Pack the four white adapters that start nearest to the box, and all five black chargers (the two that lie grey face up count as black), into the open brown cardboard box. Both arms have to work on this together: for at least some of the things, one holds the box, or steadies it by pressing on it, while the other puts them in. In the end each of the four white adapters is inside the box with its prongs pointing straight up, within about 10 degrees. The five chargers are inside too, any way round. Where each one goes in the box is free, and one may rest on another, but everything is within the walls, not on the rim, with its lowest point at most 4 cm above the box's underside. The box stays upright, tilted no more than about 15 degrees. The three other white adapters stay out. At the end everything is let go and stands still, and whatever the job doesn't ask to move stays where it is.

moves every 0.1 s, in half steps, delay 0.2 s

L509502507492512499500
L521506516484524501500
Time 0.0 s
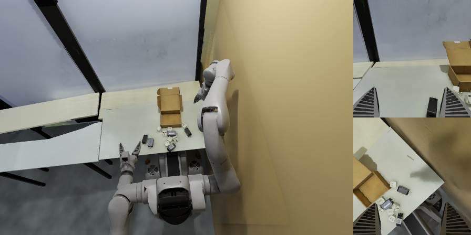C560 R535752408496600503578505438119e538648329 L414797370489538592599503511119e415754207

L532504525480534502500
L537502530476540504500
L537498534475542506500
L535494537477544508500e367542656
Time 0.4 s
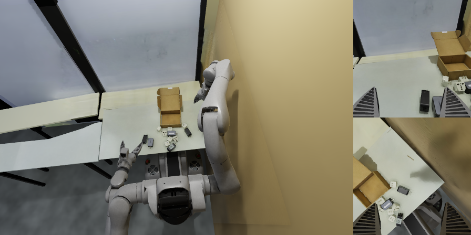C560 R535752408496600503578505438119e538648329 L418800372505550586600503492119e406761216

L529494539479542510500e358494662
L521496538479542514500
L519498538478542518500
L519502536478540520500e392362641
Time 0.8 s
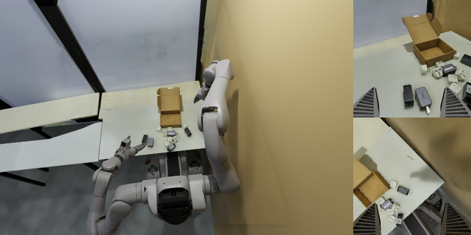C560 R535752408496600503578505438119e538648329 L427801378528565571592501462119e383766244

L517500536480540520500
L517496538482540520500
L516494540484542523500
L514486545488540525500e497368640
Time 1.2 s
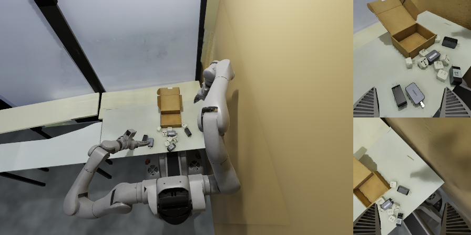C560 R535752408496600503578505438119e538648329 L435805382540580544574500433119e363740273

L503474557491540527500e508466651
L522470562489548529500e520502679
L540466566487556531500e535482704
L550462571487564537500e556448720
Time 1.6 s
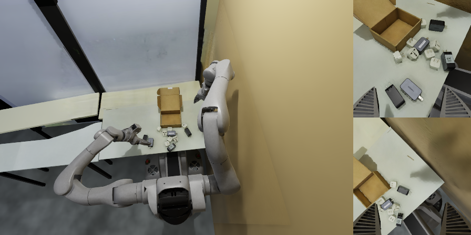C560 R535752408496600503578505438119e538648329 L437809384539587529561500421119e362724291

L550460571488568543500e574418718
L544460570490568547500e591396705
L530458565496558544500e589392665
L517458558501546536500e579398618
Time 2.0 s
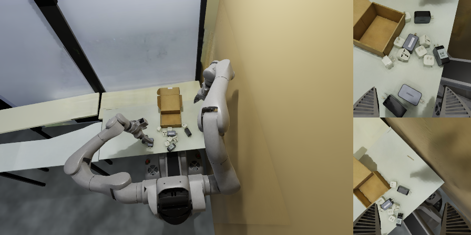C560 R535752408496600503578505438119e538648329 L444811389535593511539496408119e367723314

L507456549506526521500e549432559
L507468531508508505500
L501492508
hold
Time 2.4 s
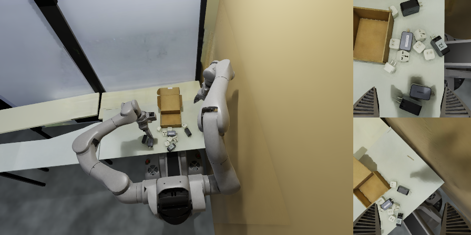C560 R535752408496600503578505438119e538648329 L447806396519598503516500401119e378710334

hold
hold
R494518503496514502460
R487538505493530505460
R486560505489542507460
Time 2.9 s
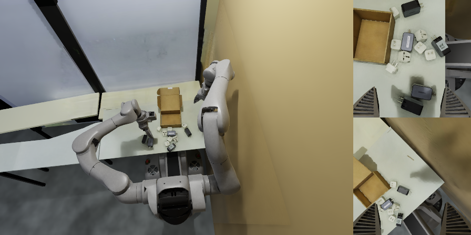C560 R534753409495600503576506436100e538649330 L448806397519598504516501401119e378710334

R483570506487548509460e526514525
R481574506487552509460e534514525
R485568509491554511481
R485570507491552513500
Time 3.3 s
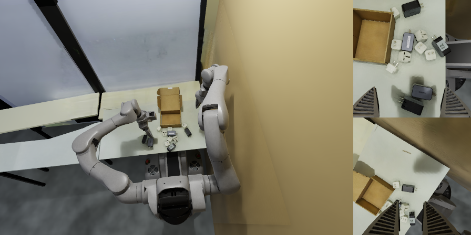C560 R530763410490599499556505417036e539651334 L447806397519598504516501401119e378710334

R481574506493552513500
R479576506493552513500
R482574504493552511500e522514520
R482574504495552514500e527512517
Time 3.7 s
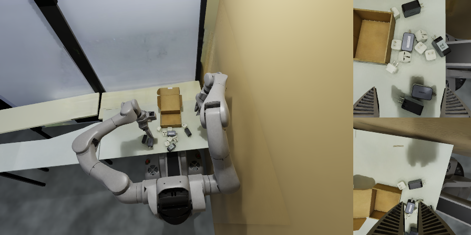C560 R526776413479598500522504402025e542653338 L447806397519598504516501401119e378710334

R485570509499554516500
R483572506499550514500
R482574504499550514500
R482574502499550514500
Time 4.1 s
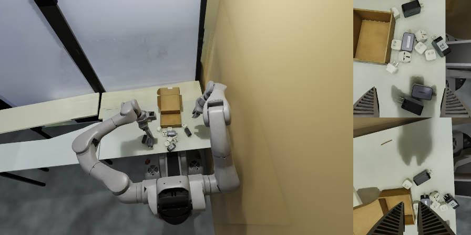C560 R521790415470595508485503401025e544656341 L447806397519598504516501401119e378710334

R484574501501552512500
R482576502503552512500
R482580500503550512500
R476592504503540510500
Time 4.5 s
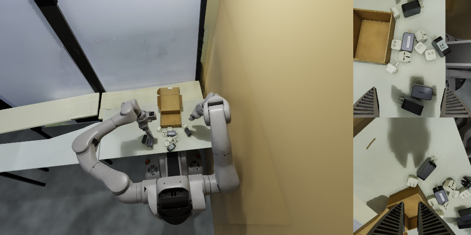C560 R516805419466591524446502416025e545660346 L448806397519598504516501401119e378710334

R467602507503532508500e477562552
R471586505502518504500e468558545
R478568498
R488534501
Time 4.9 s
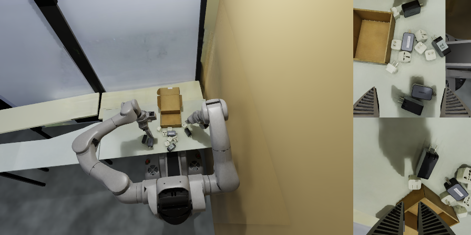C560 R511822421468588534428500431025e544668352 L448806397519598504516501401119e378710334

R494512499
R496502502
R496500502
R496500502
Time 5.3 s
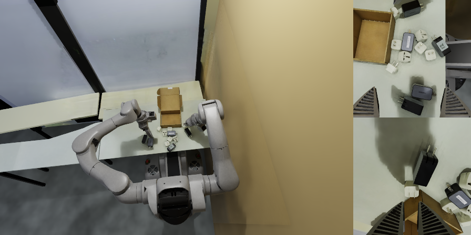C560 R510826421468588534428501430025e542672355 L448806397519598504516501401119e378710334

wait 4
R498510502
R496516504
R496518504
R496516504
R496516504
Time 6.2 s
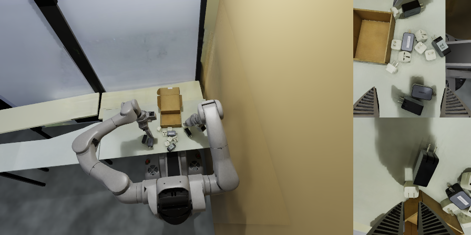C560 R509828421468588534428501430025e541674356 L448806397519598504516501401119e378710334

R498512502
R498510502e484510504
R498510502e484510504
R500512500
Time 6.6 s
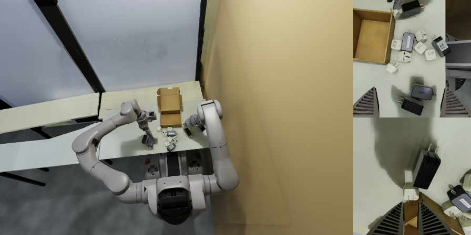C560 R508831422468588534428501431025e541676358 L448806397519598504516501401119e378710334

R502510500
R502508502
R502508502
R502508502
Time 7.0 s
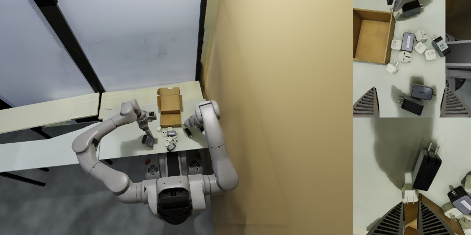C560 R508833422468588534428501430025e539678358 L448806397519598504516501401119e378710334

R502506502
R504504502
R504504502
R504504502
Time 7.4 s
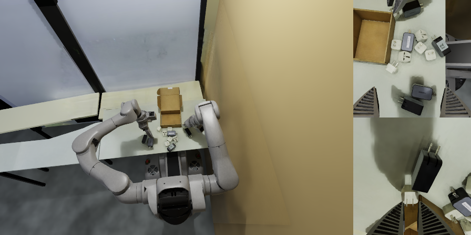C560 R507834422467588534428500430025e539679359 L448806397519598504516501401119e378710334

R504504502
R504504504
R504504504
R504504502
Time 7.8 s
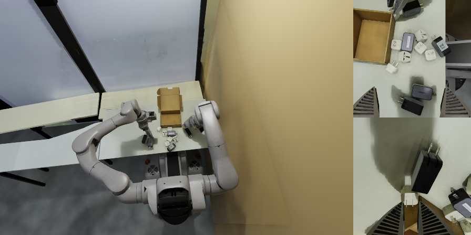C560 R507835422467588534428500430025e539680359 L448806397519598504516501401119e378710334

R504506502
R504506502
R504504502
R504504502
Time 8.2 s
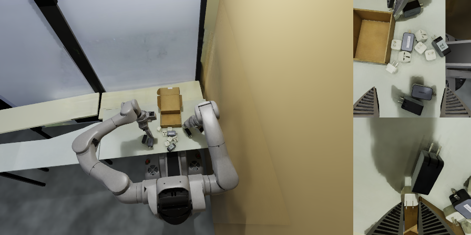C560 R507836422467588534428500430025e539681360 L448806397519598504516501401119e378710334

R504502504e490504501
R504502502e490502499
hold
hold
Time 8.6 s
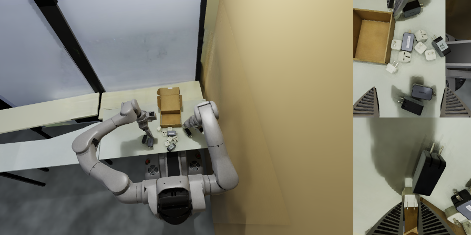C560 R507836423468588534428501431025e538681360 L448806397519598504516501401119e378710334

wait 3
R502500500498500500495
R500500500498500500495
R504500498500500500491
R502500498500500500491
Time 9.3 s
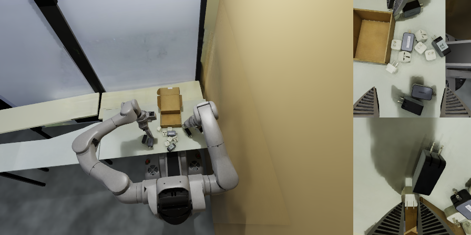C560 R507836423467588534428500430021e538681360 L448806397519598504516501401119e378710334

R500500500500500500492
R500500500500500500494
R500500500500500500495
R500500500500500500495
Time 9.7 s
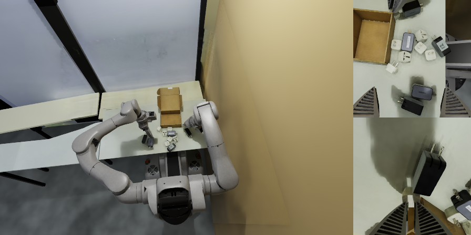C560 R507836423467588534428500430013e538681360 L448806397519598504516501401119e378710334

R502474500500500500505
R504448500
R502418500
R502402500
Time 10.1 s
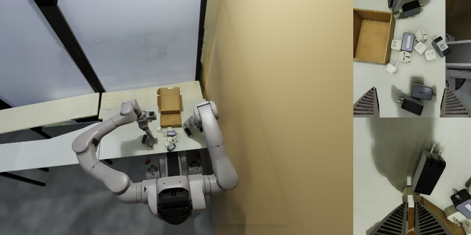C560 R508834423468588534428500431012e538679359 L448806397519598504516501401119e378710334

R481402514500492500500
R459410528502484500500
R425452549502476500500
R402492557502470500500
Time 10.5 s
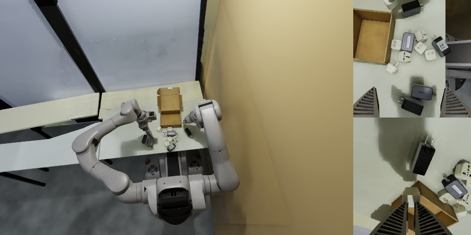C560 R506818424466589532430500428012e537669352 L448806397519598504516501401119e378710334

R391520554500466500500
R391528550498466500500
R395528548498466500500
R399528545498468500500
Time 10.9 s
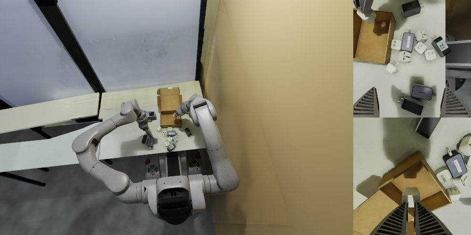C560 R485815437459588525449501414012e532678357 L448806397519598504516501401119e378710334

R427524533498476498500e471584527
R446522521498484498500e476568518
R467514505498490500500
R488508497
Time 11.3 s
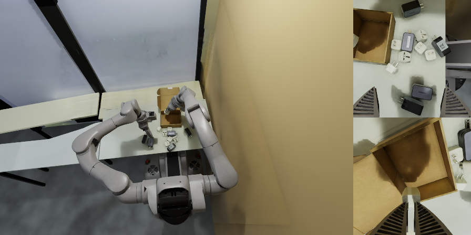C560 R471817445457588518464501407012e529691363 L448806397519598504516501401119e378710334

R500504496
hold
hold
R502514500
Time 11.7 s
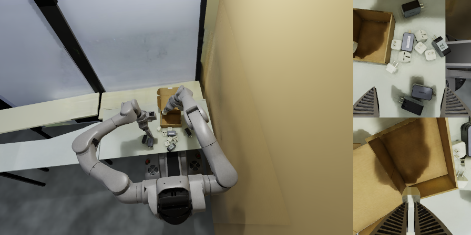C560 R468819445456588516466500406012e528696364 L448806397519598504516501401119e378710334

R502526500500502500500
R502530500
R500522500
R498518502
R497518506
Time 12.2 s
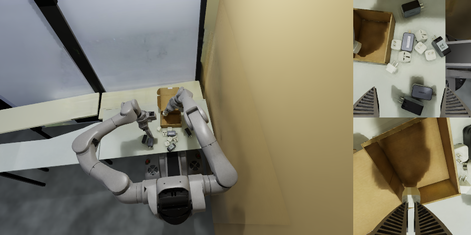C560 R468823445457589516466500406012e528698364 L448806397519598504516501401119e378710334

R497518506
R496518504
R496516504
R498512504
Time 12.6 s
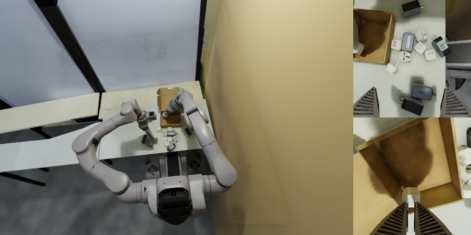C560 R468828445456589516466500406012e528702365 L448806397519598504516501401119e378710334

R498510504e490508499
R498510504e490506499
R488512495
R490508497
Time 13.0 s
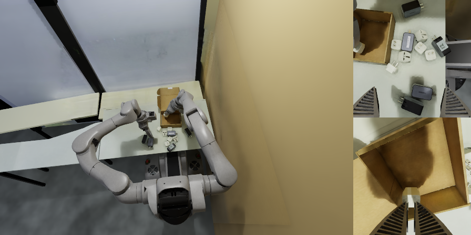C560 R469830446457589516465500406012e528703366 L448806397519598504516501401119e378710334

R494506501
R494506503
R494506503
R496504504
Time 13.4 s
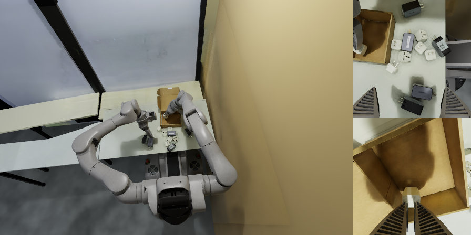C560 R469832445457589516466500406012e527705366 L448806397519598504516501401119e378710334

R498504504
R498502504
R497502506
R495502506
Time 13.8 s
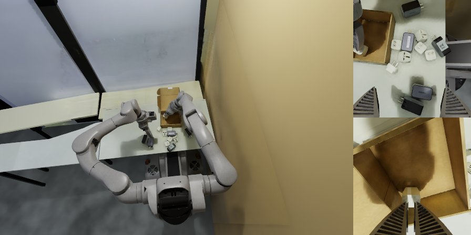C560 R469833445456589515466500406012e527706366 L448806397519598504516501401119e378710334

R498502504
R498504504
R498504504
R498504504
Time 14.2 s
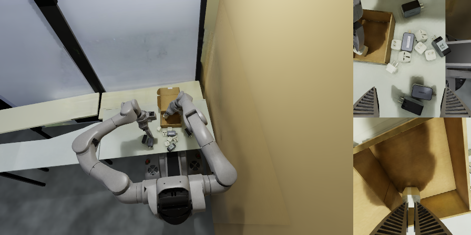C560 R468834445456589516466500406012e527707366 L448806397519598504516501401119e378710334

R498502504
R498502504
R497502506
R497502506
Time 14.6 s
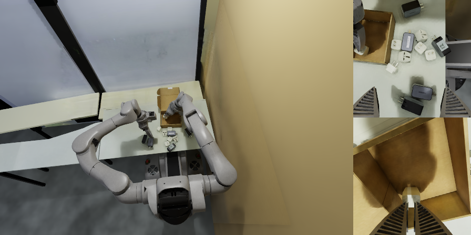C560 R468835445456589515466500406012e527708366 L448806397519598504516501401119e378710334

R498500504
R498500504
R498498504
R498498504
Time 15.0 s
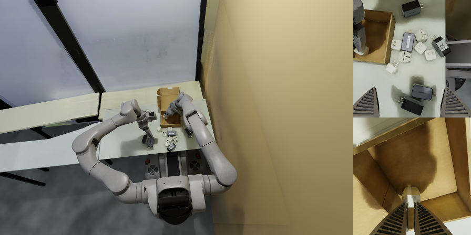C560 R468836445456589516466500406012e527708366 L448806397519598504516501401119e378710334

R498498504
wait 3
R500500500500500500514 L508500503500516504460
R500500500500500500510 L515500507499532508460
R500500500500500500506 L523494516501546510460
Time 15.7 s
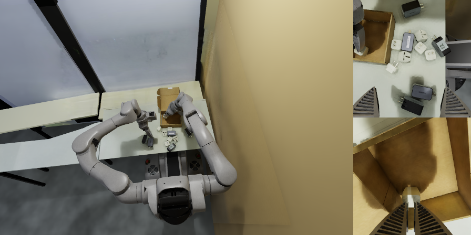C560 R468836445456588516466500406016e527708366 L448806397518598502512500401100e380709335

L526492521503552512460e551446537
R500472500 L528490525505554513462e557436535
R500446500 L531482529507556511487
R525430492500496500500 L531484529509556511500
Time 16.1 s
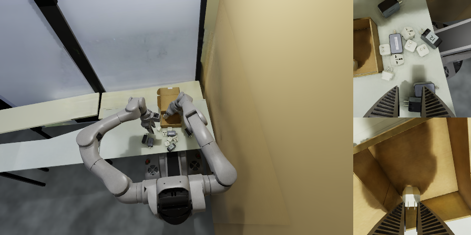C560 R469835445456588516465500406022e528707366 L451808398511599497483499401035e386704340

R556432481500492500500 L528490523507556511500
R593456475500488498500 L526492521507556511500e552462521
R613478472500486498500 L526492523509556511500
R613494468500486500500 L528492525511556509500
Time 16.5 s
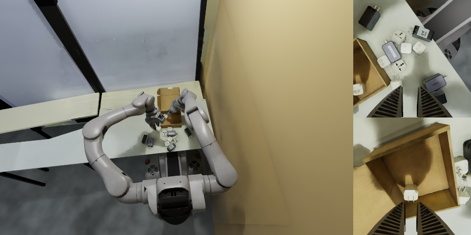C560 R476825443456589514469500405022e529697364 L457807402503600498447500415028e396696346

R607496468500488500500 L526496519511556509500
R575508475498492500500e552492503 L525500516511556509500e541468508
R546520484e542506506 L527500517511556507500e544462504
R518512498 L530488523514556505500
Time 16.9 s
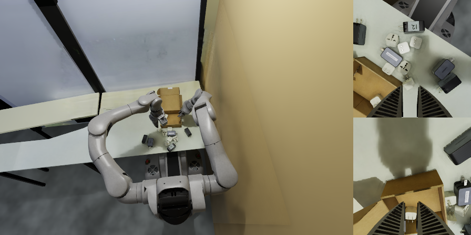C560 R498825437456589510478500403022e537691364 L462807405498600505418501442028e403693349

R506508497 L528492521514554505500
R502502496 L532518521512552505500
L540540526510552503500e545500514
L544576522504532500500e560522526
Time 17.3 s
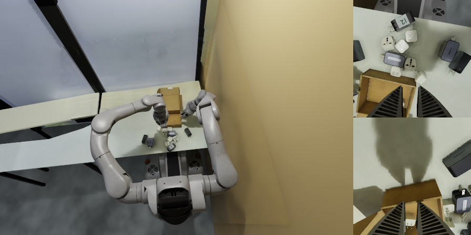C560 R502826436455589510478500402022e542691365 L468807411498599517402501482028e411689350

L548590529502512500500
L536584519
L525566508
L514534503
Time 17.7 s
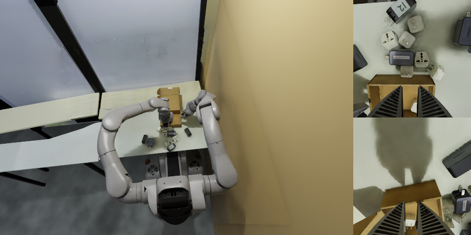C560 R502826436456589510478500402022e542691365 L477822416501598519400502496028e420694354

L504514500
L500504504
L498502504
hold
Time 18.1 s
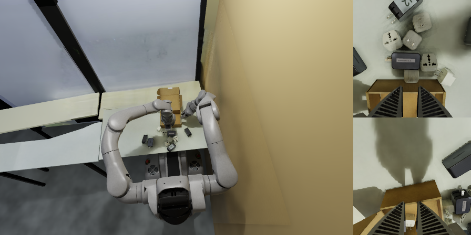C560 R502827436456589510478500402022e542691365 L479826416501598518400502496028e423698356

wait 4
L500516498
L500530496502502502500
L501530494
L503524494
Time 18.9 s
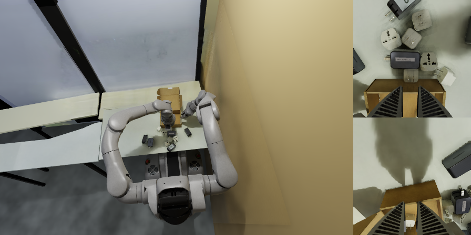C560 R502827436456589510478500402022e542691365 L478828416500598519400501496028e423699356

L500522498
L498520498
L498516500
L500514500
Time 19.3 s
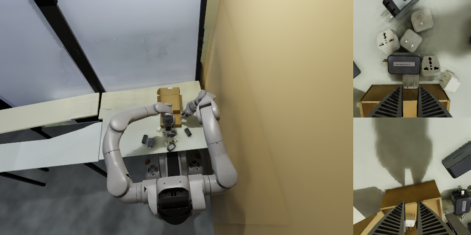C560 R502827436456589510478500402022e542691365 L478833415500598520400501497028e424702357

L500512500
L500512500
L500512502
L500510502
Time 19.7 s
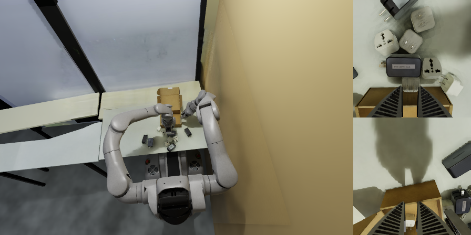C560 R502827436456589510478500402022e542691365 L478835415500598520400501497028e425703357

L498504500
hold
hold
hold
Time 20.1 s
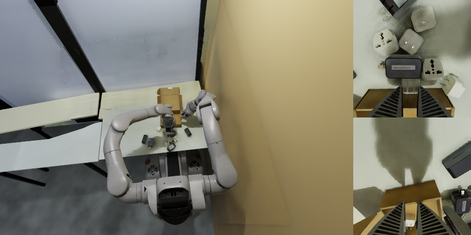C560 R502827436456589510478500402022e542691365 L478837415500598519400501497028e425704357

hold
R500500500500498500495 L498500502500500500495
R500500500500498500495 L500500502500502500495
R500502502502500500491 L500500500500502500491
R500502500500500500492 L500500498498500500491
R500502500500500500493 L500500498498500500491
R500500500500500500495 L502500498500500500493
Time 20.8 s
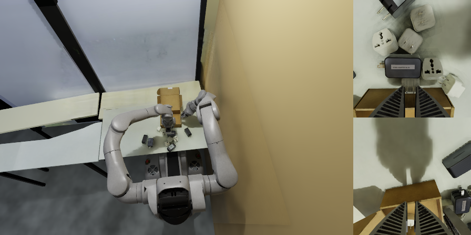C560 R502826436455589510479500402011e542691365 L478837416500598520400501497017e425704357

R502504498500500500495 L504502496500500498494
L502500498500500498494
L502500498498500500495
L502500498498500500505
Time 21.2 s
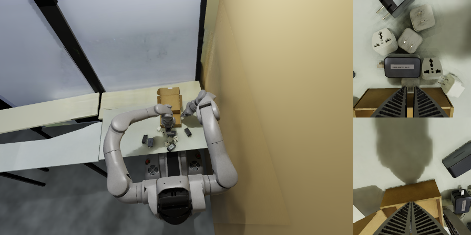C560 R502826436455589510479500402000e542691365 L478837416500598520400501497013e425704357

hold
R500506500 L500476496
R500512500 L500452496
R500514502 L500424500
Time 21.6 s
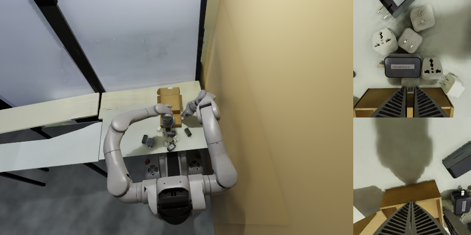C560 R502827436455589510479500402000e542692365 L478836415500598519400501497013e425703357

R500514502 L500412502
R498508502 L509410513
L516412524
R498498504 L538458548
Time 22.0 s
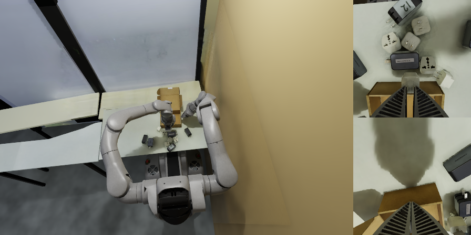C560 R502829435455589509479500402000e542693366 L479823414501598518400501497013e423697356

R498498504 L556504567502498500500
L551526551
L541524532
L523512514
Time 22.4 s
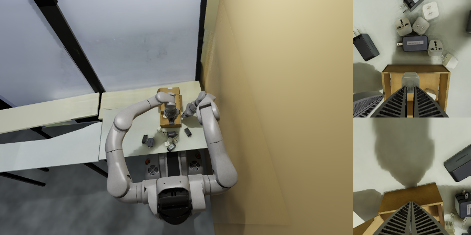C560 R502830436455589510479500402000e542694366 L485817424500598519400501496013e432697356

L512504503
L504500502e510494497
L502498502
L502494504
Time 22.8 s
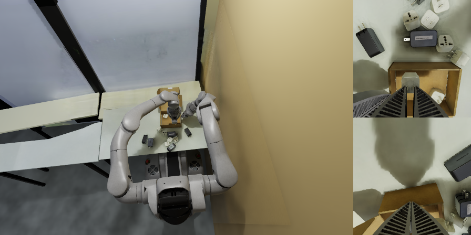C560 R502829436455589510479500402000e542694366 L489820426500598519400501496013e440701357

L502494502
L500496502
hold
hold
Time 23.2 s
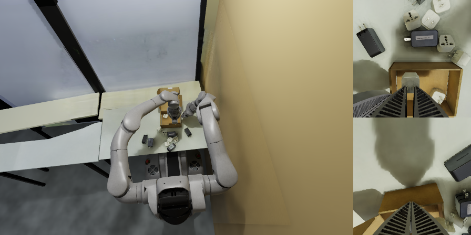C560 R502829436455589510479500402000e542694366 L489820427501598519400501496013e440701357

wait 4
R500500496
R501502494
hold
R498500502
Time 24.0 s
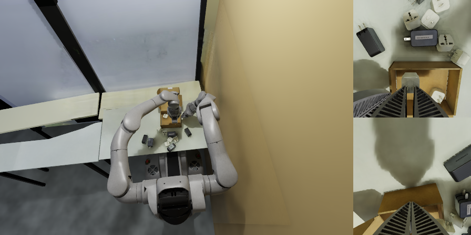C560 R502830435455589509479500402000e542694366 L489819427500598519400501496013e441700357

hold
R498500504
R498502502
hold
R498502502
R498502502
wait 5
L502520502
L502540502
L498552500
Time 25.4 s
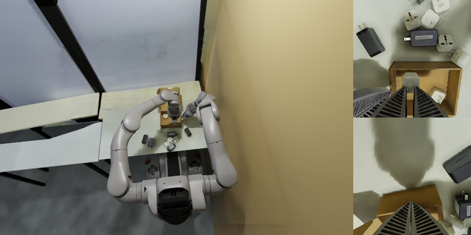C560 R502831435455589509479500402000e542694366 L489820427501598519400501496013e441701357

L498548498
L498538498
L500530500
L500526502
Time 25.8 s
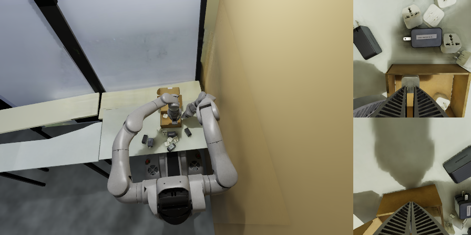C560 R502831435455589509479500402000e542694366 L490828427501598519400501496013e443705357

L498524500
L498520500
L498514502
L498514502
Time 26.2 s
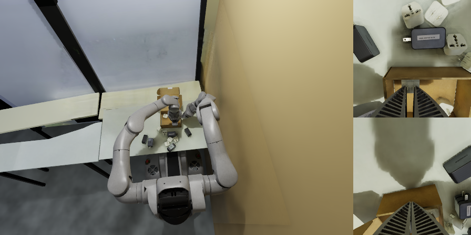C560 R502831435455589509479500402000e542694366 L490832427501598519400502496013e444708357

L498514500
L498516500
L498516502
L498512500
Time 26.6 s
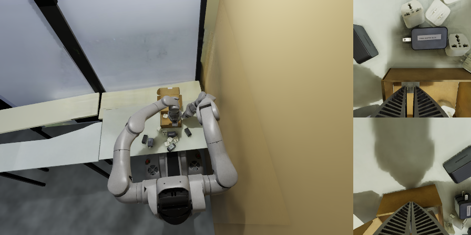C560 R502831435455589509479500402000e542694366 L490834427501598519400502496013e444709357

L498506500
L498504500
L498504502
L498504502
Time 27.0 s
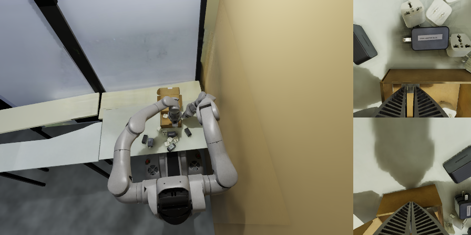C560 R502831435455589509479500402000e542694366 L490835427501598519400502496013e445710357

L498504500
hold
hold
hold
hold
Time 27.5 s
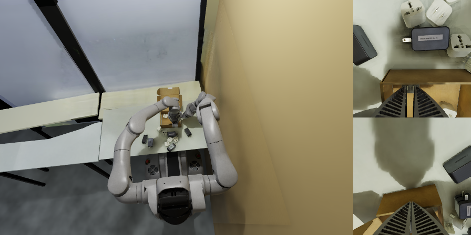C560 R502831435455589509479500402000e542694366 L490836427501598519400501496013e445710357

L498500502500498500514
L498500500500498500509
L500500500500498500505
hold
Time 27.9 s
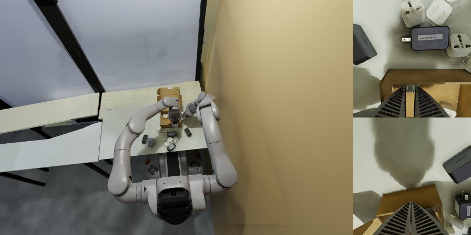C560 R502831435455589509479500402000e542694366 L489836427500598519400501496019e445710357

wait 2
L502470500
L502442500
L497434494502482500500
L489442485502462500500
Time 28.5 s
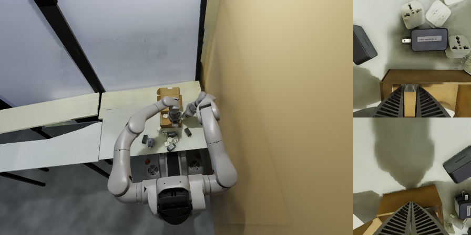C560 R502831435455589509479500402000e542694366 L490831427500598518400501495022e443708357

L486466481502450500500
L484486480502446500500
L486498477502446500500
L486500475502446500500e509480495
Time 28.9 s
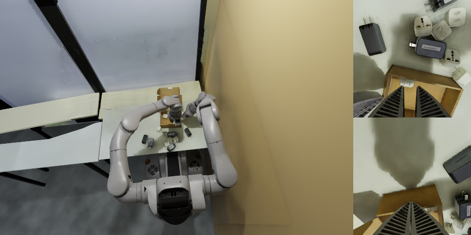C560 R502831435455589509479500402000e542694366 L488825422494598518407501464022e438701357

R500500500 L486500475500444500500e517478494
L488496481502446500500
L488498477502446502500
L488500473502446502500
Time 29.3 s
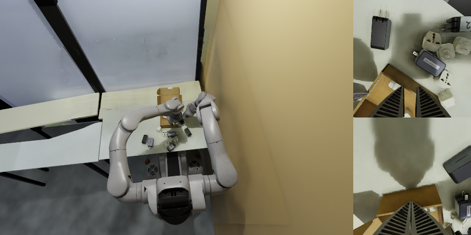C560 R502831435455589509479500402000e542694366 L485826417488598514428501430022e439699356

L491504471502446500500
L491506469500446500500e522498496
L491506471500446500500e526500496
L486502481502446502500
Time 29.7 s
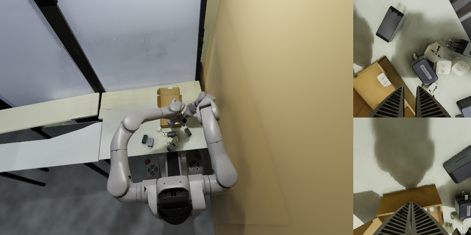C560 R502831435455589509479500402000e542694366 L483826411484598509456501410022e441699356

L490502479502448500500
L490506475502450500500
L490504481500462500500
L491504485500472500500
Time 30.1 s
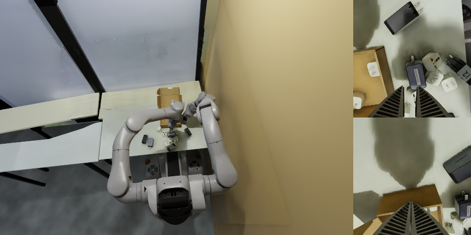C560 R502831435455589509479500402000e542694366 L480827405481598502497501400022e444701356

L499502494500486500500e512496497
Le513492495
L501496510
L501498506
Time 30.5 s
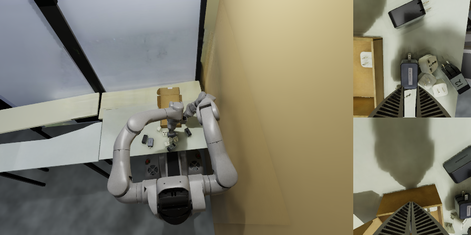C560 R502831435455589509479500402000e542694366 L479828402481598498510500400022e445702356

L502498504
L502498504
hold
hold
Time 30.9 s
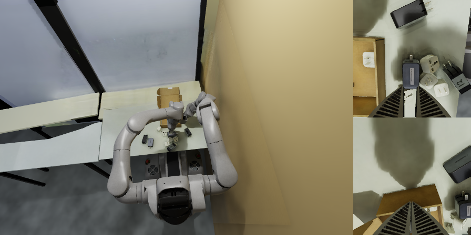C560 R502831435455589509479500402000e542694366 L479827403481598499509501400022e446702356

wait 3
L500516500500500500529
L502530502500500500529
L502532498500500500516
L502528498
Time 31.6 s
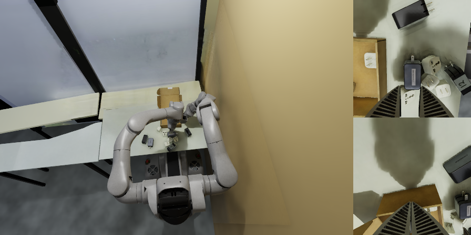C560 R502831435455589509479500402000e542694366 L479829404481598499509501400042e446702356

L500524498e514508497
L502520498e518504498
L504510504
L502510502
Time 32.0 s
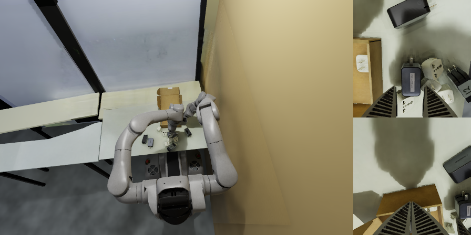C560 R502831435455589509479500402000e542694366 L479834403481598499509501400050e448705356

L500512500
L500514498
L500514498
L500512498
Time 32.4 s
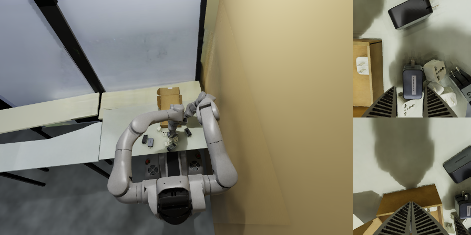C560 R502831435455589509479500402000e542694366 L480836404481598500509501400050e449706356

L498508498e510500497
L498506500e510498497
L502498504
hold
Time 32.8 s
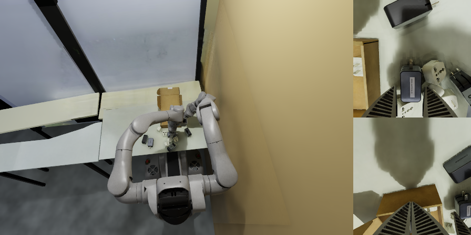C560 R502831435455589509479500402000e542694366 L480838403481598499509501400050e450707356

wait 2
L500500500500500500495
L500500500500500500495
L500500500500500500491
L500500500500500500491
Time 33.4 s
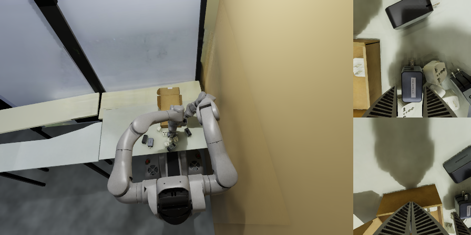C560 R502831435455589509479500402000e542694366 L480838404481598499509501400047e450706356

L500500500500500500491
L500500500500500500491
L500500500500500500495
L500500500500500500495
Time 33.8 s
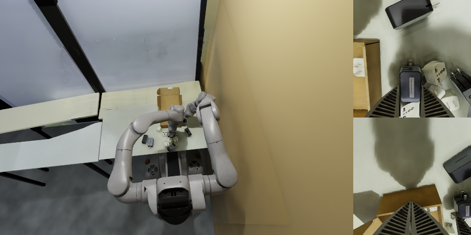C560 R502831435455589509479500402000e542694366 L480838404481598499509501400037e450706356

L502474500500500500495
L504446500500500500505
R500502500 L504418504500502500500
L503404510500506500500
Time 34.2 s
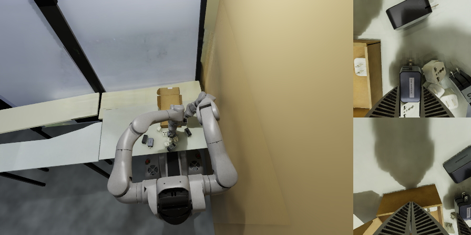C560 R502831435455589509479500402000e542694366 L480833403481598499509501400037e450703355

L493424533500526500500
L480452558502544500500
L474478564502552500500
L476492562500552500500
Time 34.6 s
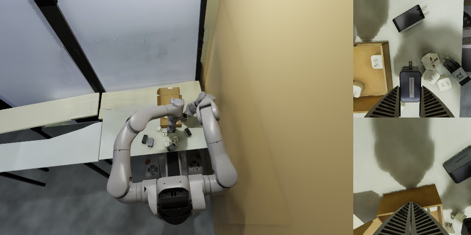C560 R502831435455589509479500402000e542694366 L479820408481598501496501400037e449694353

L475502558500552500500
L474504560500550498500
L473502558498548500500
L473504554498546500500e493516505
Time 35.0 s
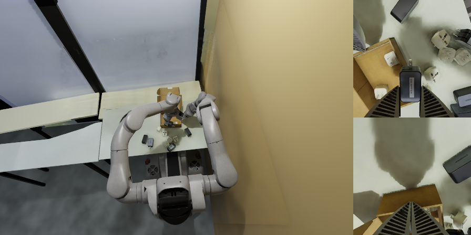C560 R502831435455589509479500402000e542694366 L475819420483598509460502409037e445693354

L480508538498536500500
L489502529500526500500
L495504514500512500500
L498504504
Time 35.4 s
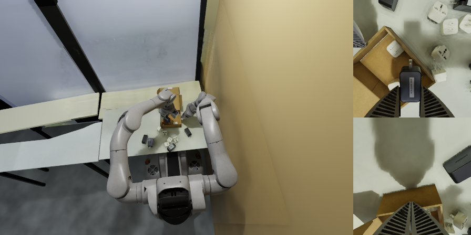C560 R502831435455589509479500402000e542694366 L470819430486598513435501424037e443695355

L498504502
L498502500
L498502500
hold
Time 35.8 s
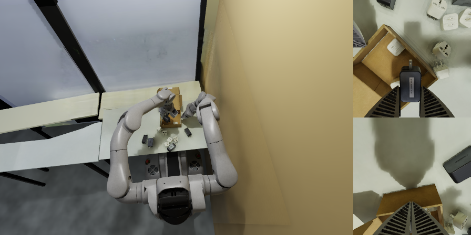C560 R502831435455589509479500402000e542694366 L470820431487598514433501426037e443696355

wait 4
L500522500
L500542500
L500552498
L500546498
L500534500
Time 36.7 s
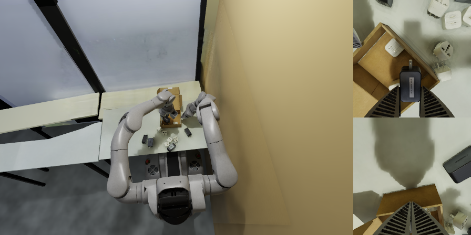C560 R502831435455589509479500402000e542694366 L470826431486598514433501426037e444700356

L500528502
L500524502
L500522500
L500518500
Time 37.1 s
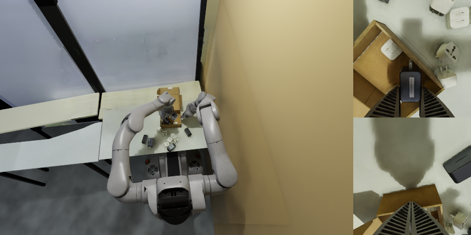C560 R502831435455589509479500402000e542694366 L469831431486598513433501426037e445703356

L500512500
L500510500
L500510502
L500512502e514504497
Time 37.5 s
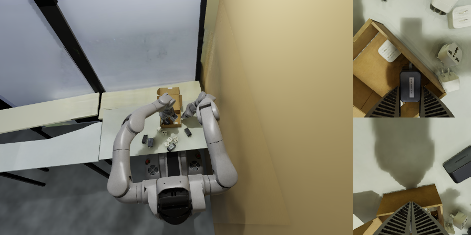C560 R502831435455589509479500402000e542694366 L469834431486598513433501426037e446706357

L500514500e514504497
L506504503
L506498503
hold
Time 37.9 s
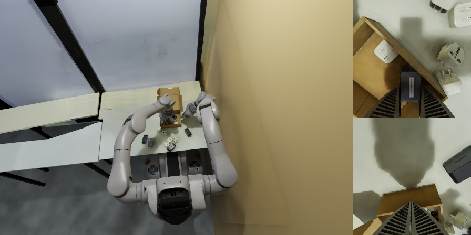C560 R502831435455589509479500402000e542694366 L469837431486598513433501426037e447707356

hold
hold
L502500502500500498514
L500500502500500500511
L498498502500500500507
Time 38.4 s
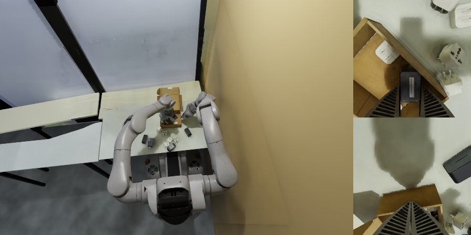C560 R502831435455589509479500402000e542694366 L470837431486598513433501426039e447707356

hold
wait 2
L500474500
L500446500
L493434487498482496500
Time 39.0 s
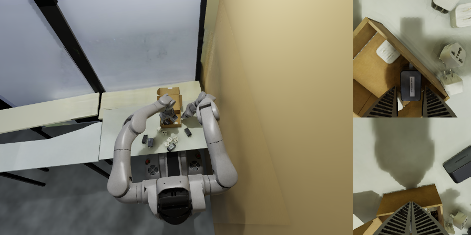C560 R502831435455589509479500402000e542694366 L469836431486598513433501426047e447706356

L486438475497464494500
L475462468497452492500
L475486464497450492500
L471498461497448490500
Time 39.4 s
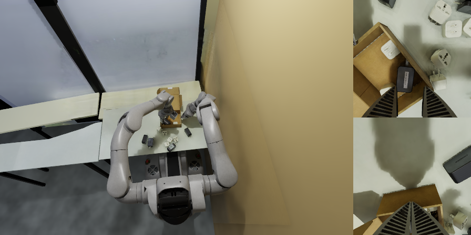C560 R502831435455589509479500402000e542694366 L468826427488599509446501416047e443697355

L475500462497448490500
L471498461497446490500
L473500461499446488500
L471500461501448488500
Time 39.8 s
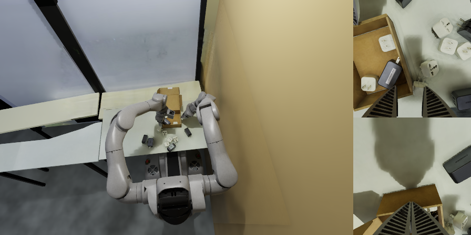C560 R502831435455589509479500402000e542694366 L464826418494600502479501402047e434692355

L469500461501448490500
L470500459501448490500
L468502459501448490500e401518483
L466506455503446490500e394530478
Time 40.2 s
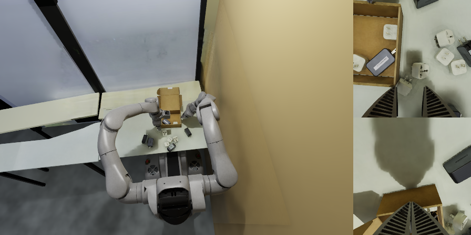C560 R502831435455589509479500402000e542694366 L460826410502600502517501401047e420690353

L461514448501446490500
L463512448503448490500
L464510452505448490500
L464508452507448493500
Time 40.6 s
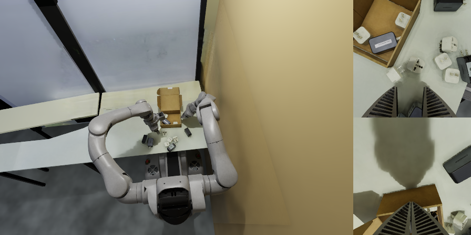C560 R502831435455589509479500402000e542694366 L455826402509599507552501414047e401694348

L470506459509448493500e427514447
L472506459509448493500
L473500463511446493500
L475498464513446493500
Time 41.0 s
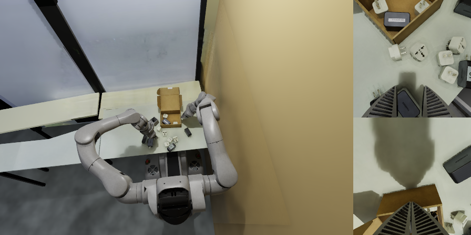C560 R502831435455589509479500402000e542694366 L449828391510598516582501443047e384700337

L475500462513448493500
L478502460511450495500
L478504458511452495500
L485504466508464497500
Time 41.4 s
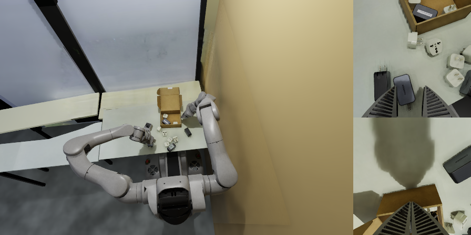C560 R502831435455589509479500402000e542694366 L443828384505596528597501476047e374703327

L488504475506474499500e502482498
L494494497504486500500
L504480520506498499500
L503492512
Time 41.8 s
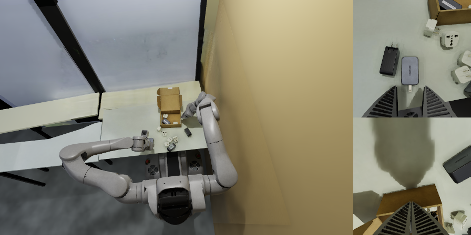C560 R502831435455589509479500402000e542694366 L440830377501595530600501496047e371705323

L499498506
L500498504
L500498504
hold
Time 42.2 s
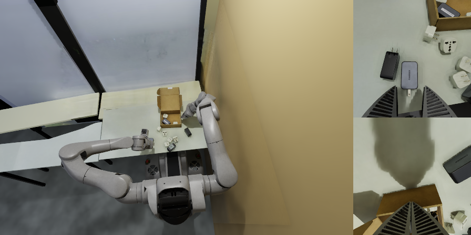C560 R502831435455589509479500402000e542694366 L441828378501595532600500496047e371704323

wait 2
L501514516
L501524528
L502524520
L502522516e525486532
L503522514e529480533
L502512522
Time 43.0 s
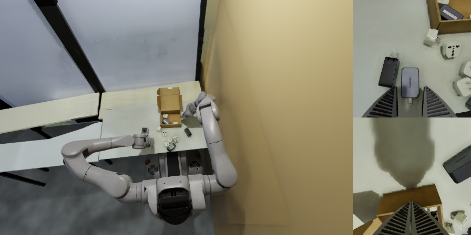C560 R502831435455589509479500402000e542694366 L441833382502595531600500496048e374703327

L503512514
L502512504
L500512498e520484518
L500512498e524480520
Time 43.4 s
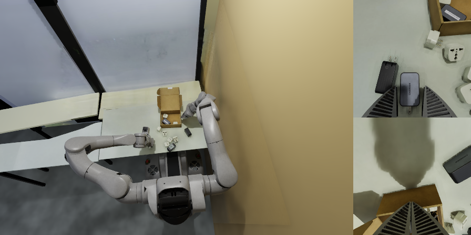C560 R502831435455589509479500402000e542694366 L441835386501595533600500495048e377701331

L501504508
L502508504
L500514498
L501514494e520488518
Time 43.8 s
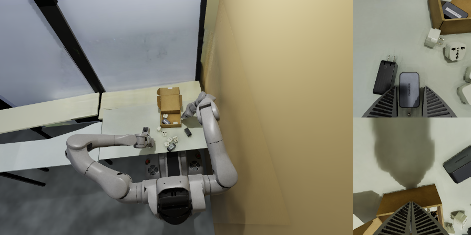C560 R502831435455589509479500402000e542694366 L441837386502595533600500495048e380699333

L500508496e519486516
L501496506
hold
hold
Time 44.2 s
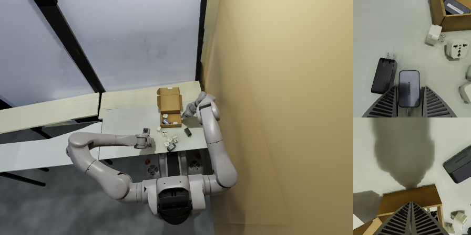C560 R502831435455589509479500402000e542694366 L441839385501595532600500495048e382698335

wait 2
L500500500500498500495
L500500500500498500495
L500500498500500500491
L500500498500500500491
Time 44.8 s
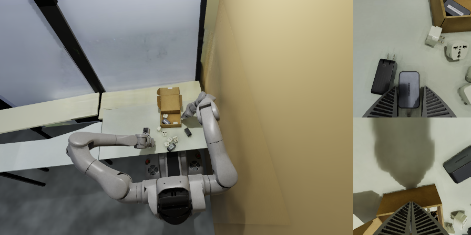C560 R502831435455589509479500402000e542694366 L441838385501595532600500496044e382698335

L500502498500500500491
L498500498500500502495
L498500500500500502495
L502474500500500500495
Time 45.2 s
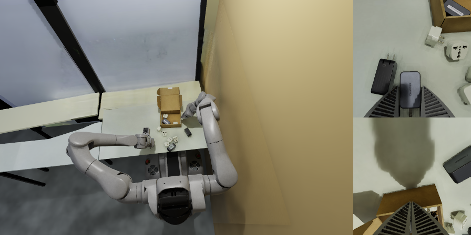C560 R502831435455589509479500402000e542694366 L441838385501595532600500496039e382697335

L502446500500500500505
L503416508
L505400514
L529422551502498500500e540434506
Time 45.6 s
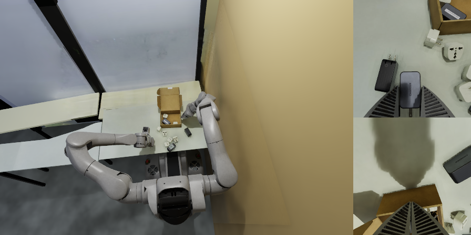C560 R502831435455589509479500402000e542694366 L441832385501595532600500496039e382693334

L552450583e578446545
L567478605504498502500
L571500603502496502500
L573514597
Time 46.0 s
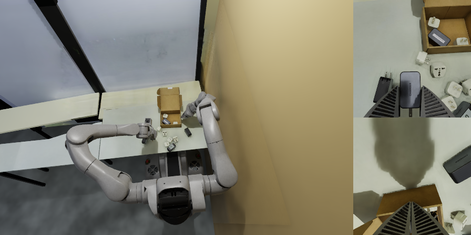C560 R502831435455589509479500402000e542694366 L449819396501595532600500498039e390684336

L575514595498498502500
L576514593498496502500
L577514596
L574512591500498502500
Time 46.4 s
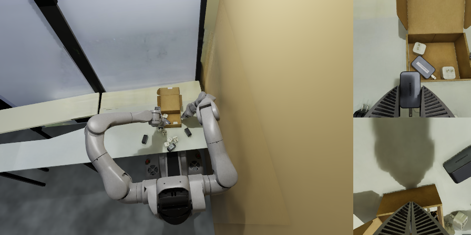C560 R502831435455589509479500402000e542694366 L465819420499594533600500503039e411687349

L572512585500498500500
L556512564e572552523
L544510542498498500500e555548515
L518510518
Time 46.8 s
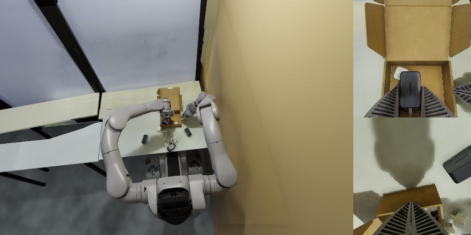C560 R502831435455589509479500402000e542694366 L479820438499594534600499504039e427694355

L506508503
L500504498
hold
hold
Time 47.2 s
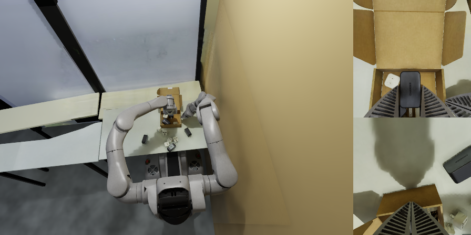C560 R502831435455589509479500402000e542694366 L481821440498594533600500506039e432699357

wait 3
L500520500
L500540500
L500550500
L500546500
L500536500
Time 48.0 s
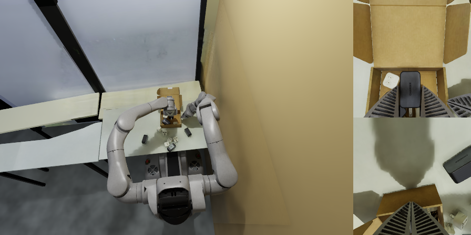C560 R502831435455589509479500402000e542694366 L481826440498595533600500505039e433701357

L500528500e498526504
L500524502e498524504
L496522500
L496518502
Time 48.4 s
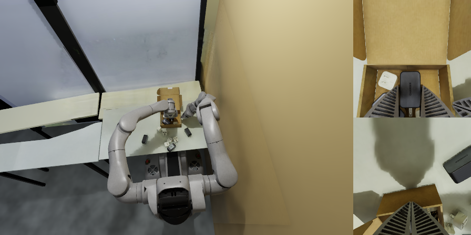C560 R502831435455589509479500402000e542694366 L481832440498594533600500505039e434706358

L500512502
L500510502
L498510504
L498512504
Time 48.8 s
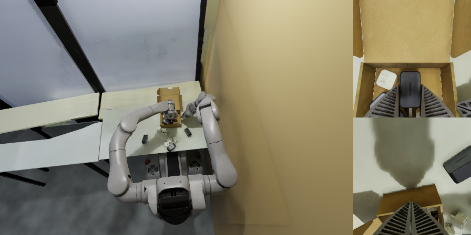C560 R502831435455589509479500402000e542694366 L481835439498595532600500505039e434708358

L498514502
L498510502
L498504502
hold
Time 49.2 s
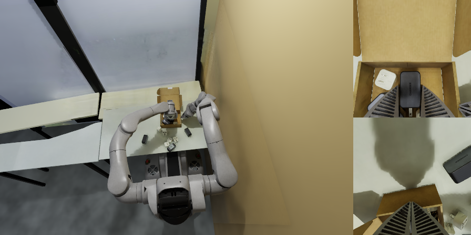C560 R502831435455589509479500402000e542694366 L481837439498595532600500505039e435710358

hold
hold
hold
hold
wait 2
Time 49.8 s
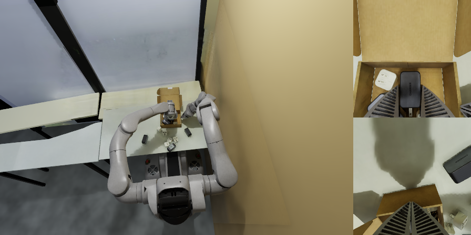C560 R502831435455589509479500402000e542694366 L481837440498595532600500505039e435710358

L500500502500500500514
L500500502500500500510
L500500500500500500506
hold
hold
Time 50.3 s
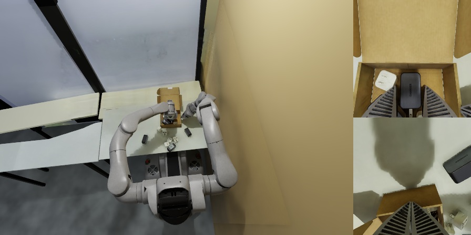C560 R502831435455589509479500402000e542694366 L481837440498594533600500506049e435709358

hold
L500476500
L500452500
R500500500 L497428488498500500500
L492418475
L479448442492500499500
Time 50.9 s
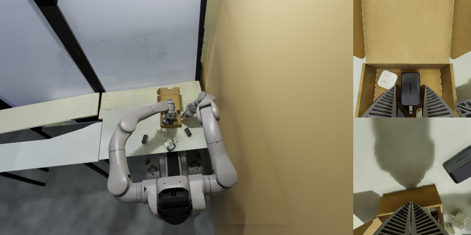C560 R502831435455589509479500402000e542694366 L481832439498595532600500505049e433706358

L468482415488498499500
L461502400486498499500e423482485
L459508398488496499500e427486483
L465508402488496499500
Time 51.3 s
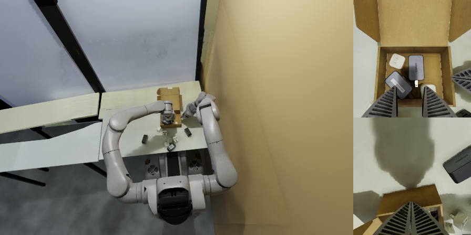C560 R502831435455589509479500402000e542694366 L477825425498597526600501505049e423698356

L465508406488498499500
L474504429490498499500
L481502450492498499500
L488500477
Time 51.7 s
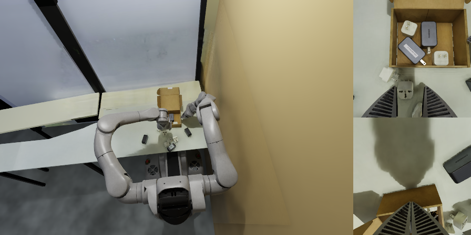C560 R502831435455589509479500402000e542694366 L470827406498598518600501505049e411696353

L493498491e502484496
Le508486499
L504494504
L504496502
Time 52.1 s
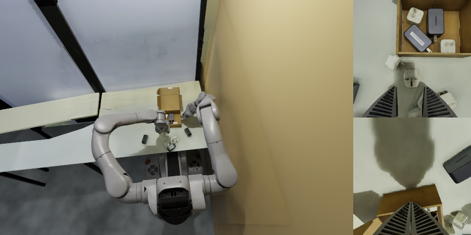C560 R502831435455589509479500402000e542694366 L467828401498599515600501506049e409695352

L504498500
L504498500
hold
hold
hold
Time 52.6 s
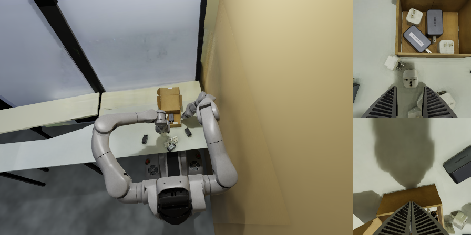C560 R502831435455589509479500402000e542694366 L468828401498599515600501506049e410694352

L501514512502498500500
L500526520
L499528514
L495528506
L496528504e517506508
L496528502498500500500e520504506
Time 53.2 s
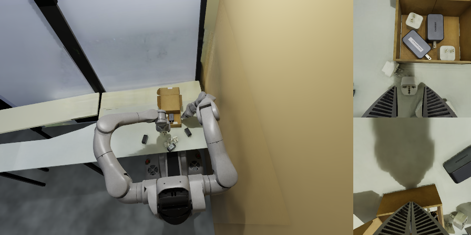C560 R502831435455589509479500402000e542694366 L469831405498599516600500508049e411696353

L498518504
L498508502
L496510498
L497516494
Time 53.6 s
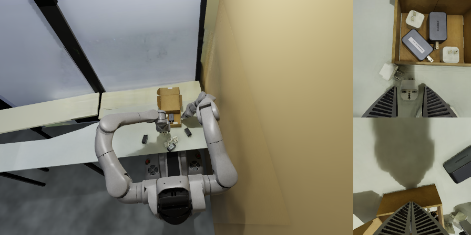C560 R502831435455589509479500402000e542694366 L468834406499599516600500508049e414697354

L497518494
L496518496
L496518498
L496514498
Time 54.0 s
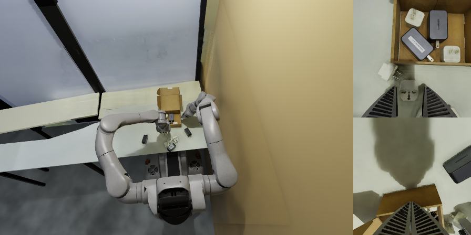C560 R502831435455589509479500402000e542694366 L468836406499599516600500508049e414698354

L496508498
L496506498
L496506498
L496506498
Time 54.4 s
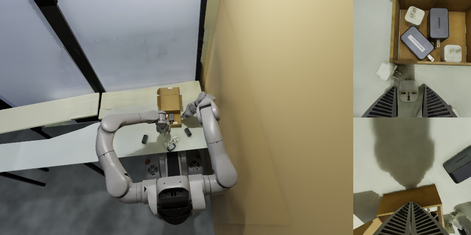C560 R502831435455589509479500402000e542694366 L468837406499599516600500508049e414699354

L496506498
L496504498
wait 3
L500500500500500500495
L500500500500500500495
L500500500500500500491
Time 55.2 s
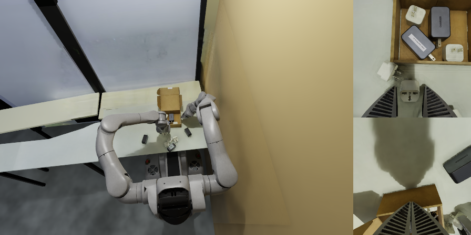C560 R502831435455589509479500402000e542694366 L468838406499599516600500508048e414699355

L500500500500500500491
L500500500500500500491
L500500500500500500491
L500500500500500500495
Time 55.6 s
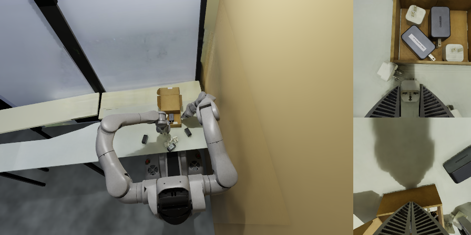C560 R502831435455589509479500402000e542694366 L468838406499599516600500508035e414699355

L500500500500500500495
L498476500502504500495
L496454500504510500505
L488460501510528501500
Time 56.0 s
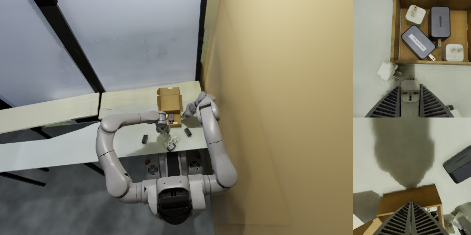C560 R502831435455589509479500402000e542694366 L468838406499599516600500507035e414698354

L482480500516544499500
L479492490516548498500
L481492490514548497500
L481492492514548495500
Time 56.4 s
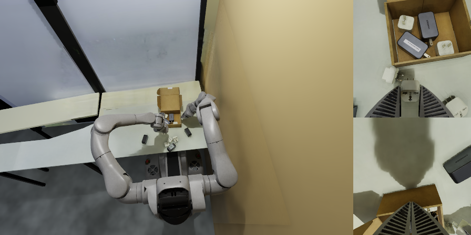C560 R502831435455589509479500402000e542694366 L465833405505597525598500480035e406694350

L481494492515546493500
L479494492513546491500
L479494492513546491500
L476494494511546491500e432516455
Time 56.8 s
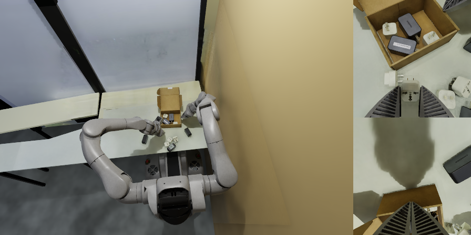C560 R502831435455589509479500402000e542694366 L462833404519593531585500447035e395693344

L480494494511546489500e434522454
L475500492509544487500
L477500490507544485500
L480492500509544485500
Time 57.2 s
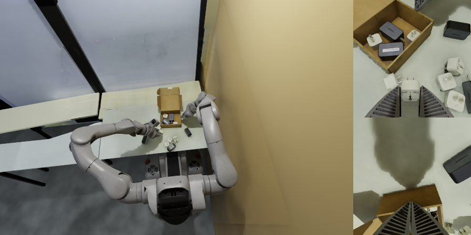C560 R502831435455589509479500402000e542694366 L459833401537588529561500421035e384695336

L480492502509544485500
L480494502506546482500
L478498500504546482500
L478500498503546484500e506556523
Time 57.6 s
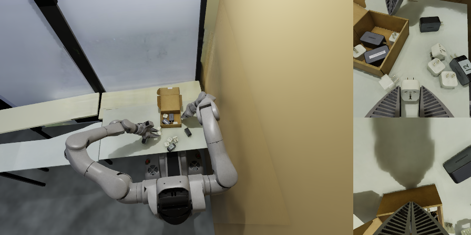C560 R502831435455589509479500402000e542694366 L456831400553583519535500406035e379700333

L482500496503546484500e519566534
L477512490499544484500
L479514490499544484500
L485520493499532490500
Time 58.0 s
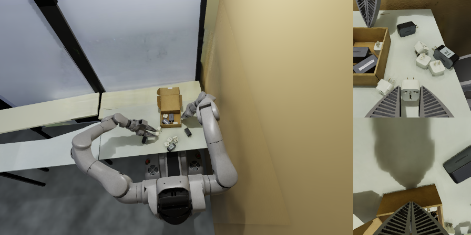C560 R502831435455589509479500402000e542694366 L451830399566576501501500400035e382710338

L489532491499518494500
L498518498498508496500
L502508500
L506498505
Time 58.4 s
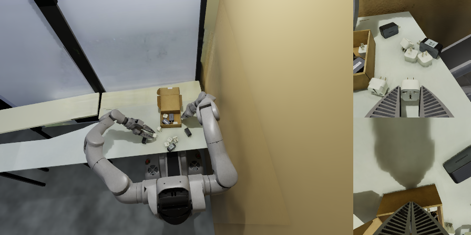C560 R502831435455589509479500402000e542694366 L447834398569571487482499402035e390723345

L506496505
L505494507
L505494507
L504496504
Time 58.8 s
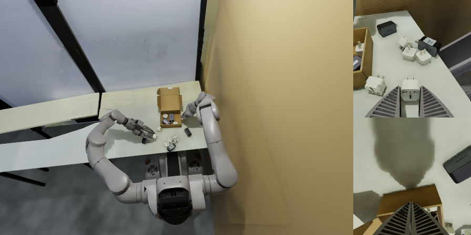C560 R502831435455589509479500402000e542694366 L447834397569571486481499402035e391725346

hold
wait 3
L500506500
L500512500
L500514500
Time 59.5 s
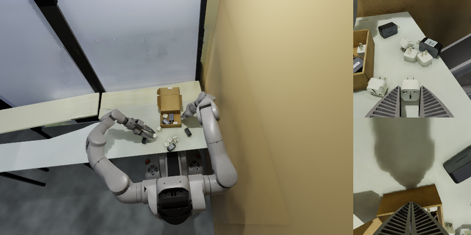C560 R502831435455589509479500402000e542694366 L448834398570571486481499402035e392725346

L500508498
L500508498
L500510498
L500512500
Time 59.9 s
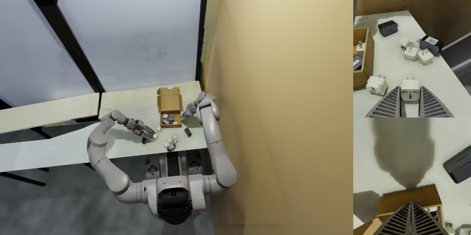C560 R502831435455589509479500402000e542694366 L448836398570571486481500402035e393727347

L500510500
L500506498
hold
hold
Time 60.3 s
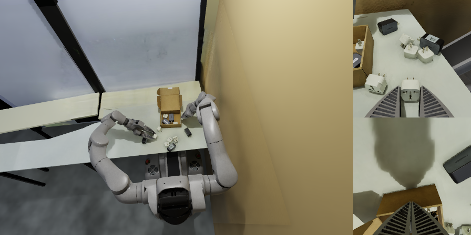C560 R502831435455589509479500402000e542694366 L448838398570571486481500402035e393728347

hold
L500500498500500500515
L500500500500500500515
L498502502500500500511
R500500500
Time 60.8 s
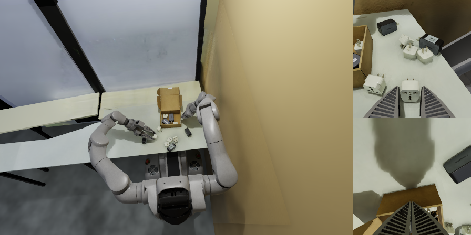C560 R502831435455589509479500402000e542694366 L448838398570570486481499402043e394728347

hold
hold
hold
L502474498502500504500
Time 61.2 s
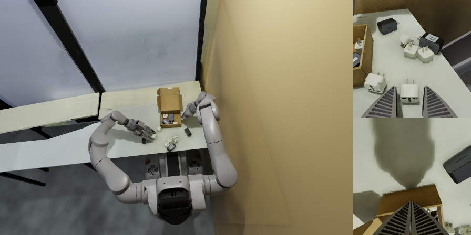C560 R502831435455589509479500402000e542694366 L448838398570571486481499402049e393727347

R500498500 L502450498501500508500
L501454506508498527500
L505476509512498543500
L513476509513500549500
L511480509513500549500
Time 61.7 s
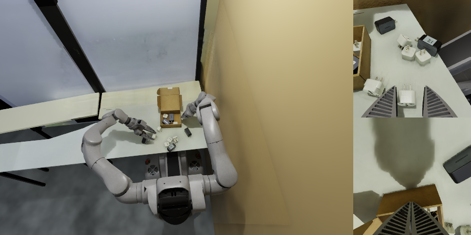C560 R502831435455589509479500402000e542694366 L450833396557582488481499402049e391711345

L510486505511502549500
L508490503511502551500
L508492503511502551500e580446524
L510492501511502551500e594462527
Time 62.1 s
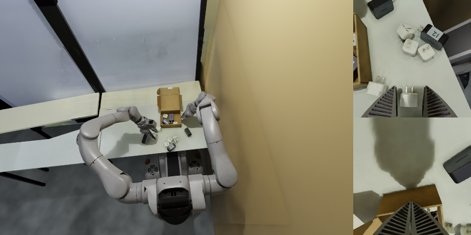C560 R502831435455589509479500402000e542694366 L452831397526596495482500402049e399693346

L508498499511502551500
L510498497511502553500
L510496499511502553500
L512496499511502551500
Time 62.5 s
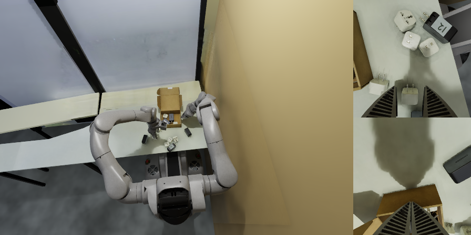C560 R502831435455589509479500402000e542694366 L455830397491600502482500402049e420687351

L513498495511502549500
L514498495510502547500
L514500495507502535500
L510500501506502525500
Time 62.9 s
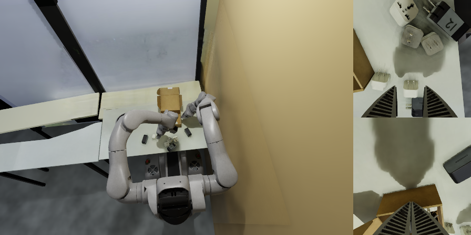C560 R502831435455589509479500402000e542694366 L456829396462592508481501402049e446690352

L502500502505502514500
L502500504503502506500
L495498506
L493498505
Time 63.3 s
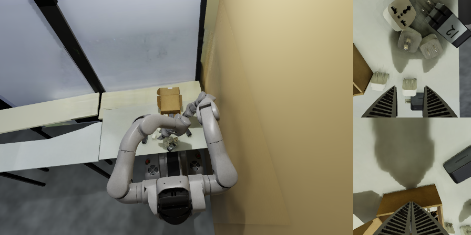C560 R502831435455589509479500402000e542694366 L458829395449585511480501402049e462696349

L493498505
L493498505
L496498504
hold
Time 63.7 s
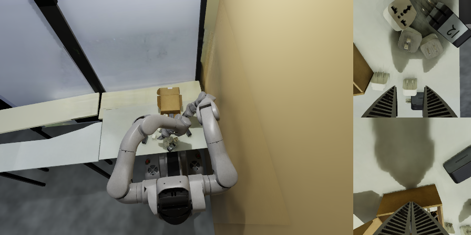C560 R502831435455589509479500402000e542694366 L458829396448585512480501402049e462696349

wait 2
L492516503500500500495
L487530505500502500495
L490528501500502500491
L494526499498502498491
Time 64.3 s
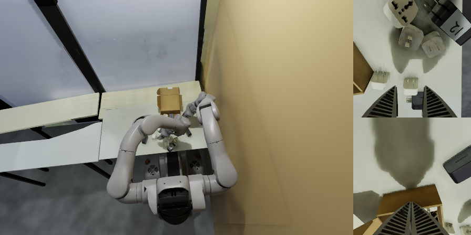C560 R502831435455589509479500402000e542694366 L457831397448584512480502402046e462697349

L494524499498502498491
L496522500498502500492
L498518498500502500495
L502514498
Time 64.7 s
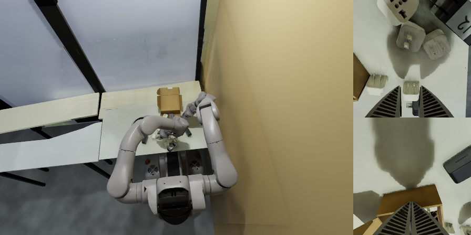C560 R502831435455589509479500402000e542694366 L454836397448584513479502402030e461700351

L500514496
L500514498
L500512500
L500510502
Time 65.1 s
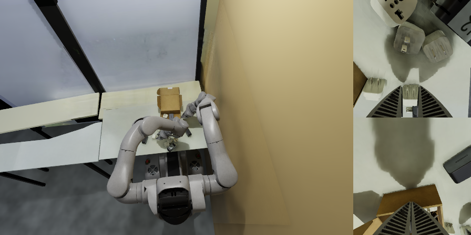C560 R502831435455589509479500402000e542694366 L454838397448585513478502403029e461702351

L500506500
hold
hold
hold
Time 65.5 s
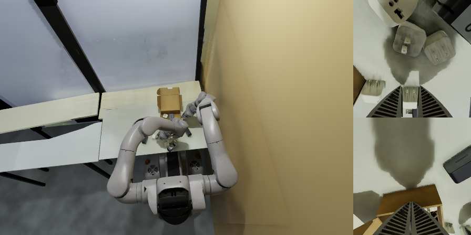C560 R502831435455589509479500402000e542694366 L454839397448585513478502402029e461703351

hold
L502502498498500500495
L502502498498500500495
L502500500500500500491
L502500500500500500491
L502500500500500500491
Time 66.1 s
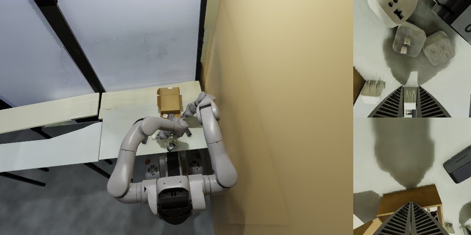C560 R502831435455589509479500402000e542694366 L454840397448585513478501402022e461703351

L500500500500500500493
L500500500500500500494
L500500500500500500495
L500500500500500500495
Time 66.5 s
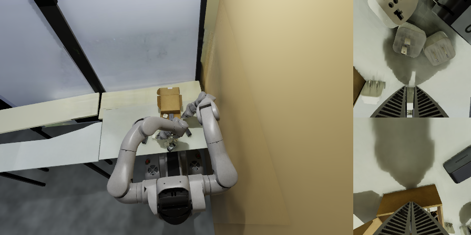C560 R502831435455589509479500402000e542694366 L454840397448585513478501402013e461703351

L500474500500500500505
L500446500
L500416504
L500402504
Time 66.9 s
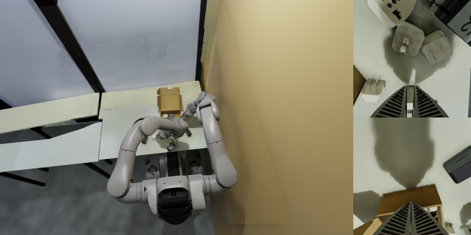C560 R502831435455589509479500402000e542694366 L454835396448585513478501403013e460699351

L514408523502498482500
L528420541501498468500e410418498
L535448557500494456500
L540478562501492448500
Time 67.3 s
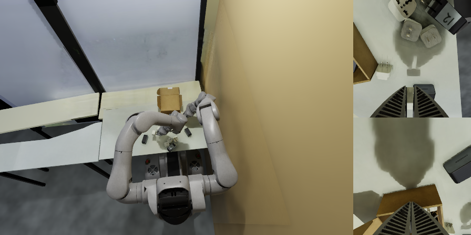C560 R502831435455589509479500402000e542694366 L458819400457590512478503402013e451687349

L542492564503492446500
L543498558501490446500
L545502556501490446500
L545500560503488446500
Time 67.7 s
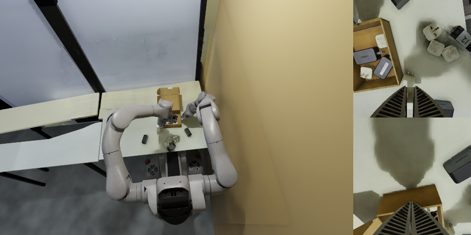C560 R502831435455589509479500402000e542694366 L467816412491599512485511402013e429683350

L545500558503486446500
L543502558505486448500
L541502558505486448500e418576496
L543502556505486448500e426584495
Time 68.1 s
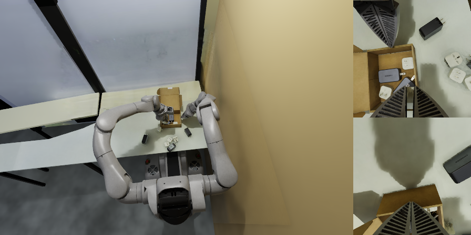C560 R502831435455589509479500402000e542694366 L476815423522596515496517401013e412690351

L535512555505484448500
L537510554505484448500
L537508554505484450500
L537510552506484454500
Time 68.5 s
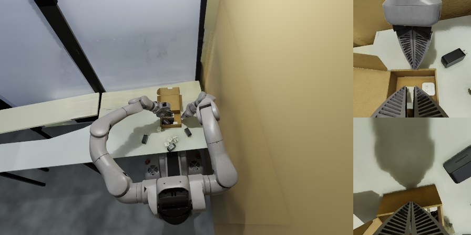C560 R502831435455589509479500402000e542694366 L485814435554581523512520403013e400705350

L529520539503488468500
L520526526502492480500
L515514513501496490500
L508504503
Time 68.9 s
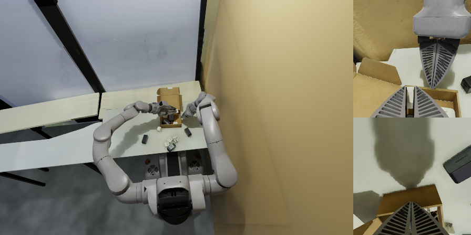C560 R502831435455589509479500402000e542694366 L491816444570564532526519405013e398719350

L504494502
L504494502
L504494502
L504494502
L502496502
R500500500
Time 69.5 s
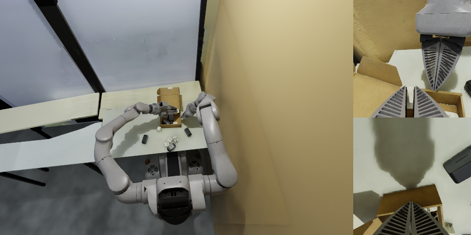C560 R502831435455589509479500402000e542694366 L493818445572562532527518405013e399722351

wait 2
L500520500
L498540500
L498552498
L498550498
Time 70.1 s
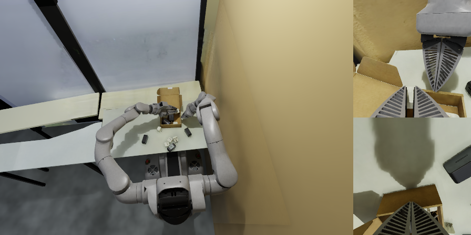C560 R502831435455589509479500402000e542694366 L493819446572561533528518406013e400723351

L498542498
L498534496
L498530496
L498526496
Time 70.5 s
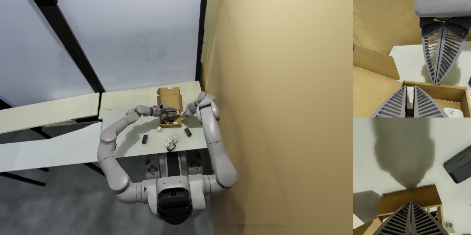C560 R502831435455589510479500402000e542694366 L493826446572561533528518406013e403729352

L498524496
L498518496
L498516496
L498516496
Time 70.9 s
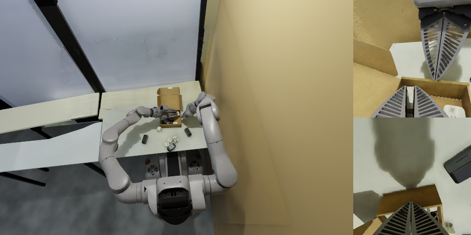C560 R502831435455589510479500402000e542694366 L493830446572561533528518406013e405731352

L496518496
L496518496
L498514496
L498510496
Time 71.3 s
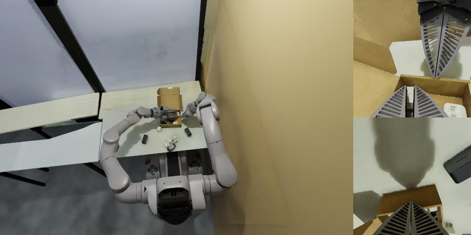C560 R502831435455589510479500402000e542694366 L493832446572561533528518406013e405732352

L498508496
L498506496
L498506496
L498504496
hold
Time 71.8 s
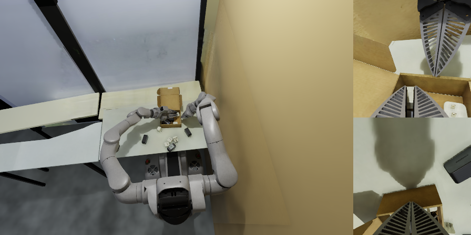C560 R502831435455589510479500402000e542694366 L493833446572561533528518406013e406733352

hold
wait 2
L500500500500500500514
L500500502500500500509
L500500502500500500505
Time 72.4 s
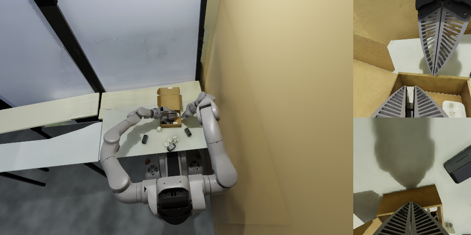C560 R502831435455589510479500402000e542694366 L493833445572561533527518406014e406733352

hold
hold
hold
L500472500
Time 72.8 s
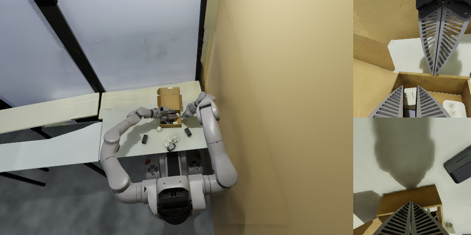C560 R502831435455589510479500402000e542694366 L492834446572561533527518406022e405731352

L500446500
L485444491498506520500
L472458477494514538500
L468468473496520546500
L472480473498520548500
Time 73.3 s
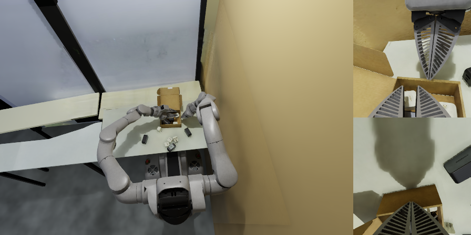C560 R502831435455589510479500402000e542694366 L491827442568568528522518404022e404724353

L475488470498518548500e539436510
L477488468498518548500e547444510
L477492466498518548500
L475494466500518548500
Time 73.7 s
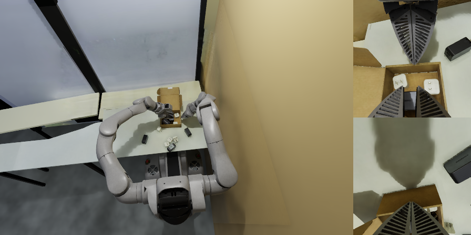C560 R502831435455589510479500402000e542694366 L485825435544588518502519402022e410709355

L477492466502516548500
L477492466501516550500
L477492466501516550500
L477492466503516551500
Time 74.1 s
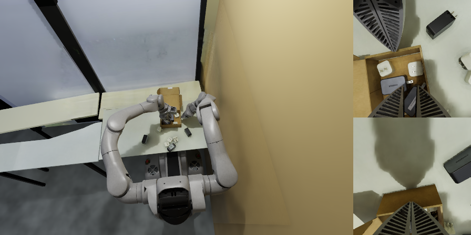C560 R502831435455589510479500402000e542694366 L479826428513598513485515402022e424700356

L475492468505514551500
L477492464507514551500e600498485
L477494464509514549500e600508479
L476500460509512549500
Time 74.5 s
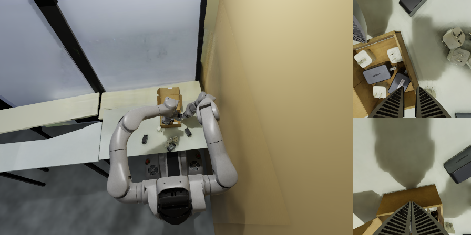C560 R502831435455589510479500402000e542694366 L472825420475595516469508405022e446696354

L477506464510512547500
L483512466512512545500
L494532475508506527500
L507546487503504510500
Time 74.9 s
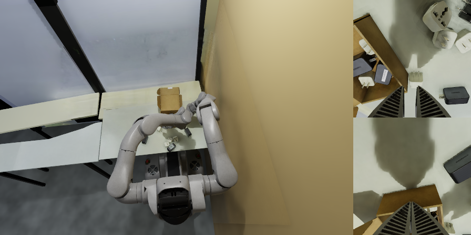C560 R502831435455589510479500402000e542694366 L465826413446580525460502408022e464701349

L502530496
L502512496
hold
hold
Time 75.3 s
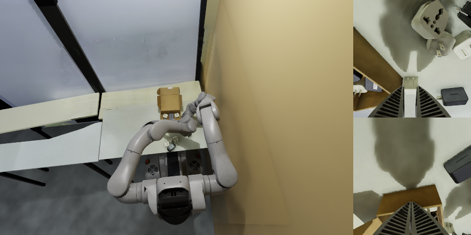C560 R502831435455589510479500402000e542694366 L466831411443578527458501409022e471708347

hold
L491518505
L487530507
L488528503
L492524501
L492524503
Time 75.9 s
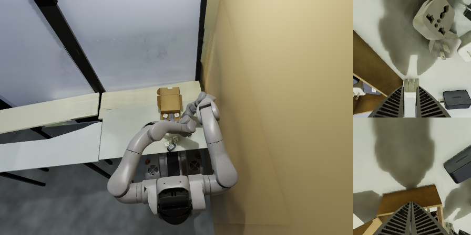C560 R502831435455589510479500402000e542694366 L464835412443577528458502409022e471711347

L492522501
L494518501e487516509
L496514502e487514509
L497516494
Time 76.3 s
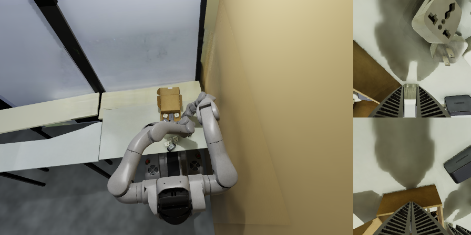C560 R502831435455589510479500402000e542694366 L463838413443577528458502409022e470714348

L496512496
L498512498
L496510502
L498506502
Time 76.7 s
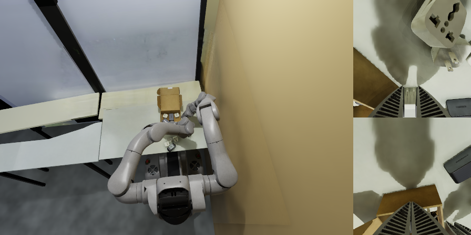C560 R502831435455589510479500402000e542694366 L463841412443578528458502409022e469716348

hold
hold
hold
L500502500500500500495
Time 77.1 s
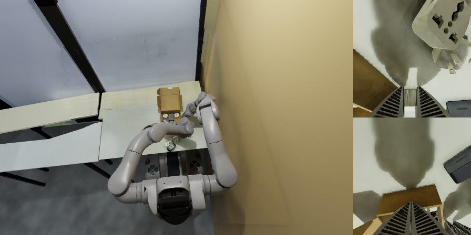C560 R502831435455589510479500402000e542694366 L462842413443578527459502409022e469717348

L500500500500500500495
L500500500500500500491
L500500500500500500492
L500500500500500500494
L500500500500500500495
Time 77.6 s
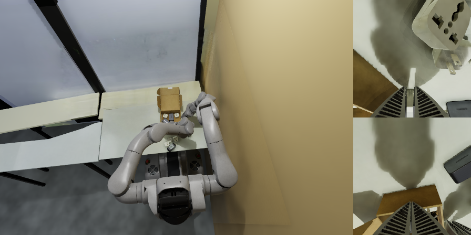C560 R502831435455589510479500402000e542694366 L462842412443578527459502409013e469718348

L500500500500500500495
L500474498500500500505
L500446498
L498418498
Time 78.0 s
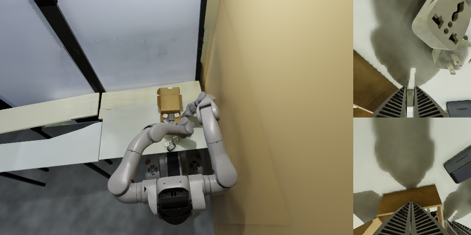C560 R502831435455589510479500402000e542694366 L462841412443577527458502409012e469716348

L494404497
L504402504497496488500
L511408511494492477500
L518438524489488465500
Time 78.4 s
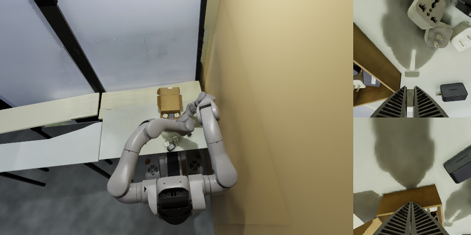C560 R502831435455589510479500402000e542694366 L463827411444579527458501409012e465704349

L525468528486486457500
L527488533487486451500
L529496531489484449500
L530502527489482449500e411500512
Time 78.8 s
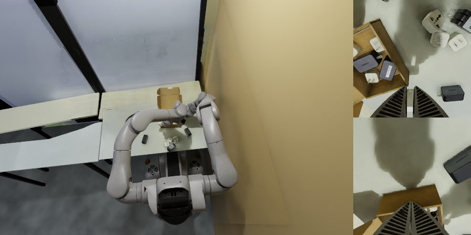C560 R502831435455589510479500402000e542694366 L470817416469594516465504406012e447692353

L530504527491482451500e417510508
L529502533493484451500
L530504527493484449500
L530506527493482449500
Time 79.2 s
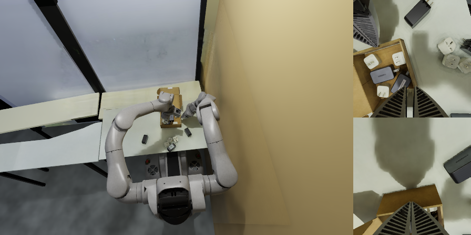C560 R502831435455589510479500402000e542694366 L476817421498600509476508403012e432693355

L530506527495482449500
L530506527497482449500
L528506527497482449500
L528506527497480449500
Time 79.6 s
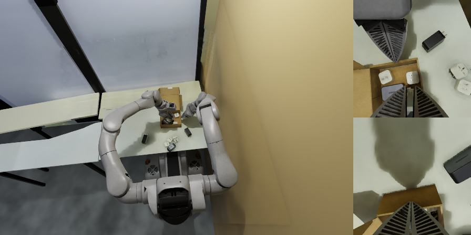C560 R502831435455589510479500402000e542694366 L484817427532595507490511401012e415701355

L528508527499480450500
L526508525500482452500
L524508522500482456500
L516508518499486466500e473572485
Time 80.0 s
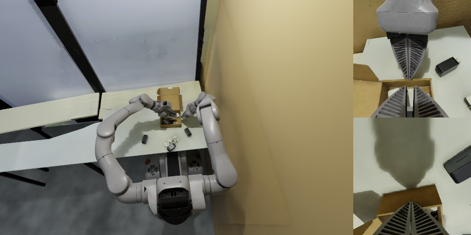C560 R502831435455589510479500402000e542694366 L491817433562578513506511401012e404713353

L511508511500490476500e483560488
L502514500497496488500
L498508498
L502496500
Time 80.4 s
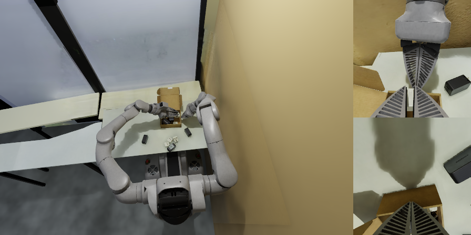C560 R502831435455589510479500402000e542694366 L494818436576563519516509402012e399725350

L504494500
L504494500
L504494500
hold
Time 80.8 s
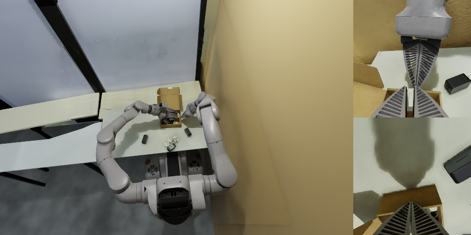C560 R502831435455589510479500402000e542694366 L494818436576563519517509402012e399727350

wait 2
R500500500
L500520500
L500540500
L498552498
L498550496
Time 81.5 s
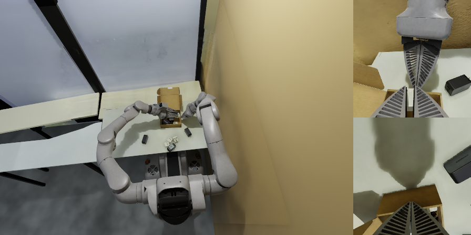C560 R502831435455589510479500402000e542694366 L495820437577562519517509402012e400728351

L499542494
L499534494
L498530496
L498526496
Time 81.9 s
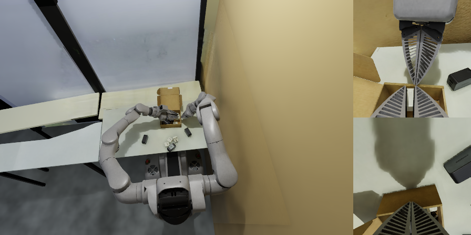C560 R502831435455589510479500402000e542694366 L495827437577561519517509402012e403732351

L498524496
L498518496
L496518496e498510496
L494520495
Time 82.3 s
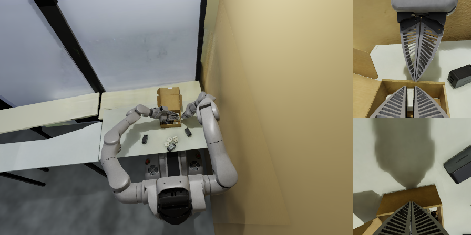C560 R502831435455589510479500402000e542694366 L495830437577561519517509402012e405735352

L494526495
R500502500 L492528495
L490526495
L488526495
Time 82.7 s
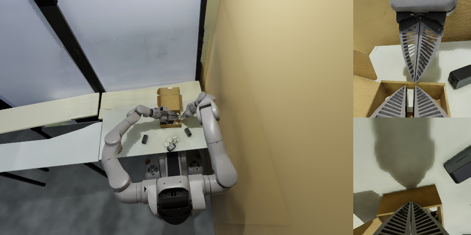C560 R502831435455589510479500402000e542694366 L496830437578560519516509402013e406736352

L486524495499498506500
L486524495499498506500
L486524495497498506500
L486524495497498506500
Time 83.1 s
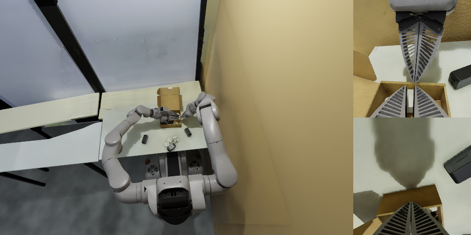C560 R502831435455589510479500402000e542694366 L496831437578560519517510402013e406737352

L486524495497498506500
L486524495497500506500
L486524495
L486524495
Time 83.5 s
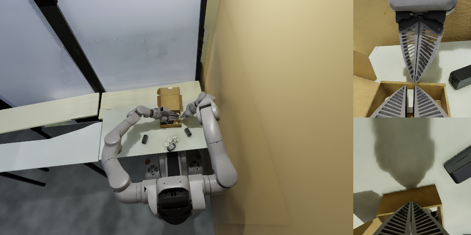C560 R502831435455589510479500402000e542694366 L496831437578560519517510402013e405737351

L486524495
L486524495
L486512495
L486502495
L486490497
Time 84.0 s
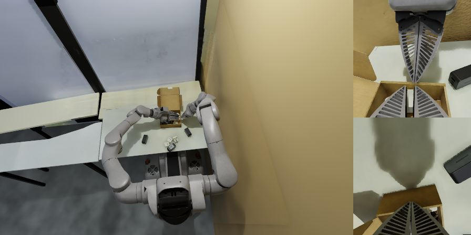C560 R502831435455589510479500402000e542694366 L496831437578560519517510402013e405736351

L491472505
L493476505
L493482505
L494490503
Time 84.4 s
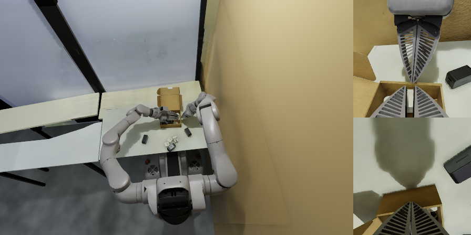C560 R502831435455589510479500402000e542694366 L495828436576562518516509402013e403734351

L494496503
L496500504
L496500504
L496500504
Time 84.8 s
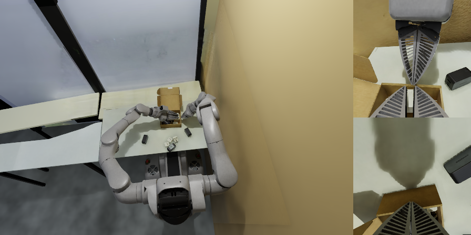C560 R502831435455589510479500402000e542694366 L495827436576562518516509402013e402733351

L496500504
L496500504
hold
R500500500
hold
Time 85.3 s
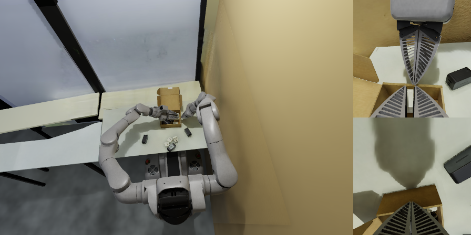C560 R502831435455589510479500402000e542694366 L495826436576562519516509402013e401732351

L490486497500498504500
L483468492499500506500
L467470487501500512500
L459488486501500516500
L459496488501500516500
R500498500 L467494491501500514500
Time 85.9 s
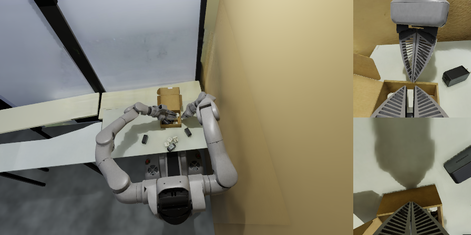C560 R502831435455589510479500402000e542694366 L490823434572567519516510402013e397727349

L475496492501500510500
L484496497501500506500
L486500497501500506500
L486500495501502506500
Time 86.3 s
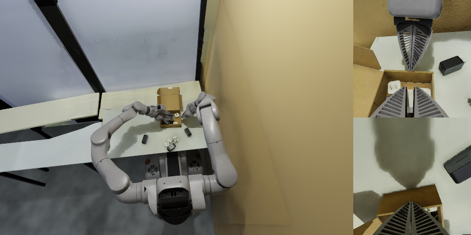C560 R502831435455589510479500402000e542694366 L485822432566572519516511402013e393722347

L486498495499502506500
L488498495
L488500495499500506500e492500495
L488502495501500506500
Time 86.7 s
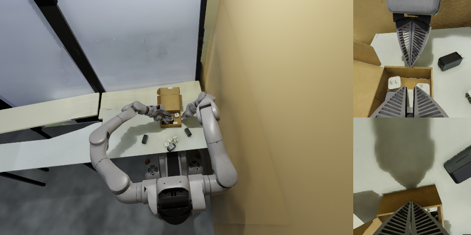C560 R502831435455589510479500402000e542694366 L482822431564575519515511402013e392720347

R500496500 L493502493
L494504495
L498504498
hold
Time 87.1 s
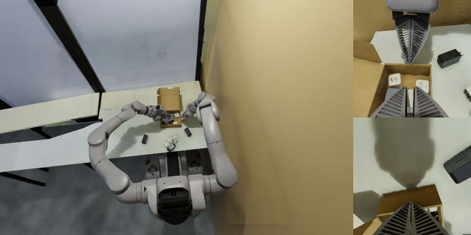C560 R502831435455589510479500402000e542694366 L480821431562576519515512402013e391720346

hold
R500498500
hold
R500500500
hold
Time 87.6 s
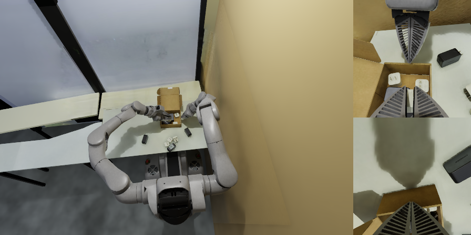C560 R502830435455589510479500402000e542694366 L480822430562576519515512402013e391720346

R500502500
L521500508497502492500
L543500518494502483500
L557502517494502479500
L553504515494504479500
R500502500 L545504510496504482500
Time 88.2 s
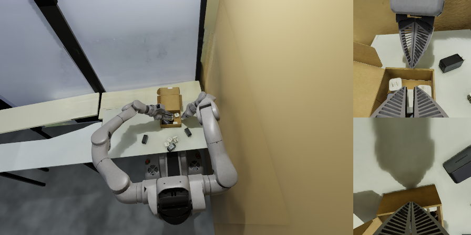C560 R502830435455589510479500402000e542694366 L484822433567572517515509402013e395723348

R500502500 L537504510497502486500
R500502500 L526510504497502492500
R500504500 L518512502497502494500
L516510501
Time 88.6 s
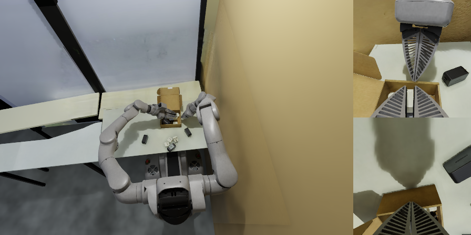C560 R502830435455589510479500402000e542694366 L492823436575565514514505401013e402730352

L514508499
L512506499500500496500
L508502501
L506504503
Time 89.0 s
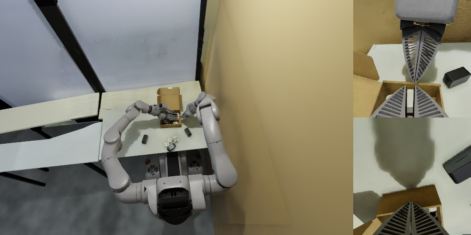C560 R502831435455589509479500402000e542694366 L494826436576564513514504401013e406732353

L506504503
L504506498
L504502498
hold
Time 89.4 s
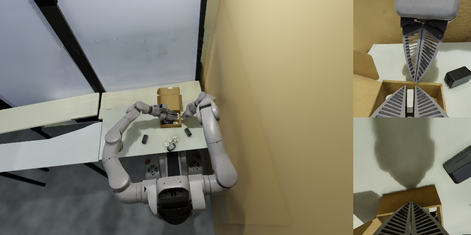C560 R502831435455589509479500402000e542694366 L494827437576563514515504401013e407734353

L504498498
L502498498
L502498498
hold
hold
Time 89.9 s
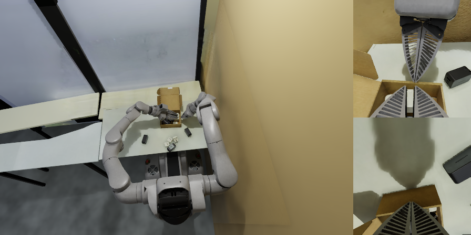C560 R502831435455589509479500402000e542694366 L494828436576563514514504401013e407734353

L502502500
L502508500
L502510500
L502508498
L500508498
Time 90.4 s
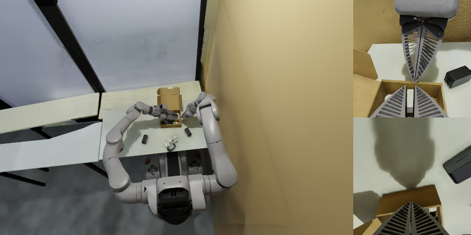C560 R502831435455589509479500402000e542694366 L494828436576563514514504401013e408735353

L500510500
L500512500
L500510500
L498510500
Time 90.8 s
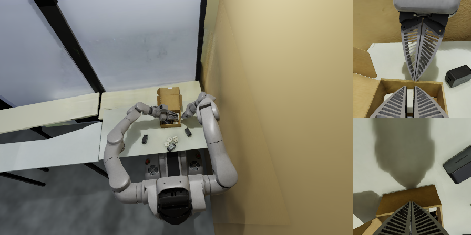C560 R502831435455589509479500402000e542694366 L495830436577563514515504401013e409736353

L498512500
L500514498
L500510498
L500508498
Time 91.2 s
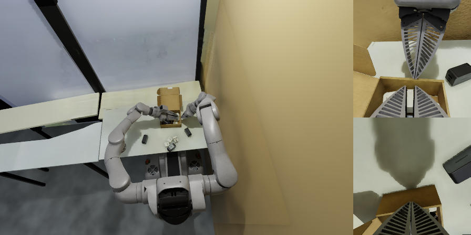C560 R502831435455589509479500402000e542694366 L495832436577563514515504401013e410737353

L498510500
L498514500
L500510500
L500504498
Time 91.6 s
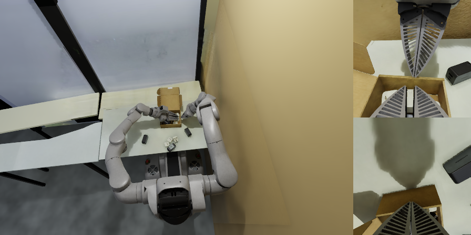C560 R502831435455589509479500402000e542694366 L495834436577563514515504401013e412738353

hold
hold
L496502502
L496502502
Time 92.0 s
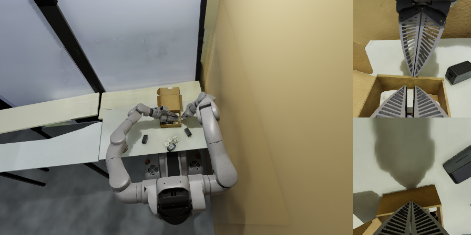C560 R502831435455589509479500402000e542694366 L495834436577563513514504401013e412738353

L496502502
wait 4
L500500500500500500514
L500500500500500500509
L500500500500500500505
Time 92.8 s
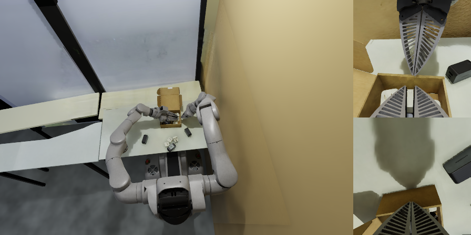C560 R502831435455589509479500402000e542694366 L495834436577563513514504401014e412738353

hold
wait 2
L500472500
L498442500
L477446492497488506500
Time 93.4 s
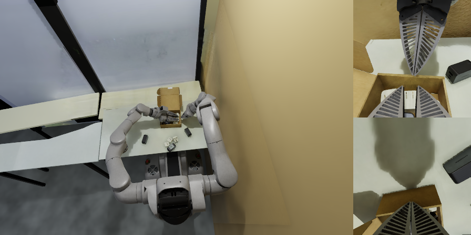C560 R502831435455589509479500402000e542694366 L495834436576563513514504401022e411737353

L464470481497482510500
L439482460496472518500
L453486469497478514500
L436492454492472517500
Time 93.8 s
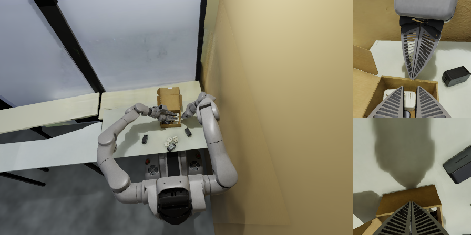C560 R502831435455589509479500402000e542694366 L491826433572567519523504403022e397730348

L417500444490458523500
L402502429485454527500e428478431
L402500431485454527500e445488441
L401516418480454524500
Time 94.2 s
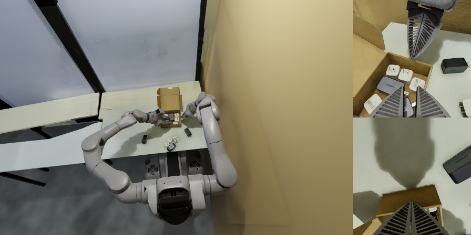C560 R502831435455589509479500402000e542694366 L477824425556576532546504411022e382722338

L403516419478454522500
L404508427478454520500
L406508427476456520500
L408504431474456518500
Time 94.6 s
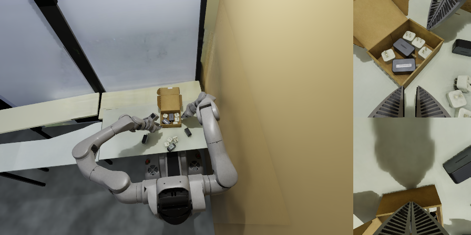C560 R502831435455589509479500402000e542694366 L458824412531588536573502432022e374720329

L409500437477454514500
L411498443477456512500
L416496448477456508500
L435494464484466504500
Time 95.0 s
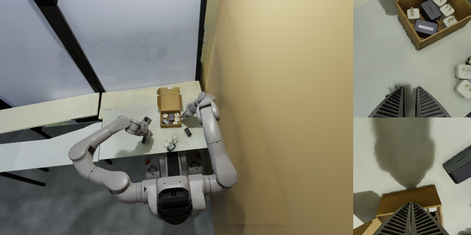C560 R502831435455589509479500402000e542694366 L440826397510596525591501459022e372717326

L454496476490476503500
L477498486494488501500e498480498
L492494499e502484502
L503492506
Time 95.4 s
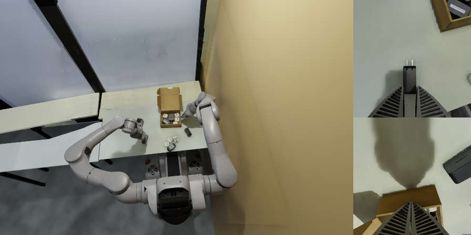C560 R502831435455589509479500402000e542694366 L428826389503599516598501478022e370714323

L504498500
L504500496
L504500496
L504500498
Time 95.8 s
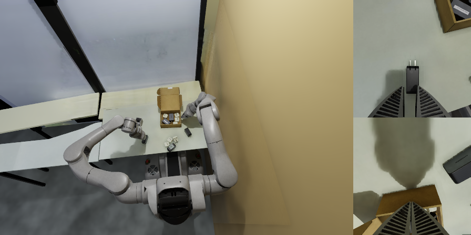C560 R502831435455589509479500402000e542694366 L427826389502599516598501480022e370712323

hold
hold
hold
hold
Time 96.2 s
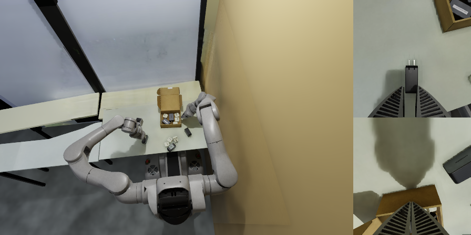C560 R502831435455589509479500402000e542694366 L428826389502599515598501480022e370712324

L503516508500500500523
L506528517500498500523
L505528514500498502513
L503526510e514488519
L501524508e512482517
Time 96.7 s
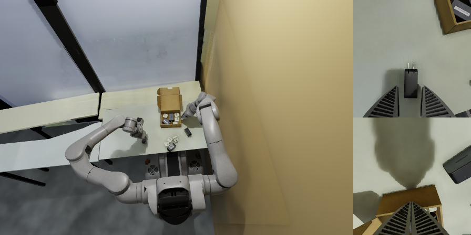C560 R502831435455589509479500402000e542694366 L429829391502599516598501481044e372713326

L502506522
L502506516
L499508506
L498510502e507484507
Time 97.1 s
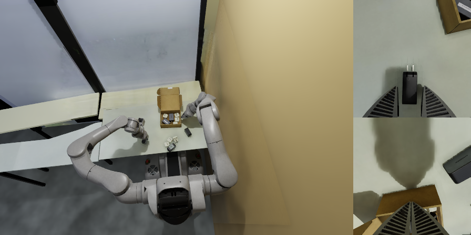C560 R502831435455589509479500402000e542694366 L430832393502599515598501481044e374711329

L498512500e507482509
L499500516
L497504510
L498510502
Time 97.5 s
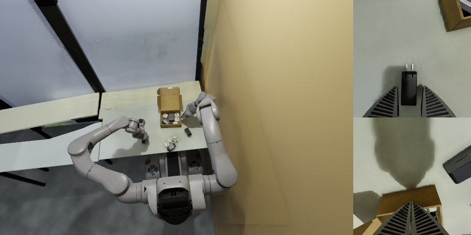C560 R502831435455589509479500402000e542694366 L430835392502599515598501481044e375710330

L498510500
L498506500e504490504
L498504500e504490502
L499494510
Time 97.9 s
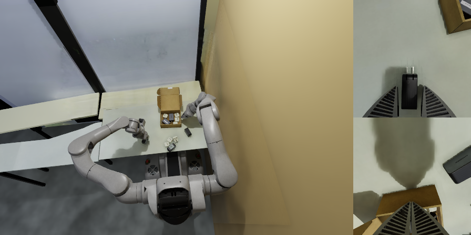C560 R502831435455589509479500402000e542694366 L430836392502599515598501481044e375710331

L499496506
L497496506
hold
hold
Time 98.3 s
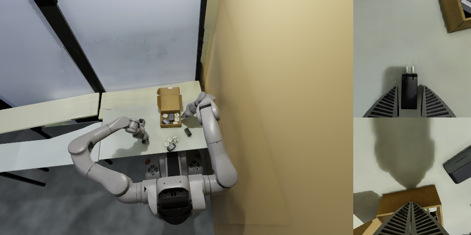C560 R502831435455589509479500402000e542694366 L430836393502599515598501481044e376709331

hold
L500500500500500500495
L500500500500500500495
L500500500500500500491
L500500500500500500491
L500500500500500500491
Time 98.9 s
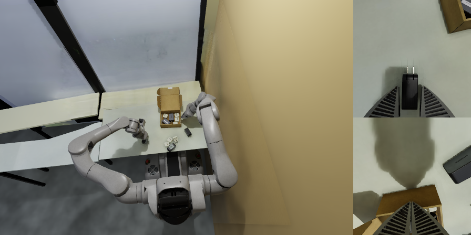C560 R502831435455589509479500402000e542694366 L430836393502599516598501481036e376709331

L500500500500500500491
L500500498500500500491
L500500498500500500495
L500500500500500500495
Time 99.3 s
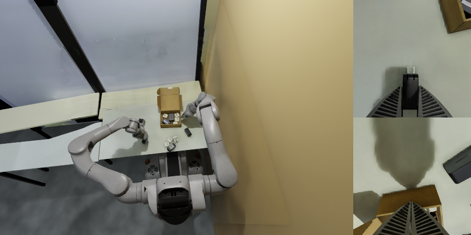C560 R502831435455589509479500402000e542694366 L430836393502599516598501481028e376709331

L498474500500500500495
L498446500500500500505
L506418505
L511402513
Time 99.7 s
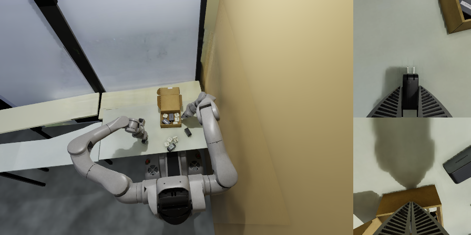C560 R502831435455589509479500402000e542694366 L429833393502599515598501481028e376707331

L538422546502494500500e538440528
L565448574502488500500e570446563
L585468596504484500500
L590488595502484500500
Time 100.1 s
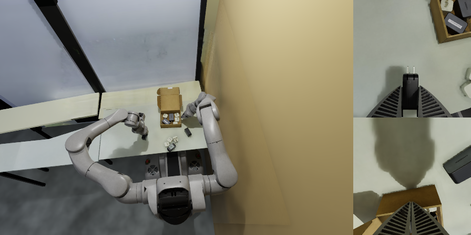C560 R502831435455589509479500402000e542694366 L434819397502599514599501484028e380699333

L594500591500484500500
L596504589500484500500e630494570
L595506585500486500500e637496559
L590498587502486500500
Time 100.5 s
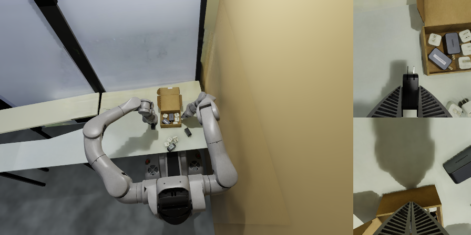C560 R502831435455589509479500402000e542694366 L450816416500599515600501497028e399696347

L571508561500492500500
L549524533498496500500
L527520511
L516510498
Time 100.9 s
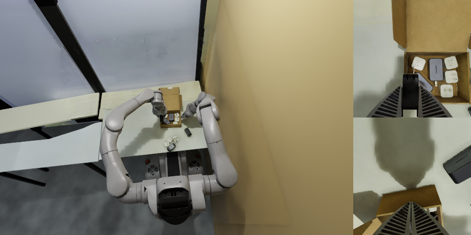C560 R502831435455589509479500402000e542694366 L464817431498599516600501505028e421698356

L511504495
L511502495
L511502495
L509502495
L504502496
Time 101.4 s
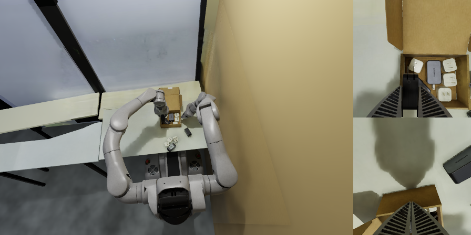C560 R502831435455589509479500402000e542694366 L466818432497599516600502506028e425700357

L504500498
hold
hold
hold
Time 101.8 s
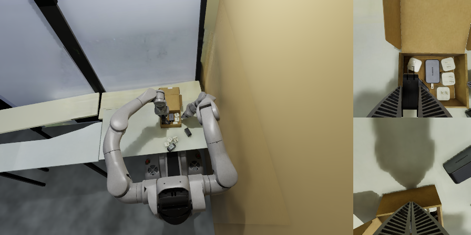C560 R502831435455589509479500402000e542694366 L466818432498599515600501506028e425700357

hold
L500514500
L500526500
L496530502
L494526501
L494522503
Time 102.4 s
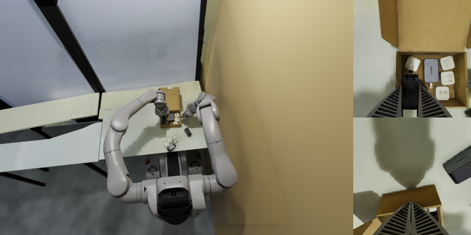C560 R502831435455589509479500402000e542694366 L467821431499599515600500505028e425702357

L494518503
L494514503
L494512503
L492512503
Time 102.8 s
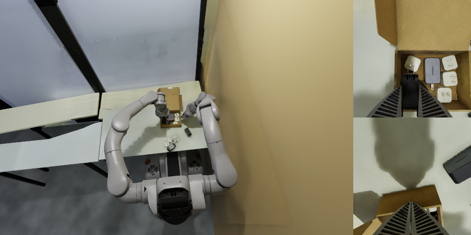C560 R502831435455589509479500402000e542694366 L467825431499599515600500505028e426704357

L492514503
L494512503
L494508503
L494504503
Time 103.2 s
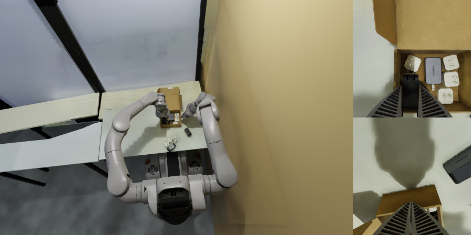C560 R502831435455589509479500402000e542694366 L467827431499599515600500505028e426705358

L492502503
L492502503
L496500504e506492499
L496500502
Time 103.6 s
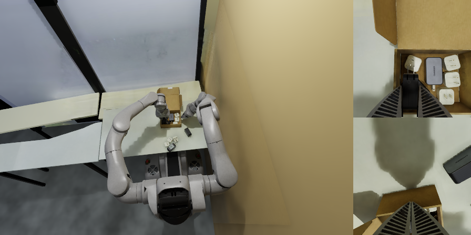C560 R502831435455589509479500402000e542694366 L467827431499599515600500505028e426705358

L502496504
hold
hold
hold
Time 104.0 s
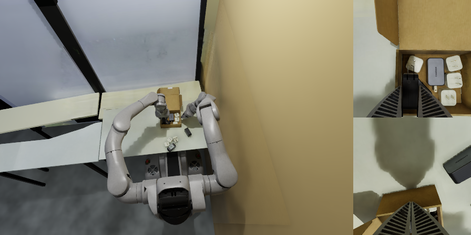C560 R502831435455589509479500402000e542694366 L466828432498599516600501506028e427705358

hold
hold
hold
L498500498500500500514
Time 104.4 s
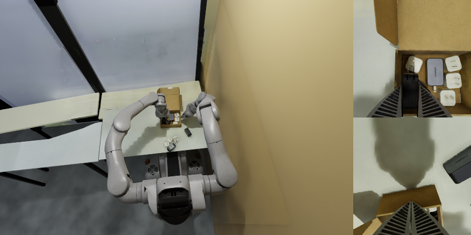C560 R502831435455589509479500402000e542694366 L467828432498599515600501506028e427704358

L498500498500500500510
L498500500500500500505
hold
hold
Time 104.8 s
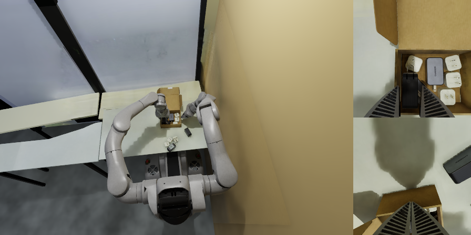C560 R502831435455589509479500402000e542694366 L467827432498599515600501505038e427704358

hold
L500474496
L501448494500504500500
L508454455502522500500
L518474411500542500500
L520488391500550500500
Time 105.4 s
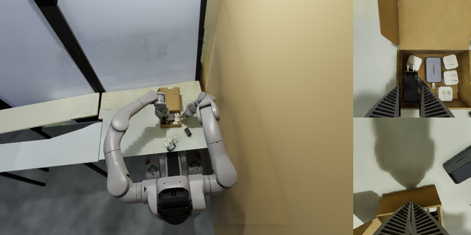C560 R502831435455589509479500402000e542694366 L467822429499599515600501502038e424701356

L518494389500550500500
L519496385500550500500
L519496383500550500500
L521496383500550500500
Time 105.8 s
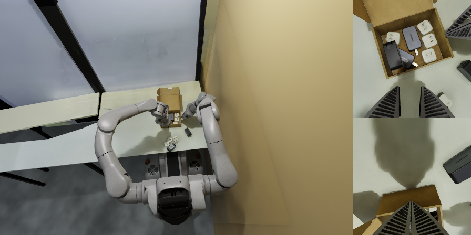C560 R502831435455589509479500402000e542694366 L472821408504599515595501469038e412693352

L523494386500550500500e470480481
L522502392500548500500e477488486
L518510397500544500500
L513522427500526500500
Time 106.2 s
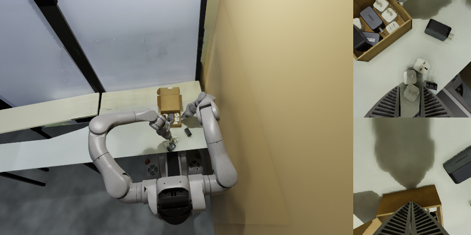C560 R502831435455589509479500402000e542694366 L476820385509599513579501438038e405690349

L508532457500510500500
L503524484
L501512494
L500504502
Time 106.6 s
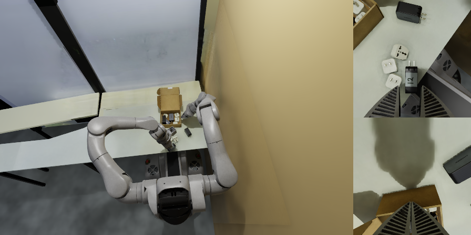C560 R502831435455589509479500402000e542694366 L479825372511599511568501427038e403692348

hold
hold
hold
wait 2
L507516507500500500507
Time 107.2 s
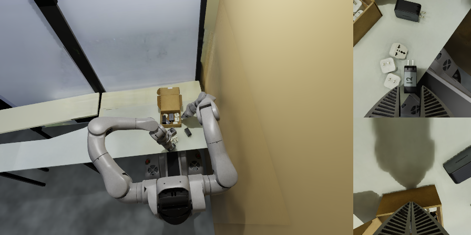C560 R502831435455589509479500402000e542694366 L479825372511599511568501426038e404693349

L513528513500500500507
L513526509498498500504
L512522505
L510522505
L508520503
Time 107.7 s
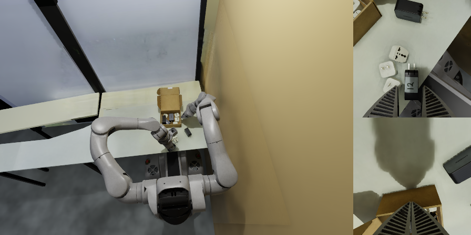C560 R502831435455589509479500402000e542694366 L480830375510599511568501427043e406696351

L506516503
L504508500
L502508500
L502510500
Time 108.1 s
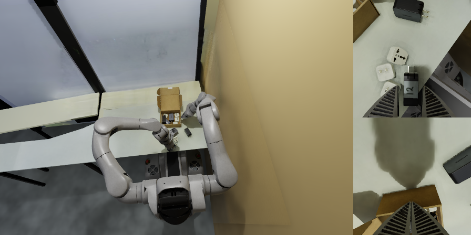C560 R502831435455589509479500402000e542694366 L481833375510599511568501427043e407698352

L502512500
L502512498
L502512498
L500506500
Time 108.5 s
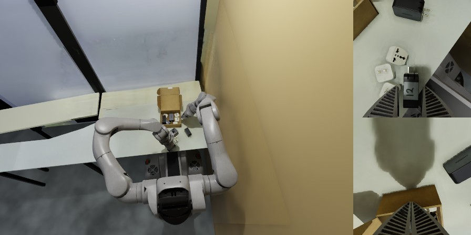C560 R502831435455589509479500402000e542694366 L481835375510599511568501427043e408699352

hold
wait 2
L500500500500500498495
L500500500500500500495
L500500498500500500491
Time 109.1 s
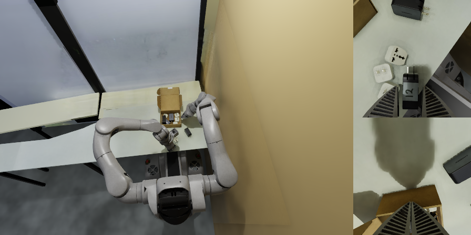C560 R502831435455589509479500402000e542694366 L482836375511599511568501427043e408700353

L500500498500500500491
L500500500500500500491
L500500500500500500491
L500500500500500500491
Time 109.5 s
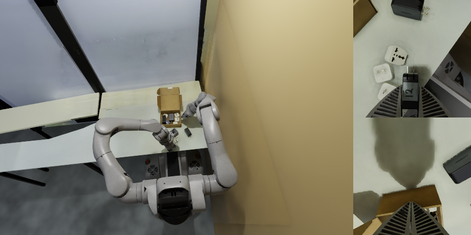C560 R502831435455589509479500402000e542694366 L482836375511599511568501427029e408700353

L500500500500500500495
L500500500500500500495
L500472500500500500495
L500444500500500500505
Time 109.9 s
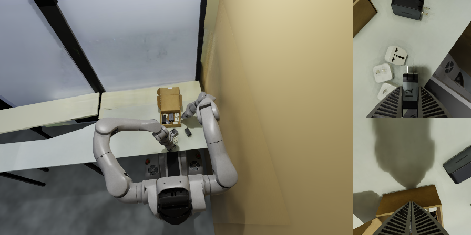C560 R502831435455589509479500402000e542694366 L482836375511599511568501427028e408699352

L501416516
L499402530502504500500
L501428574502510500500
L502458611502514500500
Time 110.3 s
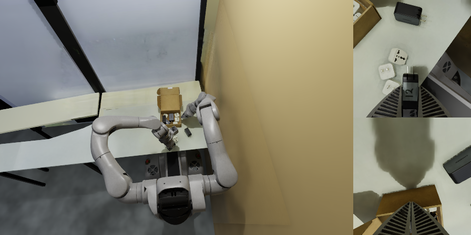C560 R502831435455589509479500402000e542694366 L482825376511599510568500427028e407694351

L498482626502516500500e538524522
L499494618498516500500e548532527
L498502612496514502500
L502500613498514502500
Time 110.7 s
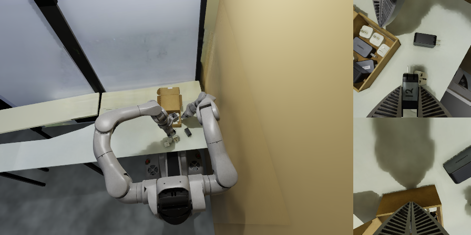C560 R502831435455589509479500402000e542694366 L482816399513599512560502420028e413691352

L508496609498516500500
L508496609498516500500e620510509
L512490591500512500500e608514504
L517482574502510500500
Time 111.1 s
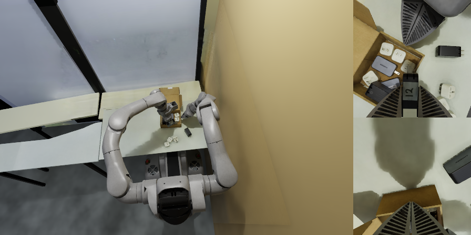C560 R502831435455589509479500402000e542694366 L480817421513599508552500414028e427695355

L515492534
L511498509
L504500498
hold
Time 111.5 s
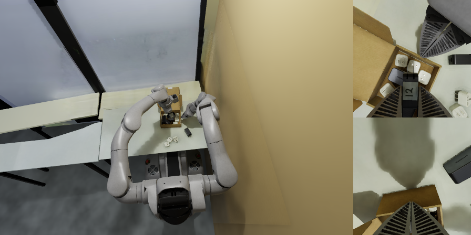C560 R502831435455589509479500402000e542694366 L482815433513599508547501412028e442698356

hold
L502518500
L500534500
L500534500
L500528500
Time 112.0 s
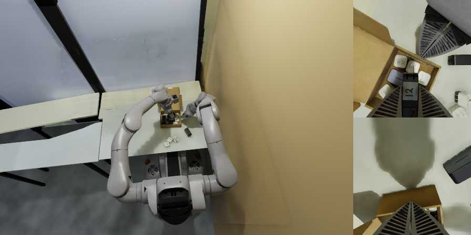C560 R502831435455589509479500402000e542694366 L482818433513599507547500412028e443700356

L500524502
L500522502
L500518502
L500512500e492506503
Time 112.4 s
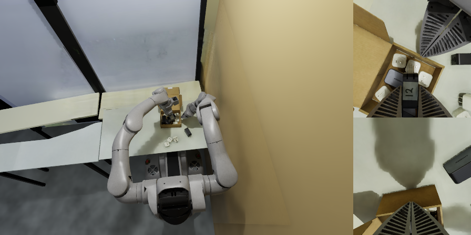C560 R502831435455589509479500402000e542694366 L482823433513599507547500412028e443703357

L500510500e490506503
L498512498
L496514498
L500510500
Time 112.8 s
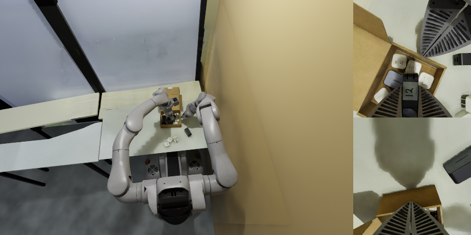C560 R502831435455589509479500402000e542694366 L482825433513599508547501411028e443705357

L500506502
hold
hold
hold
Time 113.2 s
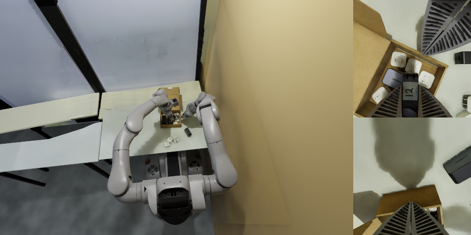C560 R502831435455589509479500402000e542694366 L482827433513599507547500412028e442706357

hold
R504480500500502500540 L502500500502500500514
R510460501500502500540 L502500500502500500510
R520430496500496496540 L500500496498500498506
R529412493501492494527
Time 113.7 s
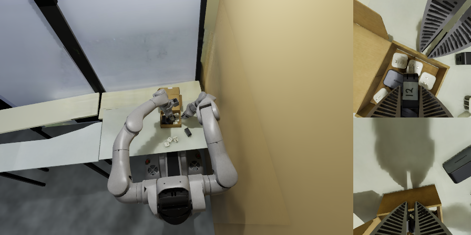C560 R503829435455589510479500402023e542692365 L482827433513599508547501412035e442706357

R536396481501480488518 L498472502
R541388470502470482507 L498446500
R541384468502466480500e504424456 L529454469504498496500
R541386468504464480500e512426455 L562474437505498490500
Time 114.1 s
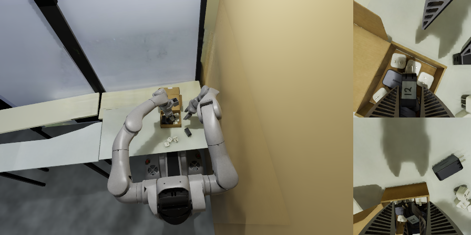C560 R510810430462593503492500400060e542679359 L482823433513599508547500411038e439704357

R543384474506466482500 L566502414505498488500
R541384468508466483500 L569520410505498488500
R543386466508466483500 L565534404503498488500
R542386464510466483500e506434436 L567534408503498488500
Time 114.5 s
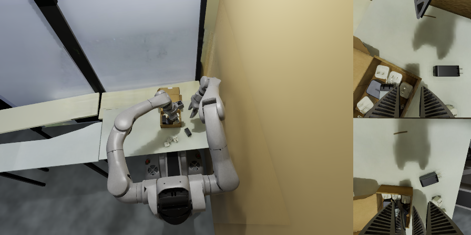C560 R518793423474597497515501401060e542667351 L495820422520597513548502412038e428701357

R541388466512464483500e510436431 L551528428503498490500
R537386467511466485500 L541520450503500492500
R522428480507480491500 L523508474e498500500
R507470495504494496500 L511502489e504490500
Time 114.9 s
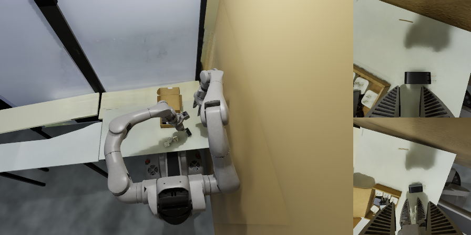C560 R528769414489599498543503410060e542655339 L508825406527595517550501413038e419709357

R502494498 L504494504
R502496500 L504496500
R502496502 L504498498
R502496502 L504498498
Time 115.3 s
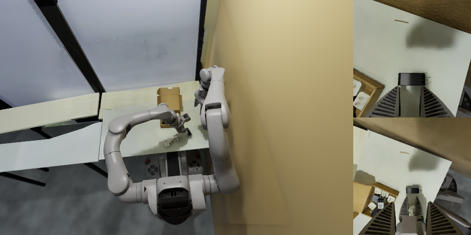C560 R529766413490600499545504411060e541651335 L509826404528595517550501413038e419709357

R502496500
hold
hold
hold
hold
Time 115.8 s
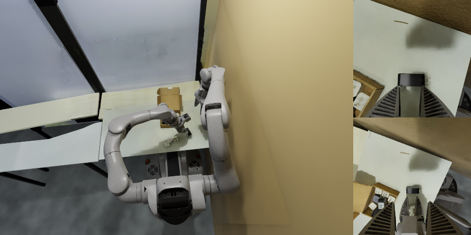C560 R529766413490600500545504411060e541651335 L509826404528594517550501413038e420709357

L512514505498500500540
L521526512498500500540
L519526514500500500526
L515524507500500500508
L511522507
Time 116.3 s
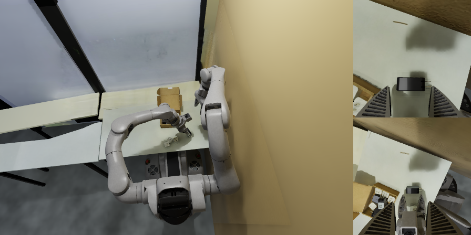C560 R529766413490600500545504411060e541651335 L512828405528595516549500413076e422710358

L510522505
L508520505
L504512504
L500510502e508496501
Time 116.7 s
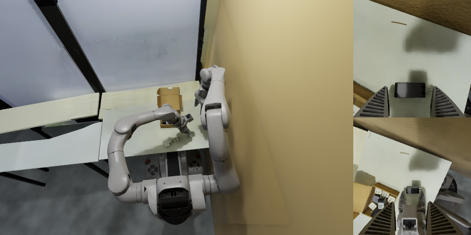C560 R529766413490600500545504411060e541651335 L514832406529595516549500413081e426712358

L498512502e508498501
L501508506
L502510504
L498512504
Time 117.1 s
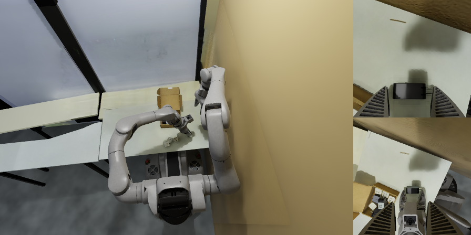C560 R529766413490600500545504411060e541651335 L515834406528595516549500413081e427713359

L498512502
L498506504
L498504504
L498504502
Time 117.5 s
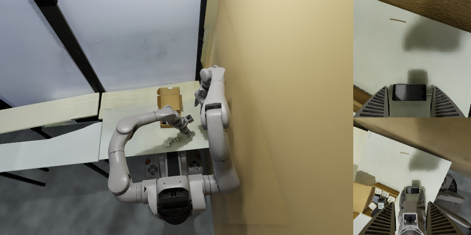C560 R529766413490600500545504411060e541651335 L515836407529595516549500413081e428713359

L498504502
L498502502
L498502504
hold
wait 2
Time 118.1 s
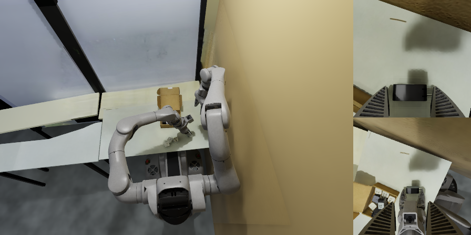C560 R529766413490600500545504411060e541651335 L515836407528595516549500413081e428714359

hold
L500500500502500500495
L500500500502500500495
L500500498500500500491
L500498500498500500491
L500498498498500500491
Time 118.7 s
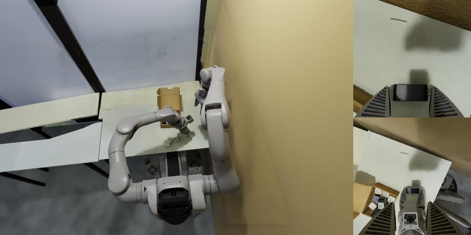C560 R529766413490600500545504411060e541651335 L515836407528594517549501413075e427714359

L498500500500500500491
L498500500502500502491
L500500500500500500491
L500500500500502500495
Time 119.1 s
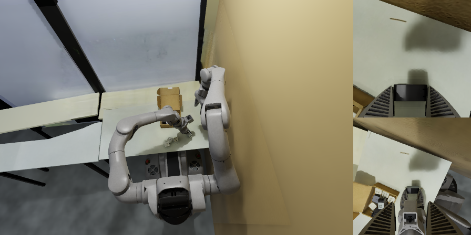C560 R529766413490600500545504411060e541651335 L515836407528594516549500413061e428714359

L500500500500502500495
R515464487505488494500 L498472502500500500495
R533426473509474489500 L498446502500500500505
R526424476509476491500 L502416504
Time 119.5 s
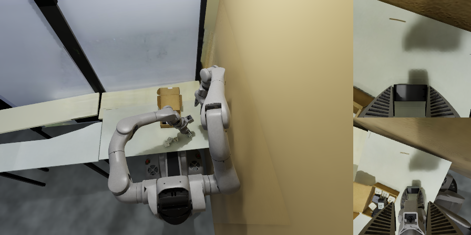C560 R530765412491600500547504412060e541651334 L515836407528595516549500413061e427713359

R516444483507482495500 L499406506
R509474489504490496500 L481412526502482500500
R502490496 L464424545502466500500
Re512498499 L450458562502456500500
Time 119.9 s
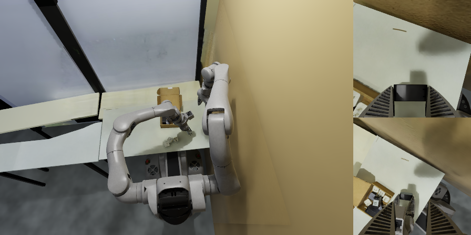C560 R535753408497600504559505419060e542646326 L514821407528595516551500414061e425706358

Re514500501 L445482569502450500500
L445494571500448500500
L443498569500448500500
L445498569502448498500
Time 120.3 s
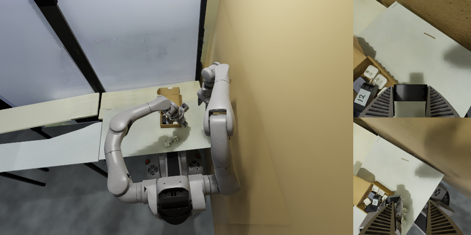C560 R535753408497600504560505420060e543645325 L504813418521595524575500434061e423703357

L445498569502446498500
L444500567500446498500
L446502565500448500500e528490501
L450504562500450500500e538488502
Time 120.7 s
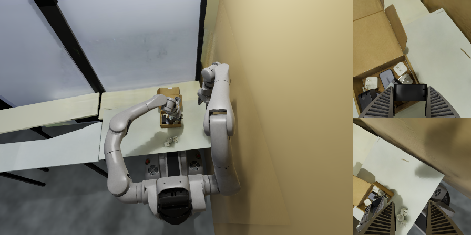C560 R535752408497600505560505420060e543645325 L492813431511595531594500466061e423703357

L455490570504452500500
L467502553504466498500
L477518534502480498500
L489518513500492500500e522500500
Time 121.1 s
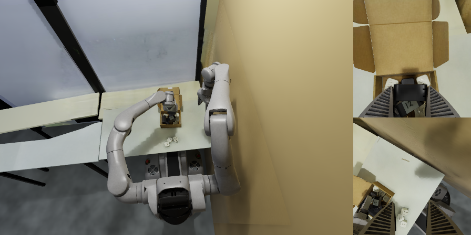C560 R535752408497600505560506420060e543645325 L482813443500595532600501499061e429703358

L500508504e518492500
L507490507
L505494507
L506498503
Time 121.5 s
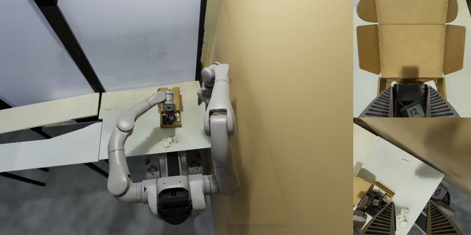C560 R535752408497600505560506420060e543645325 L479816445497595532600501505061e432704358

L506498503
hold
hold
hold
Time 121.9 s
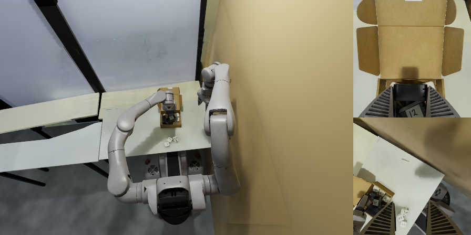C560 R535752408497600505560505420060e543645325 L480816446498594533600501505061e432704358

hold
L500518502
L500534502
L498538498
L498532498
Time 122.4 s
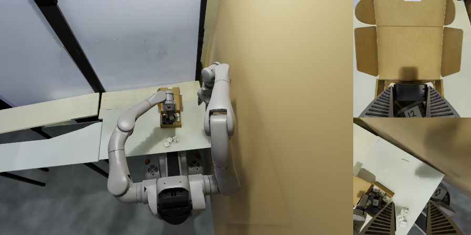C560 R535752408497600505560505420060e543645325 L480817446498594533600500505061e432704358

L498528500e514506501
L498524500e516502499
L504512502
L502506502
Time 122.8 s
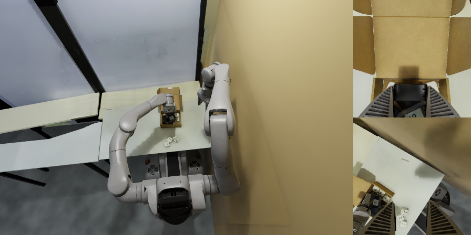C560 R535752408497600505560505420060e543645325 L479824446498595532600501505061e434707358

L500510500
L498514498
L498516498
L498516498
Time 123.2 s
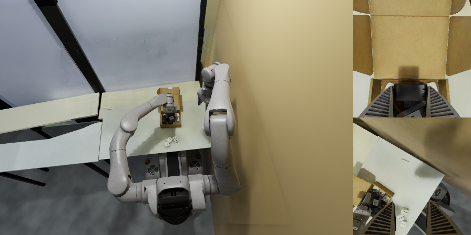C560 R535752408497600505560505420060e543645325 L480825446498594533600500505061e435707358

L498512498
L498508500
L498506500
L498504500
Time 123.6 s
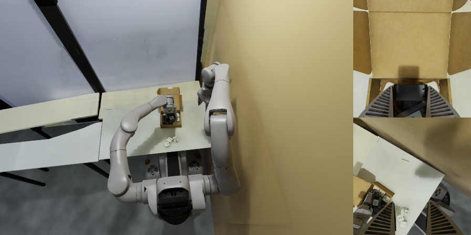C560 R535752408497600505560505420060e543645325 L480827446498594533600500505061e435708358

L498504500
L498504498
L500504498
hold
hold
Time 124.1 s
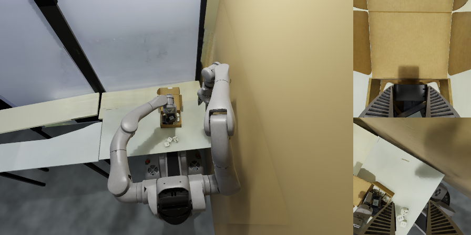C560 R535752408497600505560505420060e543645325 L480827446498594533600500505061e435708358

hold
L500500500498500500514
L500500500498500500514
L502500498500500500510
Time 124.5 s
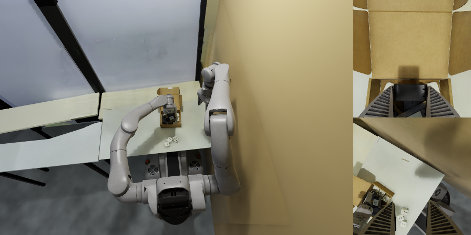C560 R535752408497600505560505420060e543645325 L479827447498594533600501505065e436709358

L504500496
hold
L496498502
hold
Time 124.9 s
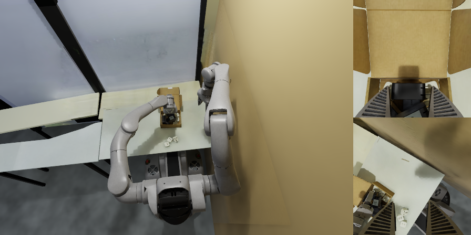C560 R535752408497600505560505420060e543645325 L480828446498595533600501505074e436708358

L500470500
L500440500
L496418480500512498500
L486412455500522500500
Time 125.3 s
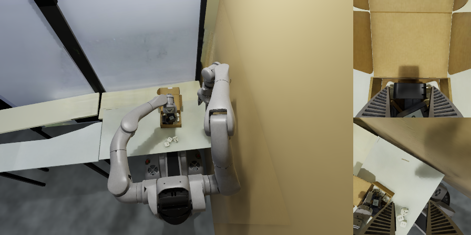C560 R535752408497600505560505420060e543645325 L480824446497595532600501505074e434706358

L475428427500532500500
L472446411502540500500
L473464425502534500500
L477474446500524500500
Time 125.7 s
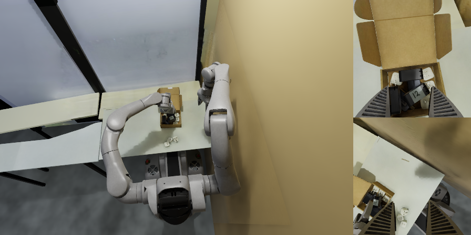C560 R535752408497600505560505420060e543645325 L478811435503595532599501488074e421695355

L486488475500512500500e480470482
L493496493e499480492
L502492504
L506496501
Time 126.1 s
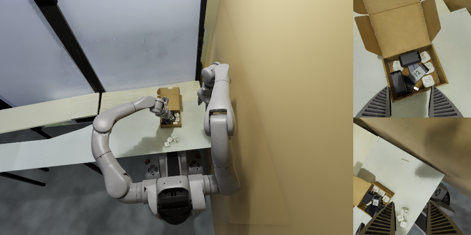C560 R535752408497600505560505420060e543645325 L474807425508595531596501474074e410689350

L506498499
L506498499
L504498500
hold
hold
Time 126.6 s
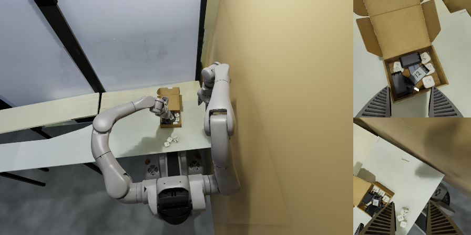C560 R535752408497600505560505420060e543645325 L474807425508595531596501473074e410688350

hold
hold
hold
hold
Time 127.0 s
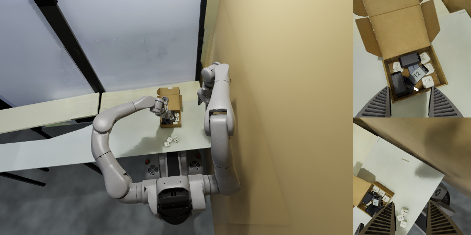C560 R535752408497600505560505420060e543645325 L474806425508595531596501473074e410688350

hold
hold
hold
hold
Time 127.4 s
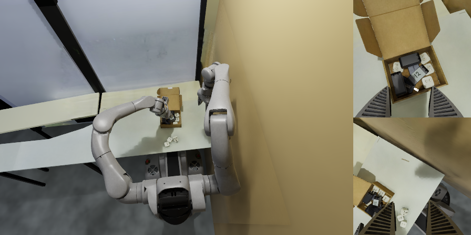C560 R535752408497600505560505420060e543645325 L474806426508595531596501473074e410688350

hold
hold
hold
hold
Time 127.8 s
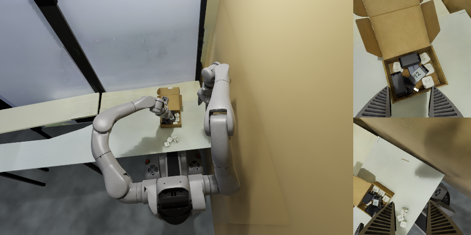C560 R535752408497600505560505420060e543645325 L474806426508595531596501473074e410688350

done
